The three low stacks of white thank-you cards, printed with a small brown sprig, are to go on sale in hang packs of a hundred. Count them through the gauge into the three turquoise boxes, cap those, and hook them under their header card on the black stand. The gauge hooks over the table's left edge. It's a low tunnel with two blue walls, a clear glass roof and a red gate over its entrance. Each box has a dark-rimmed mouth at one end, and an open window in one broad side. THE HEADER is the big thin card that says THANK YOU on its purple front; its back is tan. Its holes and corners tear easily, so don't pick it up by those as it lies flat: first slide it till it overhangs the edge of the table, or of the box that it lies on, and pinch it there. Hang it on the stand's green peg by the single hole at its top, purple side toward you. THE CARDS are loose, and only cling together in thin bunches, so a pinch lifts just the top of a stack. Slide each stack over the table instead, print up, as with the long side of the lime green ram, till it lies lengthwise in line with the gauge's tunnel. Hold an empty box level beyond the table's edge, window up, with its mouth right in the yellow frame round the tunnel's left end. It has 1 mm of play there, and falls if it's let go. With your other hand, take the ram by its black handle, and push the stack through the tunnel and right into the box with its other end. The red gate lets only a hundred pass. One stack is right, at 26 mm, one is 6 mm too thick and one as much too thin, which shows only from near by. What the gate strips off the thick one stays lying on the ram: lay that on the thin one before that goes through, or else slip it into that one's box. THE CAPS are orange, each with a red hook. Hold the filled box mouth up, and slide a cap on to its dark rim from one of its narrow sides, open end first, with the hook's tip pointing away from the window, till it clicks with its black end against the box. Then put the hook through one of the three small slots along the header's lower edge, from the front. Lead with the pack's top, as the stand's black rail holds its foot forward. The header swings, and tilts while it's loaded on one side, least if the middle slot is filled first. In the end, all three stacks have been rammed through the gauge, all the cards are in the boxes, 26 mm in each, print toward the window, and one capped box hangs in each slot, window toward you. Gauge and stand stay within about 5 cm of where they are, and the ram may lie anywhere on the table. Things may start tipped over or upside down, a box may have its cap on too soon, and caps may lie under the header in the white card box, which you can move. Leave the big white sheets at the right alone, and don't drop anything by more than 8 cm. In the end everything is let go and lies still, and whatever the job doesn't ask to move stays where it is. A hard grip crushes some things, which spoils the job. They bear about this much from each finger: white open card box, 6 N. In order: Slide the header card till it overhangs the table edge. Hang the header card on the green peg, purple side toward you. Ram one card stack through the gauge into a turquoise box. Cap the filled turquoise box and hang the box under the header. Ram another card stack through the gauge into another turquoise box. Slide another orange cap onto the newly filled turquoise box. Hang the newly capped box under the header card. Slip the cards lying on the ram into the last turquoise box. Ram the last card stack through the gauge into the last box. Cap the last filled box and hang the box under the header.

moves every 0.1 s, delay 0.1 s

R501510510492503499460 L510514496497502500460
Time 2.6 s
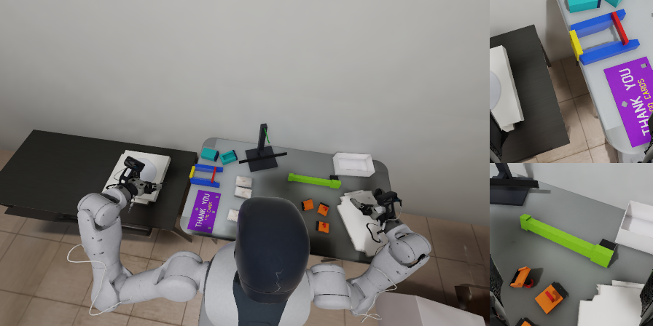C562 R631712326467525591594502534121e621755227 L410707341537557573589500455121e389721237

R503521520484505498460 L519529492493505501460
R502532530475506497460e541455495 L530547487489508501460
R503539536469508496479e552434499 L537557484487510501460
R503544539466508494491 L541561483486510501460e499488484
R504543539466508493500 L540561483486510502460e496480487
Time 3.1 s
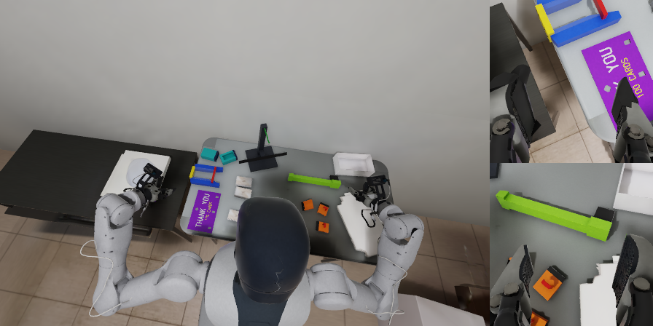C562 R633723338476553582597511521072e635739226 L421723337543566562584495446064e390723233

R506541539467509493500 L539563481484511503460
R509537535469509493500 L540562481485511502474
R512526522478507493500e493398547 L525537488491506501489
R513532527474508492500e471417575 L525538487491506501500
R508540534469509493500 L532549486488508501500
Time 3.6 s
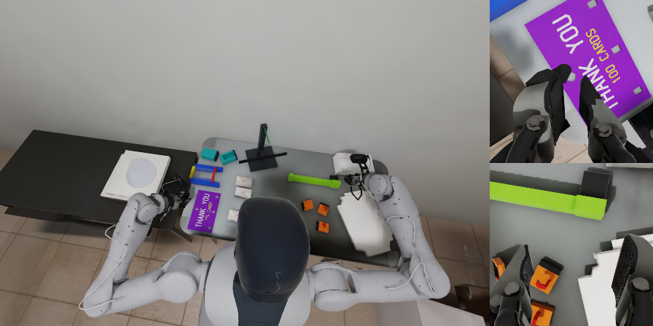C562 R635742356489588545599513500071e644687249 L439751329549579538575484436007e387714233

R506547540467508492500 L538562481485510502500e488467533
R503553539467507493500 L534563482487510502500
R500548526480505495500 L519552486491506502500
R496544516490502497500e465540544 L505539492495502502500
R496527505496500499500 L500520497
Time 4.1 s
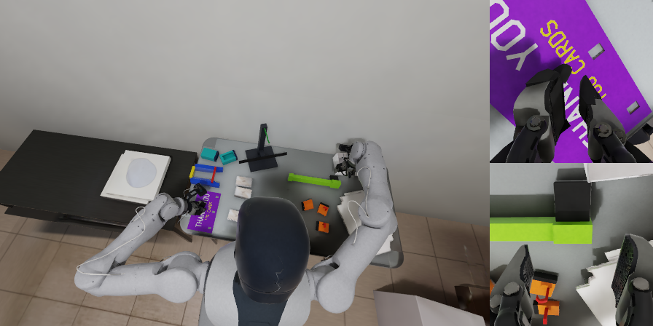C562 R638762371499600504599502484071e621682292 L454776324551584518567474431006e383702247

R500508500 L499508497
L499502499
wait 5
L500502500
L500506500
L500507499
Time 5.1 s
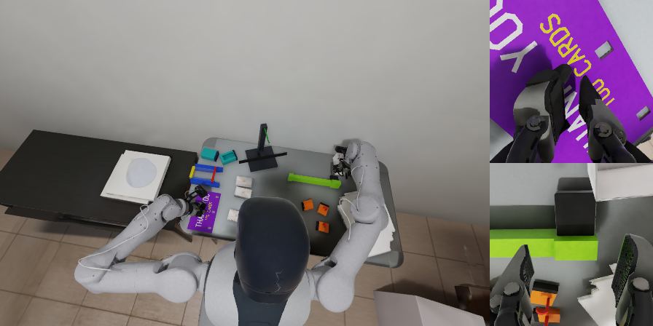C562 R638766371499600502599501484071e618686296 L453780323551585517567473431006e383700250

L500508499
L500507500
L499505498e500499501
L500504498e500499501
L500501499e500500500
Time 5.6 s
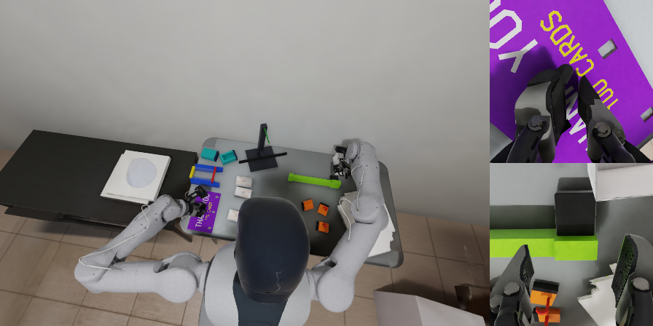C562 R638766371499600502599501484071e618686296 L453781322550585516567473431005e383699250

L501503496e500504495
L498505487
L497503482
L498503479
L498503479
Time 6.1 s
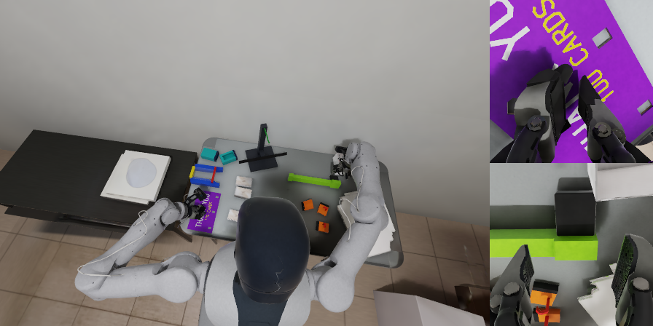C562 R638766371499600502599501484071e618686296 L452781319550584518567475431005e384704244

L498502479
L497503472e507517467
L499502478
L499504486
L499503490
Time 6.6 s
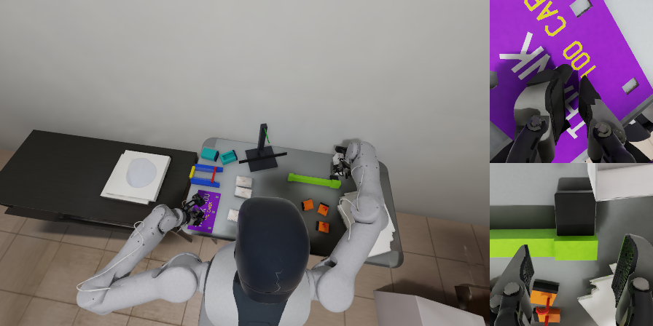C562 R638766371499600502599501484071e618686296 L451781312551584518567474431006e386709233

L499503490
L499503489
L498501490
L498501490
L499500491
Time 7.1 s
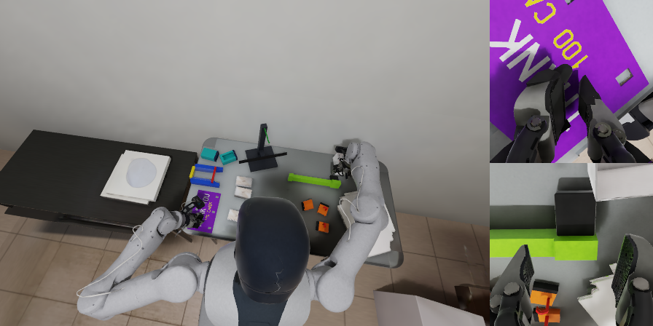C562 R638766371499600502599501484071e618686296 L451781309551584517567474431006e387710230

L499500492
L499500495
hold
L500501499
hold
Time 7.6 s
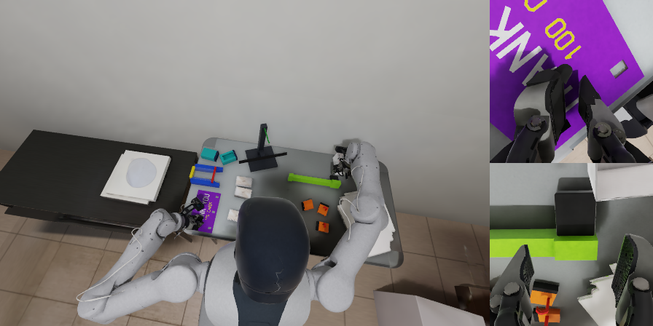C562 R638766371499600502599501484071e618687296 L451781307551585517567473431006e388711227

L500500500
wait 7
R500510500
R500520499 L500501500
R500533499 L499501494
R500540499 L498501489
R500534499 L498501485
R499524499 L497501484
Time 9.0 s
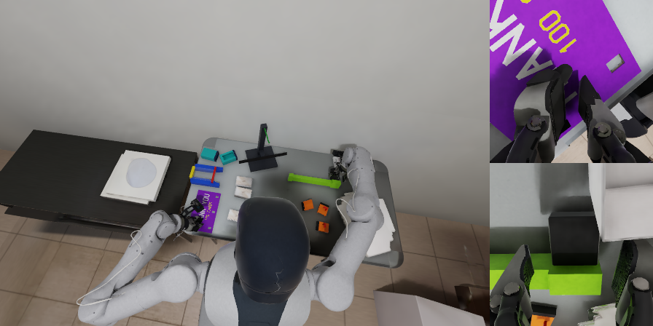C562 R638779371499600502599501483071e617692297 L450781305551585517567474431006e389711224

R500511501 L497501484
R500504500 L497501485
R500500501500500500460 L497501485
R499500500500500500460 L497501484
R499500500500500500460 L497500485
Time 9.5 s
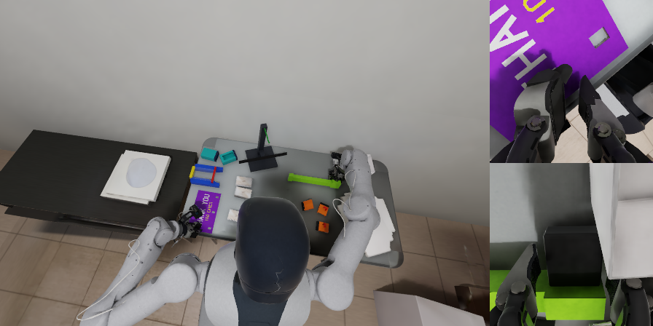C562 R638783371499600502599501483054e616696298 L449782297551585516567473431006e393712215

R499500500500500500460e496497503 L498499487
R500500500500500500460e495497503 L498499493
R500500500500499500460
L499499501
hold
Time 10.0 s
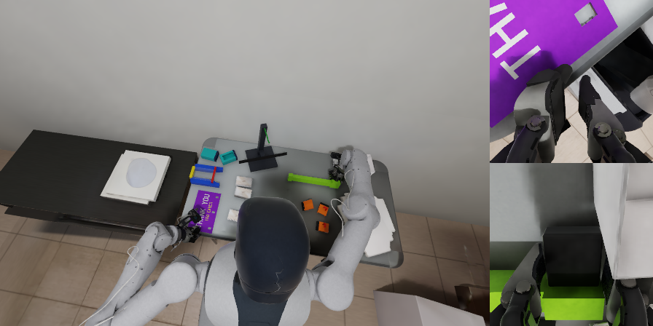C562 R638783371499600502599501484050e616695299 L448782292551585516567473431006e396711209

hold
hold
hold
hold
hold
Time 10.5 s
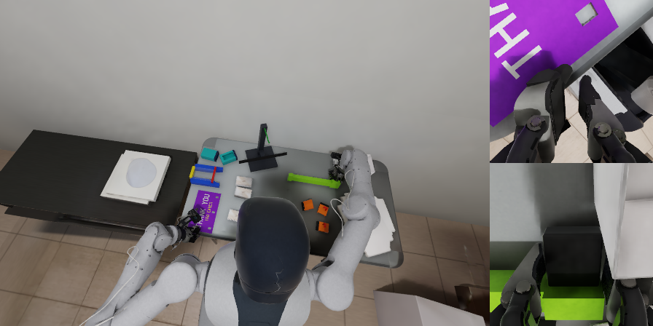C562 R638783371499600502599502484050e616694298 L448782293550585516567473431006e396711210

R500485500 L502488509497496499540
R500470500 L503476517495493498540
R491468502509501498490 L507472539489486497540
R486480501513501498490 L505485531492489498540
R472480494518499498490 L505486538490488498540
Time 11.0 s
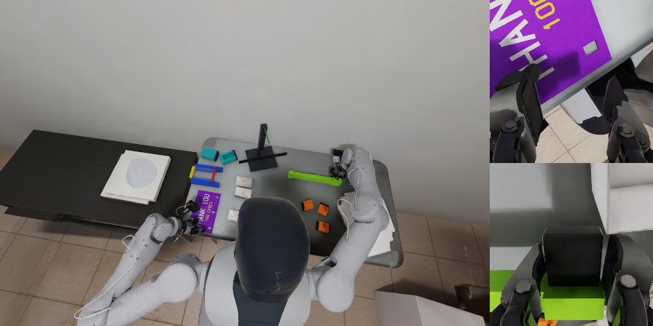C562 R636775372501600509598500483050e620686293 L450774301551585515575464445056e390709221

R466482495525500496490 L509484546484478496527
R457485494529499497490 L509481557483477497511
R456491492528499497490 L505490540485475501500
R457492492528500497490 L500498526488472507500
R456493492528500497490 L502502514489472507500
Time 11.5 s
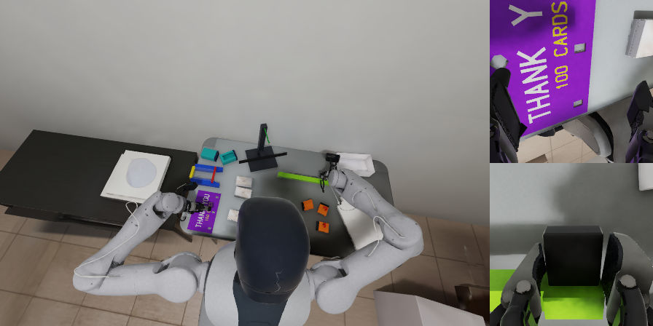C562 R622769371510587548598499481050e633674274 L454767321549586513587452487089e383700247

R456494492528499497490 L502502512489473507500
R456496491527499496490 L501503511489473508500
R457499490527500496490 L501502512489473508500
R456502490527500496490 L501503512489473508500
R456506489526500496490 L500503513489472509500
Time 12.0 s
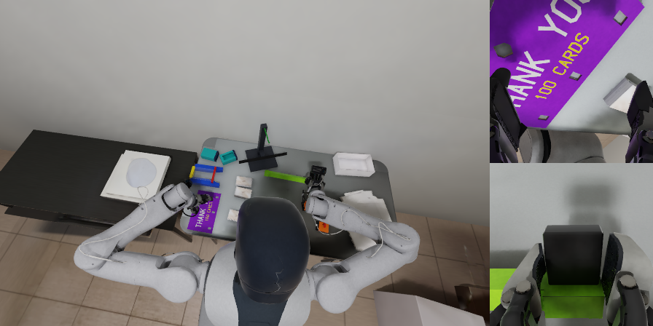C562 R601762370519543588598499479050e639690272 L455768329528595516582468547089e386688264

R468516491516499498490e482534530 L498504512488471510500e526455546
R481526494506499500490e482519525 L495503514487467511500e533454548
R493519499 L495503515486464512500e543452550
R496512500 L495504516485462512500e553450551
R499505501e491494511 L495506517484461513500e561454551
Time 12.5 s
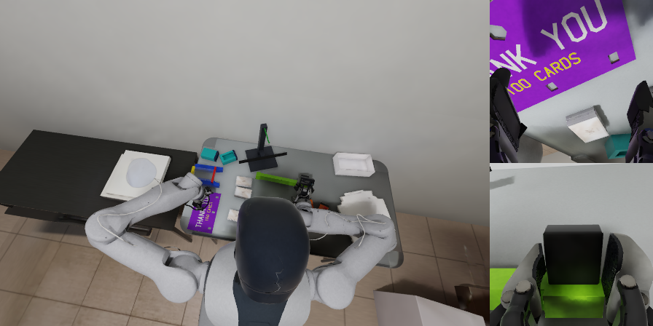C562 R591768367520524595598500480050e633703282 L457769334514599508558485580089e395673280

Re490489512 L494509518485462513500e566464548
R499499502 L495517514491476510500e548484536
L495525508497491506500
Re494494507 L497518500498498502500
Re494494506 L499507499
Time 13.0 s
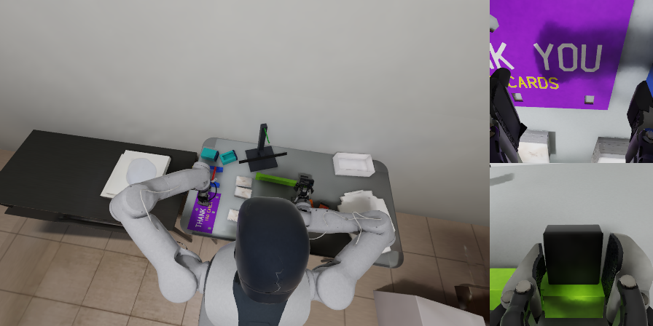C562 R590770367520524595598500479050e631701285 L457776340499600494517506598089e417662298

hold
hold
hold
hold
hold
hold
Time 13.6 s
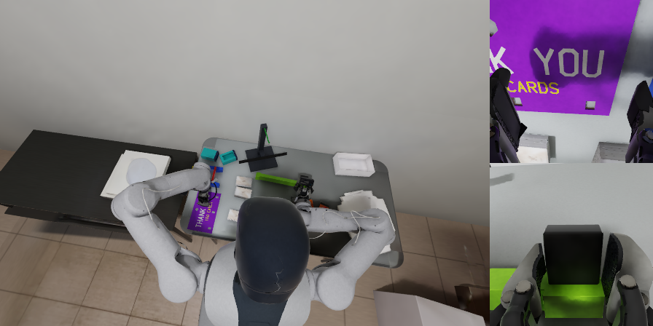C562 R590770368520524595598500480050e630699287 L457777340498600493517507598089e418663299

L501502499
L501504498
L502505498
L502505498
L502504498
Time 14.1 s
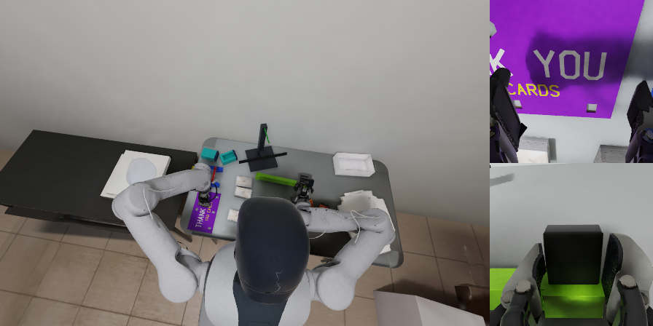C562 R590770368520524595598500480050e630699287 L457778340498600493517507598089e418663300

L502504499
L501504500
L501505500
L501505501
L501503500
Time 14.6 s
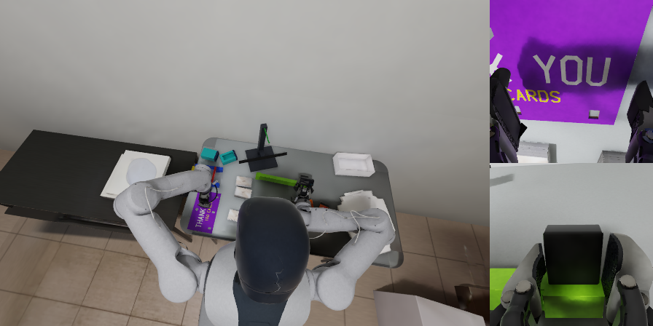C562 R590770368520524595598500480050e630699287 L457781339498600493517508598089e418664301

L501502501e504497501
L501502501e504497501
L499501501
L499501501
L499502501
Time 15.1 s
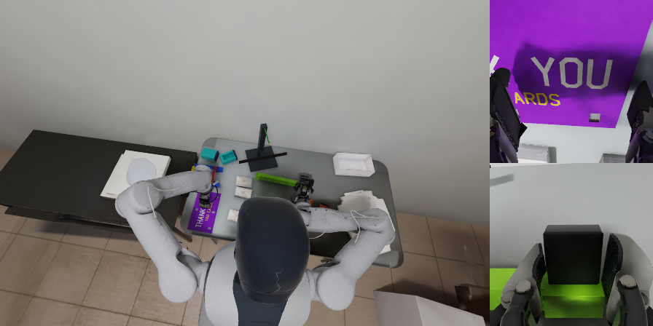C562 R590770368520524595598500480050e630699287 L458782339498600493518508598089e420664301

L499502501
L500502500
L500502500
L500502500
L500502500
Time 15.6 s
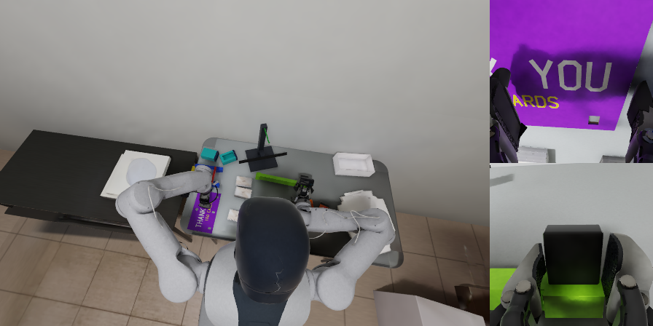C562 R590770368520524595598500480050e630699287 L457783339498600493517507598089e420665302

L500502501
L499502499
L500500500
hold
hold
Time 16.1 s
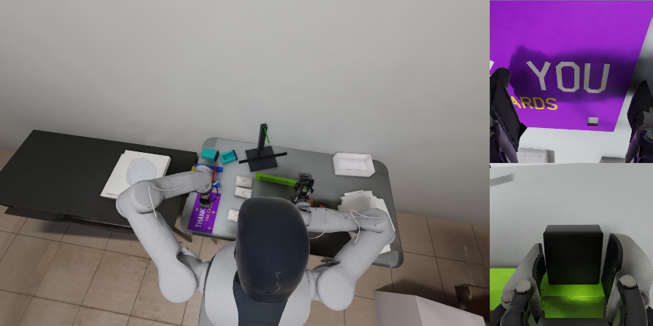C562 R590770368520524595598500480050e630699287 L457783340498600493518507598090e420665302

hold
R500500500500500500523 L499500497
R500500500500500500523 L499500494
R500484499500500499520 L498500487
R500468499500499499505e500469496 L496500482
R501466498495488497500e504443484 L495500477
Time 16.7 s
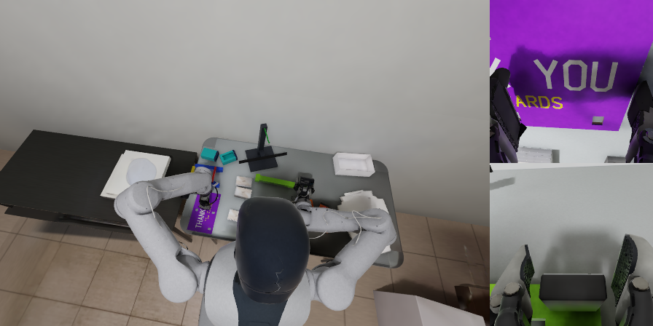C562 R590766367520524595598499480070e630695285 L457783337498600493517507598090e418664301

R502471497490477492500 L495500476
R510480495489475490500 L495501476
R512487495489474490500 L496501478
R512493495489474489472 L497500483
R514493496489474488472 L497500487
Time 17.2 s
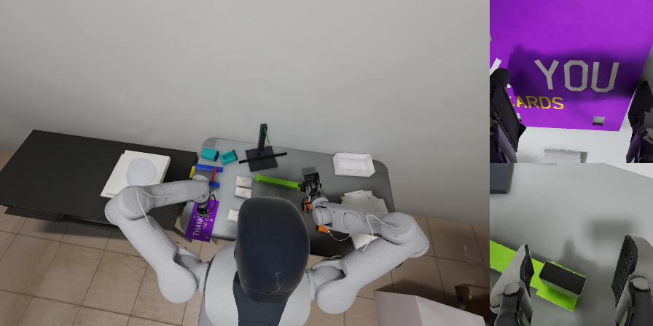C562 R589758364483542589597489524066e629667274 L455783327498600494517507598091e413663295

R512495496489474488481 L501489495502500496500
R513495497489474488500e489482493 L504478501505499492500
R512496496489474489500e492490498 L511478510512498483500
R512496497489474490500 L516485514516498476500
R511498496488474489500 L518489512516497473500
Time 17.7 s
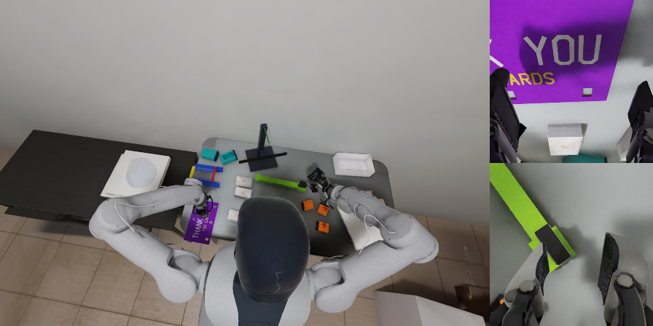C562 R592757359453564560570485570044e622655271 L458776327515599504517493598091e402666283

R510500497488474489500 L518489513517496472500
R507502497489473489500e495513521 L517489510518497472500
R505504498489473490500e496519524 L516488507518497473500
R496511502493483495500 L509483489522500476500
R490519505497493498500 L496477474527501479500e532586379
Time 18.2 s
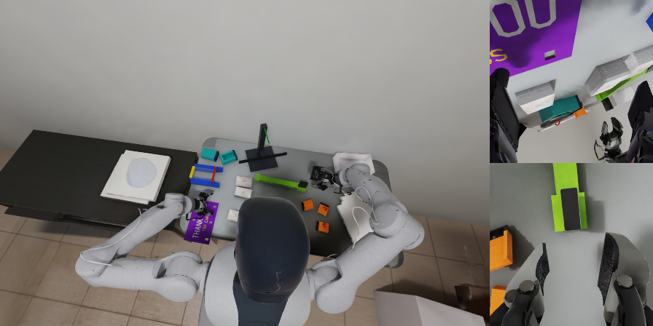C562 R596757356446582520528495596044e618658280 L466771331556577531506459591091e385699250

R492515500498497499500 L482478457530501483460e545535377
R497506500 L475480445530502487460e551499388
L475483438530503489460e554482406
Re492497504 L476486437529503490470e554480427
Re490496505 L476507440523495499482
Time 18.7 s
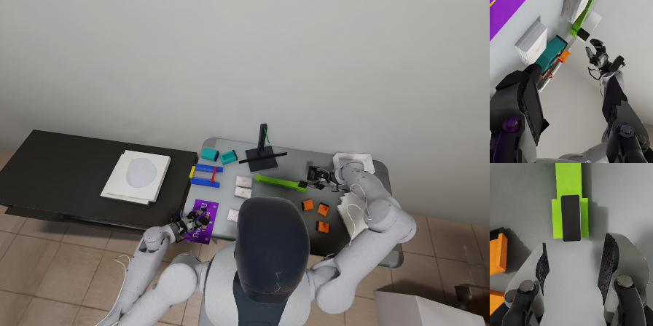C562 R594761357446583516524497597044e617661284 L461759313576536555495420560048e402717204

R502503499 L477522444520487506493
L480532443516483509500
L481535445515481511500e584500469
L482538447515481511500e581512482
Re490496504 L481539451516480511500
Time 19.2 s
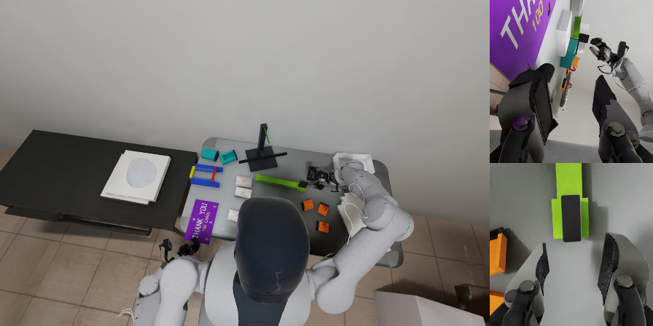C562 R594762357446583516523496597044e614661285 L449771281559516579499402520030e438711180

Re490496505 L490533478509487506500
L499527503502495501500e521530509
L501511511e511523507
L499503505
hold
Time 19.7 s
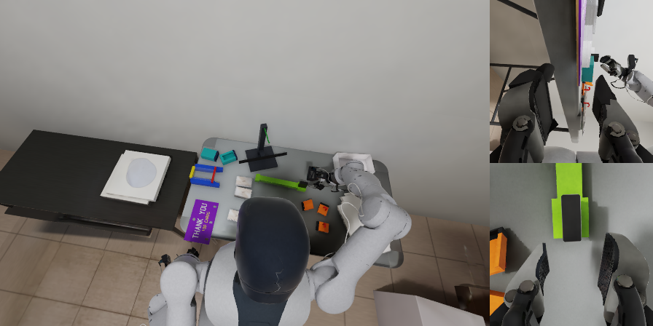C562 R594762357447583516523496597044e612660286 L446783275546510588504401509030e454720180

hold
hold
hold
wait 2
R495506500 L500501510
R490513501498499500500 L500502519501501500500
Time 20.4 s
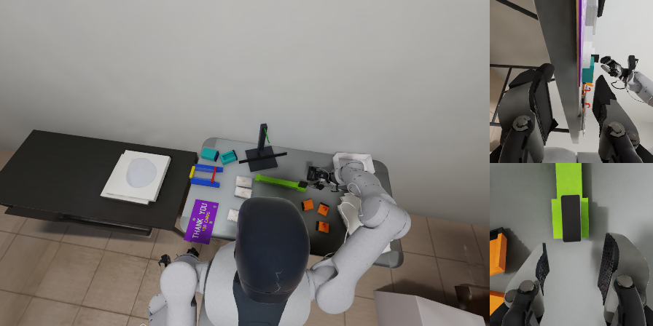C562 R593762357446583516524496597044e612660287 L446784275545511588505401510030e454721180

R484523500496498500500 L502499524
R480527502497498501500 L504499524
R484523501498498501500 L505499524
R489516500 L505499524
R495507501 L504494515500501500470
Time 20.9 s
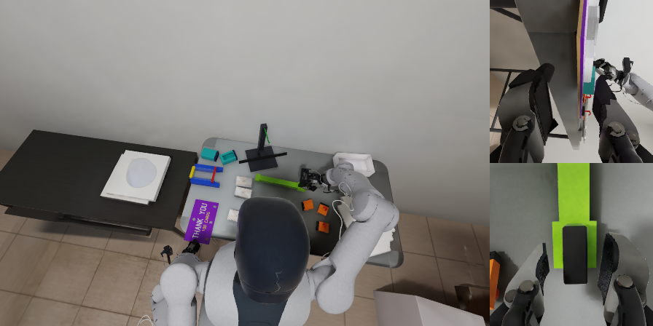C562 R587772358445583512522500598044e609666293 L447784286546510588505401509030e454727183

R498502500 L502490505500501500470
R499500500499499500460e493499503 L500487500500501500482
R499500500499499500460e492499504 L499484499
R501501499500500499469 L500490499
R500500499500500500482 L500497499
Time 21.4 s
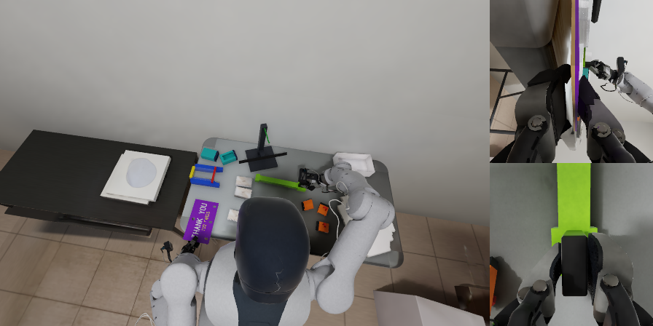C562 R586773358445583511521500598019e607667294 L448779289547510588505400509004e453726182

R500500499500500500482
R500500500500500500482
hold
hold
hold
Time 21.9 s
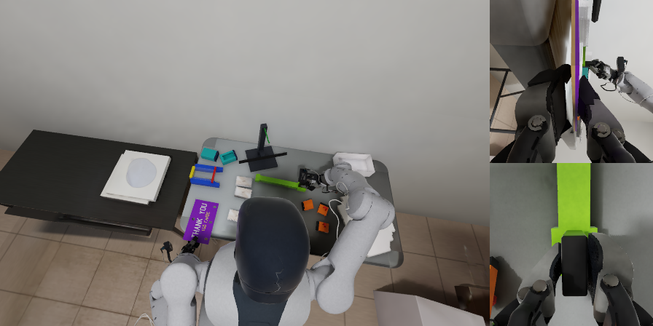C562 R586773358445583511521500598019e607666294 L448778288547510588505401509004e453725182

hold
L501484501
L502469502501501501497
L515463518507506507497
L528465534512512512497
L536467545516515514497
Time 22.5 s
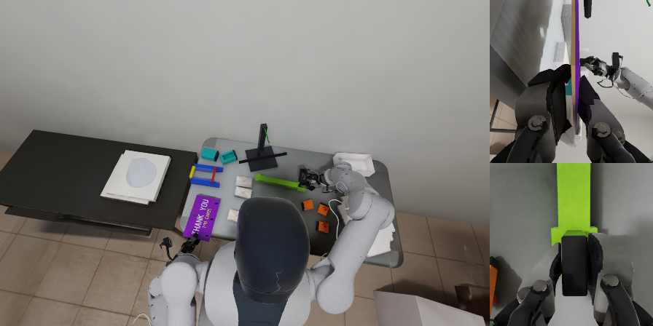C562 R586773358445583512521500598019e607666294 L451768293551509585511401503004e452724182

L539471547517516514497
L540473548518517514497
L539472548518517515497
L539471548518516515497
L540471548518516514497
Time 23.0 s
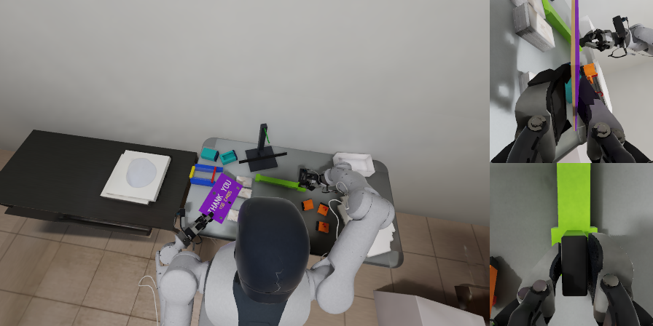C562 R586773358445583512521500598019e607666294 L470755316572503569533410470004e441744198

L540472548518517514497
L539473547518517515497
L539473547518517515497
L539473547517517515497
L539473548517516515497
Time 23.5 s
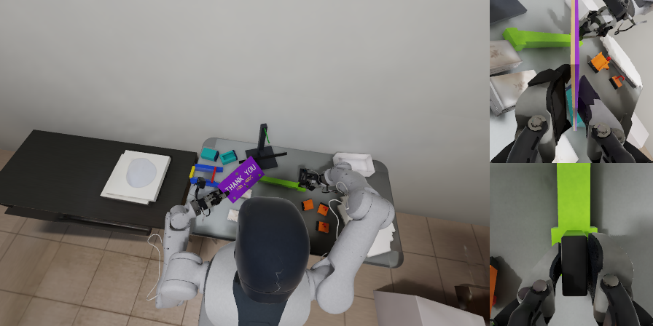C562 R586773358445583512521500598019e607666294 L489743339588506547538434435004e428760235

L538473548518516515496
L538473548518516515497
L538473549517516516497
L538473549517516515497
L537472549517515514497
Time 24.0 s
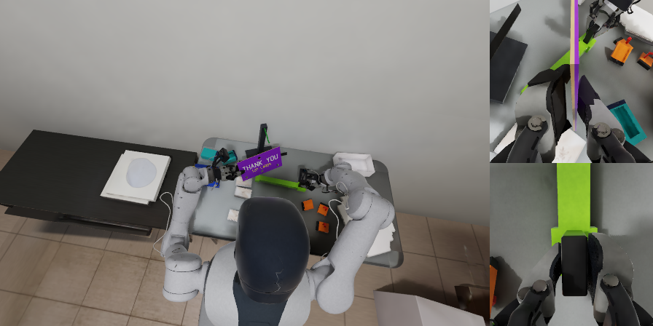C562 R586773358445583512521500598019e607666294 L508732363595520523529467410004e428753279

L524480540511510510497
L511487530505505505497e505467534
L502496516e496482514
L499500506
hold
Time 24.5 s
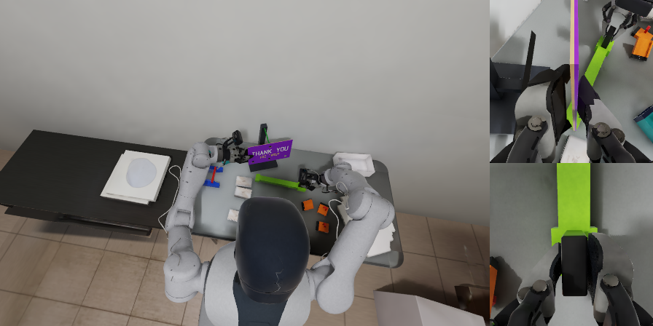C562 R586773358445583512521500598019e607666294 L517725378595528515520482404004e434739301

hold
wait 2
L499498507499499501497
L498496513498498503497
L498497513
L500500510
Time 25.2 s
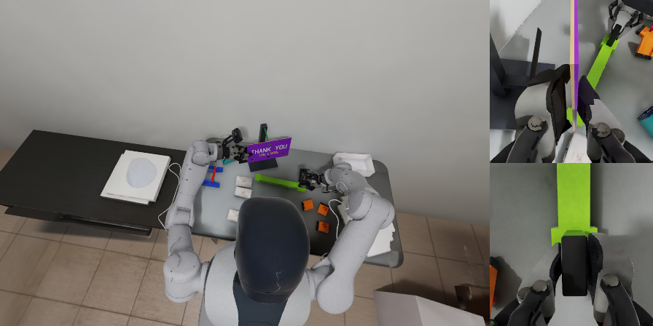C562 R586773358445583512521500598019e607666294 L515725381594531516522482404004e435736303

L500504509501501500497e496491505
L500504509e495491504
L497505509503500501497
L497504509504500501497
L498505508505500501497
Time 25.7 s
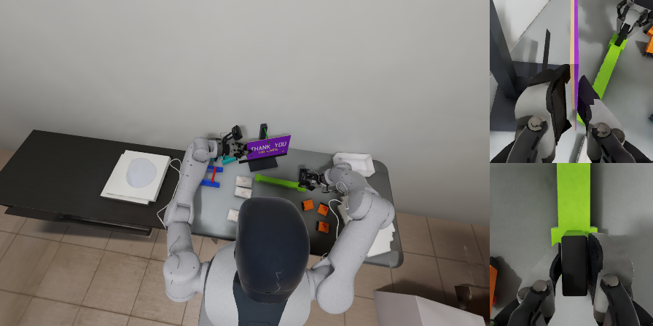C562 R586773358445583512521500598019e607666294 L515726386594531516521485404004e434733305

L500504508505500501497
L500504508504500501497
L499503509504499501497
L499500506
Le496497501
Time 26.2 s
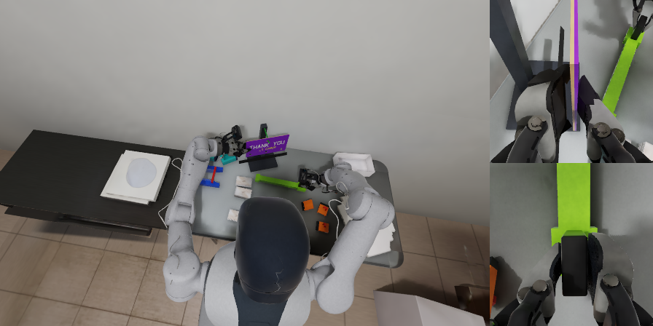C562 R586773358445583512521500598019e607666294 L514729390593532519522493403004e436732306

Le496497501
hold
hold
hold
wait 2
L500500500500500500527
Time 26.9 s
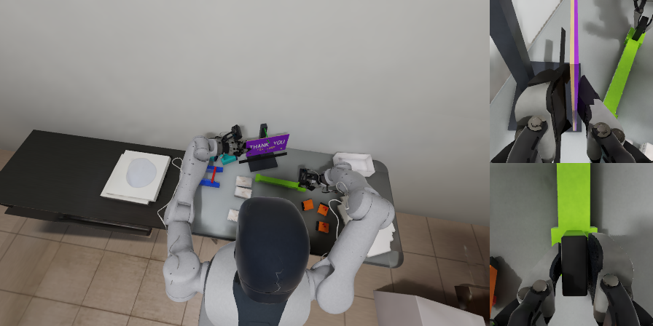C562 R586773358445583512521500598019e607666294 L514728390593531519522493403004e435732306

L500500500500500500527
L500500500500500500520
hold
hold
hold
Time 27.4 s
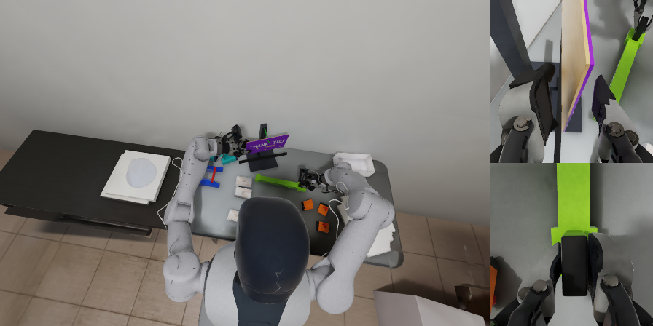C562 R586773358445583512521500598019e607666294 L514728390593531519522493403029e434731306

hold
L486496496
L472491493
L465497479496494508500
L468504465491488515500
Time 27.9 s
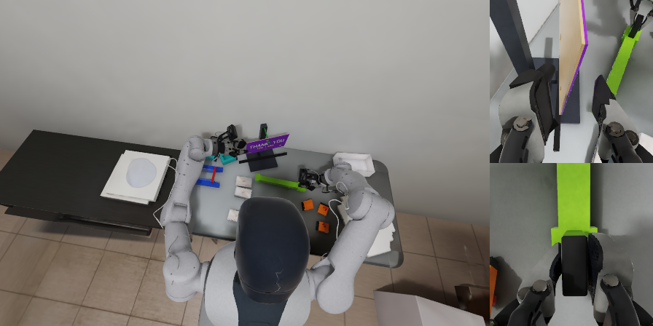C562 R586773358445583512521500598019e607666294 L507726388592533520524492403029e430731305

L493512452488490521500
L514518448486493523500
L532521446486497523540e497482510
L535521450487498524540e506475519
L535526452488497525540
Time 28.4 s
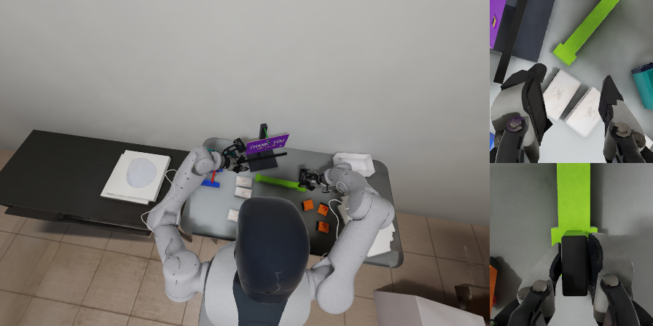C562 R586773358445583512521500598019e607666294 L508734365569569521546481413051e421727301

L535529453488496525525
L534532453488496525513e524451531
L531532455489495527500e532438531
L528533458490494528500
L529534457489494528500
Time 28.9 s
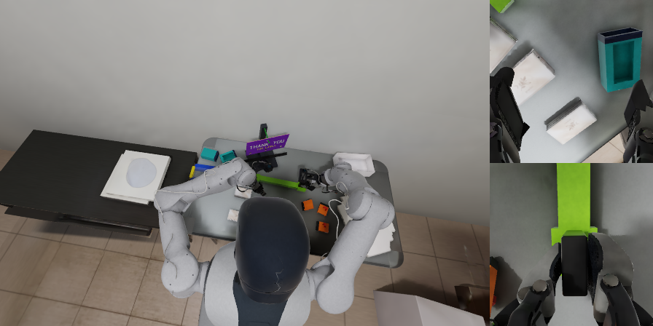C562 R586773358445583512521500598019e607666294 L523747343534594508561484423085e431709314

L527536458489494526500
L525537461490494525500
L514533477494497516500
L504528492499500507500
L499516499e505497499
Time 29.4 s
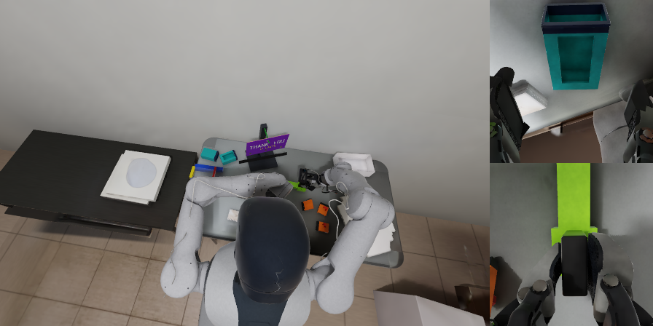C562 R586773358445583512521500598019e607666294 L536765323494599492572499431085e464692319

L500507497e503493499
hold
hold
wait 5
L499508499
L498516498
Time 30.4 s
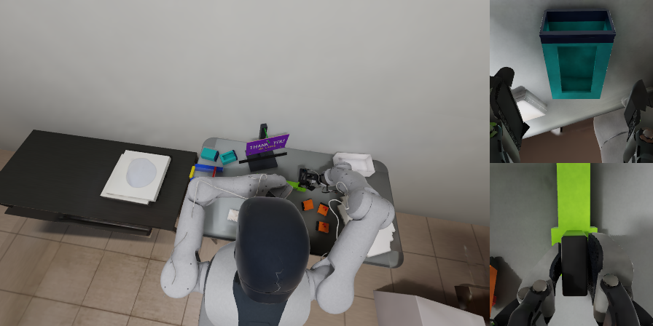C562 R586773358445583512521500598019e607666294 L536768322493599492573500431085e465692318

L497526496
L496532496e502506500
L496527497e503500500
L496517499
L499507500
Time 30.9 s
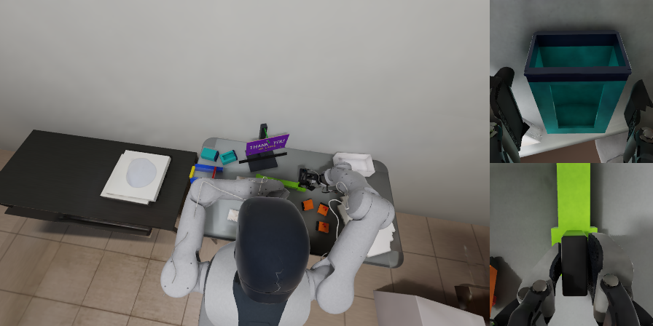C562 R586773358445583512521500598019e607666294 L535779321493599492572499431085e465695318

L499503499
L500501500500500500460
L500501500500500500460
L499501500500500500460
L499501500500500500460
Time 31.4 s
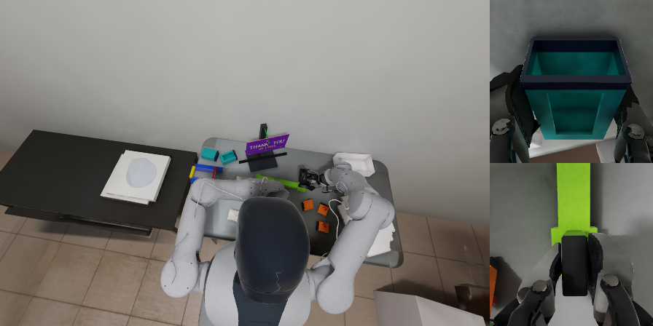C562 R586773358445583512521500598019e607666294 L534780321492599492572500431064e466695318

L500501500500500500460
L500501500500500500460
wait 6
R502492497 L498485500
R504484494 L497469501500501500490
R510485484500498499490 L477463511504509500490
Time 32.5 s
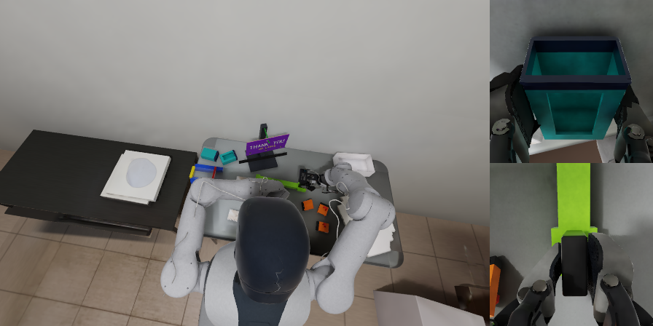C562 R586772357445583511521501598019e607666294 L534779321492599492572500431064e465694318

R514491474500497499490 L456467520507516501490e465456497
R506501482499498498490 L441477526509518503490e457456493
R496507496500500496490 L438483528510519504490
R491506502500500496490 L436486526510520504490
R490502500 L437486525509520504490
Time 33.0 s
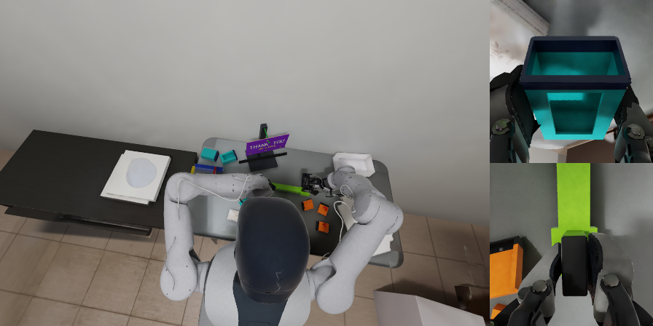C562 R588771350449585509518500598019e607660290 L510766331489599507547512412064e446676315

R487500502499499498490 L437486525509520504490
R483500503 L438486525509519503490
R476500503500499498490 L438488524508518503490
R472501504 L438489525507517503490
R467500505 L438495526503512503490
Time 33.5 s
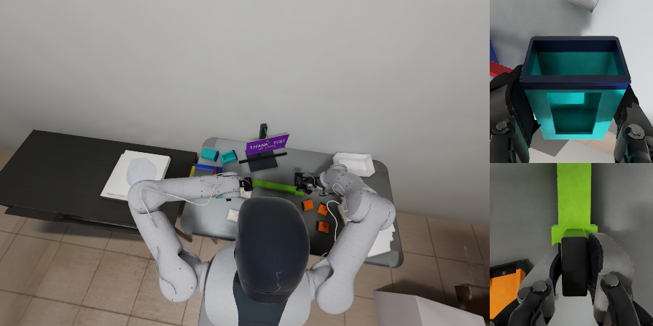C562 R581771352451587508519501598019e602659292 L483760344489596525513526404064e422670306

R465499506 L438499527500508503490
R467500505500499499490 L438503529497505504490
R471500504 L438505530496503504490
R478500503500499498490 L438506531496503505490e483519490
R482500502499500497490 L438507530496503505490e486521494
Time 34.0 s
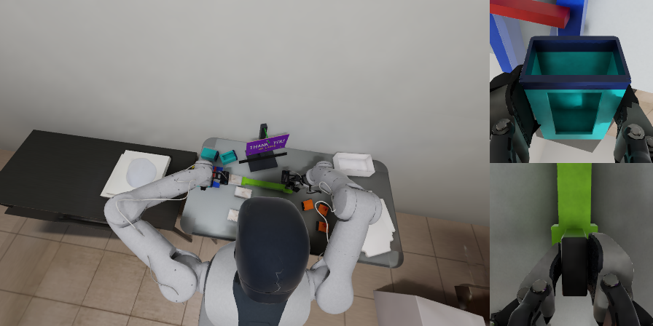C562 R565771355452587508518501598019e592658295 L450760360486596525491524403064e405673294

R489500502e495499501 L440507530496503504490
R494500501500499498490e500499500 L440506530495504504490
L440509531494503503490
L441511532493501502490
L457526527489498500490
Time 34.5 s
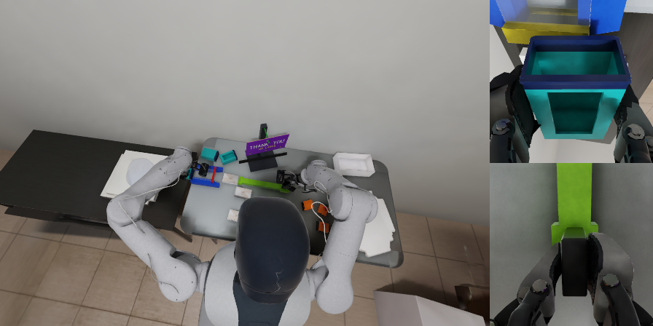C562 R561771355455589507518501598019e589658296 L424765373484597517483515403064e404678295

L469540524485495496490e581509558
L483541515489497498490e564521545
L493535510495499501490e543523529
L497518505499500503490
L498505499
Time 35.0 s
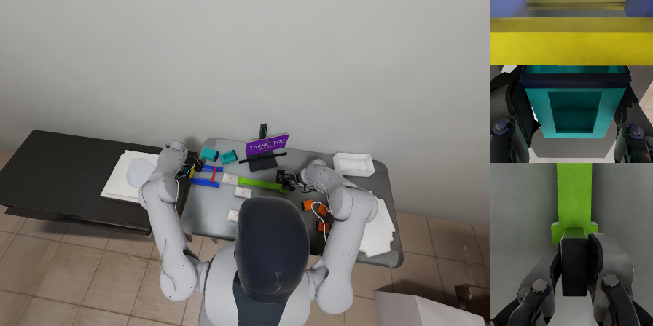C562 R561771355455589507518501598019e589658296 L415782382488599501486500401064e430679312

L499499501
hold
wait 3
L504497501501501501490
L508496501
L511496500
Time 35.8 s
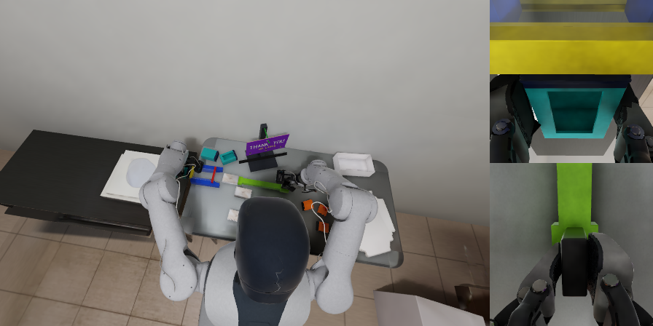C562 R561771355455589507518501598019e589658296 L415782381487599502486500401064e431679313

L510496500
L508498500e515493503
L507499501e517493504
L502499499
L504500499
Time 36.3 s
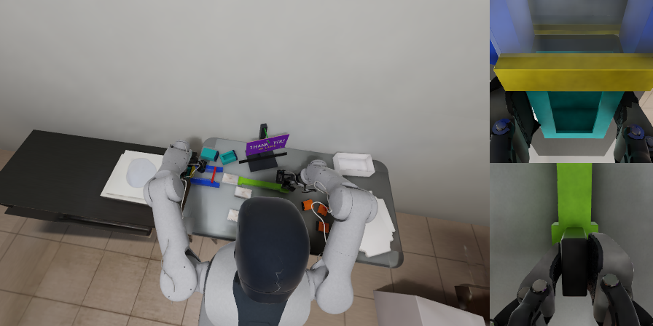C562 R561771355455589507518501598019e589658295 L419781381487599502486500401064e435676314

L505500500
L505500500
L505500500e510497502
L504500500e509497502
L504500500
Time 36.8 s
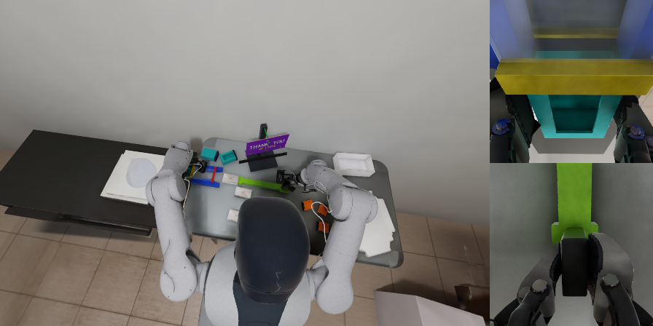C562 R561771355455589507518501598019e589658295 L420781381486599502486500401064e437675314

L504500500
L504500500
L504500500
L504501500
L504501500
R501500500500500498490 L504501500
R501499500 L504501500
R498500500499500497490 L504501500
R495501500499500497490 L504501500
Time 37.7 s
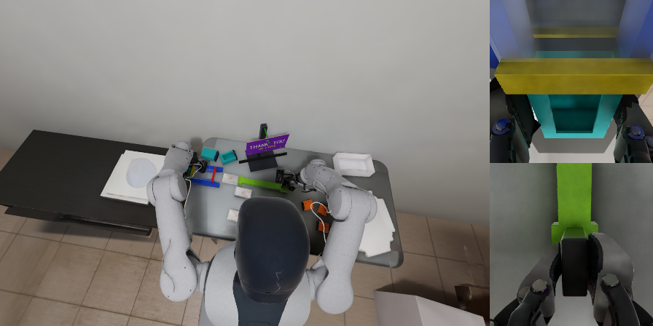C562 R561771355456589508518500598019e588657295 L420781381485599502486500401064e438675314

R489501501 L504501500
R484501502499499498490 L504501500
R477501504 L504501500
R472502505e490505505 L504501500
R468503505499498499490e491507506 L504501500
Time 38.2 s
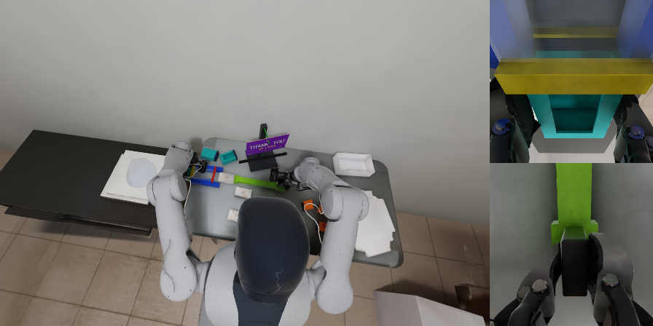C562 R554771357459591507518501598019e582658297 L420781381485599502486500401064e438675314

R465502507 L504501500
R463502506500498499490 L504501500
R463503505 L504501500
R463503505e489510506 L504501500
R464502505e493512507 L504501500
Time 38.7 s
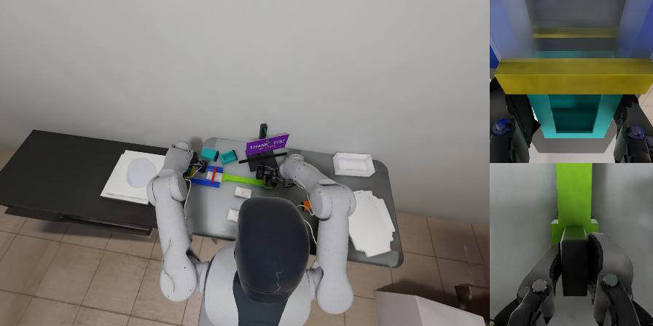C562 R537772361460592506516500599019e574661299 L420781381485599502486500401064e438675314

R463501504499499500490 L504501500
R463501504 L504501500
R462502503 L504501500
R462502502e493515507 L504501500
R462502503e497517508 L504501500
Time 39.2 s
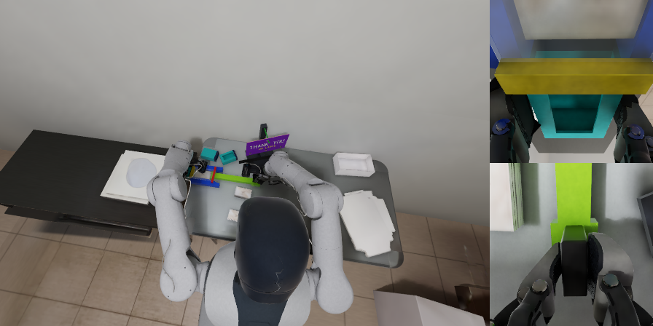C562 R520772365461592506516501599019e568666302 L420781381485599502486500401064e438675314

R461501503 L504501500
R462501503 L504501500
R462501503 L504501500
R466501503e491522507 L504501500
R469502502e495523507 L504501500
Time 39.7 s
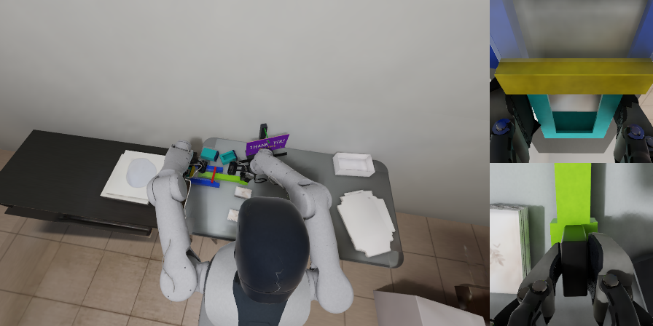C562 R502772367462592506516501599019e562674304 L420781381485599502486500401064e438675314

R475501501 L504501500
R481501500499500500490 L504501500
R488501499 L504501500
R492501498e503509503 L504501500
R511501495e520499504 L504500500
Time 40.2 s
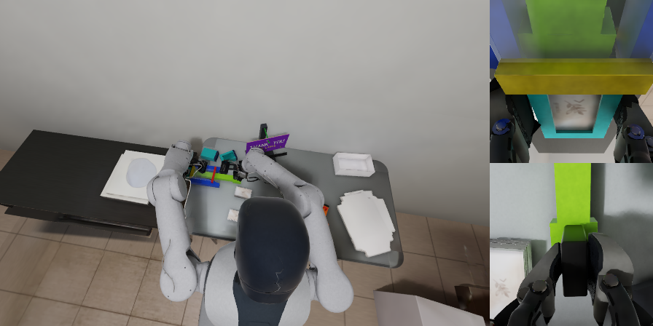C562 R494772369462593506516500599019e561680306 L420781381485599502486500401064e438675314

R527501492 L504500500
R552500492 L504500500
R565498492 L504500500
R572498491 L504501500
R571498490e556485490 L504501500
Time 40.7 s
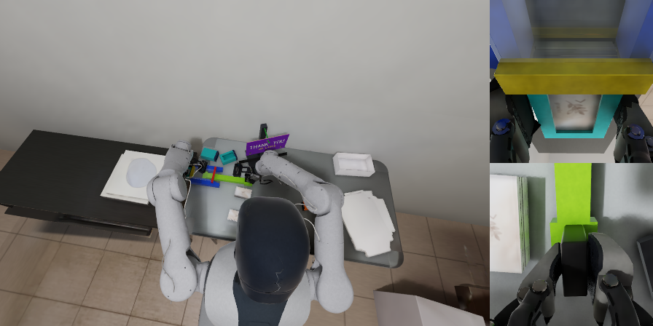C562 R514773365461592505515501599019e577674305 L420781381485599502486500401064e438675314

R571499490e557491487 L504500500
R568498490 L504500500
R568498490 L504501500
R569499490 L504501500
R569499490 L504500500
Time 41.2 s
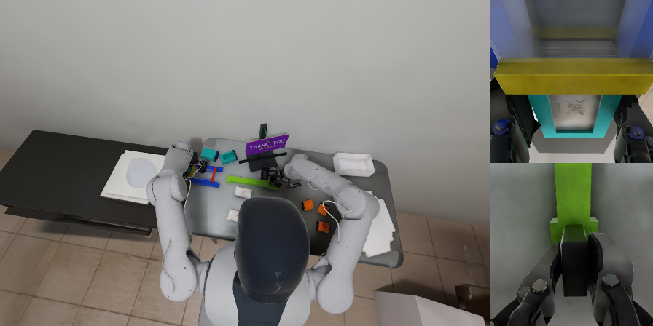C562 R549772360462592505514501599019e602669298 L420781381485599502486500401064e438675314

R569499489e549508474 L504500500
R569500490e548512473 L504501500
R568500490 L504501500
R551500493 L504501500
R536501496 L504501500
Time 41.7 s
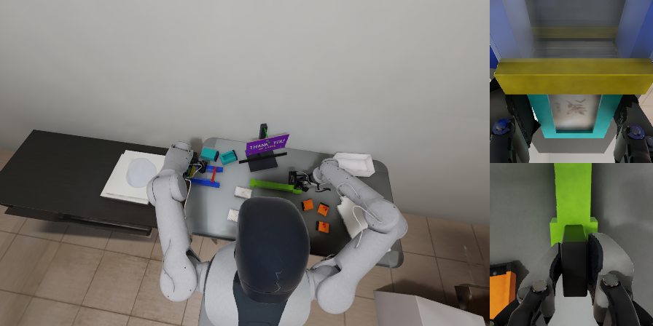C562 R582773354462592504514501599019e622673286 L420781381485599502486500401064e438675314

R515500498 L504500500
R506500500 L504500500
L504501500
L504501500
L504500500
L504501500
L504501500
L504501500
R499500499500499501526 L491496502
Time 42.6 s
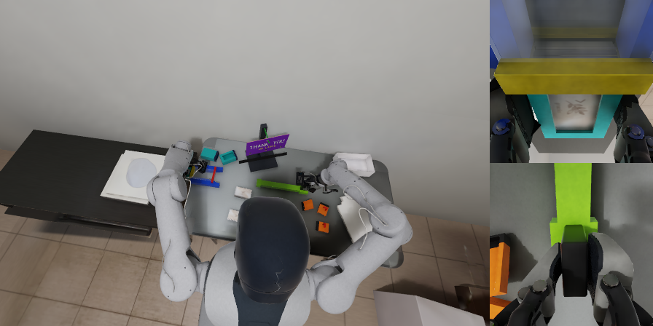C562 R589773353461592505516501599019e626674283 L420781381485599502486500401064e438675314

R499500500500499501526 L477491504
R503483499501500500521 L477466504
R506467497500499500505 L483444503
R508462484501487500500 L518451496504496490490
R509468471502475499500 L540468487506492480490
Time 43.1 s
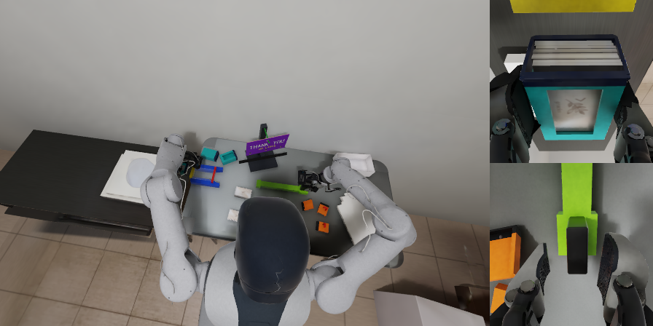C562 R589765352460591504511501599043e626670281 L417767381490599502486501401064e435669310

R520483468500467496528e471464501 L553482479505490475490
R530493473500463496528e487488503 L556485480505490474490e485472475
R538502478500461496518e496504507 L558487478505490474490e482478475
R541506480499459497500 L555488477505489474490
R543510480498459497500 L557488477505489473490
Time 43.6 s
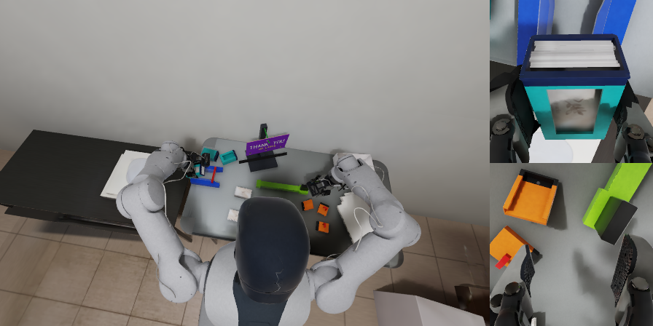C562 R599759342465593488461497592070e619661281 L444759372533593513508512401064e426655299

R543510481498460497500 L558488478505490473490
R538512484499466497500 L559488477505490473490
R533514486500468498500 L559488477505490473490e461516478
R520519486499480498500 L560488476505490473490e459526482
R507523488499492499500e497505506 L561487477505490472490
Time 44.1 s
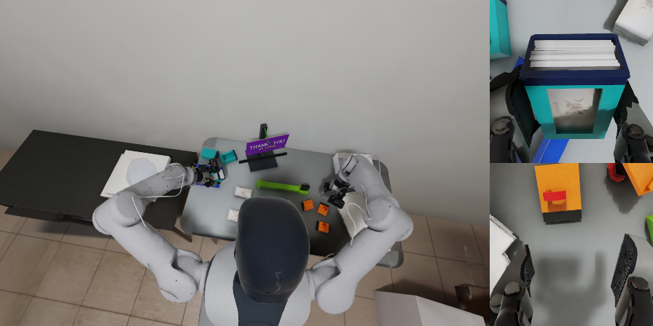C562 R617765335483594471413500550070e618665286 L474753361568566532533512406064e412656289

R501516491499497500500e497502505 L561489474504490473490
R502506494 L559491474503490473490
R501501498 L546494478502494480490e489536511
L531498484501496487490e492531509
L514498494500498493490
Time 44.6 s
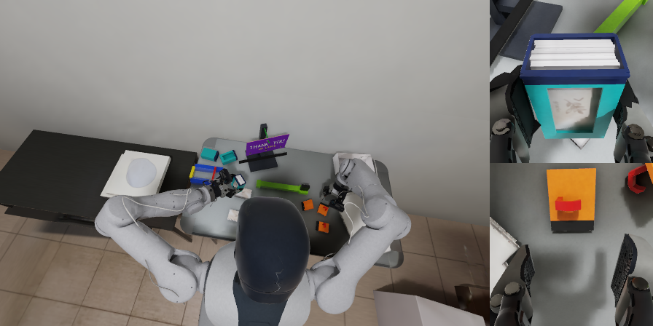C562 R618769332485594470411501546070e617665287 L500748351582532547549502413064e403670290

L505501496
L499501501
L498501501
L498501501
hold
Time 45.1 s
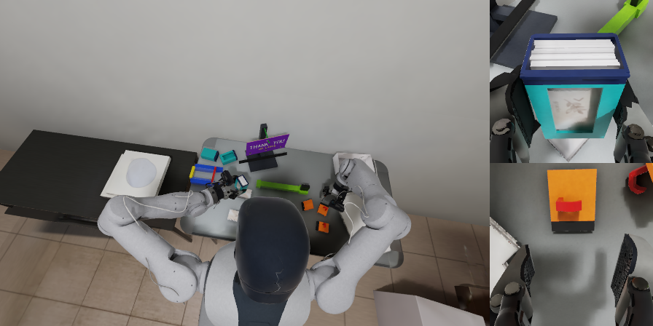C562 R618770332485594470411501546070e617665287 L504748349583527549551499414064e403673291

hold
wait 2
R499508497
R498516493
R496525489499499500500
R495530488
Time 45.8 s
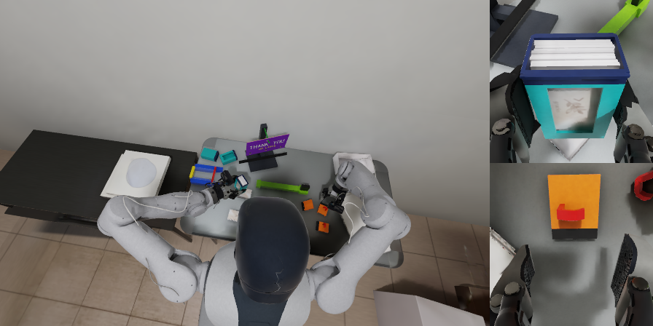C562 R618774330486594470411501545070e617667287 L503748349583527549551499414064e403674291

R495525490
R495517494
R497508499
R498503500
R498500501501500501460
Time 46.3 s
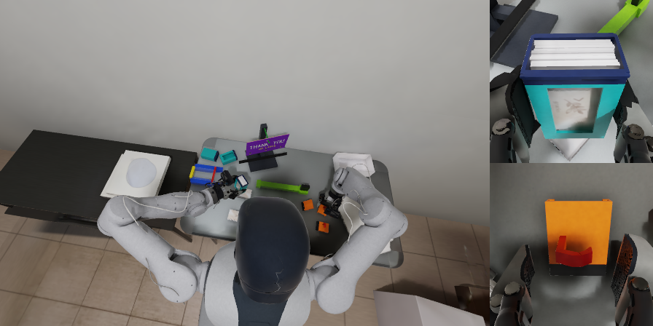C562 R617783327486594468411502545070e618670289 L503748349583527549551499414064e403674291

R498499501501500501460
R499499502501500500460
R499499503501500500460
R499499502500500500460
R500499501500501500460
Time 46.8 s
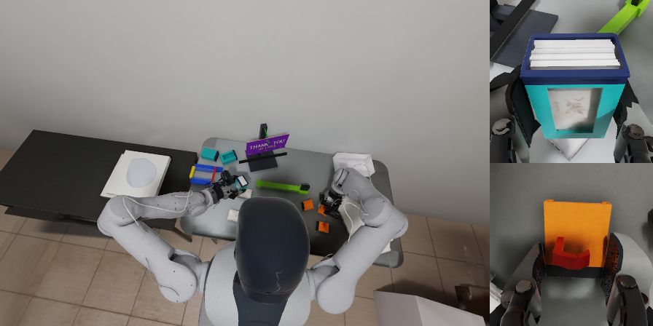C562 R616783327486594469411501545049e619670288 L503748349583527549551499414064e403674291

hold
hold
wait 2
R499484499
R498467499
R484461491502513504490
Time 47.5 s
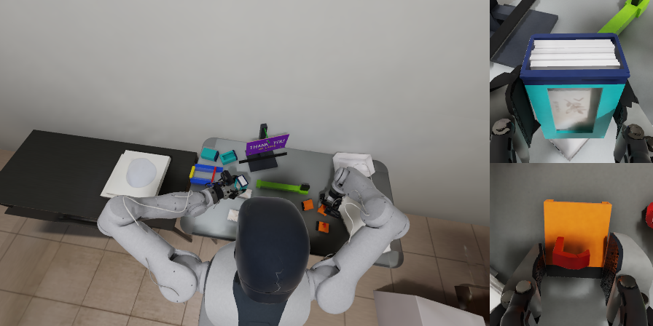C562 R616779327485594469411501546049e619668286 L503748349583527549551499414064e403674291

R470464483503524508490
R461471479502529508490
R458476482501531506490
R455478484498531503490
R454478486497530502490
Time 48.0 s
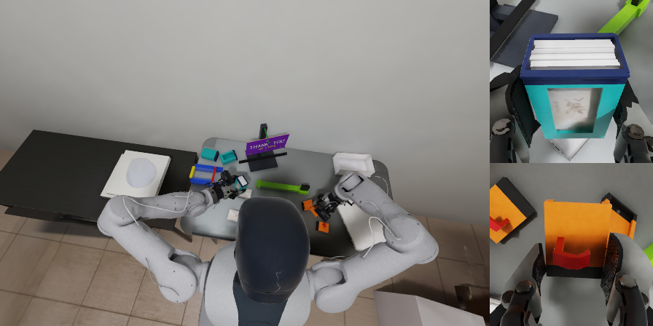C562 R599764320465592483442493582049e624657269 L503748349583527549551499414064e403674291

R453478489497529501490e478468483
R453478490496530500490e457456491
R453481494494531497490
R447481497493532497490e432458498
R441481502493533497490e421463500
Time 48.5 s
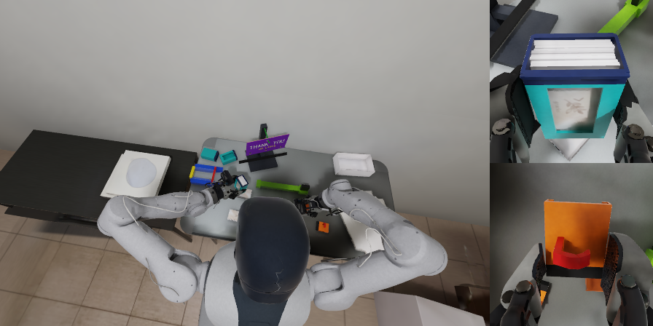C562 R573754317456590498494499600049e612643262 L503748349583527549551499414064e403674291

R435481505492533497490e413469497
R431482507492534497490e409477492
R428482509491535497490e410485486
R424481509491537497490e419492482
R420480509491539498490e434497481
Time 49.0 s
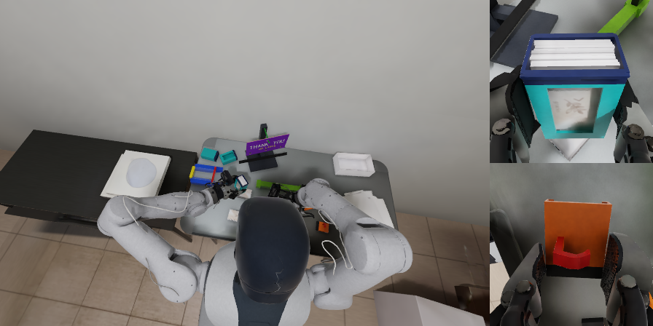C562 R546745321459591509544511589049e581632260 L503748349583527549551499414064e403674291

R415479512490539499490e450501489
R411479512489538500490e462505500
R428485514492525501490e478507513
R450493514495510501490
R480500510
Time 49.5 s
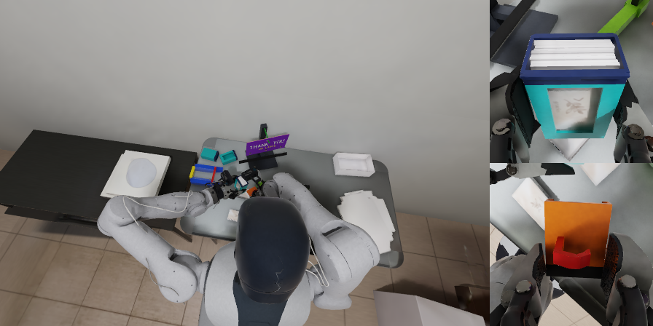C562 R517737329466592518580518557049e564632259 L503748349583527549551499414064e403674291

R496502504e502502508
Re505501504
hold
hold
hold
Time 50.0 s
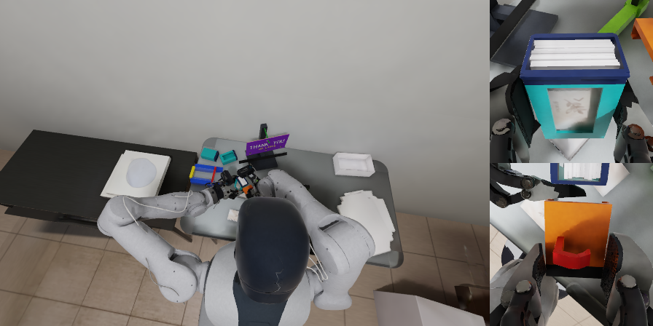C562 R513737332466593517581519555049e564633263 L503748349583527549551499414064e403674291

hold
R498502503
R497503505501499500490
R496502507
R495501507e510504513
R495500509e513505516
R492500509
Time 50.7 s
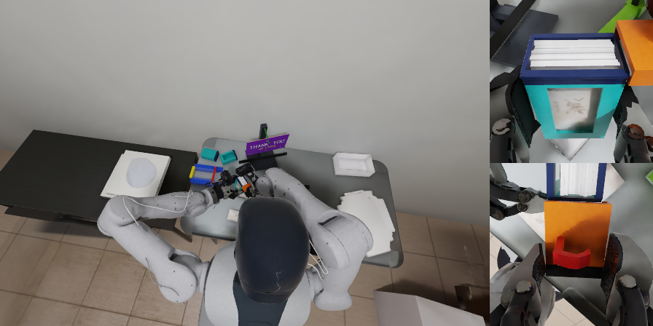C562 R511738335467593518581518556049e564635266 L503748350583527549551499414064e402674291

R493499507
R496498505 L503499497
R497497504 L504499495
R497497504 L504499495
R497497503 L505499495
R497497503 L505498495
R497497503 L505498495
R497497503 L505499495
R500497499 L505499495
R502497495 L505498495
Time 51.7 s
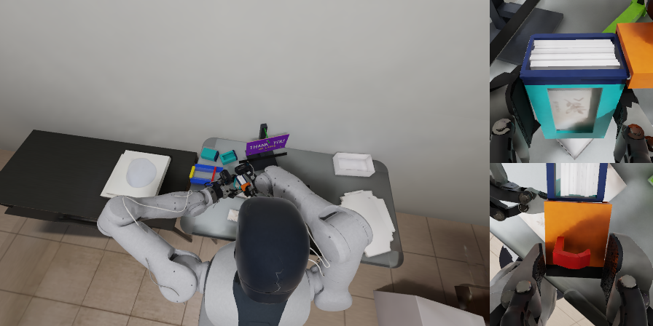C562 R510739336467593517581519556049e566636269 L502748351582527550552499415064e402674291

R505497492 L504498496
R506498491e514496495 L502499498
R504499494e512498499
R500499497
hold
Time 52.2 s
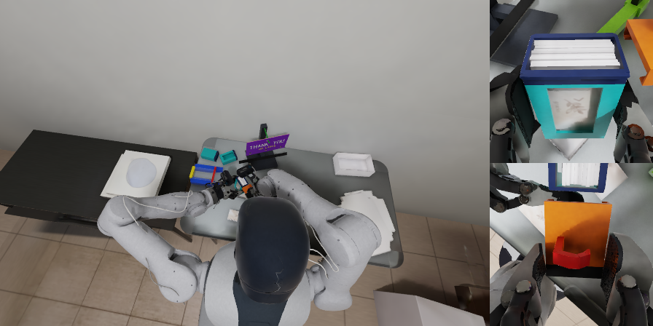C562 R512738333466592518581519556049e570634267 L503748349583527549551499414064e402674291

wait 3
R499500501
R498500502
R498499503
R498500503
R497500504
R497500505
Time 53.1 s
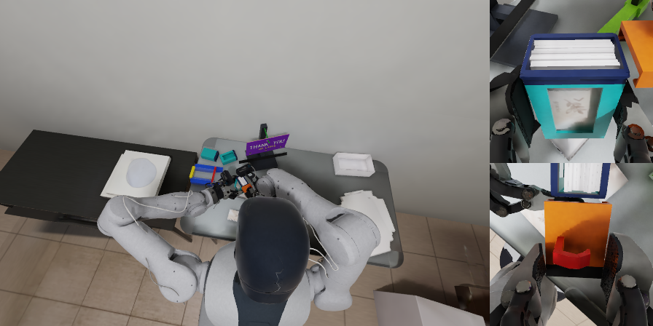C562 R511738334466592518581519556049e570635268 L503748349583527549551499414064e402674291

R496500507e503504509
R495501509e503505511
R496500505
R498500502
hold
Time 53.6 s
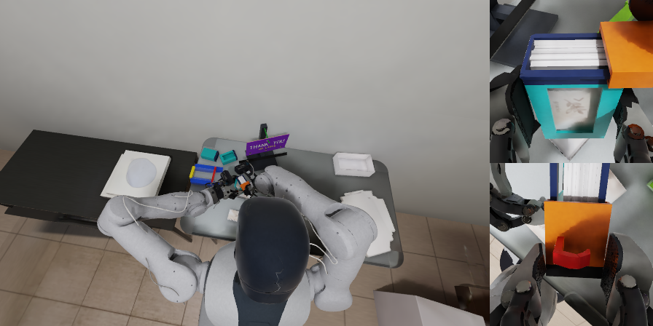C562 R510738337466592518581519556049e570636271 L503748349583527549551499414064e402674291

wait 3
R495500508
R490500516
R487501521
R487501521
R489501518e500512519
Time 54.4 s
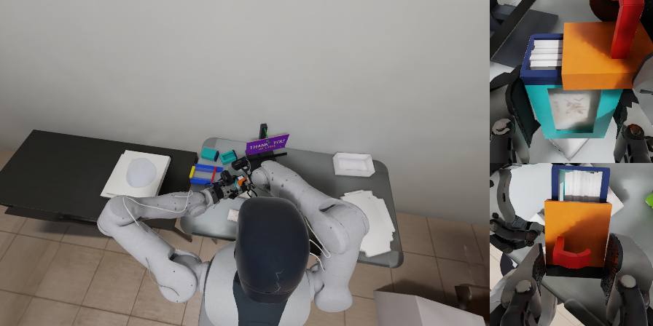C562 R506738343466592518581519556049e567639276 L503748349583527549551499414064e402674291

R491501516e504511518
R490500515
R491500514
R490499517 L503499497
R489498519502501501490 L505498494
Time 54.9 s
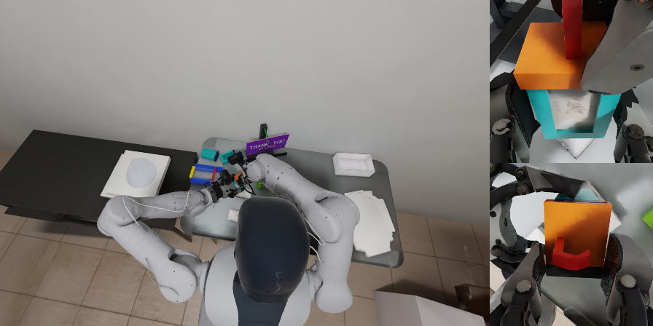C562 R502738349467593516581519556049e566644283 L502749351582528551553500415064e402674291

R492497515503501502490e503508510 L508497491
R495496511503501502490e506504506 L511496488500504498490
R500495503503502502490 L512495487500504498490
R505495496503501502490 L512495486499504498490
R508495490 L512496487499504498490
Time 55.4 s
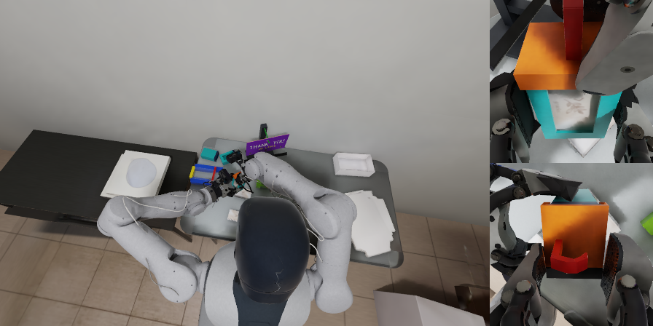C562 R501739350467593516581519556050e567646285 L501749353580528552555500416064e402674291

R510495487 L509496491500504498490
R506497492e513495496 L506497495
R502498496e508499500 L502499498
hold
hold
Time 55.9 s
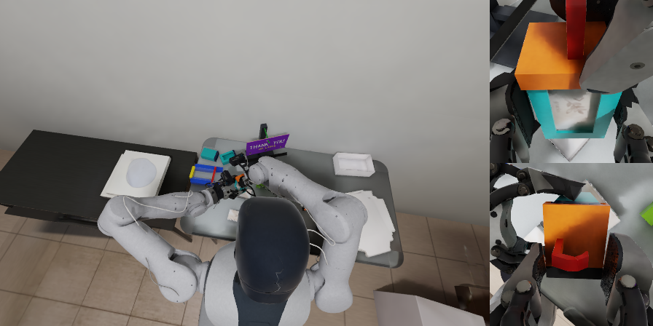C562 R503738347466592519581518556049e571643282 L504748349583527549551499414064e403674291

hold
R500500499500500500517
R500500499500500500517
R500500499500500500515
hold
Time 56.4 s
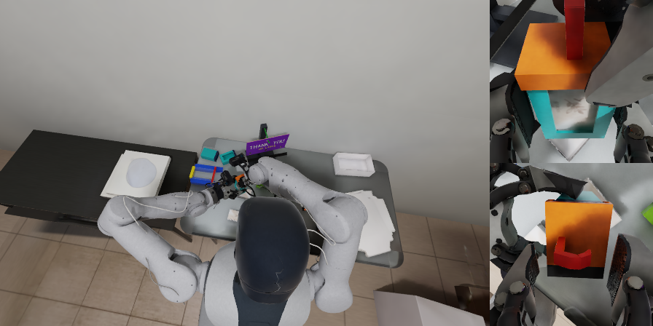C562 R503738347466592518581518556063e572643282 L504748349583527549551499414064e403674291

hold
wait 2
R507487496
R514474490
R533474488504495502500 L512493504500491500490
R548483487508490504500 L523486508499483500490
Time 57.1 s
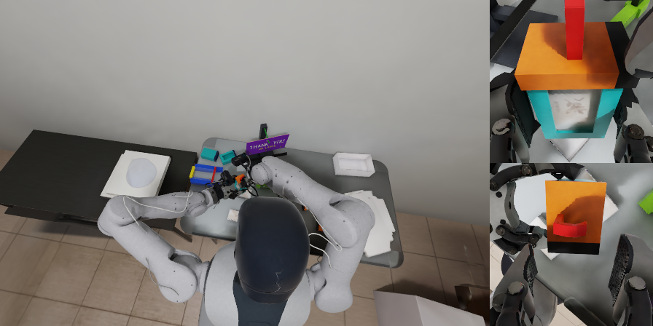C562 R506733345467592518581518556065e574640279 L503748349583527549551499414064e403674291

R561502490509488504500 L539485510498479499490
R562514492510485505500e563506483 L542490518498473500490
R564521491510485506500e566514487 L545499521497472500490e551541550
R562521491509485507500 L544505523497472499490e569537548
R562521492509486507500 L541509529497471499490
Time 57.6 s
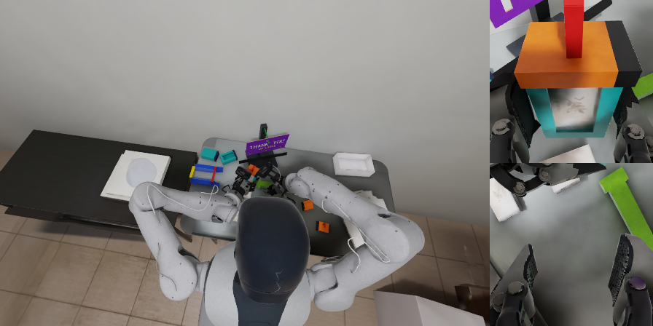C562 R533734340455586525562510578065e601639268 L516744360551529581585500447064e418681307

R561521493510486507500 L541509533497469501490e614489527
R561521492508486508500e565546479 L541508542498464503490e627486513
R561521493505486509500e563556478 L543505548499459504490e637493498
R561520496503486511500 L534500544500469503490e606496491
R562522496502486511500 L523496537501480501490e570496488
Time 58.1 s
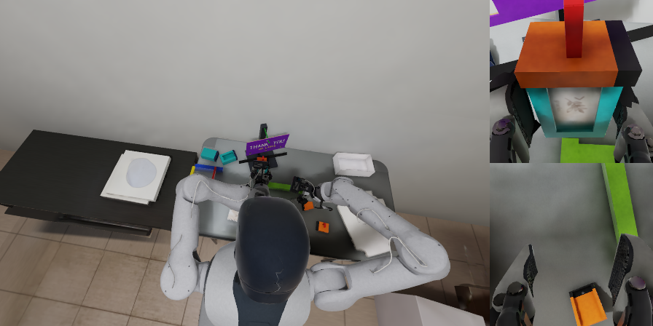C562 R567746334437575519530501595065e631659258 L531750377504536593600500496064e460682318

R563523497501486510500 L510492520503494500490
R562523497501486511500 L498497507
R565530493500483509500 L501499500e510486494
R572539487499480509500e493527546 Le514482491
R555543487497485507500e492528544 L500496501
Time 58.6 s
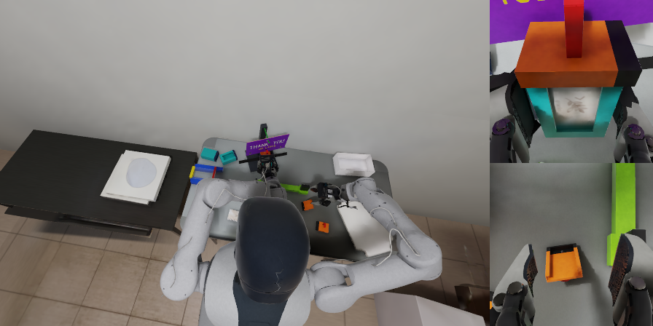C562 R591754333423563508508497600065e639673260 L536749384493534594600499508064e477680314

R536545486496489505500e491526540 L499498501
R519534488495494502500e493518526
R506516494496498499500 Le508490494
Le508490494
L501498500
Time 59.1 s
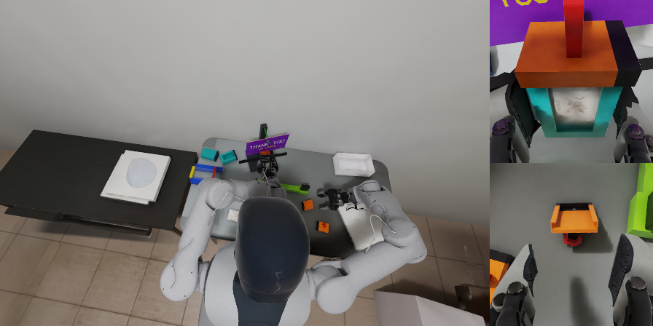C562 R602766330419559497496500600065e637680272 L536749384493534594600500507064e480677312

hold
hold
hold
hold
hold
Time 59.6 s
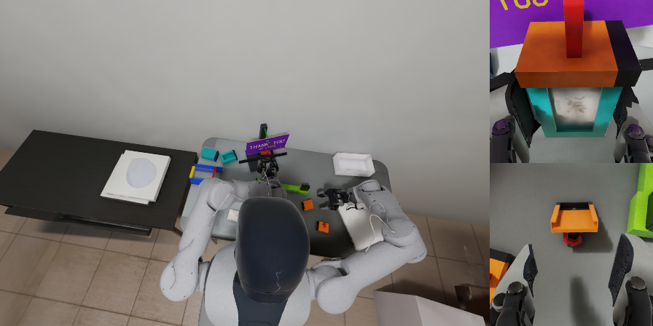C562 R603766330419559496496501600065e637680272 L536749384493534594600500507064e481677312

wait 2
R494506499500500502500 L500510502
R489511498500500504500 L500520503
R482517497500500506500 L499526505
R477520497499500507500e493511516 L499525507501501501490
R481517496499499505500e492508516 L498517509
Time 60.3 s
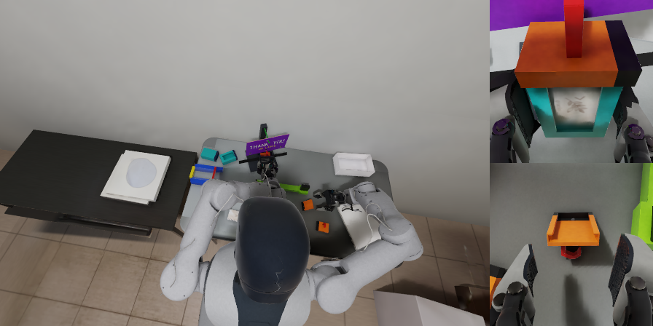C562 R597770330416554497496500600065e636683274 L536755386493533594600500507064e482681312

R487513496499499503500 L498512508
R494506498 L499504509
R498502499 L500501508
R499500500500500500460 L500500507
R499500500500500500460 L500500506
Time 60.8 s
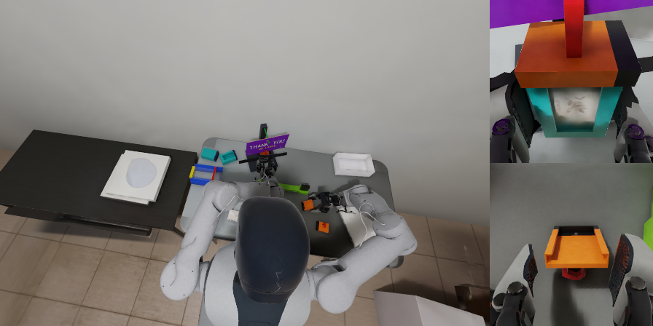C562 R593774329414550496496500600065e635686278 L535759390494533594600500507064e483685312

R499500500500500500460 L498501503
R499500500500500500460e496497504 L497501502
R500500500500500500460e496497505 L500502501
R501500499500500500460 L503501502
L502501503
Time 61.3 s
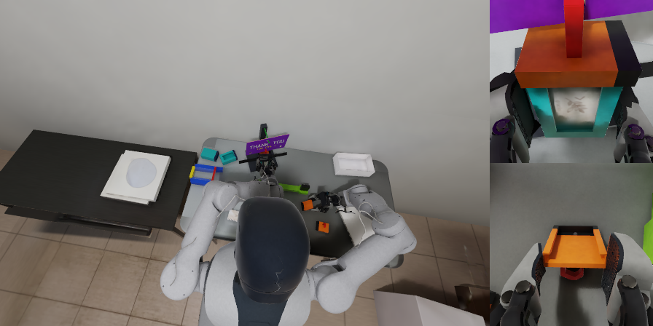C562 R593774329414550496495501600050e634685279 L535759392494532594600500507064e483685313

L499502504
L497502505
L498502505
L499502505
L499503505
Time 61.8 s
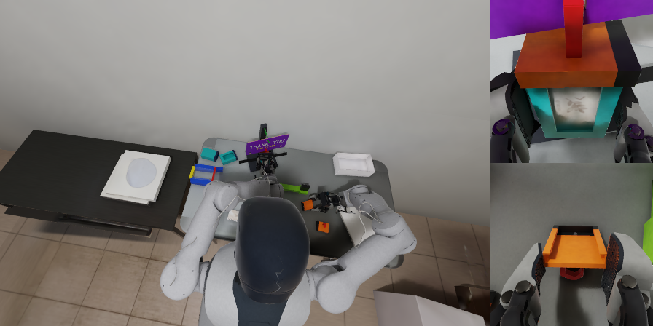C562 R593774329414550496496500600050e634685279 L535759393494532594600500507064e484686312

L500504502
L500506499
L501506497502500500490
L500506496504500500490
L500506497
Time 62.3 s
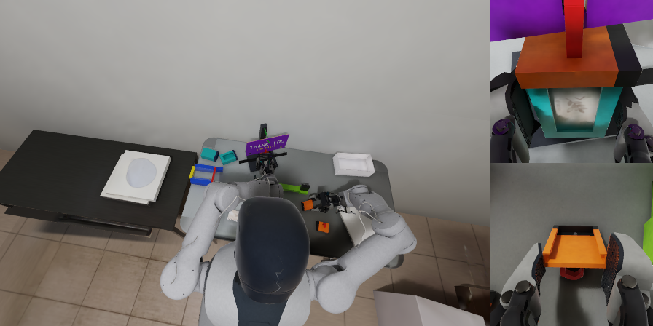C562 R593774329413550496496500600050e634685279 L535761394494530595600500507064e484688313

L500504498
hold
hold
hold
R500486500500500497490 L500501500500500500514
R501472500500501494490 L500501500500500500509
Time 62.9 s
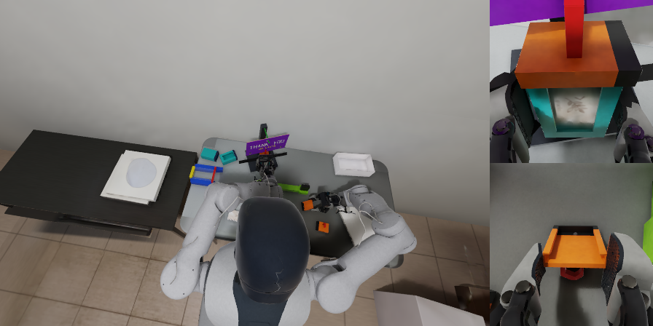C562 R593773328414551496496501600050e633683278 L535762394494529595600500507064e485689313

R505474503501503483490 L504497484500500500508
R509485502501505473490 L509493467
R509488500500505470490e469438491 L499487460496505503500
R509489499500505469490e454438501 L484481462493509505500
R512493497499505466490 L455484485489514509500
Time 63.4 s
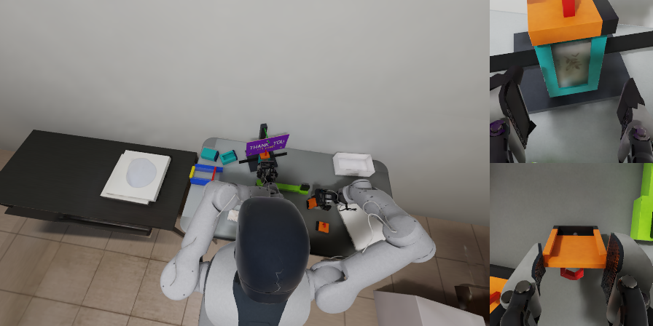C562 R596767329439579502505502600050e626662272 L535759381497532595600503502073e481682312

R510493497499505467490 L438494502486519511500
R510493497499504468490 L422496513487519513511e441442485
R511494497499504467490 L422497511487519514511e450449477
R512495497498504467490 L422496512487518514507
R510495497498504467490e432490510 L421497513487517513500
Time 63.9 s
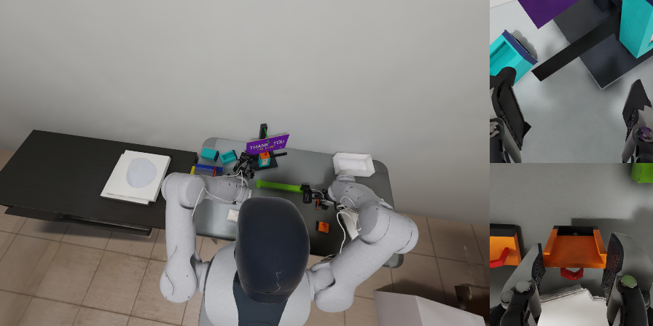C562 R602764329492600504518498598050e596643276 L506758381521556580591519463083e456657308

R508504496494503468490e435505520 L432499517485518516500
R504514493489502470490 L443501523483519518500e484495494
R503529494488502473490 L467502530483518520500e501511509
R501539495488501476490e472545543 L483506533483516520500
R498532496492500486490e500531530 L499511532482518521500
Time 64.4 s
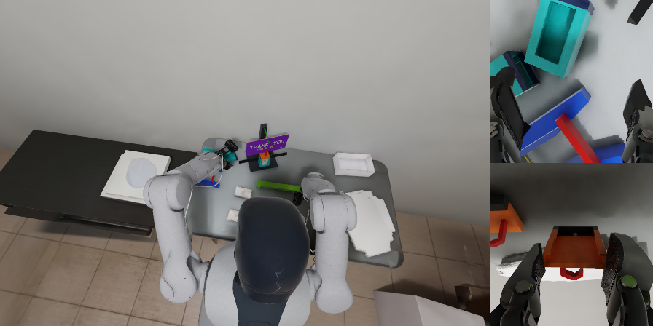C562 R607770326544589489525500597050e567648287 L480759390522585549565524428083e449653305

R490522499497500498490 L501514534482517521500
R492513501 L503519527489511514500
R492512502e512507508 L504523520495506507500
R491514501e515508508 L501517507497502503500
R490515500 L501507502e497510503
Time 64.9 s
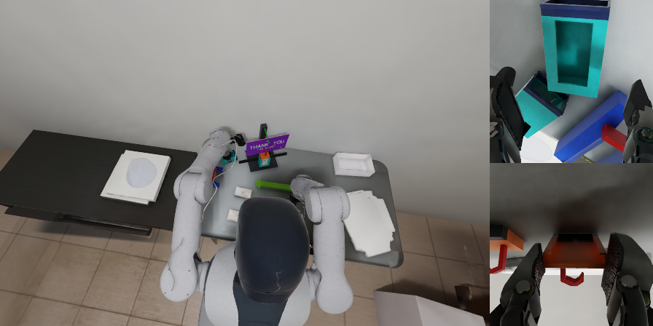C562 R605778326551585485525502597051e568656295 L481766403507596525541520411083e461674316

R494510499 Le495501501
R497505499
R498502499
R498502499 L498500500
R498502499 L498500500
R498502499
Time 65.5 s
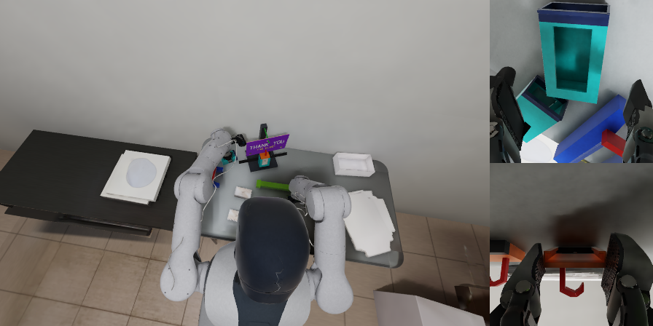C562 R604781327550585485525502597051e570658297 L481767403507597525541520411083e461676316

R498501499
hold
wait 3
R500500500500500500518 L501508503
R500500500500500500518 L502515505
R496485501500499500516 L504526506
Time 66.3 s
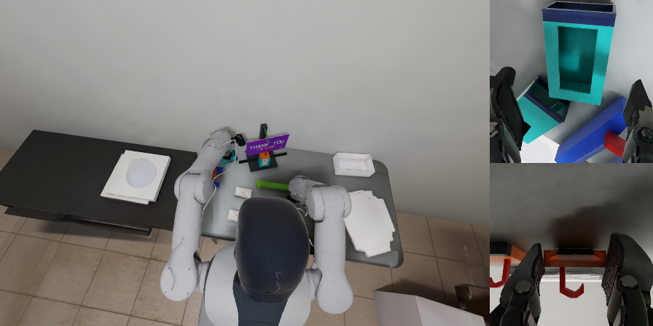C562 R603782326550586485525503597057e571657296 L481769404507596525542520412083e461679317

R493470503e510481486 L505531507
R494463513504499510500e533470476 L503527504
R494465519507500522500 L503518503
R500473521508501528500 L505506494497501498492
R503483521509500529500 L510501484494502497492e493495500
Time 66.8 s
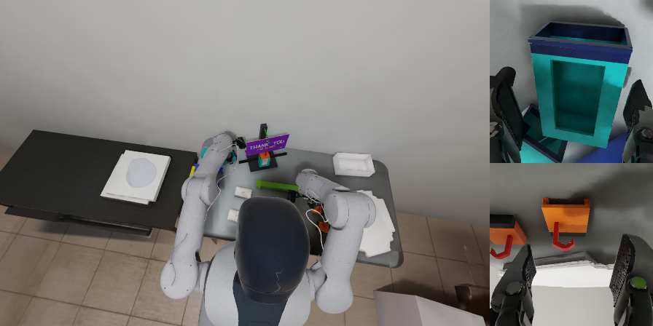C562 R599769331532594489522504598067e584649288 L482780406507597524542519411082e463691319

R505489520509501529476 L511497480493502496494
R504490520508501530476 L512495481493502495500
R505490521508501530484e573528474 L509496485494501497500
R506491521509501529500e568537475 L506497491496501498500
R503491522509501530500 L504502496
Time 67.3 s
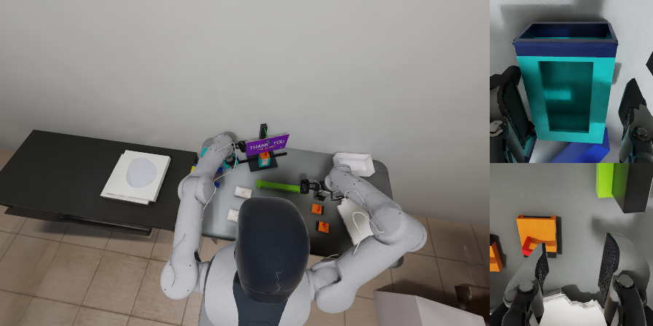C562 R600764339486599502519501598044e614652276 L486780398512598514540508409075e461688319

R504492520508501530500 L501506499
R503494521508501530500 L501506499500500499460
R502497521507501530500 L501503500500500500460
R497507515504501519500e502521514 L500500501500500500460
R493518508501501506500 L500500500500500500460e495502500
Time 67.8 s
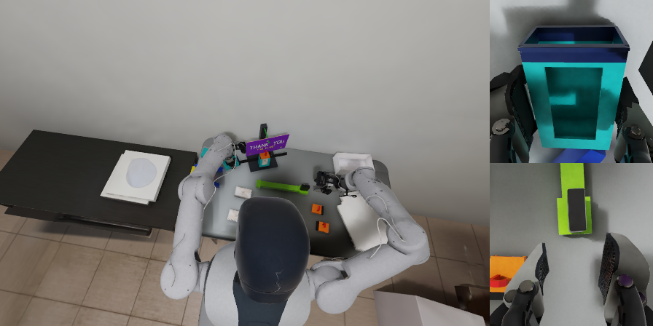C562 R599759351435574517519495598044e636675270 L486781397513598512540506408064e460689319

R493514502 L501500499500500500460e495501500
R498505500 L502501499
hold
hold
hold
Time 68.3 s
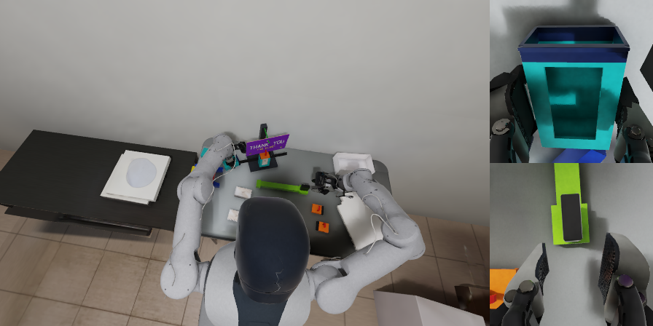C562 R597763352432572517519495598044e634676274 L486781397513598512540506409064e460690319

hold
hold
hold
hold
R496506500 L493485503500496500490
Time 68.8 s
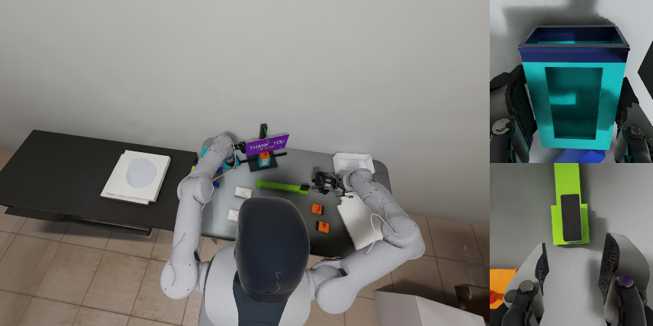C562 R597763352433572517519495598044e634676274 L487781397513598512540506408064e459689319

R490512500 L487469506500492500490
R482520500 L468458503503497500490
R478524502e485501521 L452457495506505501490
R482521501e485499520 L436465486507510504490e442452479
R488516498 L436470482507513503490e437464474
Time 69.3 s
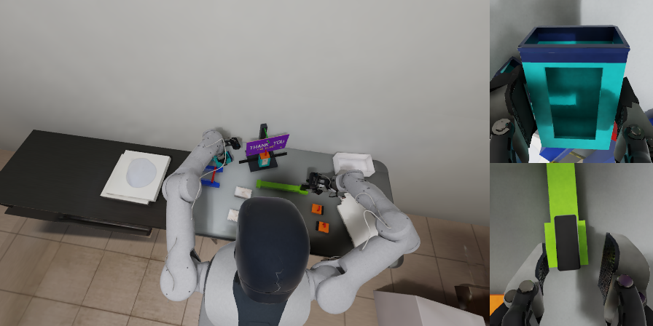C562 R590769354432571518520494598044e631677278 L471768395511598516539511409064e448676315

R494508498 L441478481505515500490
R498504498 L439482482504515501490
R500502499499499500460 L435499484499515501490
R500501499499499500460e493496506 L434512487495516500490e461527490
R500501499500499500469e492494506 L432521489494516500490e489521503
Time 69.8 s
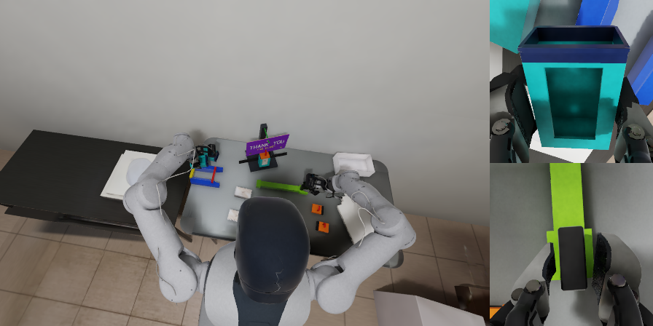C562 R588772354432572516519495598026e629677282 L439762387513598517510515402064e423668306

R501501499500500499482 L435522490494515498490
R501501499500500500482 L438531487493517502490e514525517
R501500499500500500482 L435543483492517503490e510543518
R500500500 L458545485493512503490e508541514
Re491494506 L481542488495505503490e507531510
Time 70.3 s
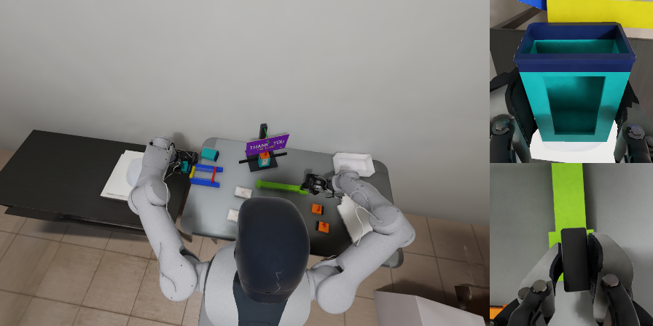C562 R588772354433572516519495598019e627676283 L415775384517598506487509401064e422680309

Re492495506 L499522496
L502504501
L500498503
L500497502
L500497502
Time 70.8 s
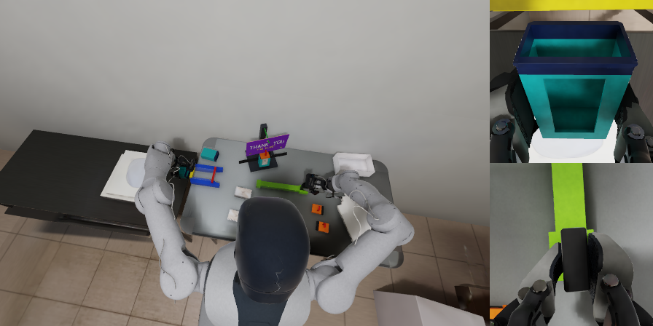C562 R588772354433572516519495598019e626675284 L413784382516599503484505401064e423687311

L501498502
L501498502
L500498501
hold
hold
hold
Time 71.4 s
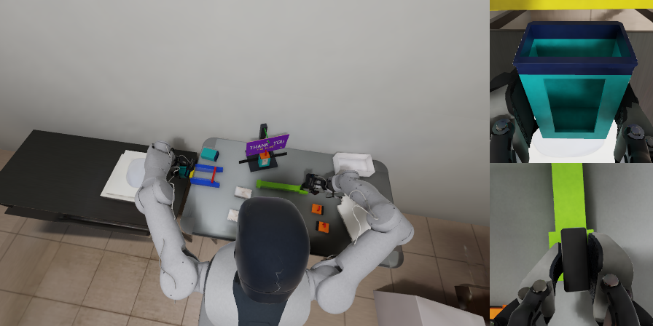C562 R588772354433572516519495598019e625674284 L413783382516599503484506401064e424686311

hold
R500484500 L499500499500500507490
R499468500 L498499499499499514490
R476466500501501501490 L502497500499499515490
R453473497501502500490 L503497501499499515490
R440485484500502500490 L503498499499500508490e517490505
R440491477 L503499500e514494505
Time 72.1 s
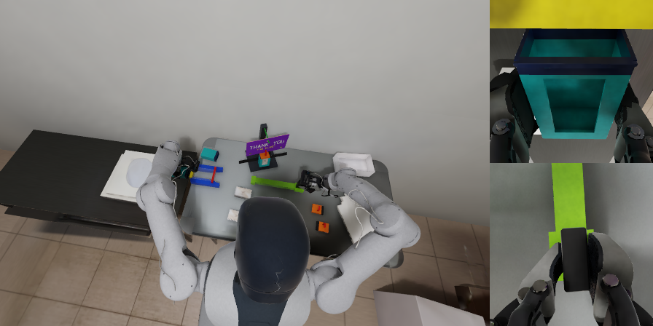C562 R576762353433572519522495597019e623665281 L412783382494600502486501401064e427681312

R447496461499501500490 L496499500
R453495452
R457495446500501501490e508488476 L501499502
R458496446e511493478 Le510497503
R467500462 Le512497504
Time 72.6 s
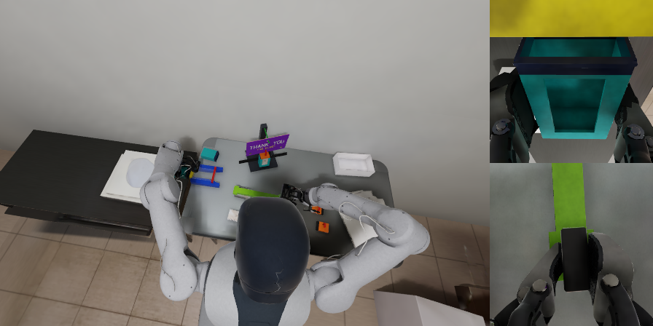C562 R553761333435573522526495596019e619655275 L412782382493600502486501401064e431680313

R480507478500500501490 L498499500
R492514492499501499490
R496518495
R498519499499499497490
R499519500499499496490 Le512498503
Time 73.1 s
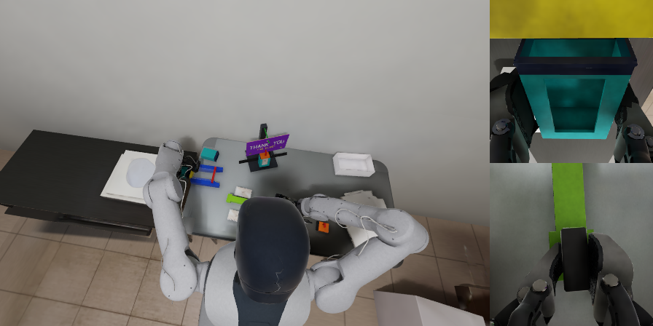C562 R546766325435573521527495596019e620656276 L412782382492600502485500401064e433680314

R499511503499499497490e498506509 Le513498504
R499503507500499498490e500504505 L498500499
R500499514500499498490
R501499517
R502500523500498499490
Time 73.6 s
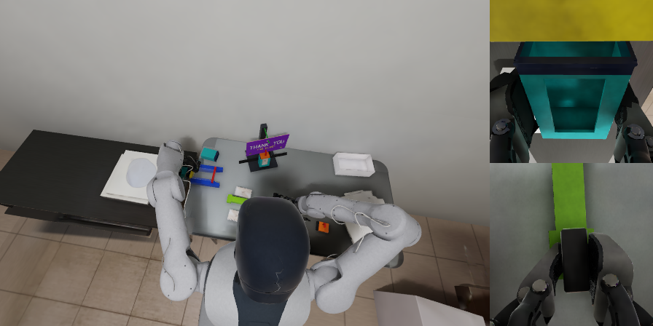C562 R546771328439577519525495597019e617659281 L412782382492600502485500401064e436679315

R503500525500497499490 Le511499503
R504499532501497499490 Le512500503
R503499535501497499490 L498500499
R503499535e497513513
R502499531501498499490e498514512
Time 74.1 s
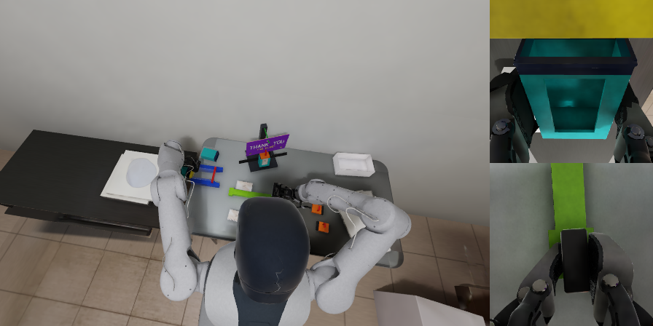C562 R549771342440578516520495598019e614661286 L412782382492600502485501401064e438679315

R501500523
R501500518500499499490
R500500510499499498490 Le510501503
R500499507500500498490 Le511501503
R499499503 L498500500
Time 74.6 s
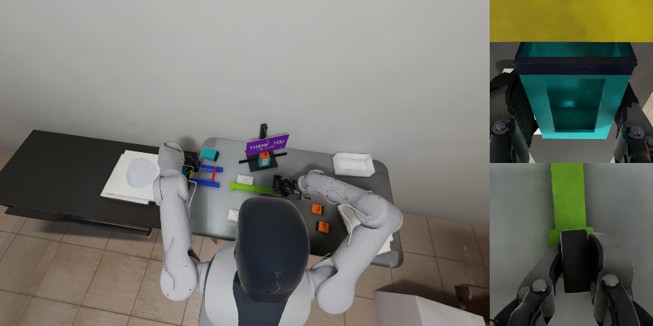C562 R550771350442580515519495598019e612665290 L412782382493600502485501401064e440680316

R499499501
R499499501
R499499501
hold
hold
hold
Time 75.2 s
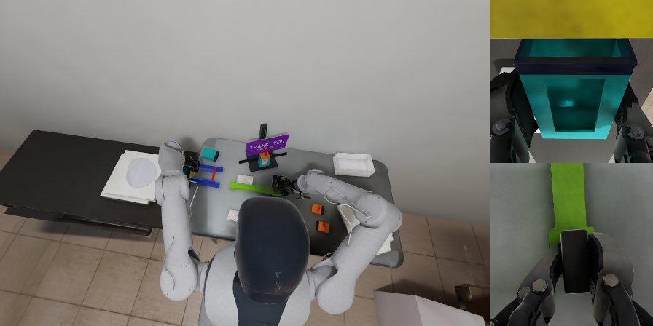C562 R550771351442580515518495598019e612665290 L412782382492600502485500401064e441680316

hold
hold
R500501498 L504499500
R501504496501500502490 L508499499
R503503484 L510498499
R505502474499500500490 L510497500
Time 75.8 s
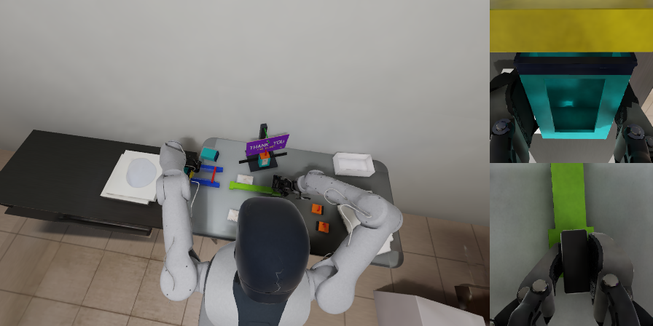C562 R550771350441579516519494598019e613665289 L413782382492600502485500401064e442679316

R523499478 L509498501
R542498487 L507499500
R553498493e534507472 L506499499
R552498494e534510471 L506499500e510496501
R552498496 L507499500e511497501
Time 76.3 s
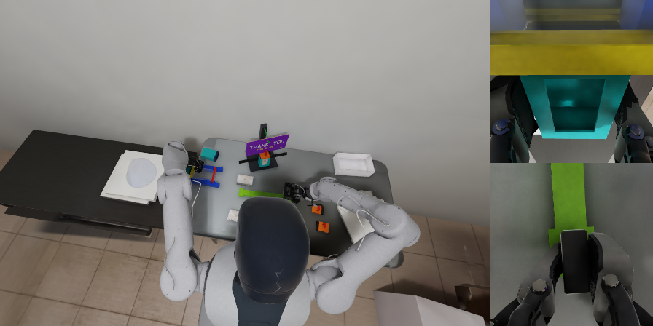C562 R566772341441580514517495598019e623665280 L417782381492600502485501401064e444678316

R552498495 L505500499
R545498506 L504500499
R538498517 L504500499
R524499534500500499490 L504500499
R512501545500499499490 L504500500
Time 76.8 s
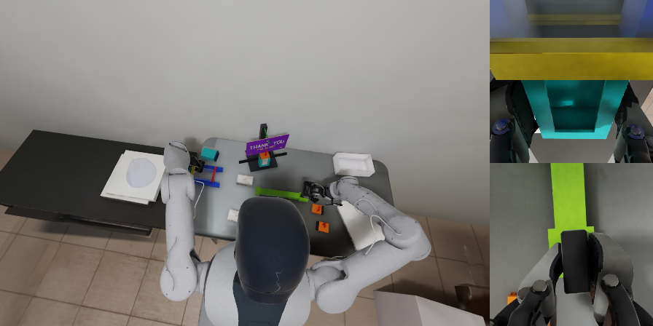C562 R587771344441579515518495598019e631670274 L417782381491600502485501401064e447677316

R503501539 L504500500e508500501
R503504525500498497490 L504500500e509500501
R499503511499499497490 L504500500
R494501504 L504501500
R489501500499499498490 L504501500
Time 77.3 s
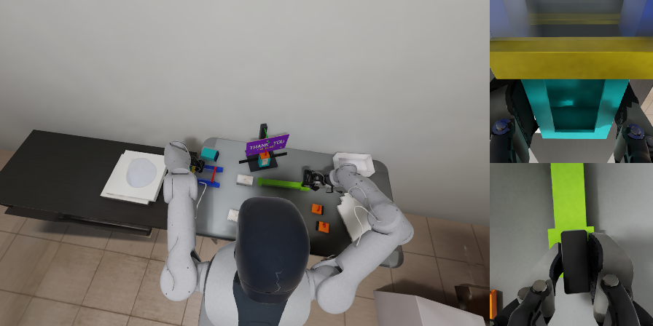C562 R590771358443581515517494598019e625673284 L417782381491600502485501401064e448678317

R486501500e485489508 L504501500
R480500500500499498490e482488509 L504501500
R478501500 L504501500
R474500501499499498490 L504501500e507500501
R471500501 L504501500e508500501
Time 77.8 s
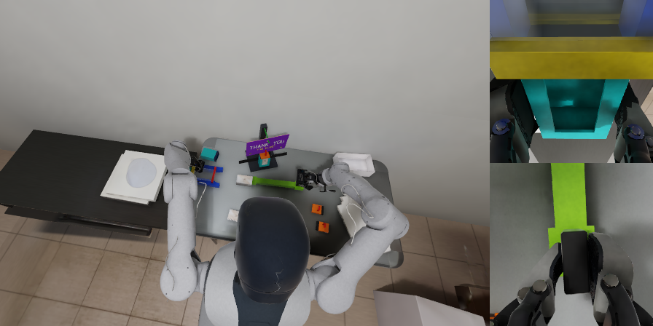C562 R582771359445582514517494598019e620670287 L417782381491600502485501401064e448678317

R468500502 L504500500
R469501501500499499490 L504501500
R472501500 L504501500
R475501499 L504501500
R481501500499499498490 L504501500
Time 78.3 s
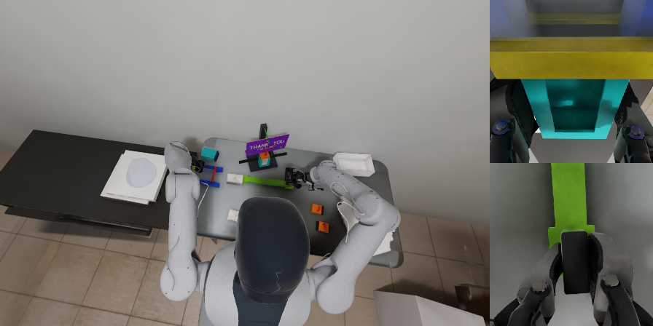C562 R567771361446583514517494598019e612667292 L417781381491600502485501401064e450678317

R485501500 L504501500
R491502499500499497490 L504501500e507500501
R496502499500500497490 L504501500e508501501
R499501498 L504501500
L504501500
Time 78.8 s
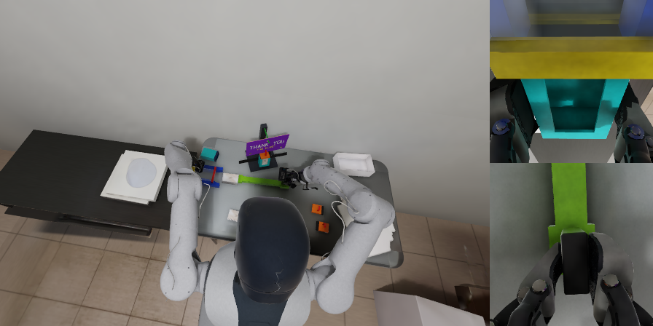C562 R562771361449585514516494598019e608666294 L417782381491600502485501401064e451679317

L504501500
L504501500
L504501500
L504501500
L504501500
L504501500
R501500500499500498490 L504501500
L504501500
R498500501500500498490 L504501500
R495500501500500497490 L504501500
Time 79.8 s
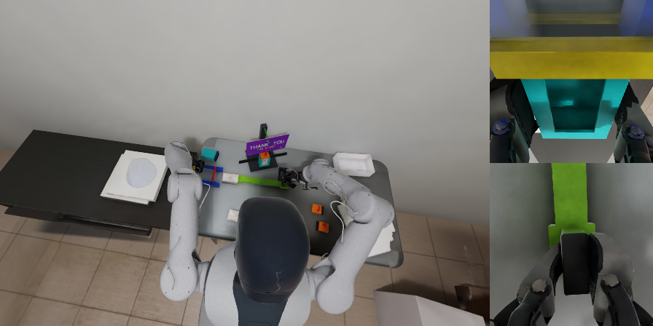C562 R562771361451586513516494599019e606665294 L417781381491600502485501401064e452679317

R487500501 L504501500
R481500501 L504501500
R474500500499500499490 L504501500
R470501499 L504501500
R464501498 L504501500
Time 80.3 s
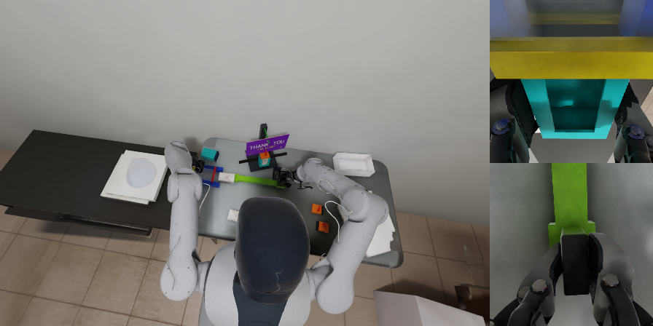C562 R555771362454588513517494598019e601664296 L417781381491600502485501401064e452679317

R462502498500500500490 L504501500
R461502499 L504501500
R460502498499500499490e485505507 L504501500
R460501500e485507508 L504501500
R459500500 L504501500
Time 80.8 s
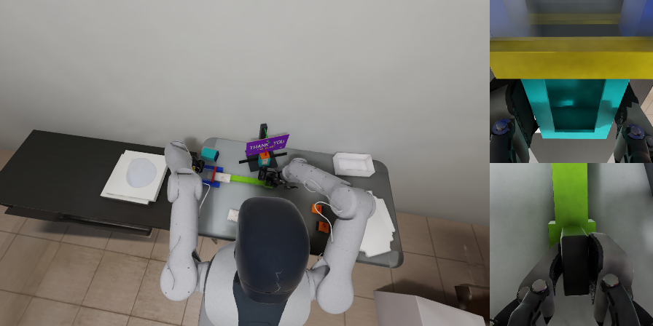C562 R538772362456589514518494598019e592665299 L417781381491600502485501401064e452679317

R461500502 L504501500
R461500503 L504501500
R460500504 L504501500
R460500504500500500490 L504501500
R460500504 L504501500
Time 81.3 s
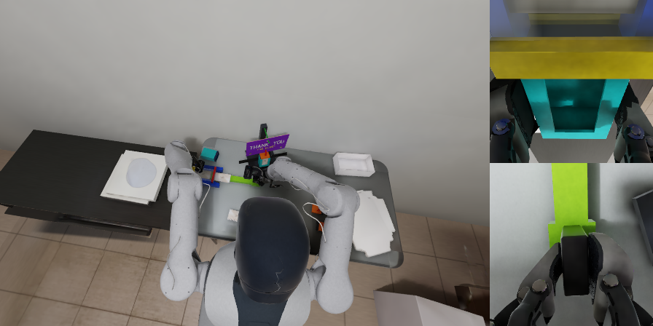C562 R520772365456589514518494598019e582668303 L417781381491600502485501401064e452679317

R460499503 L504501500
R460499503e481515506 L504501500
R460500503e481517506 L504501500
R463500502 L504501500
R467500502 L504501500
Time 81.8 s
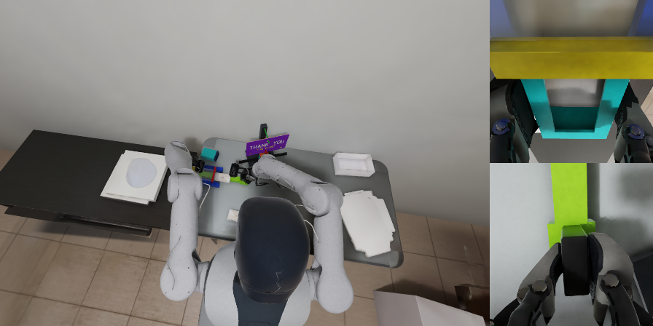C562 R503772367456589514518493598019e572674306 L417781381491600502485501401064e452679317

R474499502 L504501500
R478499500499500500490 L504501500
R487499499 L504501500
R492500498e501506502 L504501500
R495500498e504505502 L504501500
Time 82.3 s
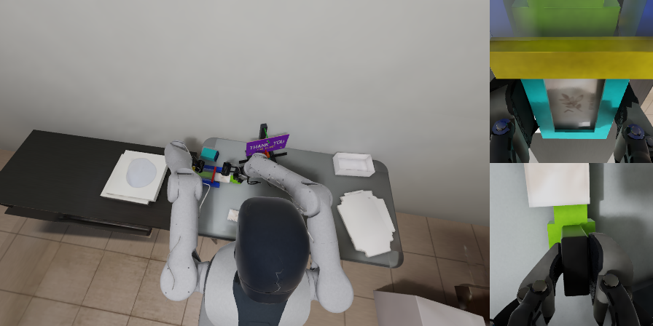C562 R494772369457589514518493598019e566677306 L417781381491600502485501401064e452679317

R495499497 L504501500
R495498498 L504501500
R495498498 L504501500
R496499498 L504501500
R496499498 L504501500
R495498498 L504501500
R494499499 L504501500
R505499497 L504501500
R517499495 L504501500
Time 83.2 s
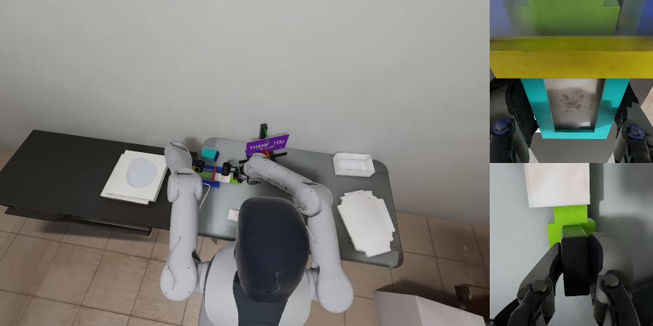C562 R494773368457589514518494598019e568678307 L417781381491600502485501401064e452679317

R535498495 L504501500
R548499497 L504501500
R553499496e543489495 L504501500
R552498495e544491494 L504501500
R550498495 L504501500
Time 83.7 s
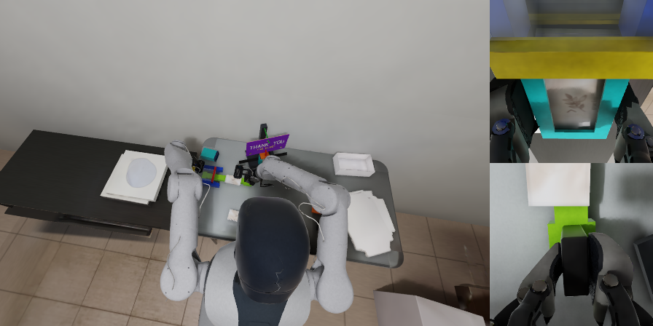C562 R512773365456589513517494598019e581673305 L417782381491600502485501401064e452679317

R549498495 L504501500
R551499494 L504501500
R551499494 L504501500
R551499494 L504501500
R550499495 L504501500
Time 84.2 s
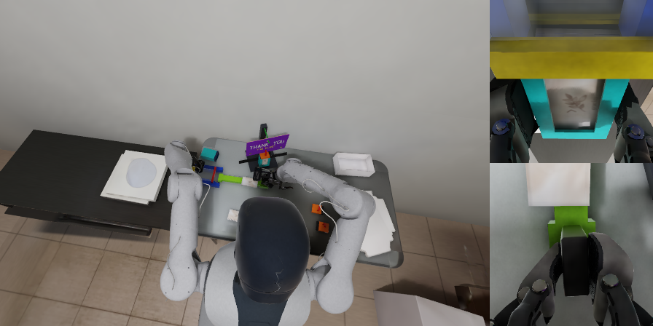C562 R536772361456589513517494598019e599669299 L417782381491600502485501401064e452679317

R550499495e538503483 L504501500
R550499494e539505482 L504501500
R550499494 L504501500
R549498494 L504501500
R550499494 L504501500
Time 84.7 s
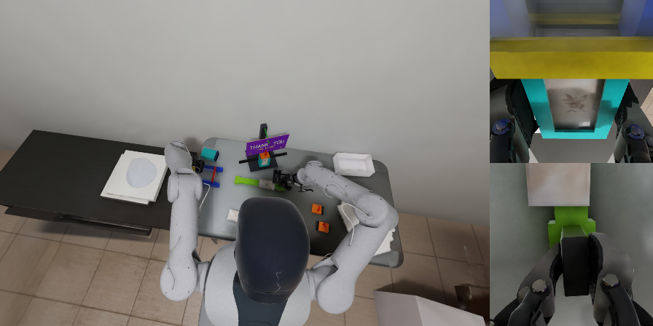C562 R560772358456589513517494598019e615670291 L417782381491600502485501401064e452679317

R549499494 L504501500
R550500495 L504501500
R550501496 L504501500
R539501497e521511483 L504501500
R527501498e515508488 L504501500
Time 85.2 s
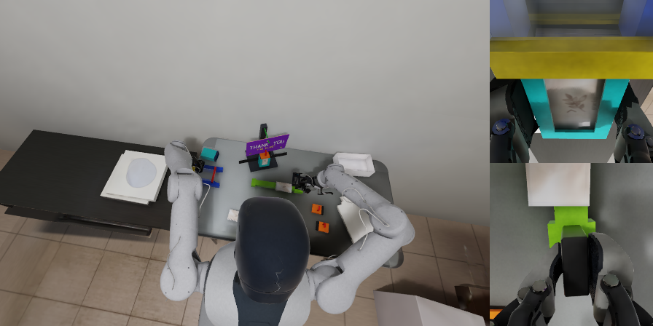C562 R583773354456589513517494598019e626672282 L417782381491600502485501401064e452679317

R512500500 L504501500
R505500500 L504501500
R502501499 L504501500
R502501499 L504501500
R502501499 L504501500
L504501500
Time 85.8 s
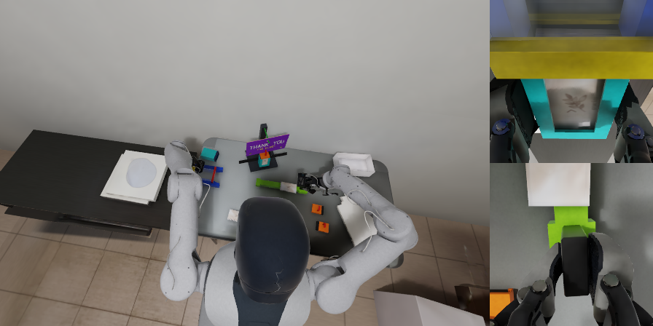C562 R588773354456589513518494598019e629674280 L417782381491600502485501401064e452679317

L504501500
L504501500
L504501500
R500500500500500501526 L490498502
R500500500500500501526 L477496503
R504485498500500500521 L478470503501499499490
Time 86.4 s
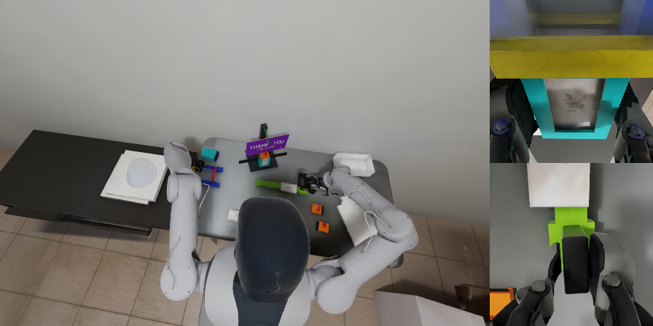C562 R588773354456589513518494598030e630674278 L417782382493600501485500401064e451678317

R508471496500500500505 L484444500
R521471482501500500528 L518442495504495490490
R533479467500501499528 L542455487506492481490
R539492456498502498518e521495454 L557470480506490475490e491451474
R539498455497503497500e517497455 L559475480506490474490e485457472
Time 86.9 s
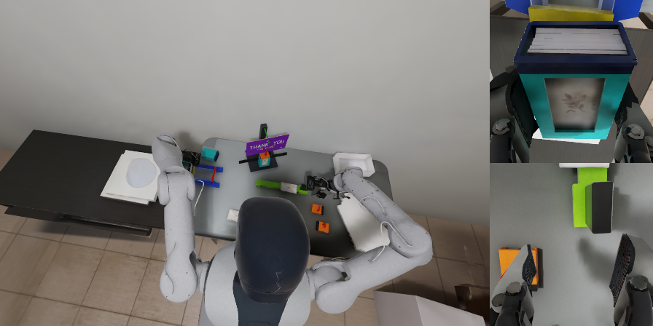C562 R598763344458590512518495598068e635671266 L424762378512599506494507400064e448663311

R538505453495504494500 L560478479506489473490
R537507454494505493500 L560478479505489474490
R518513472496503496500 L560482478505490474490
R502518491e498497503 L560486478506490474490e473482475
R497513497e494493510 L560498477505489473490e465494482
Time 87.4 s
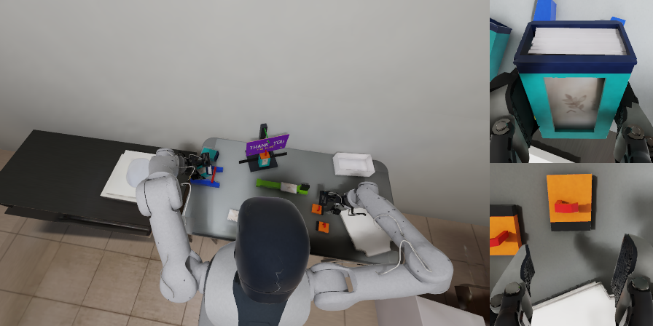C562 R613766325466594507524501597070e640670250 L452753369550584520515514402064e444648300

R500507496 L563506478505490472490
R500502499 L563512475504490473490
L562515474503490473490
Re492488507 L562515473503491472490e464546517
Re490486509 L562516474503491472490e465561522
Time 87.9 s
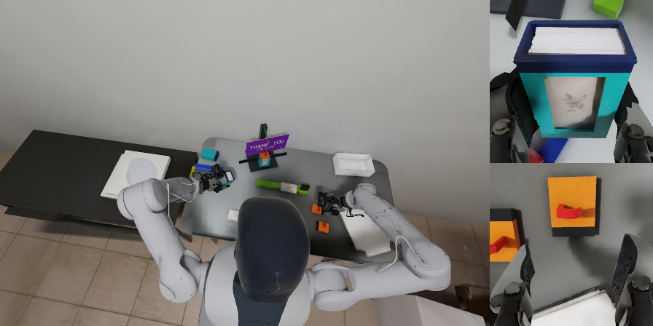C562 R612770325466594508524501597070e639668253 L486756357579545542542511410064e429654299

R503502498 L547511480501492478490
L533510484500495486490
L515505493500497493490
Re493491506 L505503496
Re493491505
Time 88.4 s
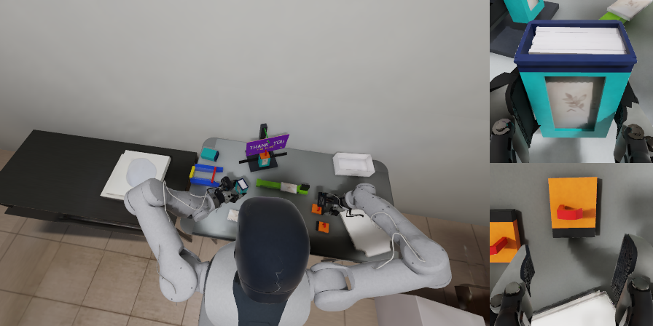C562 R612770324466594507524501597070e637665255 L504761350583522551552500415064e422673307

R502500499
hold
hold
hold
hold
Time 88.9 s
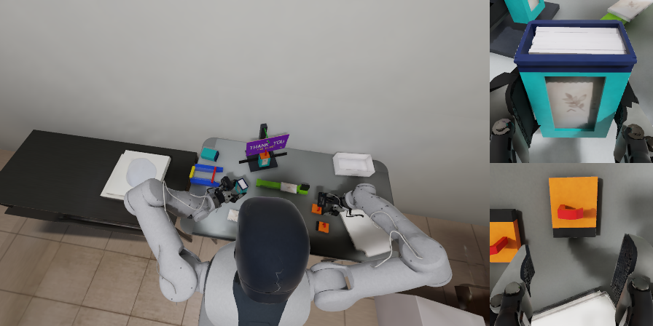C562 R612770324466594507524501597070e636664256 L504760350583521551553500415064e422673307

hold
hold
hold
R498508500
R497516500500499499500
R492525499
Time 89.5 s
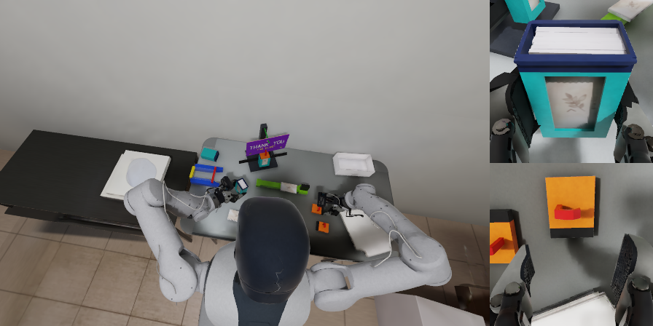C562 R612772325467594508524500597070e635664257 L504761350583521551553500415064e422673307

R489531500
R490526498e497507518
R494519498e495503515
R498509499
R499504499
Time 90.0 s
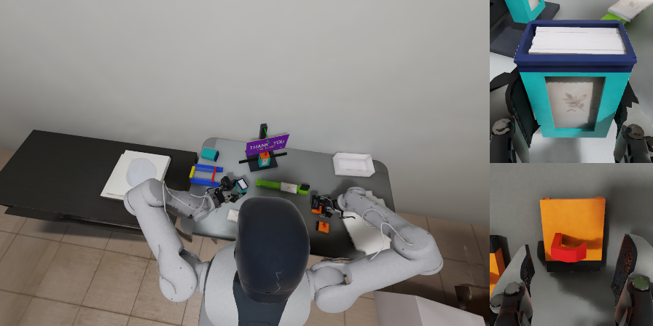C562 R609782325467594507523501597070e635667263 L504761350583521551553500415064e422673307

R499500500500499500460
R499500500500499501460
R499500500500500501460
R500500500500500500460
R500500500500500500460
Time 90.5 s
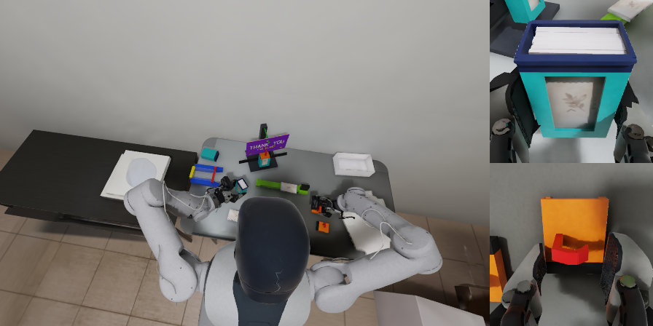C562 R609783325467594507522501598049e635668264 L504761350583521551553500415064e422673307

R499500500500500500460
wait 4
R499484500
R498467500
R476461502500506500490
R454464502499512501490
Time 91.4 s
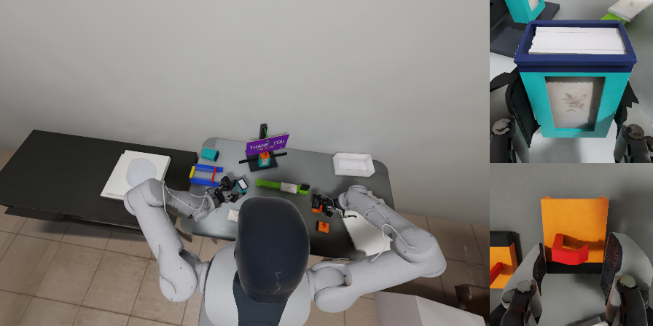C562 R608777324466594506522502597049e634664262 L504761350583521551553500415064e422673307

R441473497497512500490
R438479498498513500490
R436482497497513500490e474479508
R436482496497513500490e477484508
R434481497498513501490
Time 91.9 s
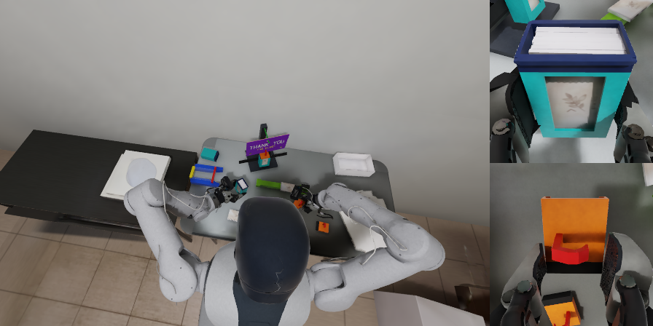C562 R576763326467593512551507586049e619649265 L504761350583521551553500415064e422673307

R434483496498512501490
R435483497498512500490
R435483497497513500490
R434483497497513501490e473497518
R433483498498512501490e474500519
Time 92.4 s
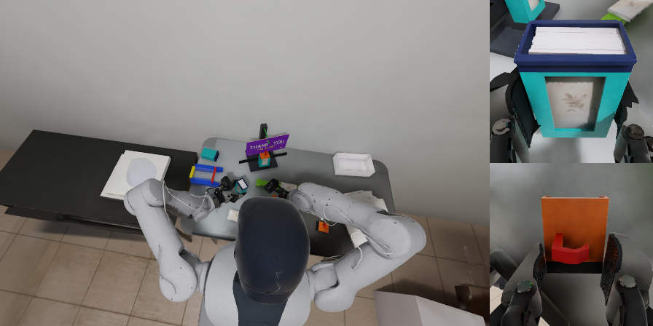C562 R543754326469593517572512568049e603642271 L504761350583521551553500415064e422673307

R432483501498512502490
R433484505498512501490
R453491514499506500490
R472497519
R489500514
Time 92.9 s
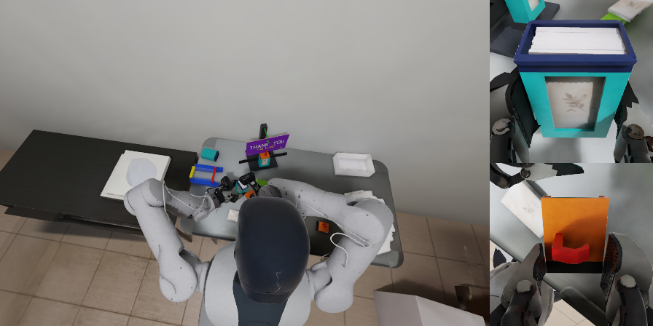C562 R515747329471594520583515553049e588642280 L504761350583521551553500415064e422673307

R496500505
Re503502502
hold
hold
hold
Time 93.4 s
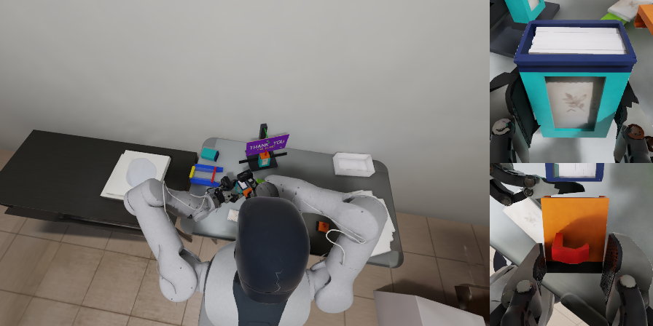C562 R513747332471594520583515553049e586644282 L504761350583521551553500415064e422673307

hold
R499500502501501500490
R498501503
R497501503
R497501503
R497500503
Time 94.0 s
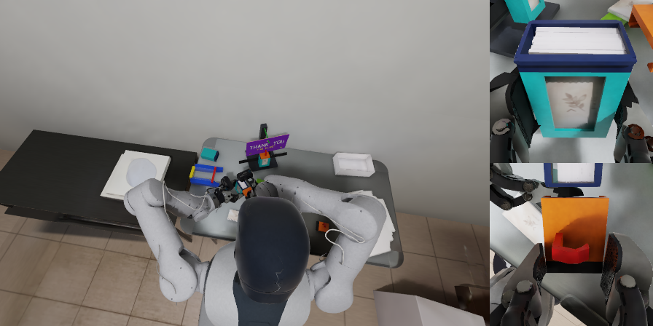C562 R513747333471593521584514553049e586644283 L504761350583521551553500415064e422673307

R497500503
R497500504
R496501504
R495501506
R493500509
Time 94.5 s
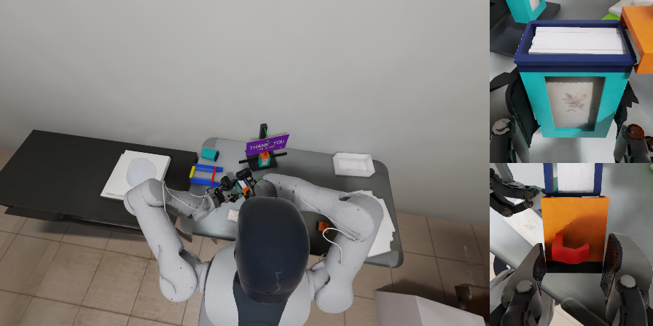C562 R512747334471593520584514553049e585644284 L504761350583521552553500415064e422673307

R496500507
R498500503
hold
hold
R495500509
R489500517
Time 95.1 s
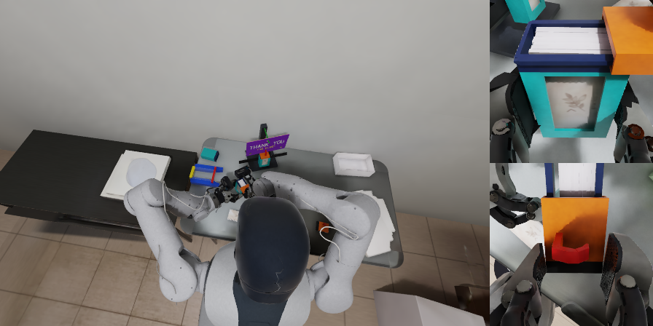C562 R510747337471593520584515553049e583646285 L504761350583521552553500415064e422673307

R487500521
R487500521
R488500519
R490501517501500501490
R491501515
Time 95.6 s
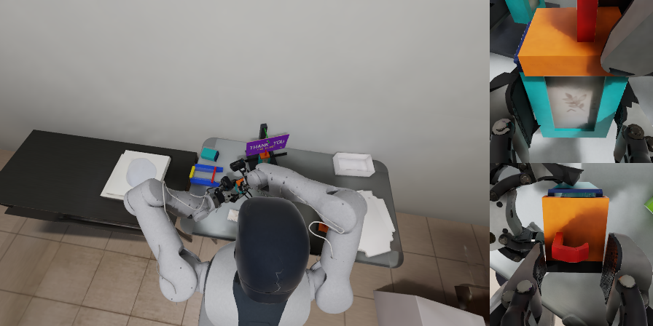C562 R504747346471593520584515553048e577649290 L504760350583521552553500415064e422673307

R491500515
R489498518502499501490 L502499497
R488497521503499501490 L505498495
R492496517503501501490 L508497492500503499490
R495495514504501502490 L510495490500504498490
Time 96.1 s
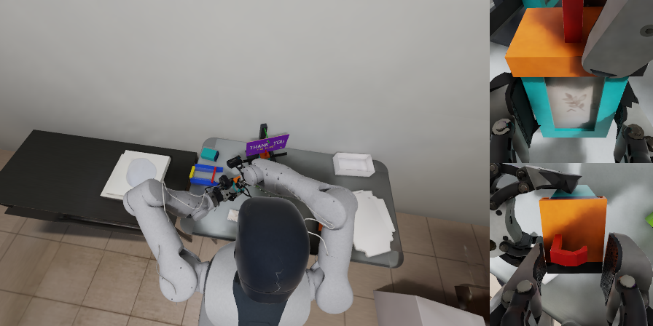C562 R501749350471594518583515554049e573652292 L501762353580523555556501417064e421673307

R500494505504501502490 L512495488500505498490
R505494498504501502490 L512495488500505498490
R508494492503501502490 L511495489500504498490
R510495489 L509495493500503498490
R506497494 L505497496
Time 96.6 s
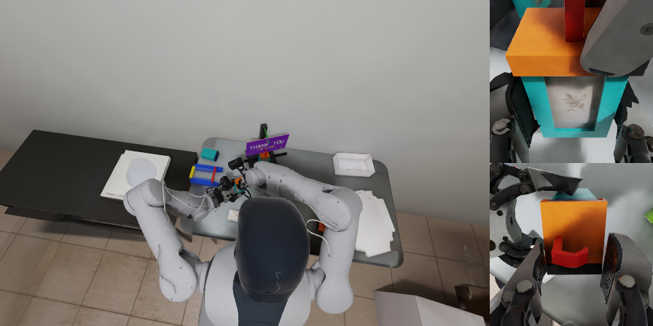C562 R503748347470593521583515554048e575651291 L503761350582522552553501415064e421673307

R502498498 L502498499
hold
hold
R501500499500500500515
R500500499500500500515
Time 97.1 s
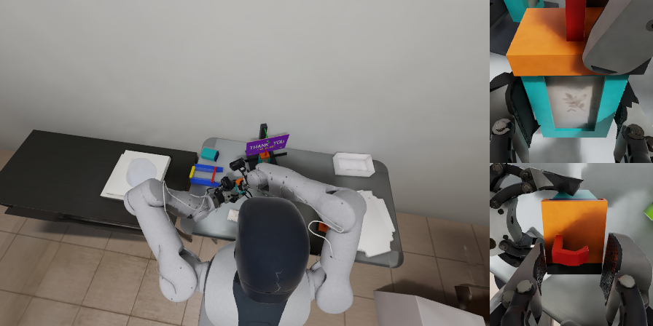C562 R504747347469593522583515554048e577649290 L504761349583521551552500415064e422673307

R500500500500500500513
hold
hold
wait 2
R506487495
R511475489
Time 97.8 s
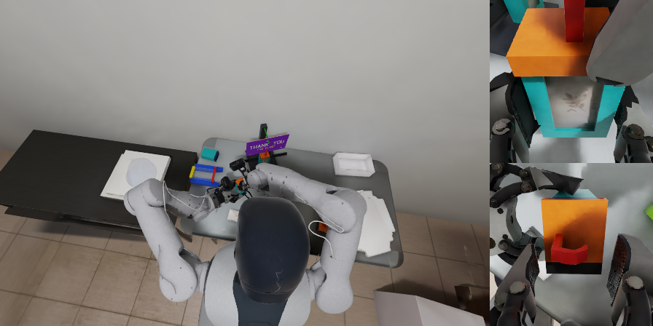C562 R504747346470593521583515554061e578649289 L504761349583521551552500415064e422673307

R527476487497502497500 L501503500494495502490
R542484486494505494500 L503505499488490505490
R552504492492508492523 L507503495482486506490
R555519496490509491523 L508504494478483507490
R557528496489509489515 L510503492477483508490
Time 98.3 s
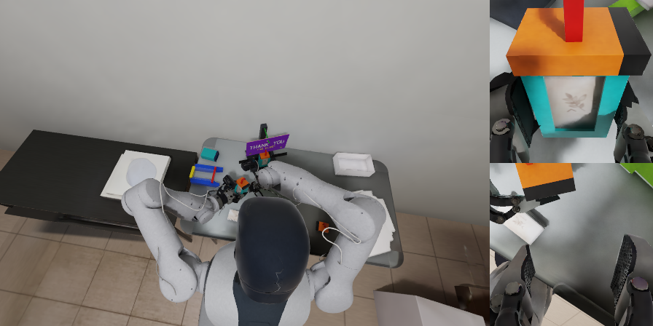C562 R522741340479597514588512546075e586644283 L504764349571540559567489427064e422669305

R556529496489509489500e513512511 L511503492477483508490e501490496
R556529496488509489500e513514513 L512502493477483508490e503496499
R555529496488510491500 L512502493477482507490
R542523498491508493500 L513503494478482507490
R529516498494505494500 L513504494478483507490
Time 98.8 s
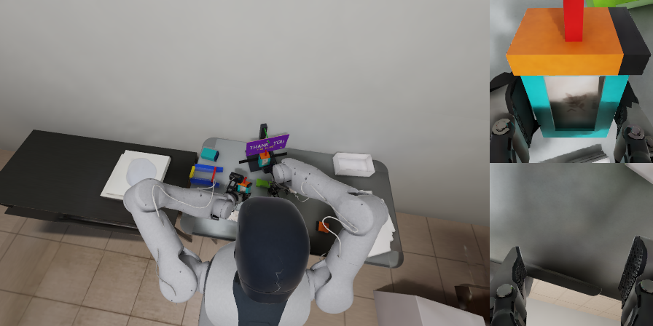C562 R547754338496600498595504532083e590648287 L506767345543572554589478459064e425664304

R514508499497502497500 L512505495477483507490
R506504499 L511505496477482508490
R502501500 L511505496478481508490
L511506496478482508490
L511510496477482508490
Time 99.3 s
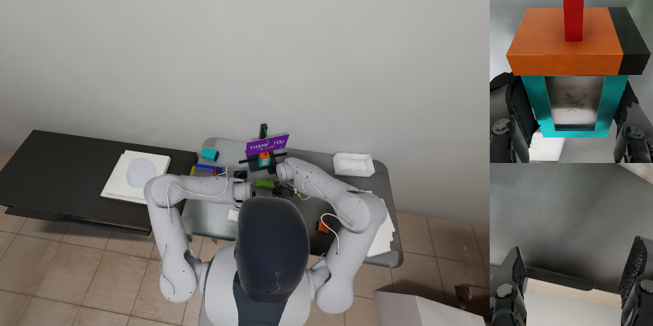C562 R554757338501600493596501528083e590650288 L510770340512596524599486505064e440664310

L510512497477481508490e546507509
L507519498486488505490e538505506
L501524503495495503490
L498520500498498502490
L499513499e515498499
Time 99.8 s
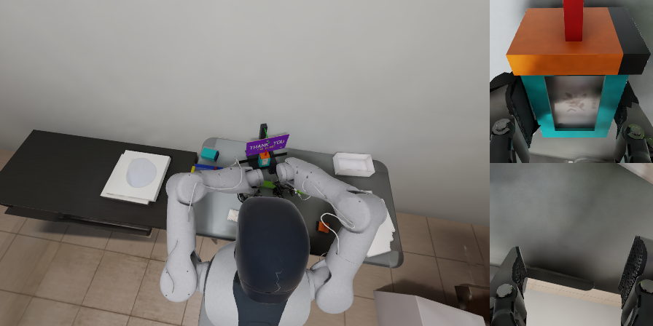C562 R554758338501600493596501528083e591650288 L514778339500600499596500527064e456668314

L500506500e512493497
L497501502
L498500502
hold
hold
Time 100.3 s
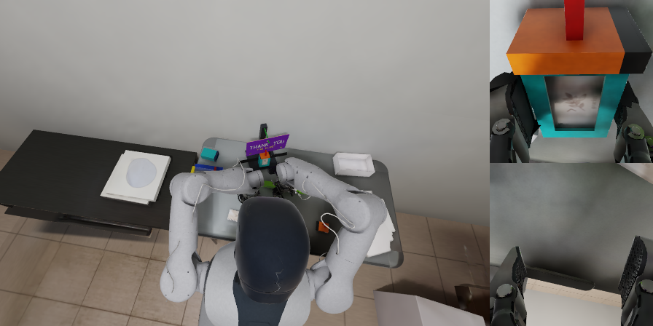C562 R554758338501600493596501528083e591650288 L514780338500600499596501528064e459667313

L499501501500500500518
L500500501500500500518
L500500501500500500516
hold
hold
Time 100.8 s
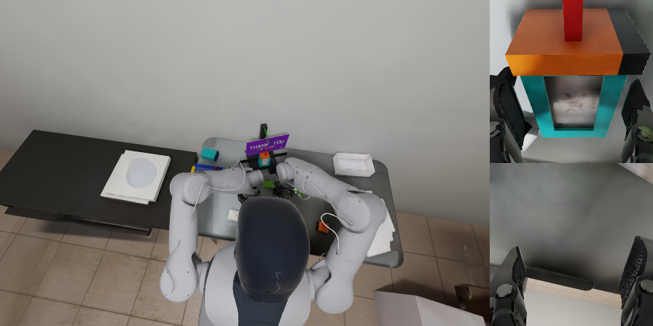C562 R554758338501600493596501528083e591650288 L514780339500600499596501528081e459667313

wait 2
L500485500
L500469500
L484462515505495502500
L468464527509490504500e493466480
L455474535512486506500e495469481
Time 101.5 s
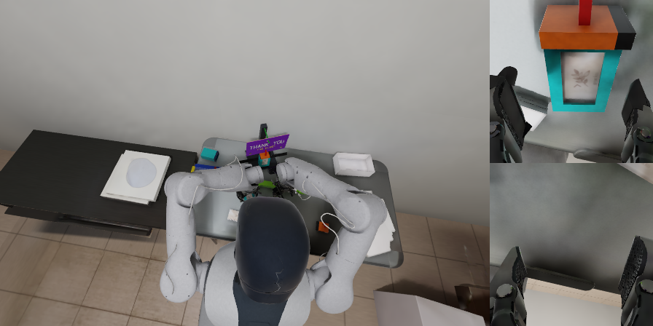C562 R554758338501600493596501528083e591650288 L512771340498600501595502530081e457661311

L449482539514484508500
R486502501 L447487537512484507500
R472503503 L447487538512484507500
R453504504 L448488539513483507500e508489492
R444505505 L449488540513483507500e513492494
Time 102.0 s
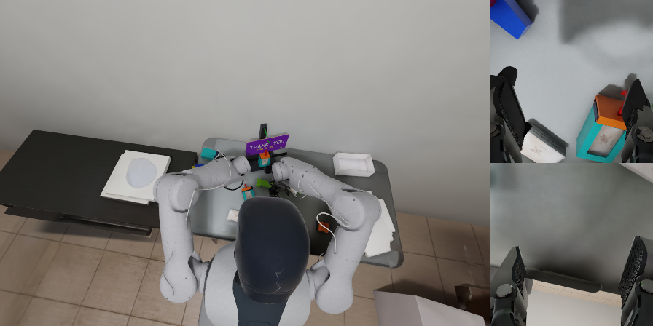C562 R547758339501600493596501527083e586652291 L486762361482596522582502557081e454652305

R439506505 L452493546514483509500
R439506505 L458500550514483509500
R440510505e464526516 L464508551513483508500
R440514504e465531516 L466511553514482508500
R461520500 L468513554514482508500
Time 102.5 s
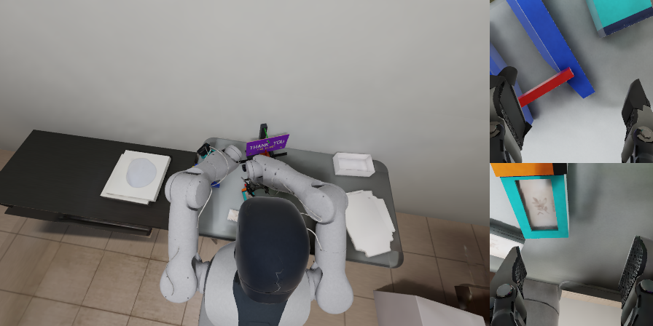C562 R519761343501600493596501527083e569660298 L465760387460584536560494580081e462658308

R483523497 L470515553513483508500
R497514498 L484518539508489505500
R499505499 L498521524503496502500
Re505504503 L503514510
Re505504503 L500506502
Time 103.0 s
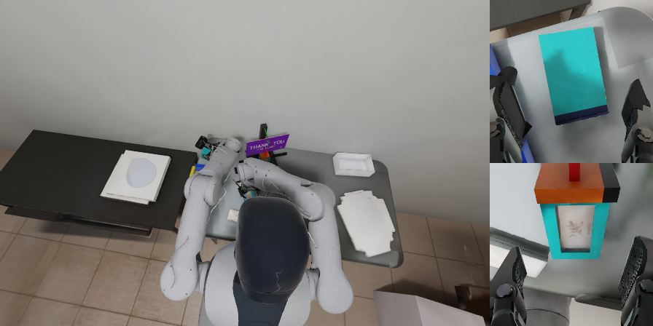C562 R512768343501600493596501528083e564667302 L457767407446574540545485588081e468681316

R498500498
hold
hold
hold
R500508500 L500510501499499500500
R500516500 L501520503498498501500
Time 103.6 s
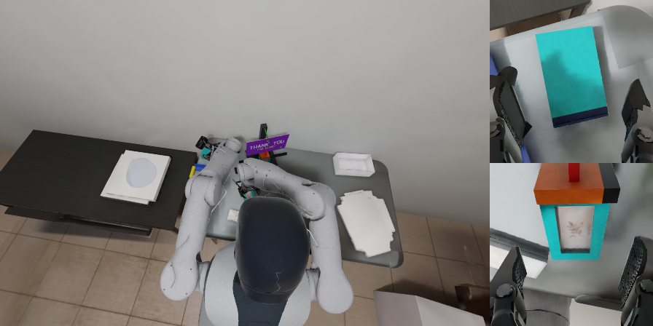C562 R512768343501600493596501528083e565669302 L457768408446574539544485588081e469684317

R501527498 L502528502
R502533497 L503529501
R501528497 L501521500
R501520497e506518508 L501514499
R501509499e507512506 L500507499
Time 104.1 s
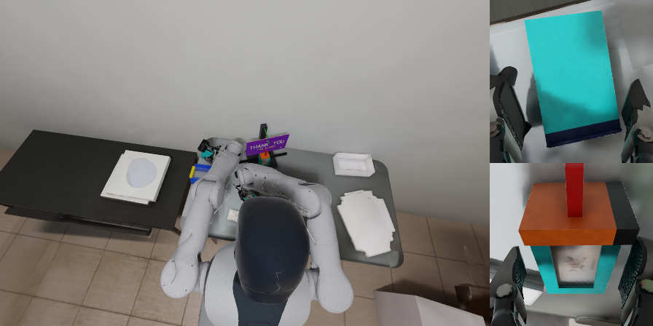C562 R512780342501600493596501528083e564675305 L457778409444574537543487589081e470696318

R499503498 L500503500
R499500499500500500460 L501501500500500500460
R500501499500500500460 L501501500500500500460
R500501499500500500460 L501501499499500500460
R500501500500499500460 L500501499499500500460
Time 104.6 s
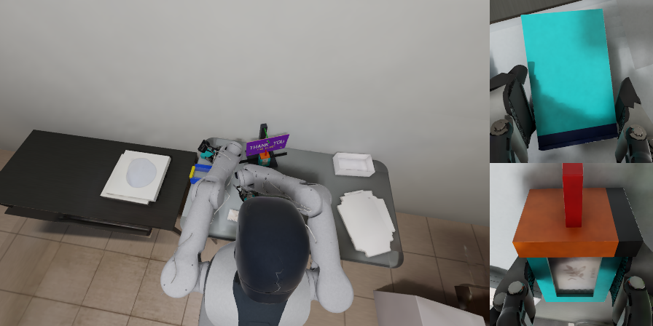C562 R512781342501600493596501528063e566677306 L457779409444574537543487589067e471697317

R500501500500499500460 L501501500500500500460
R500501500500500500460 L501501500500500500460
hold
hold
hold
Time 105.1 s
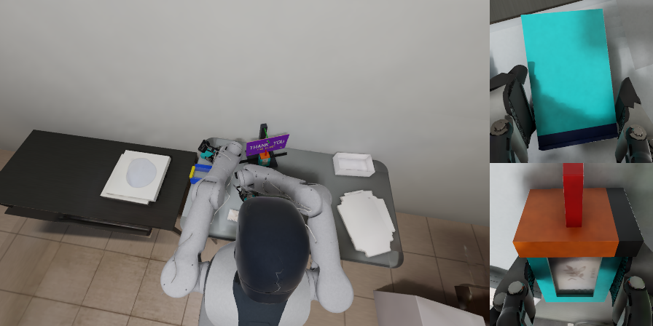C562 R512781342501600493596501528063e567676306 L457779409444574537543488589067e470696317

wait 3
R501483501 L499484498
R502466502502500500490 L499468497
R516460520516501505490 L500453488492509500490
R531463535527501508490 L503450476484519501490
R543470539530502509490 L504459467479524502490
R543475539532501510490 L506471464476526501490
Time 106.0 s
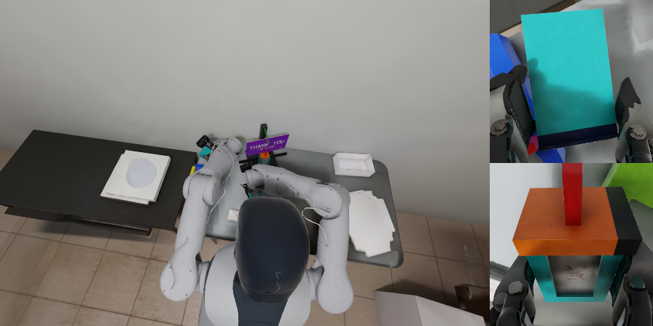C562 R520768352494598520596500528063e580666302 L458765400450580533560504580067e468676315

R543480537531501510490 L507479462475527501490
R544482537531502510490 L507479463475527501490e509466481
R545483537531502510490 L506478463475527502490e515471481
R545485535530502509490 L503477465476527504490
R544486538530502510490 L504479464476527503490
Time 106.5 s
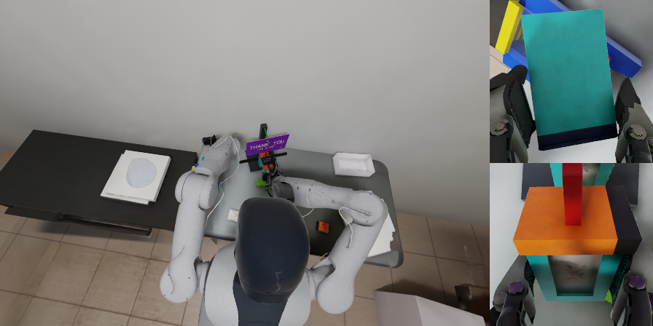C562 R541756373480567572596499527063e607667295 L462755379461591514589534532067e468658307

R543487541530502510490 L505481464476528503490
R529496535517503506490 L505486465476527502490
R512503528505502502490 L506491466476527502490e496495497
R499499517 L507500467475528502490e495501502
R498498507e500505502 L509507467474528500490
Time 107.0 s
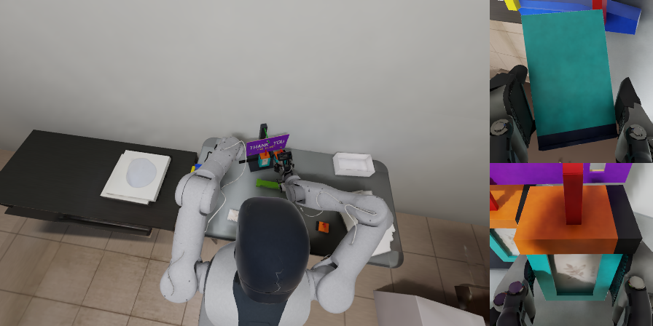C562 R554751390477537590597500525063e617678294 L464749360457590492586539468067e470653303

R499499501e503504500 L508512467474527501490
R501498501 L507513467475527501490
R501498501 L508514467475528501490
L507513467474528502490
L507518467474528502490
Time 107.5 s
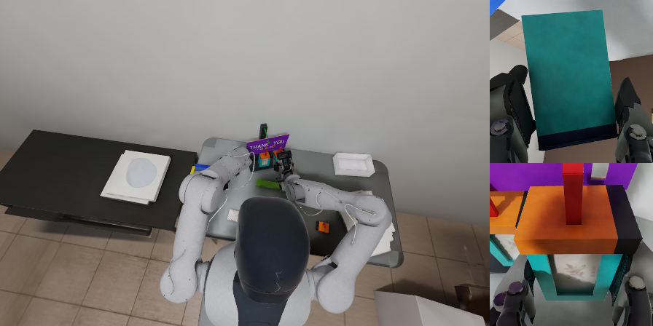C562 R553751390476537590597500525063e617679294 L466754344445580475556512418067e473657305

L507523467474527501490
L505526479484517500490
L504527492494506500490
L501515499
L500505500
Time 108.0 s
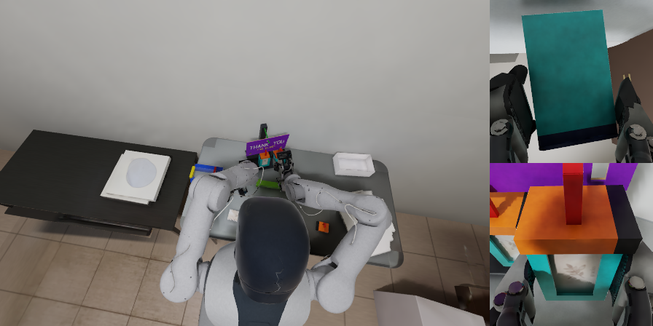C562 R553751390476537590597500525063e617679294 L468765334435570471529487405067e477665308

L500500502
L501499502
L500499502
L500499502
L500499502
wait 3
R505507502501500500490 L500503501
R511514503502500501490 L500506501
R512521506 L500508500
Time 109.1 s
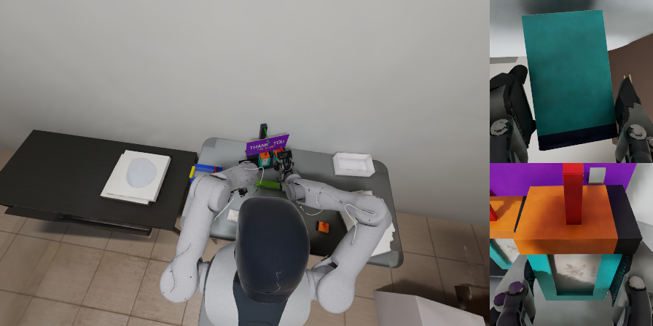C562 R554751391476535591597500526063e617680294 L468766334436571471528487405067e477666309

R509521508 L500508499
R503514509 L501505499500500500529
R499510507 L500503499500500500529e507499497
R497506506 L500501499500501500525e507498497
R496503506 L500500499500501500507
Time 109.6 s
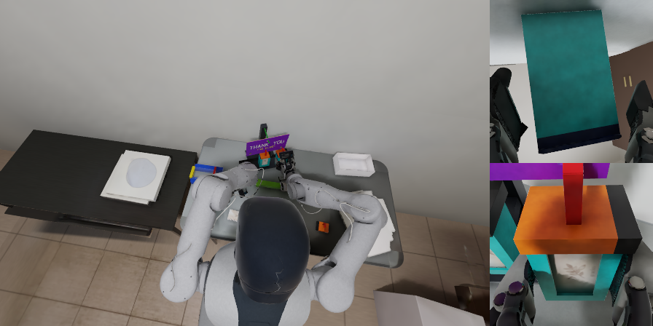C562 R557758396477535591597500525063e616684296 L468769334436571471528487405091e478666309

R496501506 L501499500502500491500
R496502505 L503498501505499482500
R496503502 L502493502508498472500
R495503500 L503492501509499466500
R499503500 L501491500509499464500
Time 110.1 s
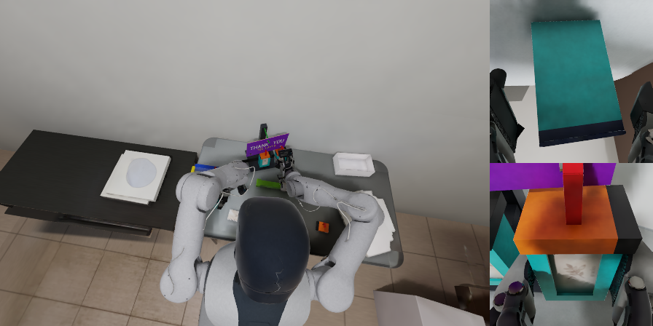C562 R556758398476535591597500525063e614685298 L469769335455586477525487404095e469657306

R503503502 L500493498509498464500e405485478
R501504502 L497495497509497464500e396503474
R498504503 L500497496509498462500
R496505503 L498497496509498462500
R496504503 L496498496508497463500
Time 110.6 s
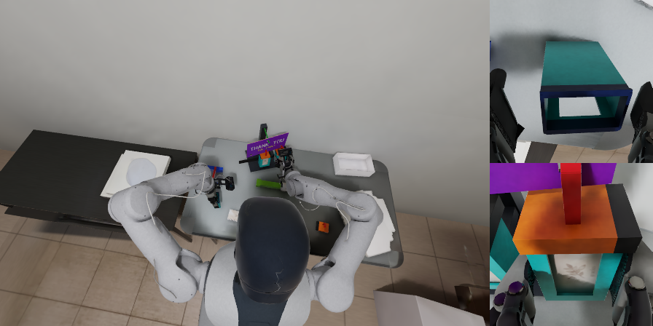C562 R556758400476535591597500525063e614685298 L468767337525597495517491402095e420654293

R497504503 L497500497508497463500
R497504503 L498502497508498463500e440572454
R498506501 L497506497508498463500e458570462
R499508498 L497506499509497462500
R499508498505500502490 L496507498508497463493
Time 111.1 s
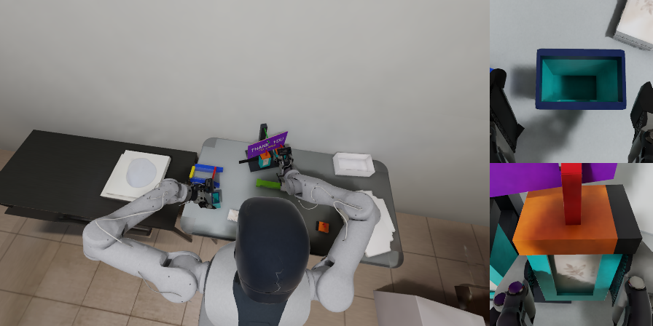C562 R556759401476535591597500525063e612687299 L468768336580560509514497401095e390682275

R499509499509500503490 L495509497508498463493
R495514497505500502490 L496510495505500471495
R491516495 L497510493503501479500e511526525
R487518493e487503508 L499510494501500491500e505516510
R483521491497499500490e485502508 L501504498
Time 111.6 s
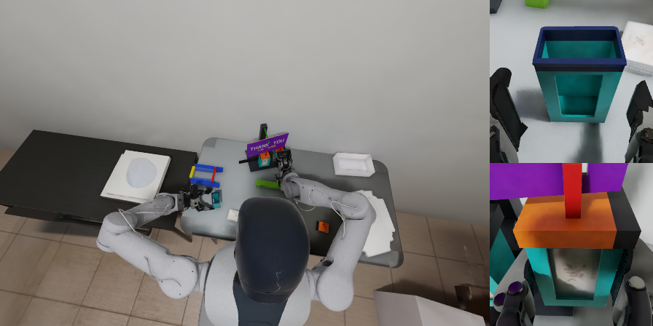C562 R554760402477524594597500524064e611692301 L467770336598515515516501401088e392694282

R481517491498498499490 L502499500
R485510495 L502498500
R486508495 L502499500
R485508495 L502499500
R490506496e490499504
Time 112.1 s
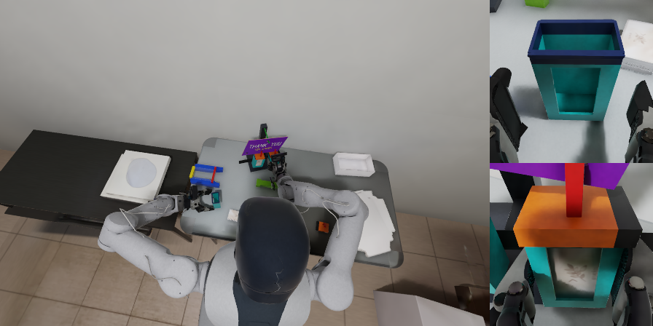C562 R547766399476526594597500525063e606693304 L467771336598514516516501401088e392695282

R495503498e492497503
R496503498
R496503498
R496503498
R496503498
R496503498
R496503498
R496503498499499500514 L509500502500502499491
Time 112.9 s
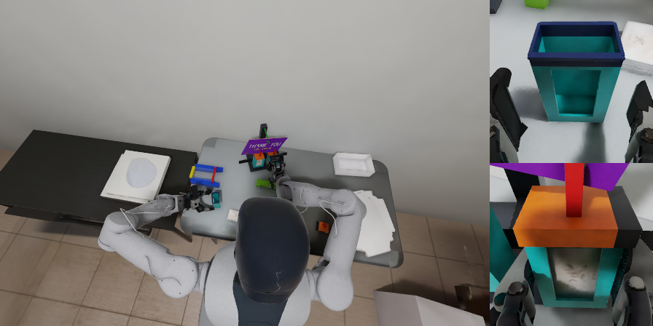C562 R546766399477526594597500524063e604693304 L467771336598514516516501401088e393696283

R496503498499499500511 L518500504500504499491
R501500482499499500509 L513500503500503500494
R508495468 L503501501
R516489456497496497500e524471483 L499501500500500500460
R520482452494493494500e528458475 L499501500500500500460
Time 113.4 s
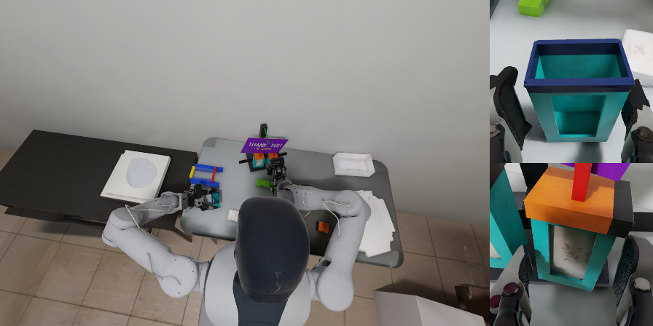C562 R547765391475527593596499526072e608689302 L472770337599512512512500401074e395696286

R522485463490486489500 L499501500500500500460
R521491475487481485500 L499501500500500501460
R524493484487480482500 L499501500500500501460
R522492485487479482500 L499501500500500500460
R523493487487479482500
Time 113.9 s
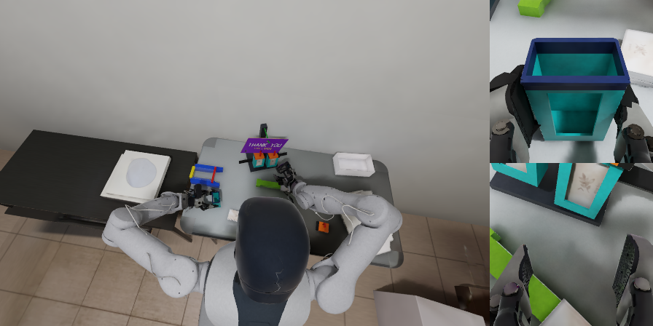C562 R555762373457554572582489557072e614667290 L472770337599512512512500401064e395696286

R523494488487479482500
R523495488487479482500
R522495487487479482500e490487496
R521496487487480482500e489493500
R519496488487479483500
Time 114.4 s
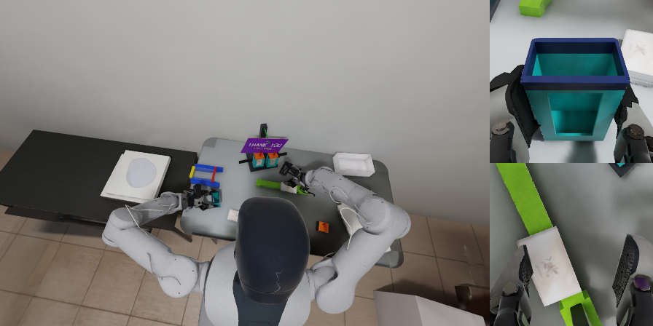C562 R565761363457583535548488587072e608655285 L472770337599512512512500401064e395696286

R518498488487478482500
R518501487487479482500
R508510491491486488500
R500517498495493494500
R498514497497497498500e502510508
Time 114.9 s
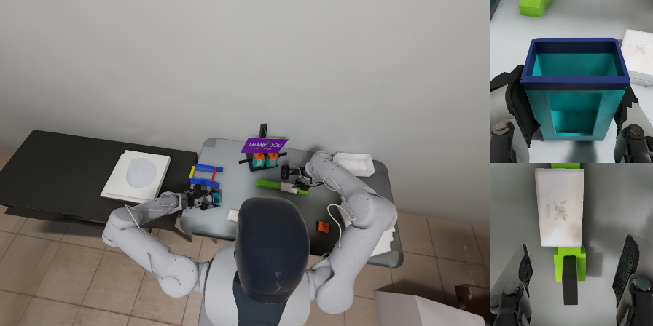C562 R572762357473596505516499599072e600655289 L472770337599512512512500401064e395696286

R499506498e505506502
hold
R500502499
R500502499
R500502499
hold
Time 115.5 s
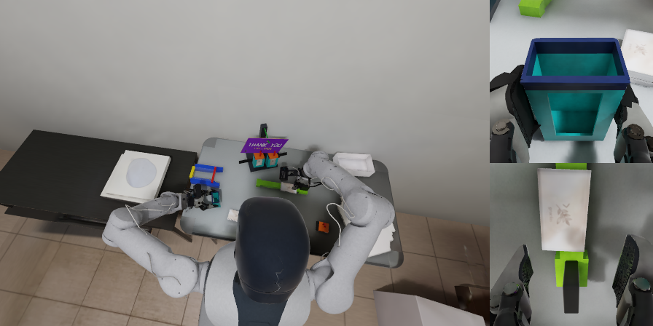C562 R572764357474597503514501599072e601658291 L472770337599512512512500401064e394696286

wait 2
R498509497500502500500 L498485501500500502490
R495517494500504500500 L496469502
R492528491499503500500 L476466516501501513490
R491535492499503500500 L458475526501503525490
R492529494 L449478536503503529490e493484480
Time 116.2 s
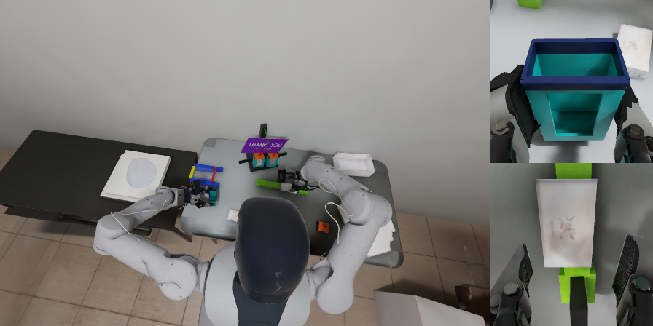C562 R570770356475597505518500598072e600659293 L468765337597523509510498400064e391691280

R494520496e503514508 L449482536503503530490e500485494
R496509500e504508504 L450485536503503529490
R498503501 L451486535503504530490
R500499502500500500460 L452497533501505532490
R500499501500500500460 L454503534501505532490e543463540
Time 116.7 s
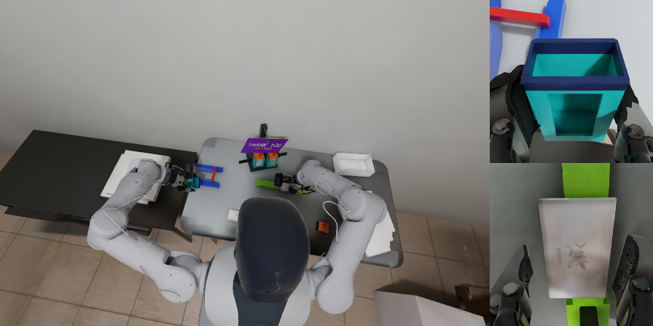C562 R568779354474597504520501598067e600664296 L438759356567574504501505400064e397675283

R500500500500500500460 L459513534500505532490
R500500500500500500460 L461518535499504532490
R500500500500500500460 L464522534499504531490
R500500500500500500460 L465521535499504531490
L478532529499504527490e546520537
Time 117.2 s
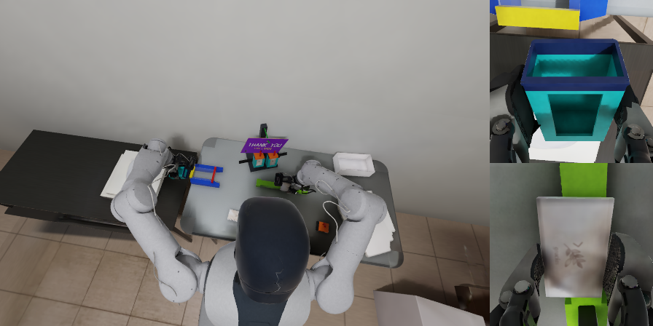C562 R568779354474597504520501598052e600664296 L417765374515599502490503401064e417668302

L490544523499503523490
L503541508499502512490
L512531500499501503490
L510514498
L507505500
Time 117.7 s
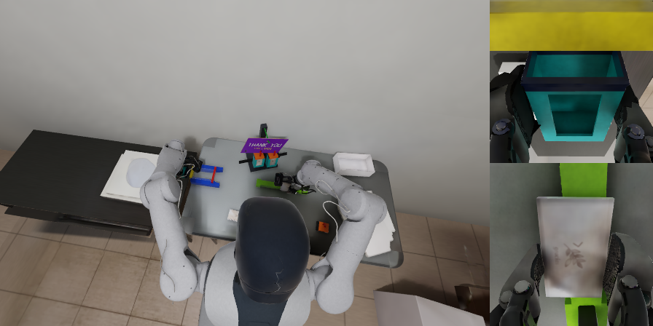C562 R568779354474597504520501598052e600664296 L413781382488599502486500401064e432678313

L503499501
L504500501
L504500500
L504500500
L503499500
L502499501
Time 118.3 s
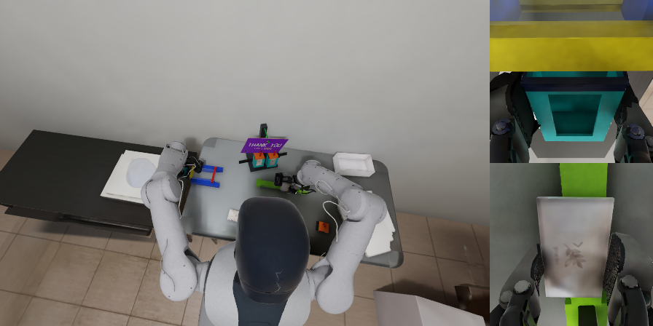C562 R568779354474597504520501598052e600664296 L415782381488599501486499401064e432678313

hold
hold
hold
hold
R496486498 L504499500
R492471496 L508499500
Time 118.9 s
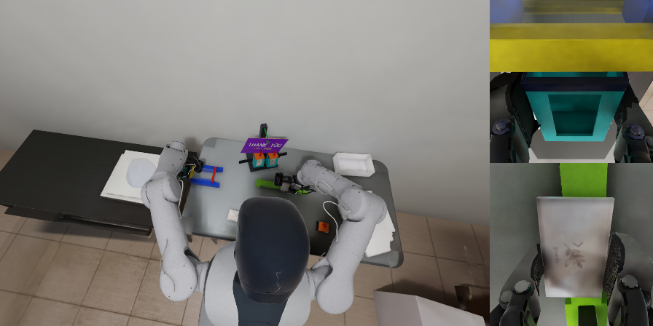C562 R568779354474597504520501598052e600663296 L415782381489599501486500401064e432678313

R471475486 L510499499
R451487476 L509499499500501500490
R440496466e483487496 L507499499e513493502
R441497466500500499490e483491498 L506499500e515494503
R440497466 L502499499
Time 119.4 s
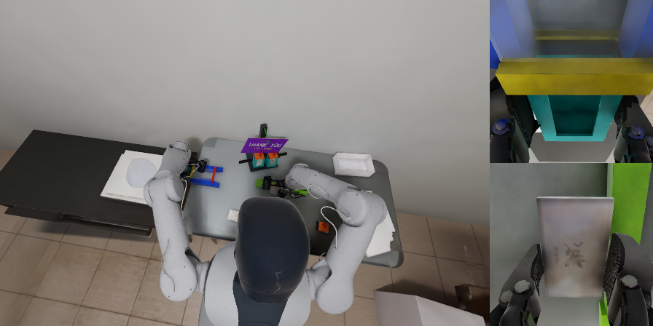C562 R549772345475597505522501598052e593655292 L420782381490599502485500401064e435676314

R441497466 L503499499
R441497466 L505499499
R441497466 L505500499
R441498466500499500490e473502504 L505500500e512497502
R442498467e473505505 L505500500e513497503
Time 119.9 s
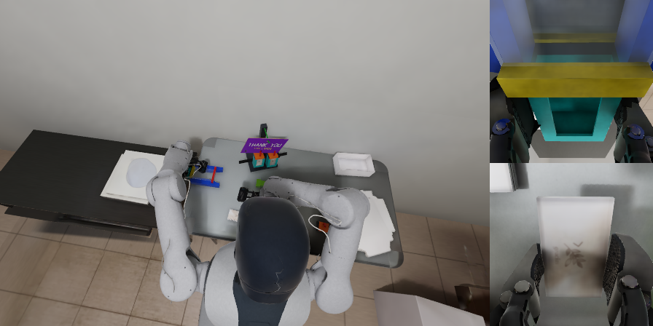C562 R519770329475597506523501597052e579653293 L421781381488599502485500401064e438675314

R441502465 L504500499
R441505466500499500490 L505501500
R464514478 L505501500
R486523490e491521514 L505500500
R499520499e502521515 L505500500e511499502
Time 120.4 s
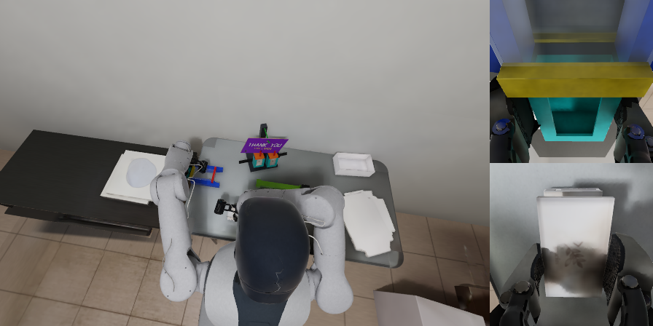C562 R495774316474596506523500597052e566656295 L421781381488599502485500401064e441675315

R499514498 L505501499e513499502
R498505500 L504501499
R499502501 L505501500
L505501500
L505500500
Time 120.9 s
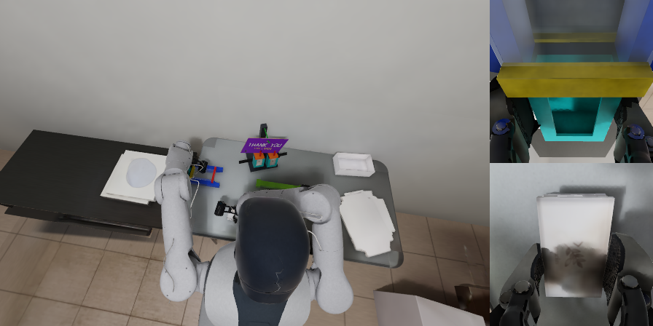C562 R495778316474597505523501597052e566661299 L421781381488599502485500401064e443675315

L505500500
L505501499
L505501499
L505501500
L505501500
R500500500500500500520 L505500500
R500500500500500500520 L505500500
R500500500500500500518 L505501499
R500500500500500500505 L505501499
L505501500
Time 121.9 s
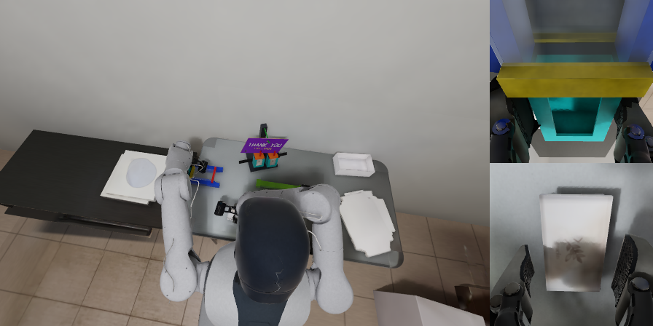C562 R495778316474597505523501597071e567661298 L421781381488599502485500401064e443675315

L505501500
L505500500
R505484500 L505500500
R510469499 L505501499
R531466508501500504500 L505501499
R550473516502500507500 L505501500
R564484522502501507500 L505501500
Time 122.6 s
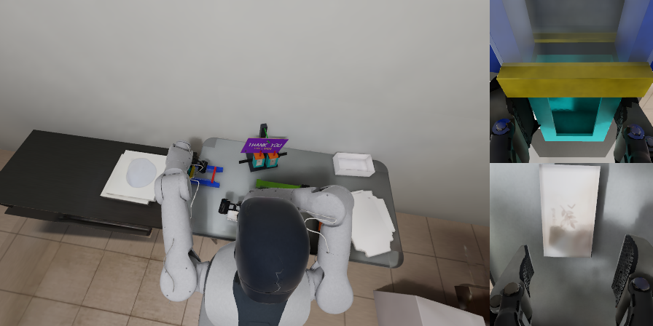C562 R503769317471596506522501598071e576656294 L421781381488599502485500401064e443675315

R564490523502501508500e572501485 L505500500
R565493523502501508472e572508482 L505500500
R564493522502502509472 L505501499
R564493522502502509481 L505501499
R564493523502501509500 L505501500
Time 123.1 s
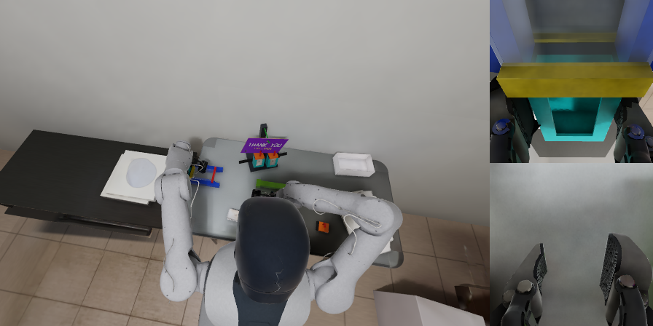C562 R535765328459591510520499598046e608656285 L421781381488599502485500401064e443675315

R564492525502502509500 L505501500
R565492526503502509500e551530468 L505500500
R565493526503502510500e546534469 L505500500
R563493526503502511500 L505501499
R564495525503502509500 L505501499
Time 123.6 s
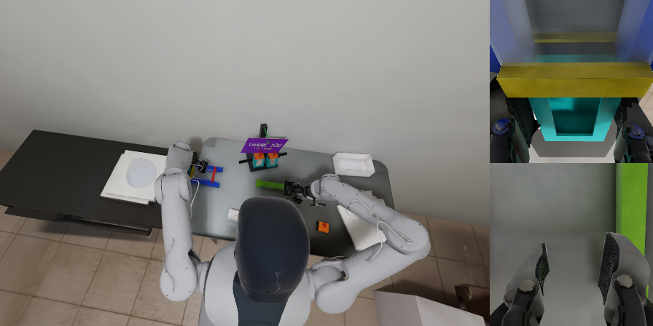C562 R566761339445583513518497598044e631668271 L421781381488599502485500401064e443675315

R565495525502502509500 L505501500
R565496525502502509500 L505501500
R564497527503502509500 L505500500
R535507520502501506500 L505500500
R512517512e485495524 L505501499
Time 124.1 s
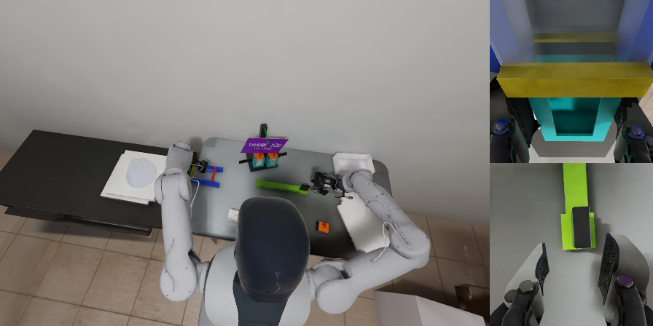C562 R594758350433572517520495598044e639679267 L421781381488599502485500401064e443675315

R499513505e489495516 L505501499
R499505499 L505501500
L505501500
L505500500
L505500500
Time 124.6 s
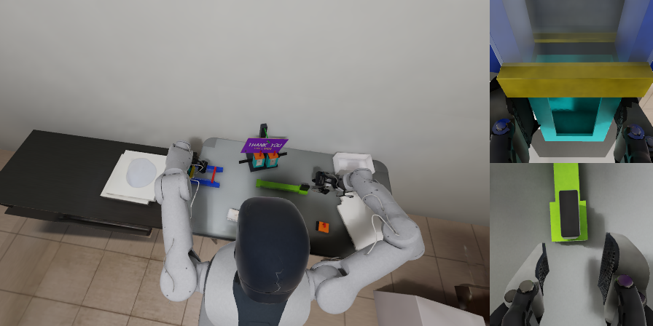C562 R597763352433572517519495598044e635678274 L421781381488599502485500401064e443675315

L505501499
L505501499
L505501500
L505501500
L505500500
R494506499 L505500500
R488512499 L505501499
R481520500 L505501499
R478525502e487500519 L505501500
R481521501e486498518 L505501500
R487516499 L505500500
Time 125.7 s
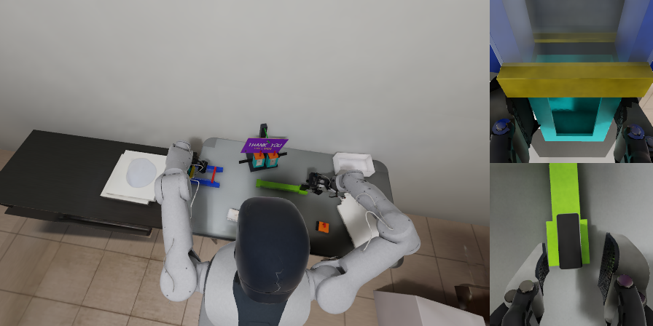C562 R591769354433571518520494598044e633678277 L421781381488599502485500401064e443675315

R494508500 L505500500
R497503499 L505501499
R499500500500501500460 L505501499
R499500501500501500460 L505501500
R500500501500500500469 L505501500
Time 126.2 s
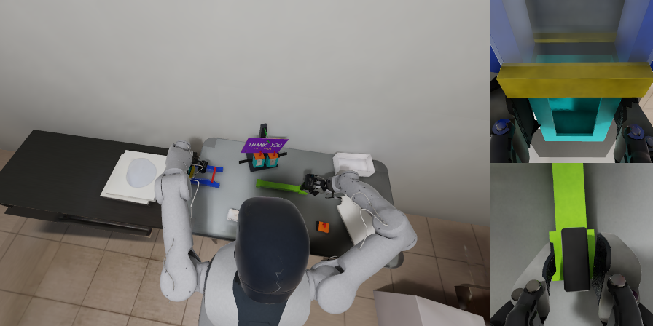C562 R587772353433572517520495598025e630678280 L421781381488599502485500401064e443675315

R501500500500500500482 L505500500
R500500500500500500482 L505500500
R500500500500500500482 L505501499
L505501499
L505500500
L505500500
L505501500
L505501499
L505500500
L505501500
L505501500
R499484500 L505500500
R499467499 L505500500
R481466483501498501490 L505501499
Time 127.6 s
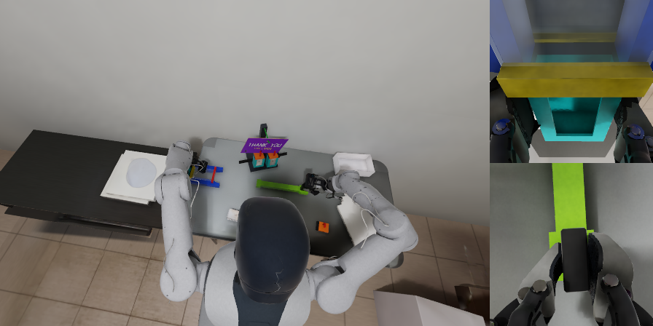C562 R588769353433573516520496598019e631676279 L421781381488599502485500401064e443675315

R464475465501496501490 L505501499
R453487451500494501490 L505501500
R452491451501494501490 L505501500
R451495449500494501490 L505500500
R450495449500494501490 L505500500
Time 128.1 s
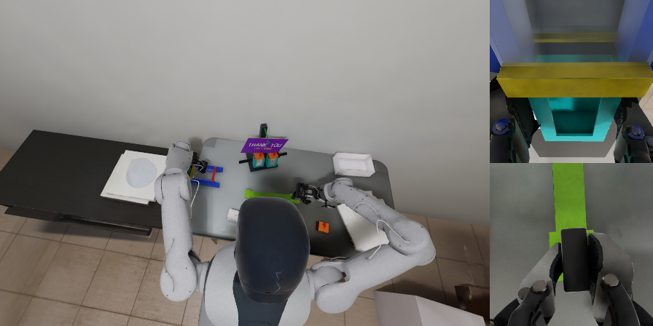C562 R571761337432572513513495599019e632667269 L421781381488599502485500401064e443675315

R451496448500493500490 L505501499
R451496447500493500490 L505501499
R451497448500494500490 L505501500
R450496448500493501490e498499503 L505501500
R465503462499494500490e499505508 L505500500
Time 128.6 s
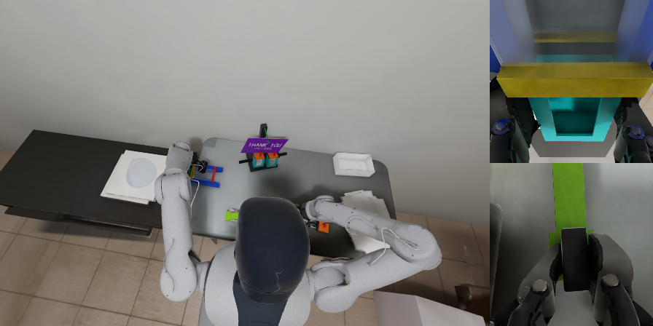C562 R544760310431572506503494600019e630661266 L421781381488599502485500401064e443675315

R479510477499497501490 L505500500
R492517491 L505501499
R497520494499499499490 L505501499
R499522498500500497490 L505501500
R499522499500500496490 L505501500
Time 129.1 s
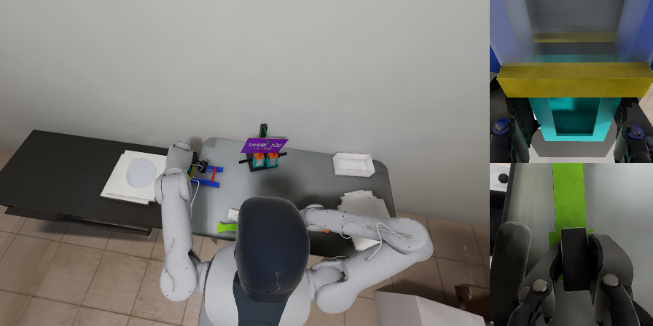C562 R537766302431573503499495600019e629664271 L421781381488599502485500401064e443675315

R500514500499500497490 L505500500
R501505504 L505500500
R502501509500501498490 L505501499
R503501512501502498490 L505501499
R503500515501502498490 L505501500
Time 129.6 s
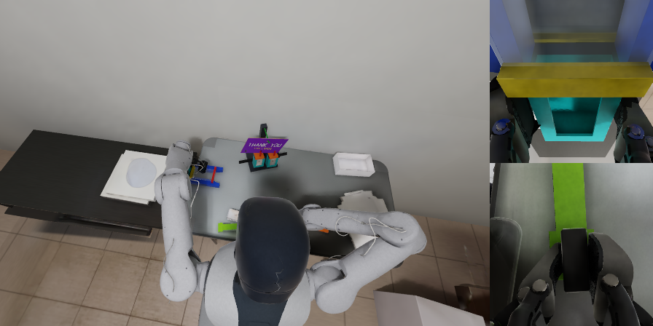C562 R537771304434575504500495600019e627665276 L421781381488599502485500401064e443675315

R503500518500503498490 L505501500
R504500523500504498490 L505500500
R505501525500504499490e501506504 L505500500
R505501527501504499490e502507504 L505501499
R505500530501505500490 L505501499
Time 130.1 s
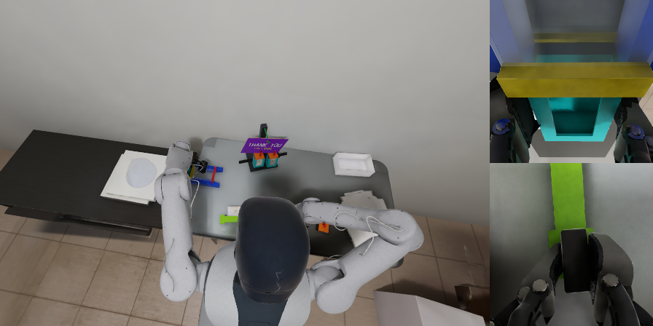C562 R539771313437577507505495600019e626666278 L421781381488599502485500401064e443675315

R505500530500505500490 L505501500
R504500530500505499490 L505501500
R504500530500505499490 L505500500
R504500529500504499490 L505500500
R505500530501505499490 L505501499
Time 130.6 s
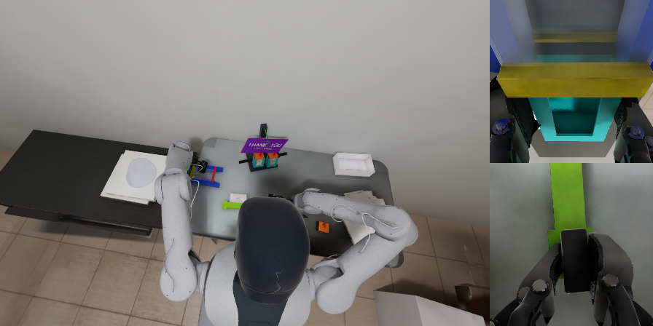C562 R542771328438578512513495599019e624667281 L421781381488599502485500401064e443675315

R504500530501505499490e497507508 L505501499
R504500532500503499490e496508510 L505501500
R504500534 L505501500
R504501533 L505500500
R503501529501501499490 L505500500
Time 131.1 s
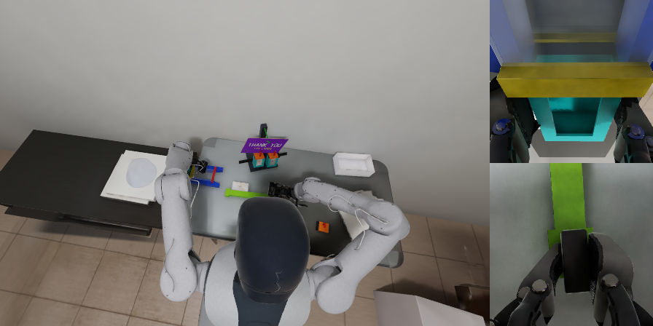C562 R544771341440579515518495598019e621670286 L421781381488599502485500401064e443675315

R502500522 L505501499
R502499518500501498490 L505501499
R501500511 L505501500
R500500507500500497490 L505500500
R500501502 L505500500
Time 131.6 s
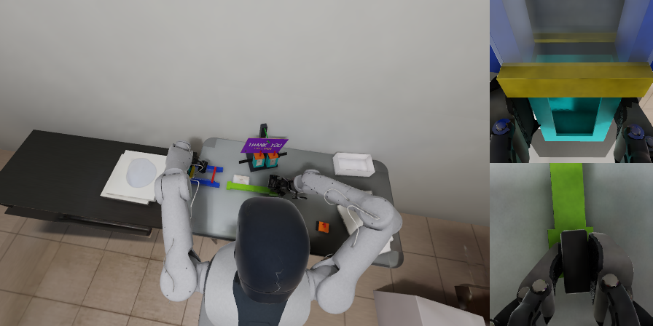C562 R545771351442580515519495598019e617671290 L421781381488599502485500401064e443675315

L505501499
L505501499
L505501500
L505501500
L505500500
L505500500
L505501499
R500499489 L505501499
R500499477 L505501500
R519500475 L505501500
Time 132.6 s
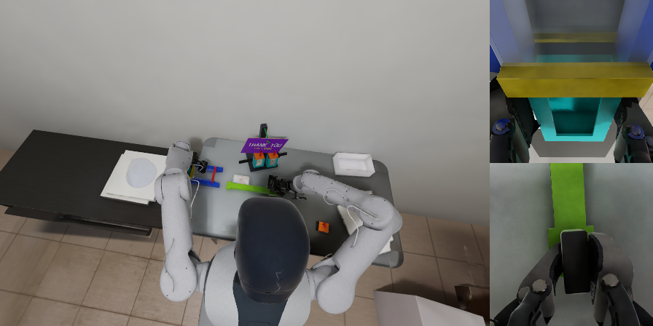C562 R545771349444581516519494598019e618670289 L421781381488599502485500401064e443675315

R539500482 L505500500
R550499490 L505500500
R550499492e533511468 L505501499
R550498493e532514467 L505501499
R552498494 L505501500
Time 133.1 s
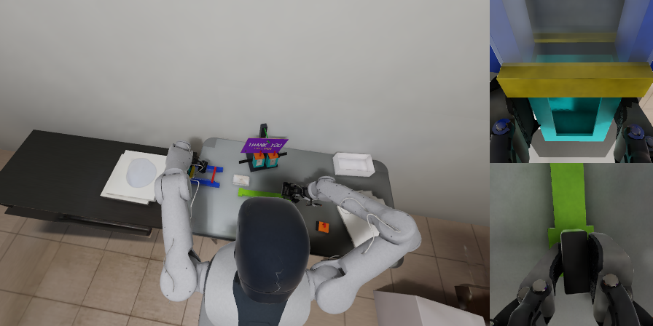C562 R565771341444582514517495598019e629671277 L421781381488599502485500401064e443675315

R545498505 L505501500
R538499515 L505500500
R524500532500500500490 L505500500
R512501544 L505501499
R503501538500498499490 L505501499
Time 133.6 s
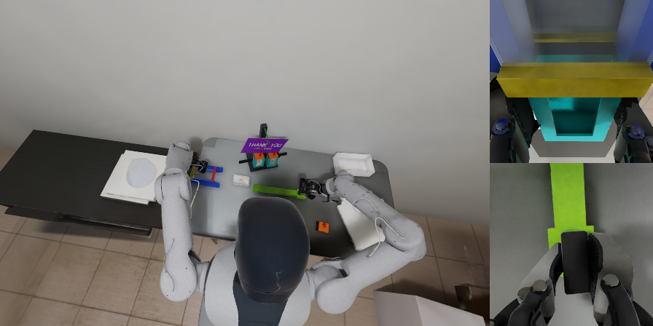C562 R584770349443581515518494598019e634676273 L421781381488599502485500401064e443675315

R501503525500498498490 L505501500
R498504510499499497490 L505501500
R494502503 L505500500
R488501500499500499490 L505500500
R485501499499500498490e487489509 L505501499
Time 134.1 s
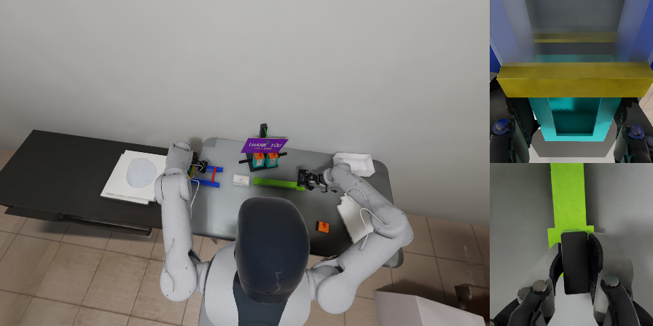C562 R583771359446583515517494598019e627676283 L421781381488599502485500401064e443675315

R479501499e484488510 L505501499
R476501500 L505501500
R473501500499499499490 L505500500
R469501501 L505500500
R470501500500498499490 L505501499
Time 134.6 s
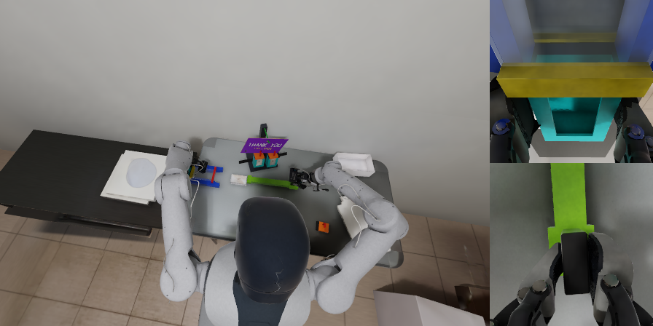C562 R573770360448584515518494598019e621672287 L421781381488599502485500401064e443675315

R473502499 L505501499
R479502499499499499490 L505501500
R483502498 L505501500
R490502498499499498490 L505500500
R494502498499499497490 L505500500
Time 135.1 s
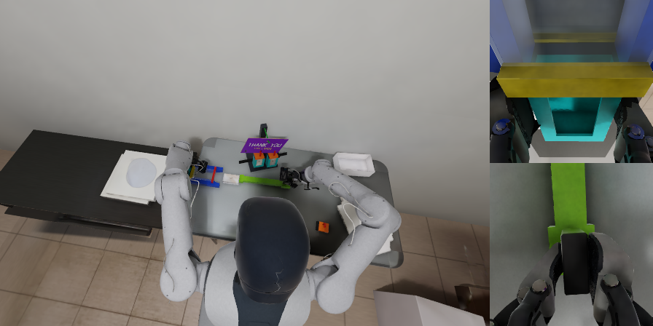C562 R563771361450585514517493598019e616671291 L421781381488599502485500401064e443675315

R496501498 L505501499
R497500498 L505501499
R498500498 L505501500
R499501498 L505501500
R499501498 L505500500
R499501498 L505500500
L505501499
L505501499
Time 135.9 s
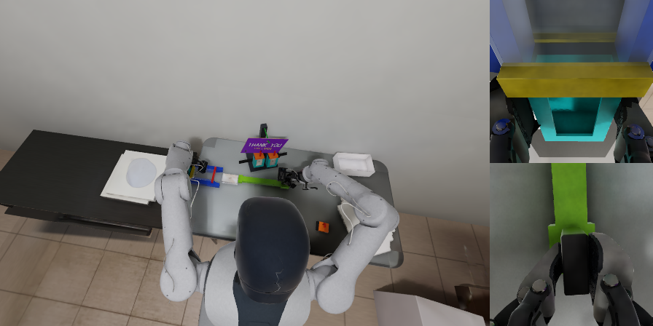C562 R562771361452587514516494598019e614670292 L421781381488599502485500401064e443675315

L505501500
L505500500
R501500500 L505500500
R501500500499500499490 L505501499
R498500501499501498490 L505501499
R495500502500501497490 L505501500
R490500502 L505501500
R484500502500500498490 L505500500
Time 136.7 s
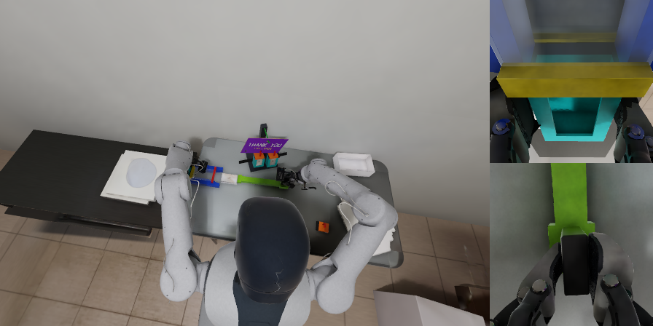C562 R561771361453588513517494598019e613669292 L421781381488599502485500401064e443675315

R476500501 L505500500
R472501500 L505501499
R467501499500500499490 L505501499
R464502499 L505501500
R462501499 L505501500
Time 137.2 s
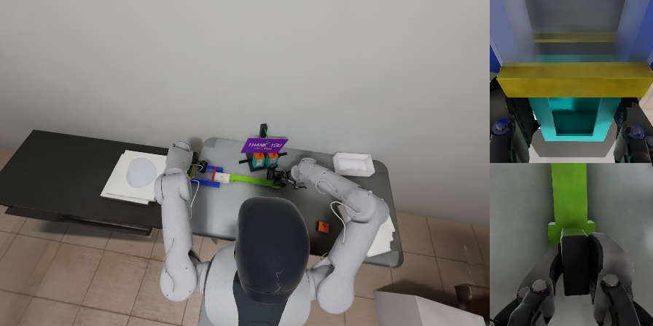C562 R548771362455588514518494598019e605668296 L421781381488599502485500401064e443675315

R463502499499500499490 L505500500
R464501501 L505500500
R463500502e482508510 L505501499
R463500504e482509510 L505501499
R462500504500500499490 L505501500
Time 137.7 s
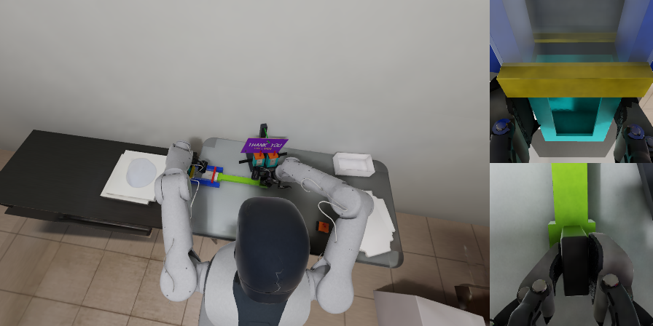C562 R530772363456589513518494598019e595669301 L421781381488599502485500401064e443675315

R463500505 L505501500
R463500505 L505500500
R464500505 L505500500
R463500505 L505501499
R463500505e477514507 L505501499
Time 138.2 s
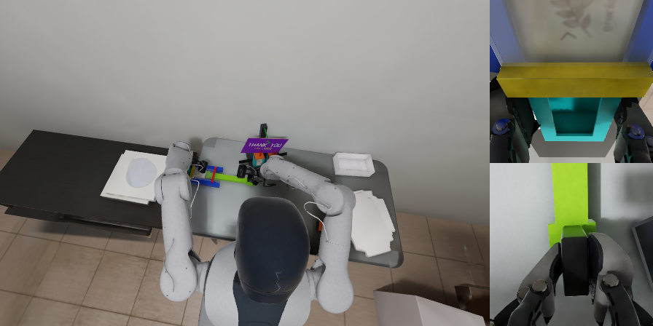C562 R512772365457589513518494598019e583673305 L421781381488599502485500401064e443675315

R463500505e477516506 L505501500
R466500504 L505501500
R469500504 L505500500
R476500503 L505500500
R481500502 L505501499
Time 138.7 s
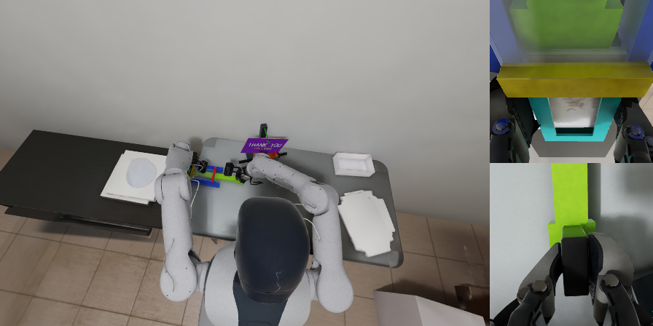C562 R497772368457589514518494598019e573679307 L421781381488599502485500401064e443675315

R489500501 L505501499
R494500500 L505500500
R510499497 L505500500
R527498495 L505500500
R551498494 L505500500
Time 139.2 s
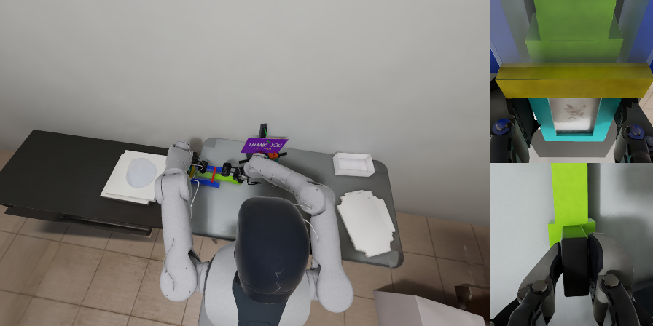C562 R496772367457589513518494598019e573680307 L421781381488599502485500401064e443675315

R566498495 L505500500
R572499494e557488489 L505500500
R571498493e558493486 L505500500
R569498492 L505500500
R569499492 L505500500
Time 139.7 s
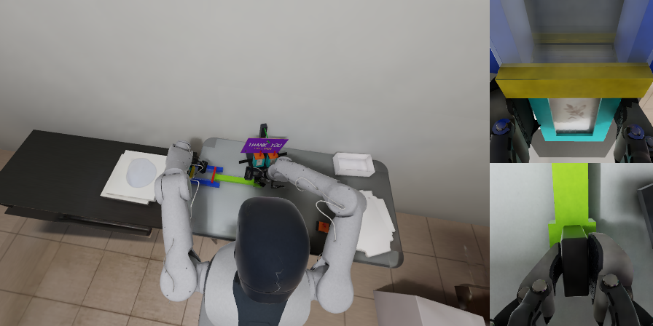C562 R527772362457590513517494598019e595674303 L421781381488599502485500401064e443675315

R554500495 L505500500
R538500497 L505500500
R517499499 L505500500
R507499500e508503497 L505500500
Re504503499 L505500500
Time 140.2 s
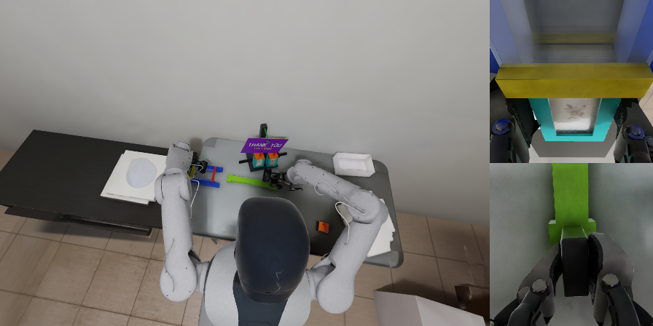C562 R546773360457589513518494598019e609672296 L421781381488599502485500401064e443675315

L505500500
L505500500
L505500500
L505500500
L505500500
L505500500
L505500500
R500500500500500500526 L491500502
R500500500500500500526 L478500504
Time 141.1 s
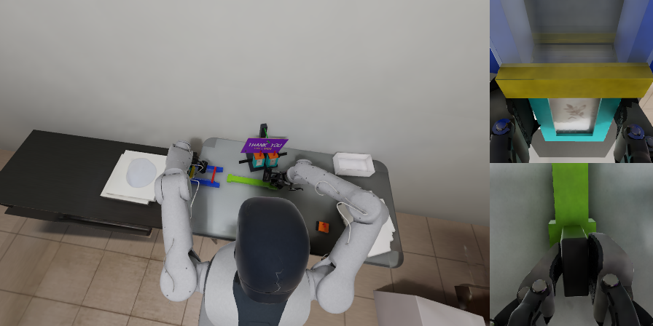C562 R546772360457589513518494598021e610672295 L421781381488599502485500401064e443674315

R504486498500500500521 L478472503
R509471496500500500505 L486444500501499500490
R527465489497499496500 L517440497504495489490
R544468481494499492500 L539453487505491480490
R555478476493500488500 L553468479505490475490
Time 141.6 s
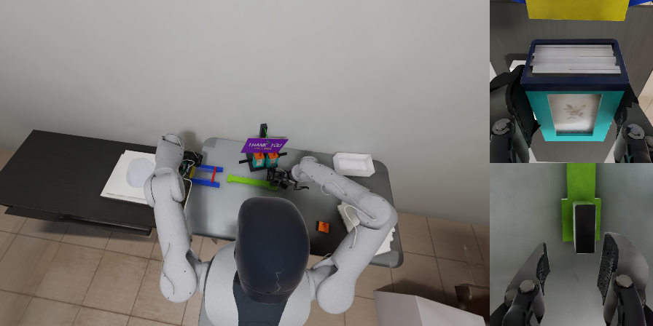C562 R553763355461592508516498599043e614667290 L421764380500600503489503401064e439664310

R556485472492500486500 L556473481506490475490
R551495463493501483528e514486476 L557476479505490475490
R545500457496502481528e514487474 L557476479505490474490
R538505449497502481518 L558479479506489473490
R536506447497502480500 L558483478506489473490e469490472
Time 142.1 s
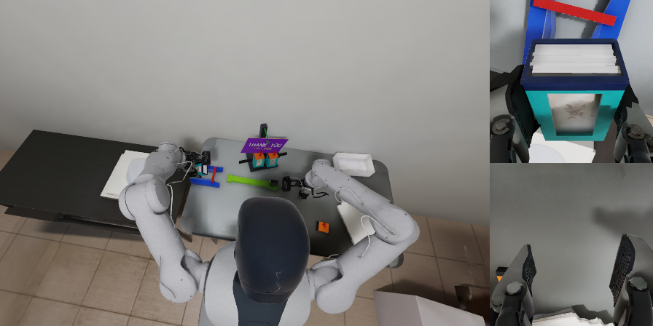C562 R579759337489599498519504598068e619658278 L450752370543589517512513402064e431649297

R536507445497502479500 L560495476505490473490e464503479
R536508446497502479500 L562504477505490472490
R537511447497502479500 L563510474504490472490
R538513448497502480500e501496492 L562512474503490472490
R527517465498501488500e506505500 L561513473503491472490e469549513
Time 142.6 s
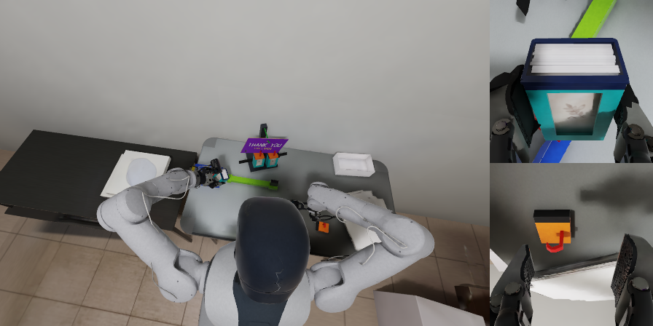C562 R597764310526596492524501597070e619651270 L480752360573557537538512408064e418653291

R513521483498500496500 L561513473503490472490e473561520
R506514494 L547509479502493478490
R502506497 L533508483500496485490
L515505493500497493490
L506503494
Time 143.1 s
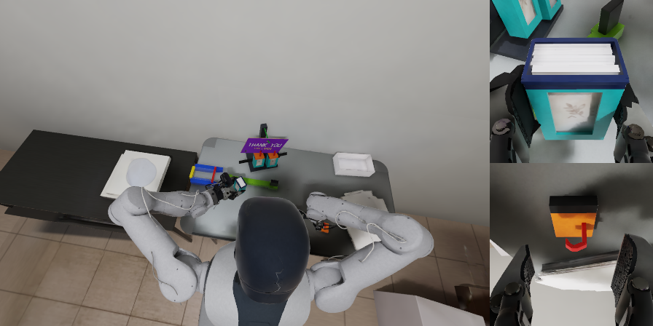C562 R602770304533594490524502597070e620653271 L502756352582526550552501414064e410673299

hold
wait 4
R504508498
R507515497
R509525494
R511531494
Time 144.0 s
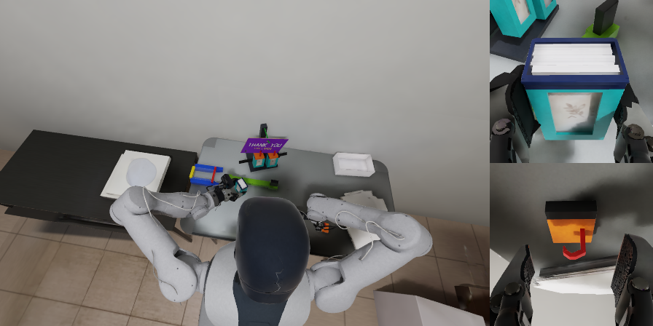C562 R604774304533594491524501597070e620655273 L504757350583525550552499415064e411675300

R509526494
R506518495
R502508498
R501503498e505504499
R500500500501500500460e505503497
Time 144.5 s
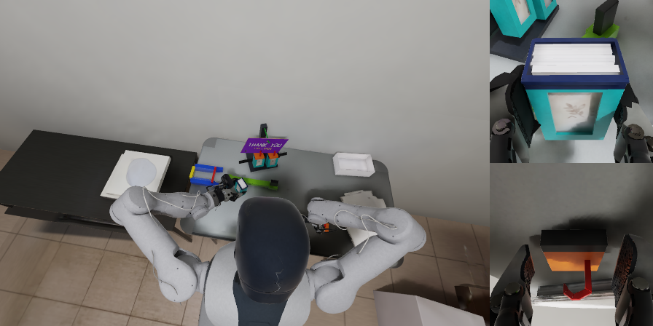C562 R608783302533594490524501597070e622660277 L504757350583525550552499415064e411675300

R499500500501500500460
R498500499500500500460
R499500500500500500460
R500500500500500500460
R500500500500500500460
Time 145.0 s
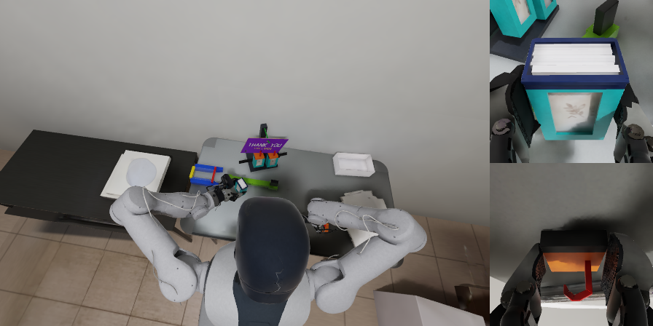C562 R607783302533594491525501597050e623661276 L504757350583525550552499415064e411675300

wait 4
R499483500500499501490
R498467500500498501490
R482464509503486503490
R466469514505474506490
R457477515505469508490e506496484
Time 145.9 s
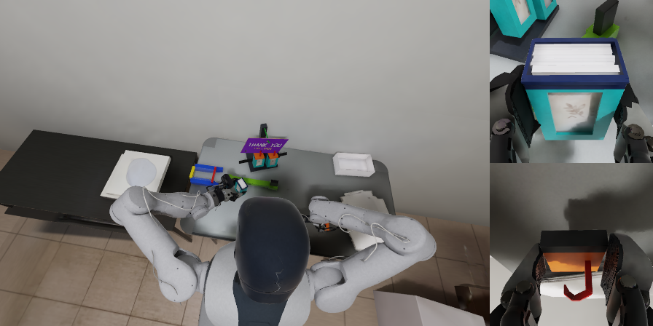C562 R603773303531595496511501599050e624656270 L504757350583525550552499415064e411675300

R457483515504469508490e510504490
R456487514504469509490
R456488513504469509490
R456488512504469509490
R456488513504469509490
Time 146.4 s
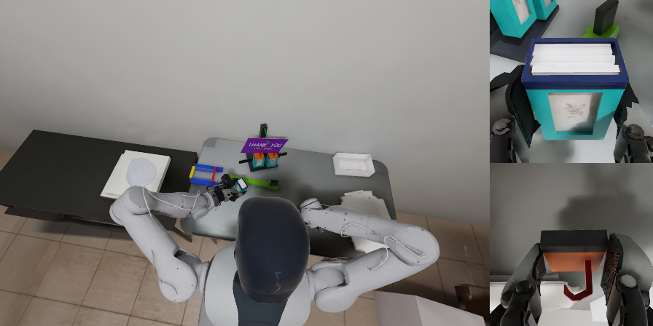C562 R582765312513598517455491589050e627657266 L504757350583525550552499415064e411675300

R456489512503469508490
R457489511503469508490
R456488511503469506490
R455488510504470505490e488495515
R454488509505469502490e475481518
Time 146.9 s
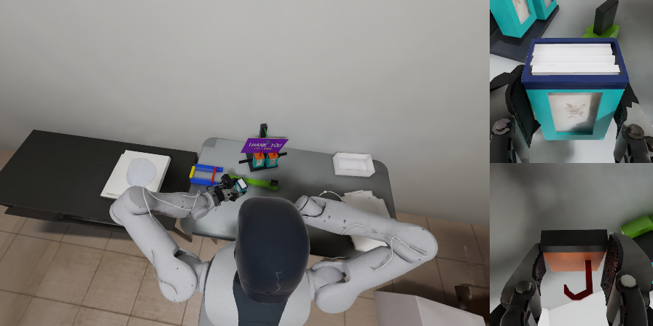C562 R560759318488596524416478549050e630664269 L504757350583525550552499415064e411675300

R457488508506468498490
R455487508507468497490
R453488506507469496490e459475517
R453488506507469496490e455473514
R455487507508468495490
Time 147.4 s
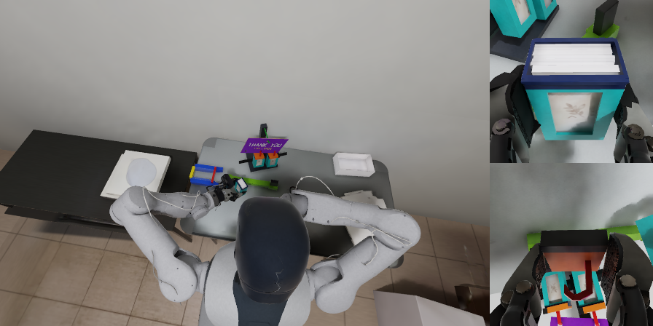C562 R536752323476594525403477493050e615655278 L504757350583525550552499415064e411675300

R453487511508468496490
R450487514508469496490
R463493518505482497490
R477498520502494498490
R490501512
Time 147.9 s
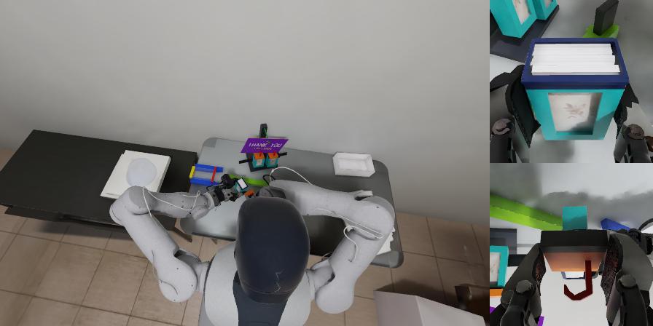C562 R516747330471593524415486449050e597649285 L504757350583525550552499415064e411675300

R496501504
hold
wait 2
R500502500499499500490
R500503501498499500490
R500503503
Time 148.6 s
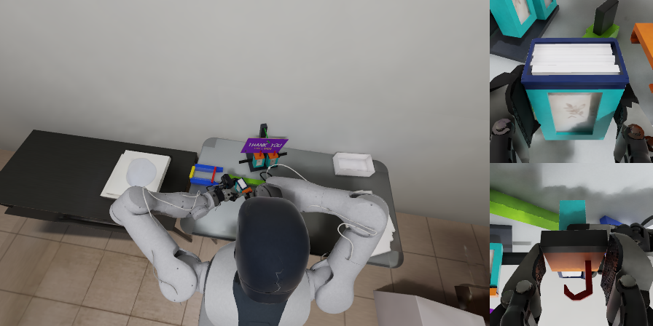C562 R514747333471593523416486448050e594650287 L504757350583525550552499415064e411675300

R499502503
R499501503
R499501503
R499501503
R499501503
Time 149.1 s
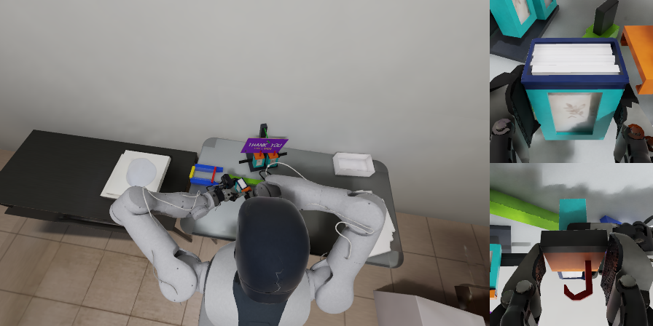C562 R513747334471593522416486448050e593650288 L504757350583525550552499415064e411675300

R498501504
R498501505
R497501506
R495501508
R497501505
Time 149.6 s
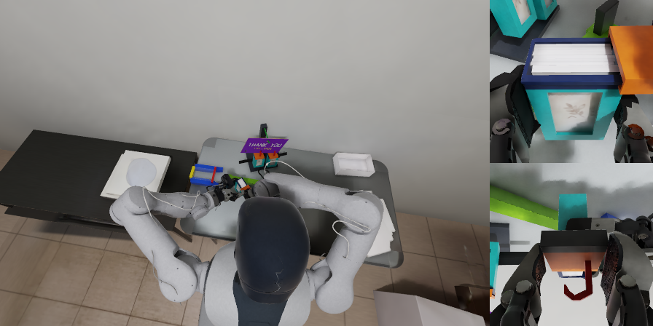C562 R512747336471593522416486448050e592651289 L504757350583525550552499415064e411675300

R499501502
hold
hold
R495500508
R490500516
R487501521
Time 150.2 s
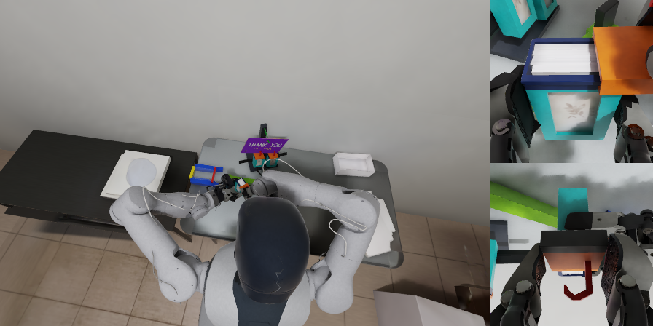C562 R510747339471593522416486448050e589652291 L504757350583525550552499415064e411675300

R487501521
R489501518
R491501515
R491501515
R491501515501501500490
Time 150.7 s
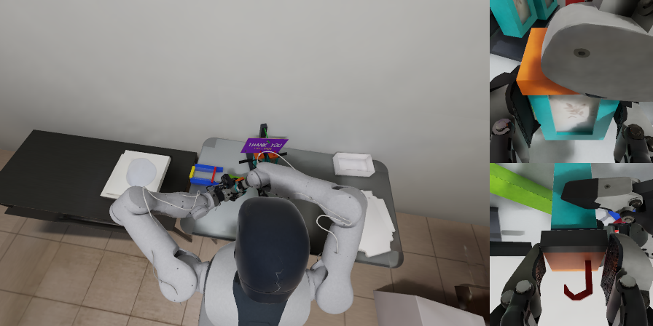C562 R505748348471593521416486448050e583655294 L503757350582525551553500415064e411675300

R490500518 L503499497
R490498519503501501490 L506498494
R492497515503500501490 L508497492500503498490
R495496511503500501490 L511496489500504498490
R501495502503501501490 L512496488500505498490
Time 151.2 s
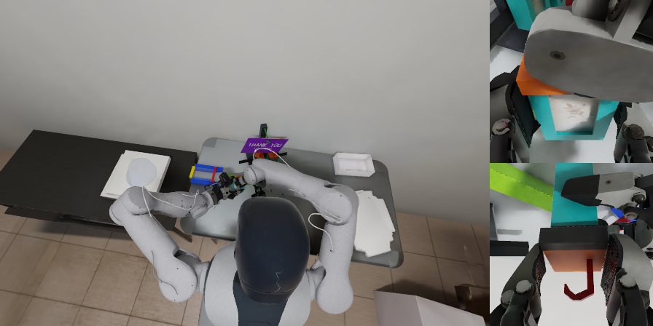C562 R502749352472594520415486448050e579657296 L501758353580526554556501417064e410675300

R506495495503501501490 L512495488500505498490
R509496490 L511495489499504498490
R510497487 L507496493500503498490
R507498491 L504497497
R503499495
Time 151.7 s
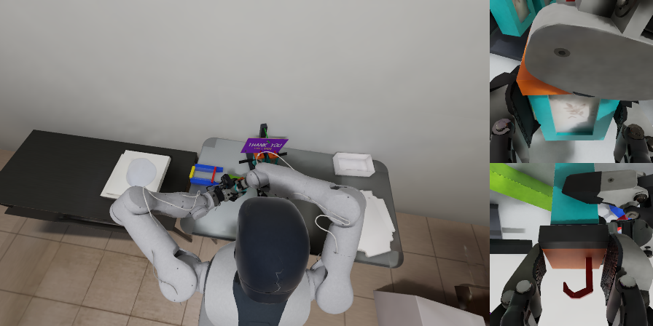C562 R505748348471593524415487449049e582655294 L504757350583525550551499414064e411675300

R501501498 L499500502
R501501498 L498501502
R501501498 L498501502
R501501498 L499501502
R501501498 L499501502
R501501498 L498501502
R501501498499499500514 L498500502
R501501498499499500512 L499501502
R501501498500500500510 L498501502
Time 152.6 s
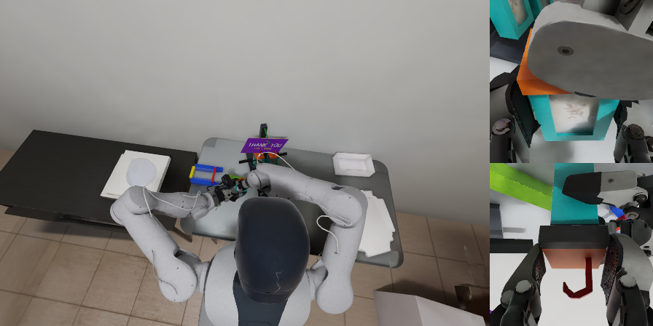C562 R505748348471593523416487448054e583654294 L504757350583524550551499414064e411675300

L500500498
L501500498
R500499502
hold
R505486496
R511473491
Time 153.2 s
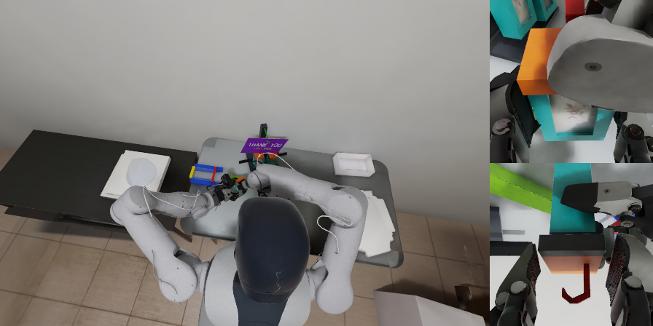C562 R506747347471593523415487448059e585654293 L504757350583524550551500414064e411675300

R527469487500501500500
R541471487500503500500
R555485490500505500500 L501497505497493502490
R561497494501506501500 L502494510495486504490
R563504494500507501540 L505486514493481506490
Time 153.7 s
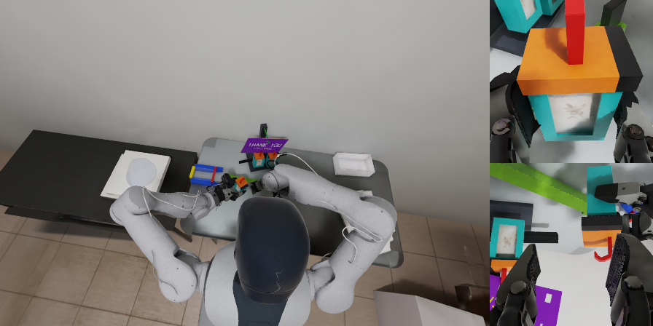C562 R524737341473593525413487452059e599648281 L503757352578528555558499418064e411674300

R562503494500507501540 L506484517491477507490
R561503494500506500529 L510482517493476507490e510499508
R562503493500506500510e536506466 L512483517494476507490e517505516
R562503494500507501500 L514486516497475508490
R562503494500507501500 L515487517501476509490
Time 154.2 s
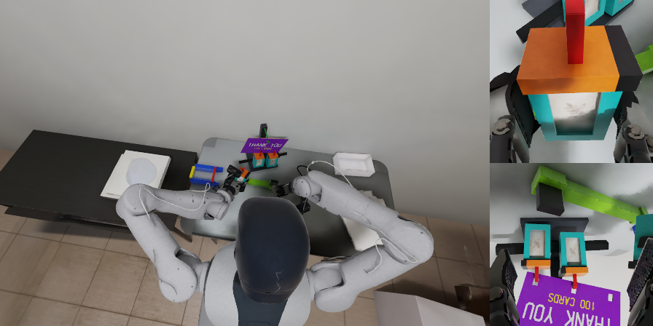C562 R555739338476593528408487462099e619650266 L503751361540546579589502454064e418671303

R561503494500506501500 L518491516505478509490
R560503494500506501500 L516492518508478512490e602465518
R545502495500506501500 L510491526511474516490e618465505
R530501497500504501500 L509488532513471518490e625476493
R514500498 L507487535511479514490e593487490
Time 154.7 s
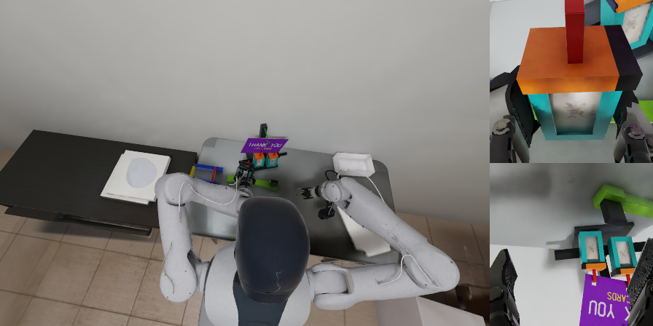C562 R583741335478593530405487471099e633657251 L508749369500544590598519491064e449665312

R505500500 L506488535509488508490e556496491
L502492522505497503490
L498499507
hold
hold
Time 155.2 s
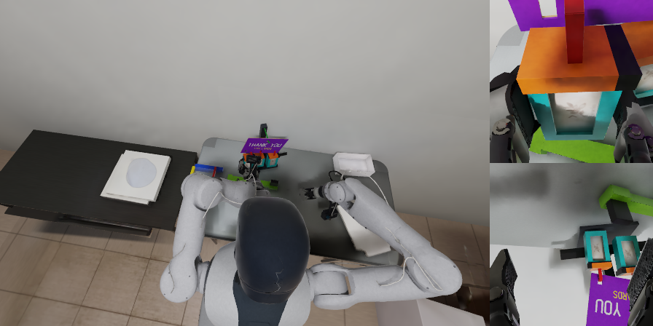C562 R585741335478593530405487472099e634659249 L509746379483535592596528507064e471662309

hold
L492503499
L486507498501502501490
L484510502e505494496
L485511507e511494494
L491504509
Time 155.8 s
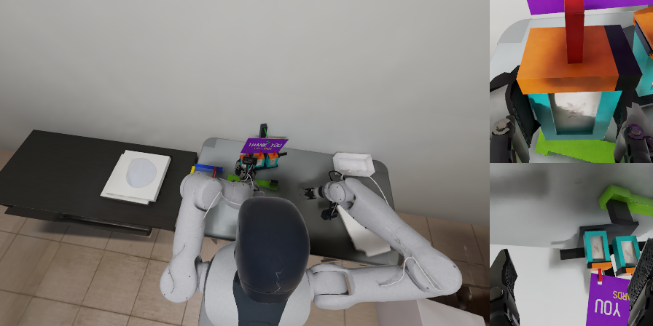C562 R585741335478593530405487472099e634659249 L505749379484535592596528505064e470662309

L495502508
L500501507e513497494
L500501507e516495493
L500497508
L499498508
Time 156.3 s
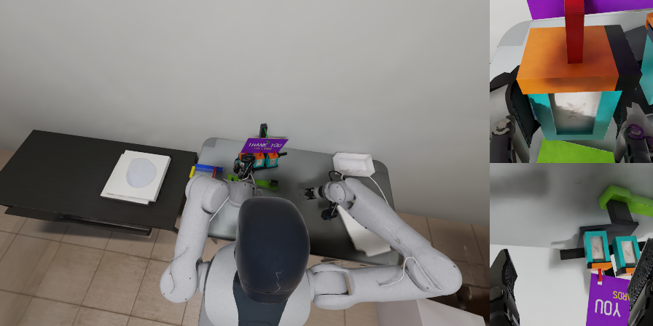C562 R585741335478593530405487472099e634659249 L503750383484535592595529505064e476661307

L498499505
L497500502
L500501502e507499497
L504502502e510500497
L503500504
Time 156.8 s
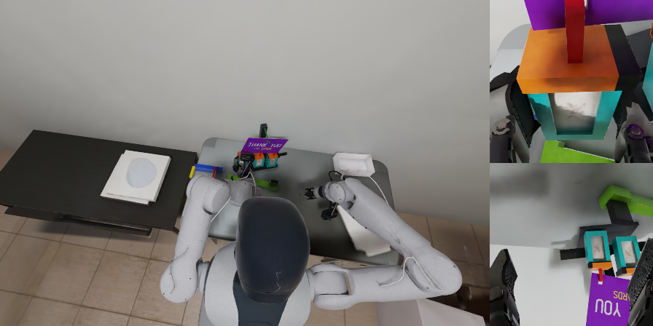C562 R585741335478593530405487472099e634659249 L502750385484535592596529505064e476660306

L498500505
L497501505
L498502505
L498502505
L498502505
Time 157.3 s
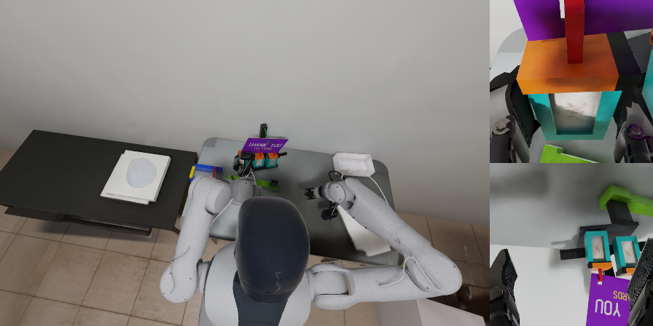C562 R585741335478593530405487472099e634659249 L503751387484534593595530505064e478661306

L498503502
L498504500
L498505499504502500490
L498506498507502500490
L502511498504501497490
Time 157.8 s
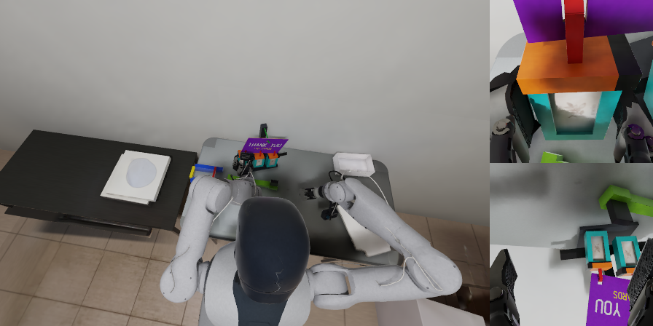C562 R585741335478593530405487472099e634659249 L502752388486530594596529505064e478663307

L509512500501501494490
L511510502501500492490
L512510502502500491490
L513510502501500491490e491518510
L513510502501499492490e489518510
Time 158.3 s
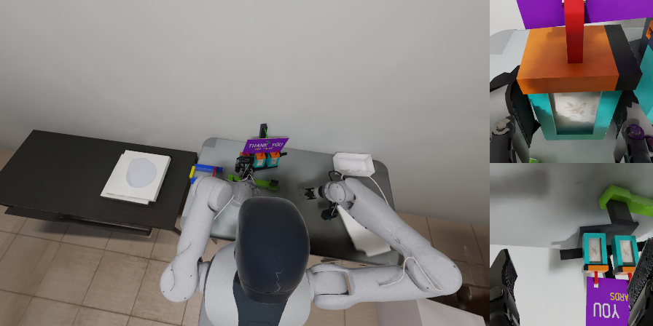C562 R585741335478593530405487472099e634659249 L506757389490527596598518505064e478670310

L512509502501499491490
L513510502501500491490
L513508503501500491490
L513508502501500492490
L511506500500500494490e494513505
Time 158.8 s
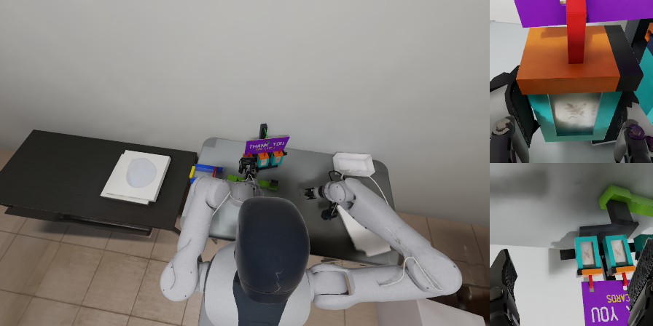C562 R585741335478593530405487472099e634659249 L511760390493526596600506506064e476676313

L505503499e494508504
hold
hold
hold
hold
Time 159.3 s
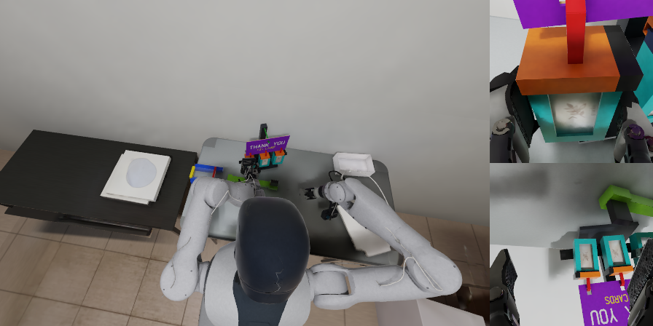C562 R585741335478593530405487472099e634659249 L514762390494526596600501506064e474679315

hold
hold
hold
hold
hold
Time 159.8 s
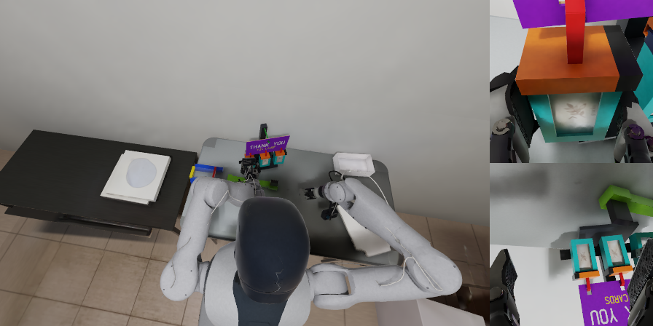C562 R585741335478593530405487472099e634659249 L514762390494526596600500506064e474680315

hold
hold
hold
hold
L500500500500500500514
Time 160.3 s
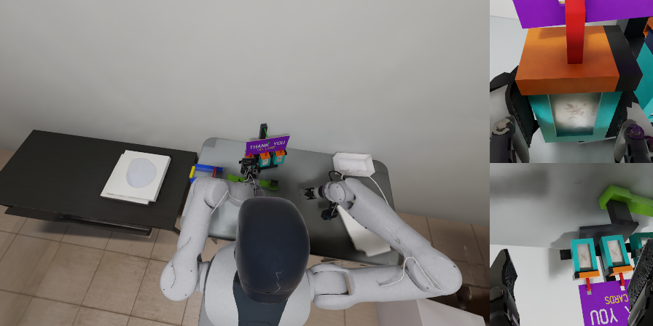C562 R585741335478593530405487472099e634659249 L514762390494526596600500506064e474680315

L500500500500500500509
L500500500500500500508
hold
hold
hold
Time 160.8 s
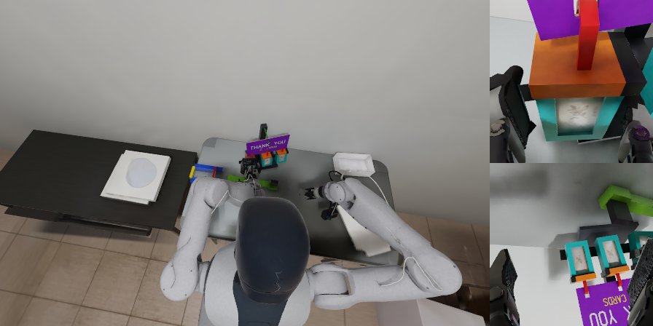C562 R585741335478593530405487472099e634659249 L514761390494526596600500506073e474679315

L502498489
L504496478
L508491466
L510486460
L509487468
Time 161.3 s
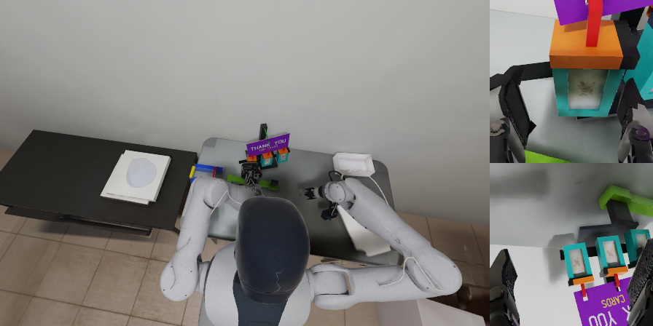C562 R585741335478593530405487472099e634659249 L515759380493526596600500507073e474677314

L508490478
L504494490
L503498496
hold
hold
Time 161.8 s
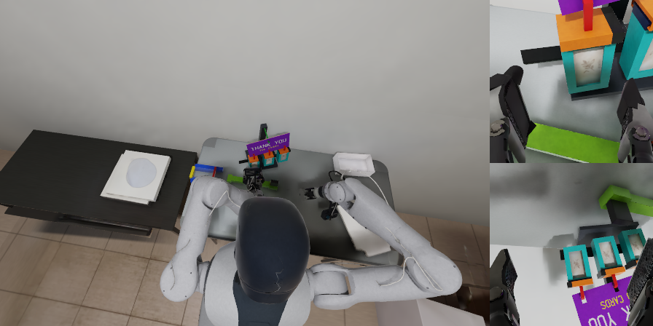C562 R585741335478593530405487472099e634659249 L517755373494526596600500506073e475674313

hold
hold
hold
hold
hold
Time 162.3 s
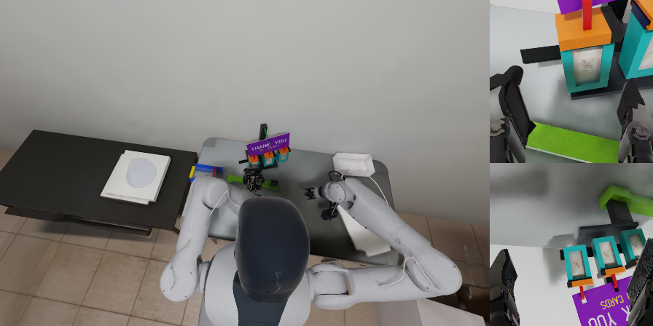C562 R585741335478593530405487472099e634659249 L518755373494526596600500506073e475673313

hold
hold
hold
hold
hold
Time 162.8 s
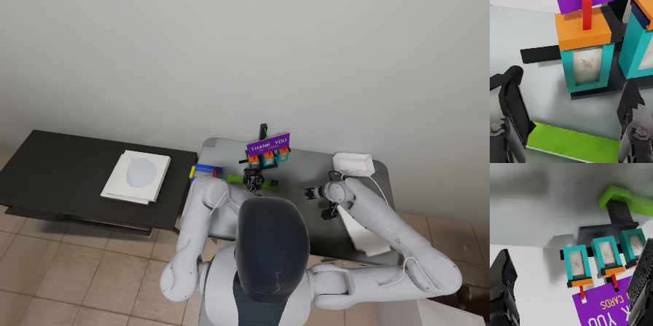C562 R585741335478593530405487472099e634659249 L518755373494526596600500506073e475673313

hold
hold
hold
hold
hold
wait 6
done
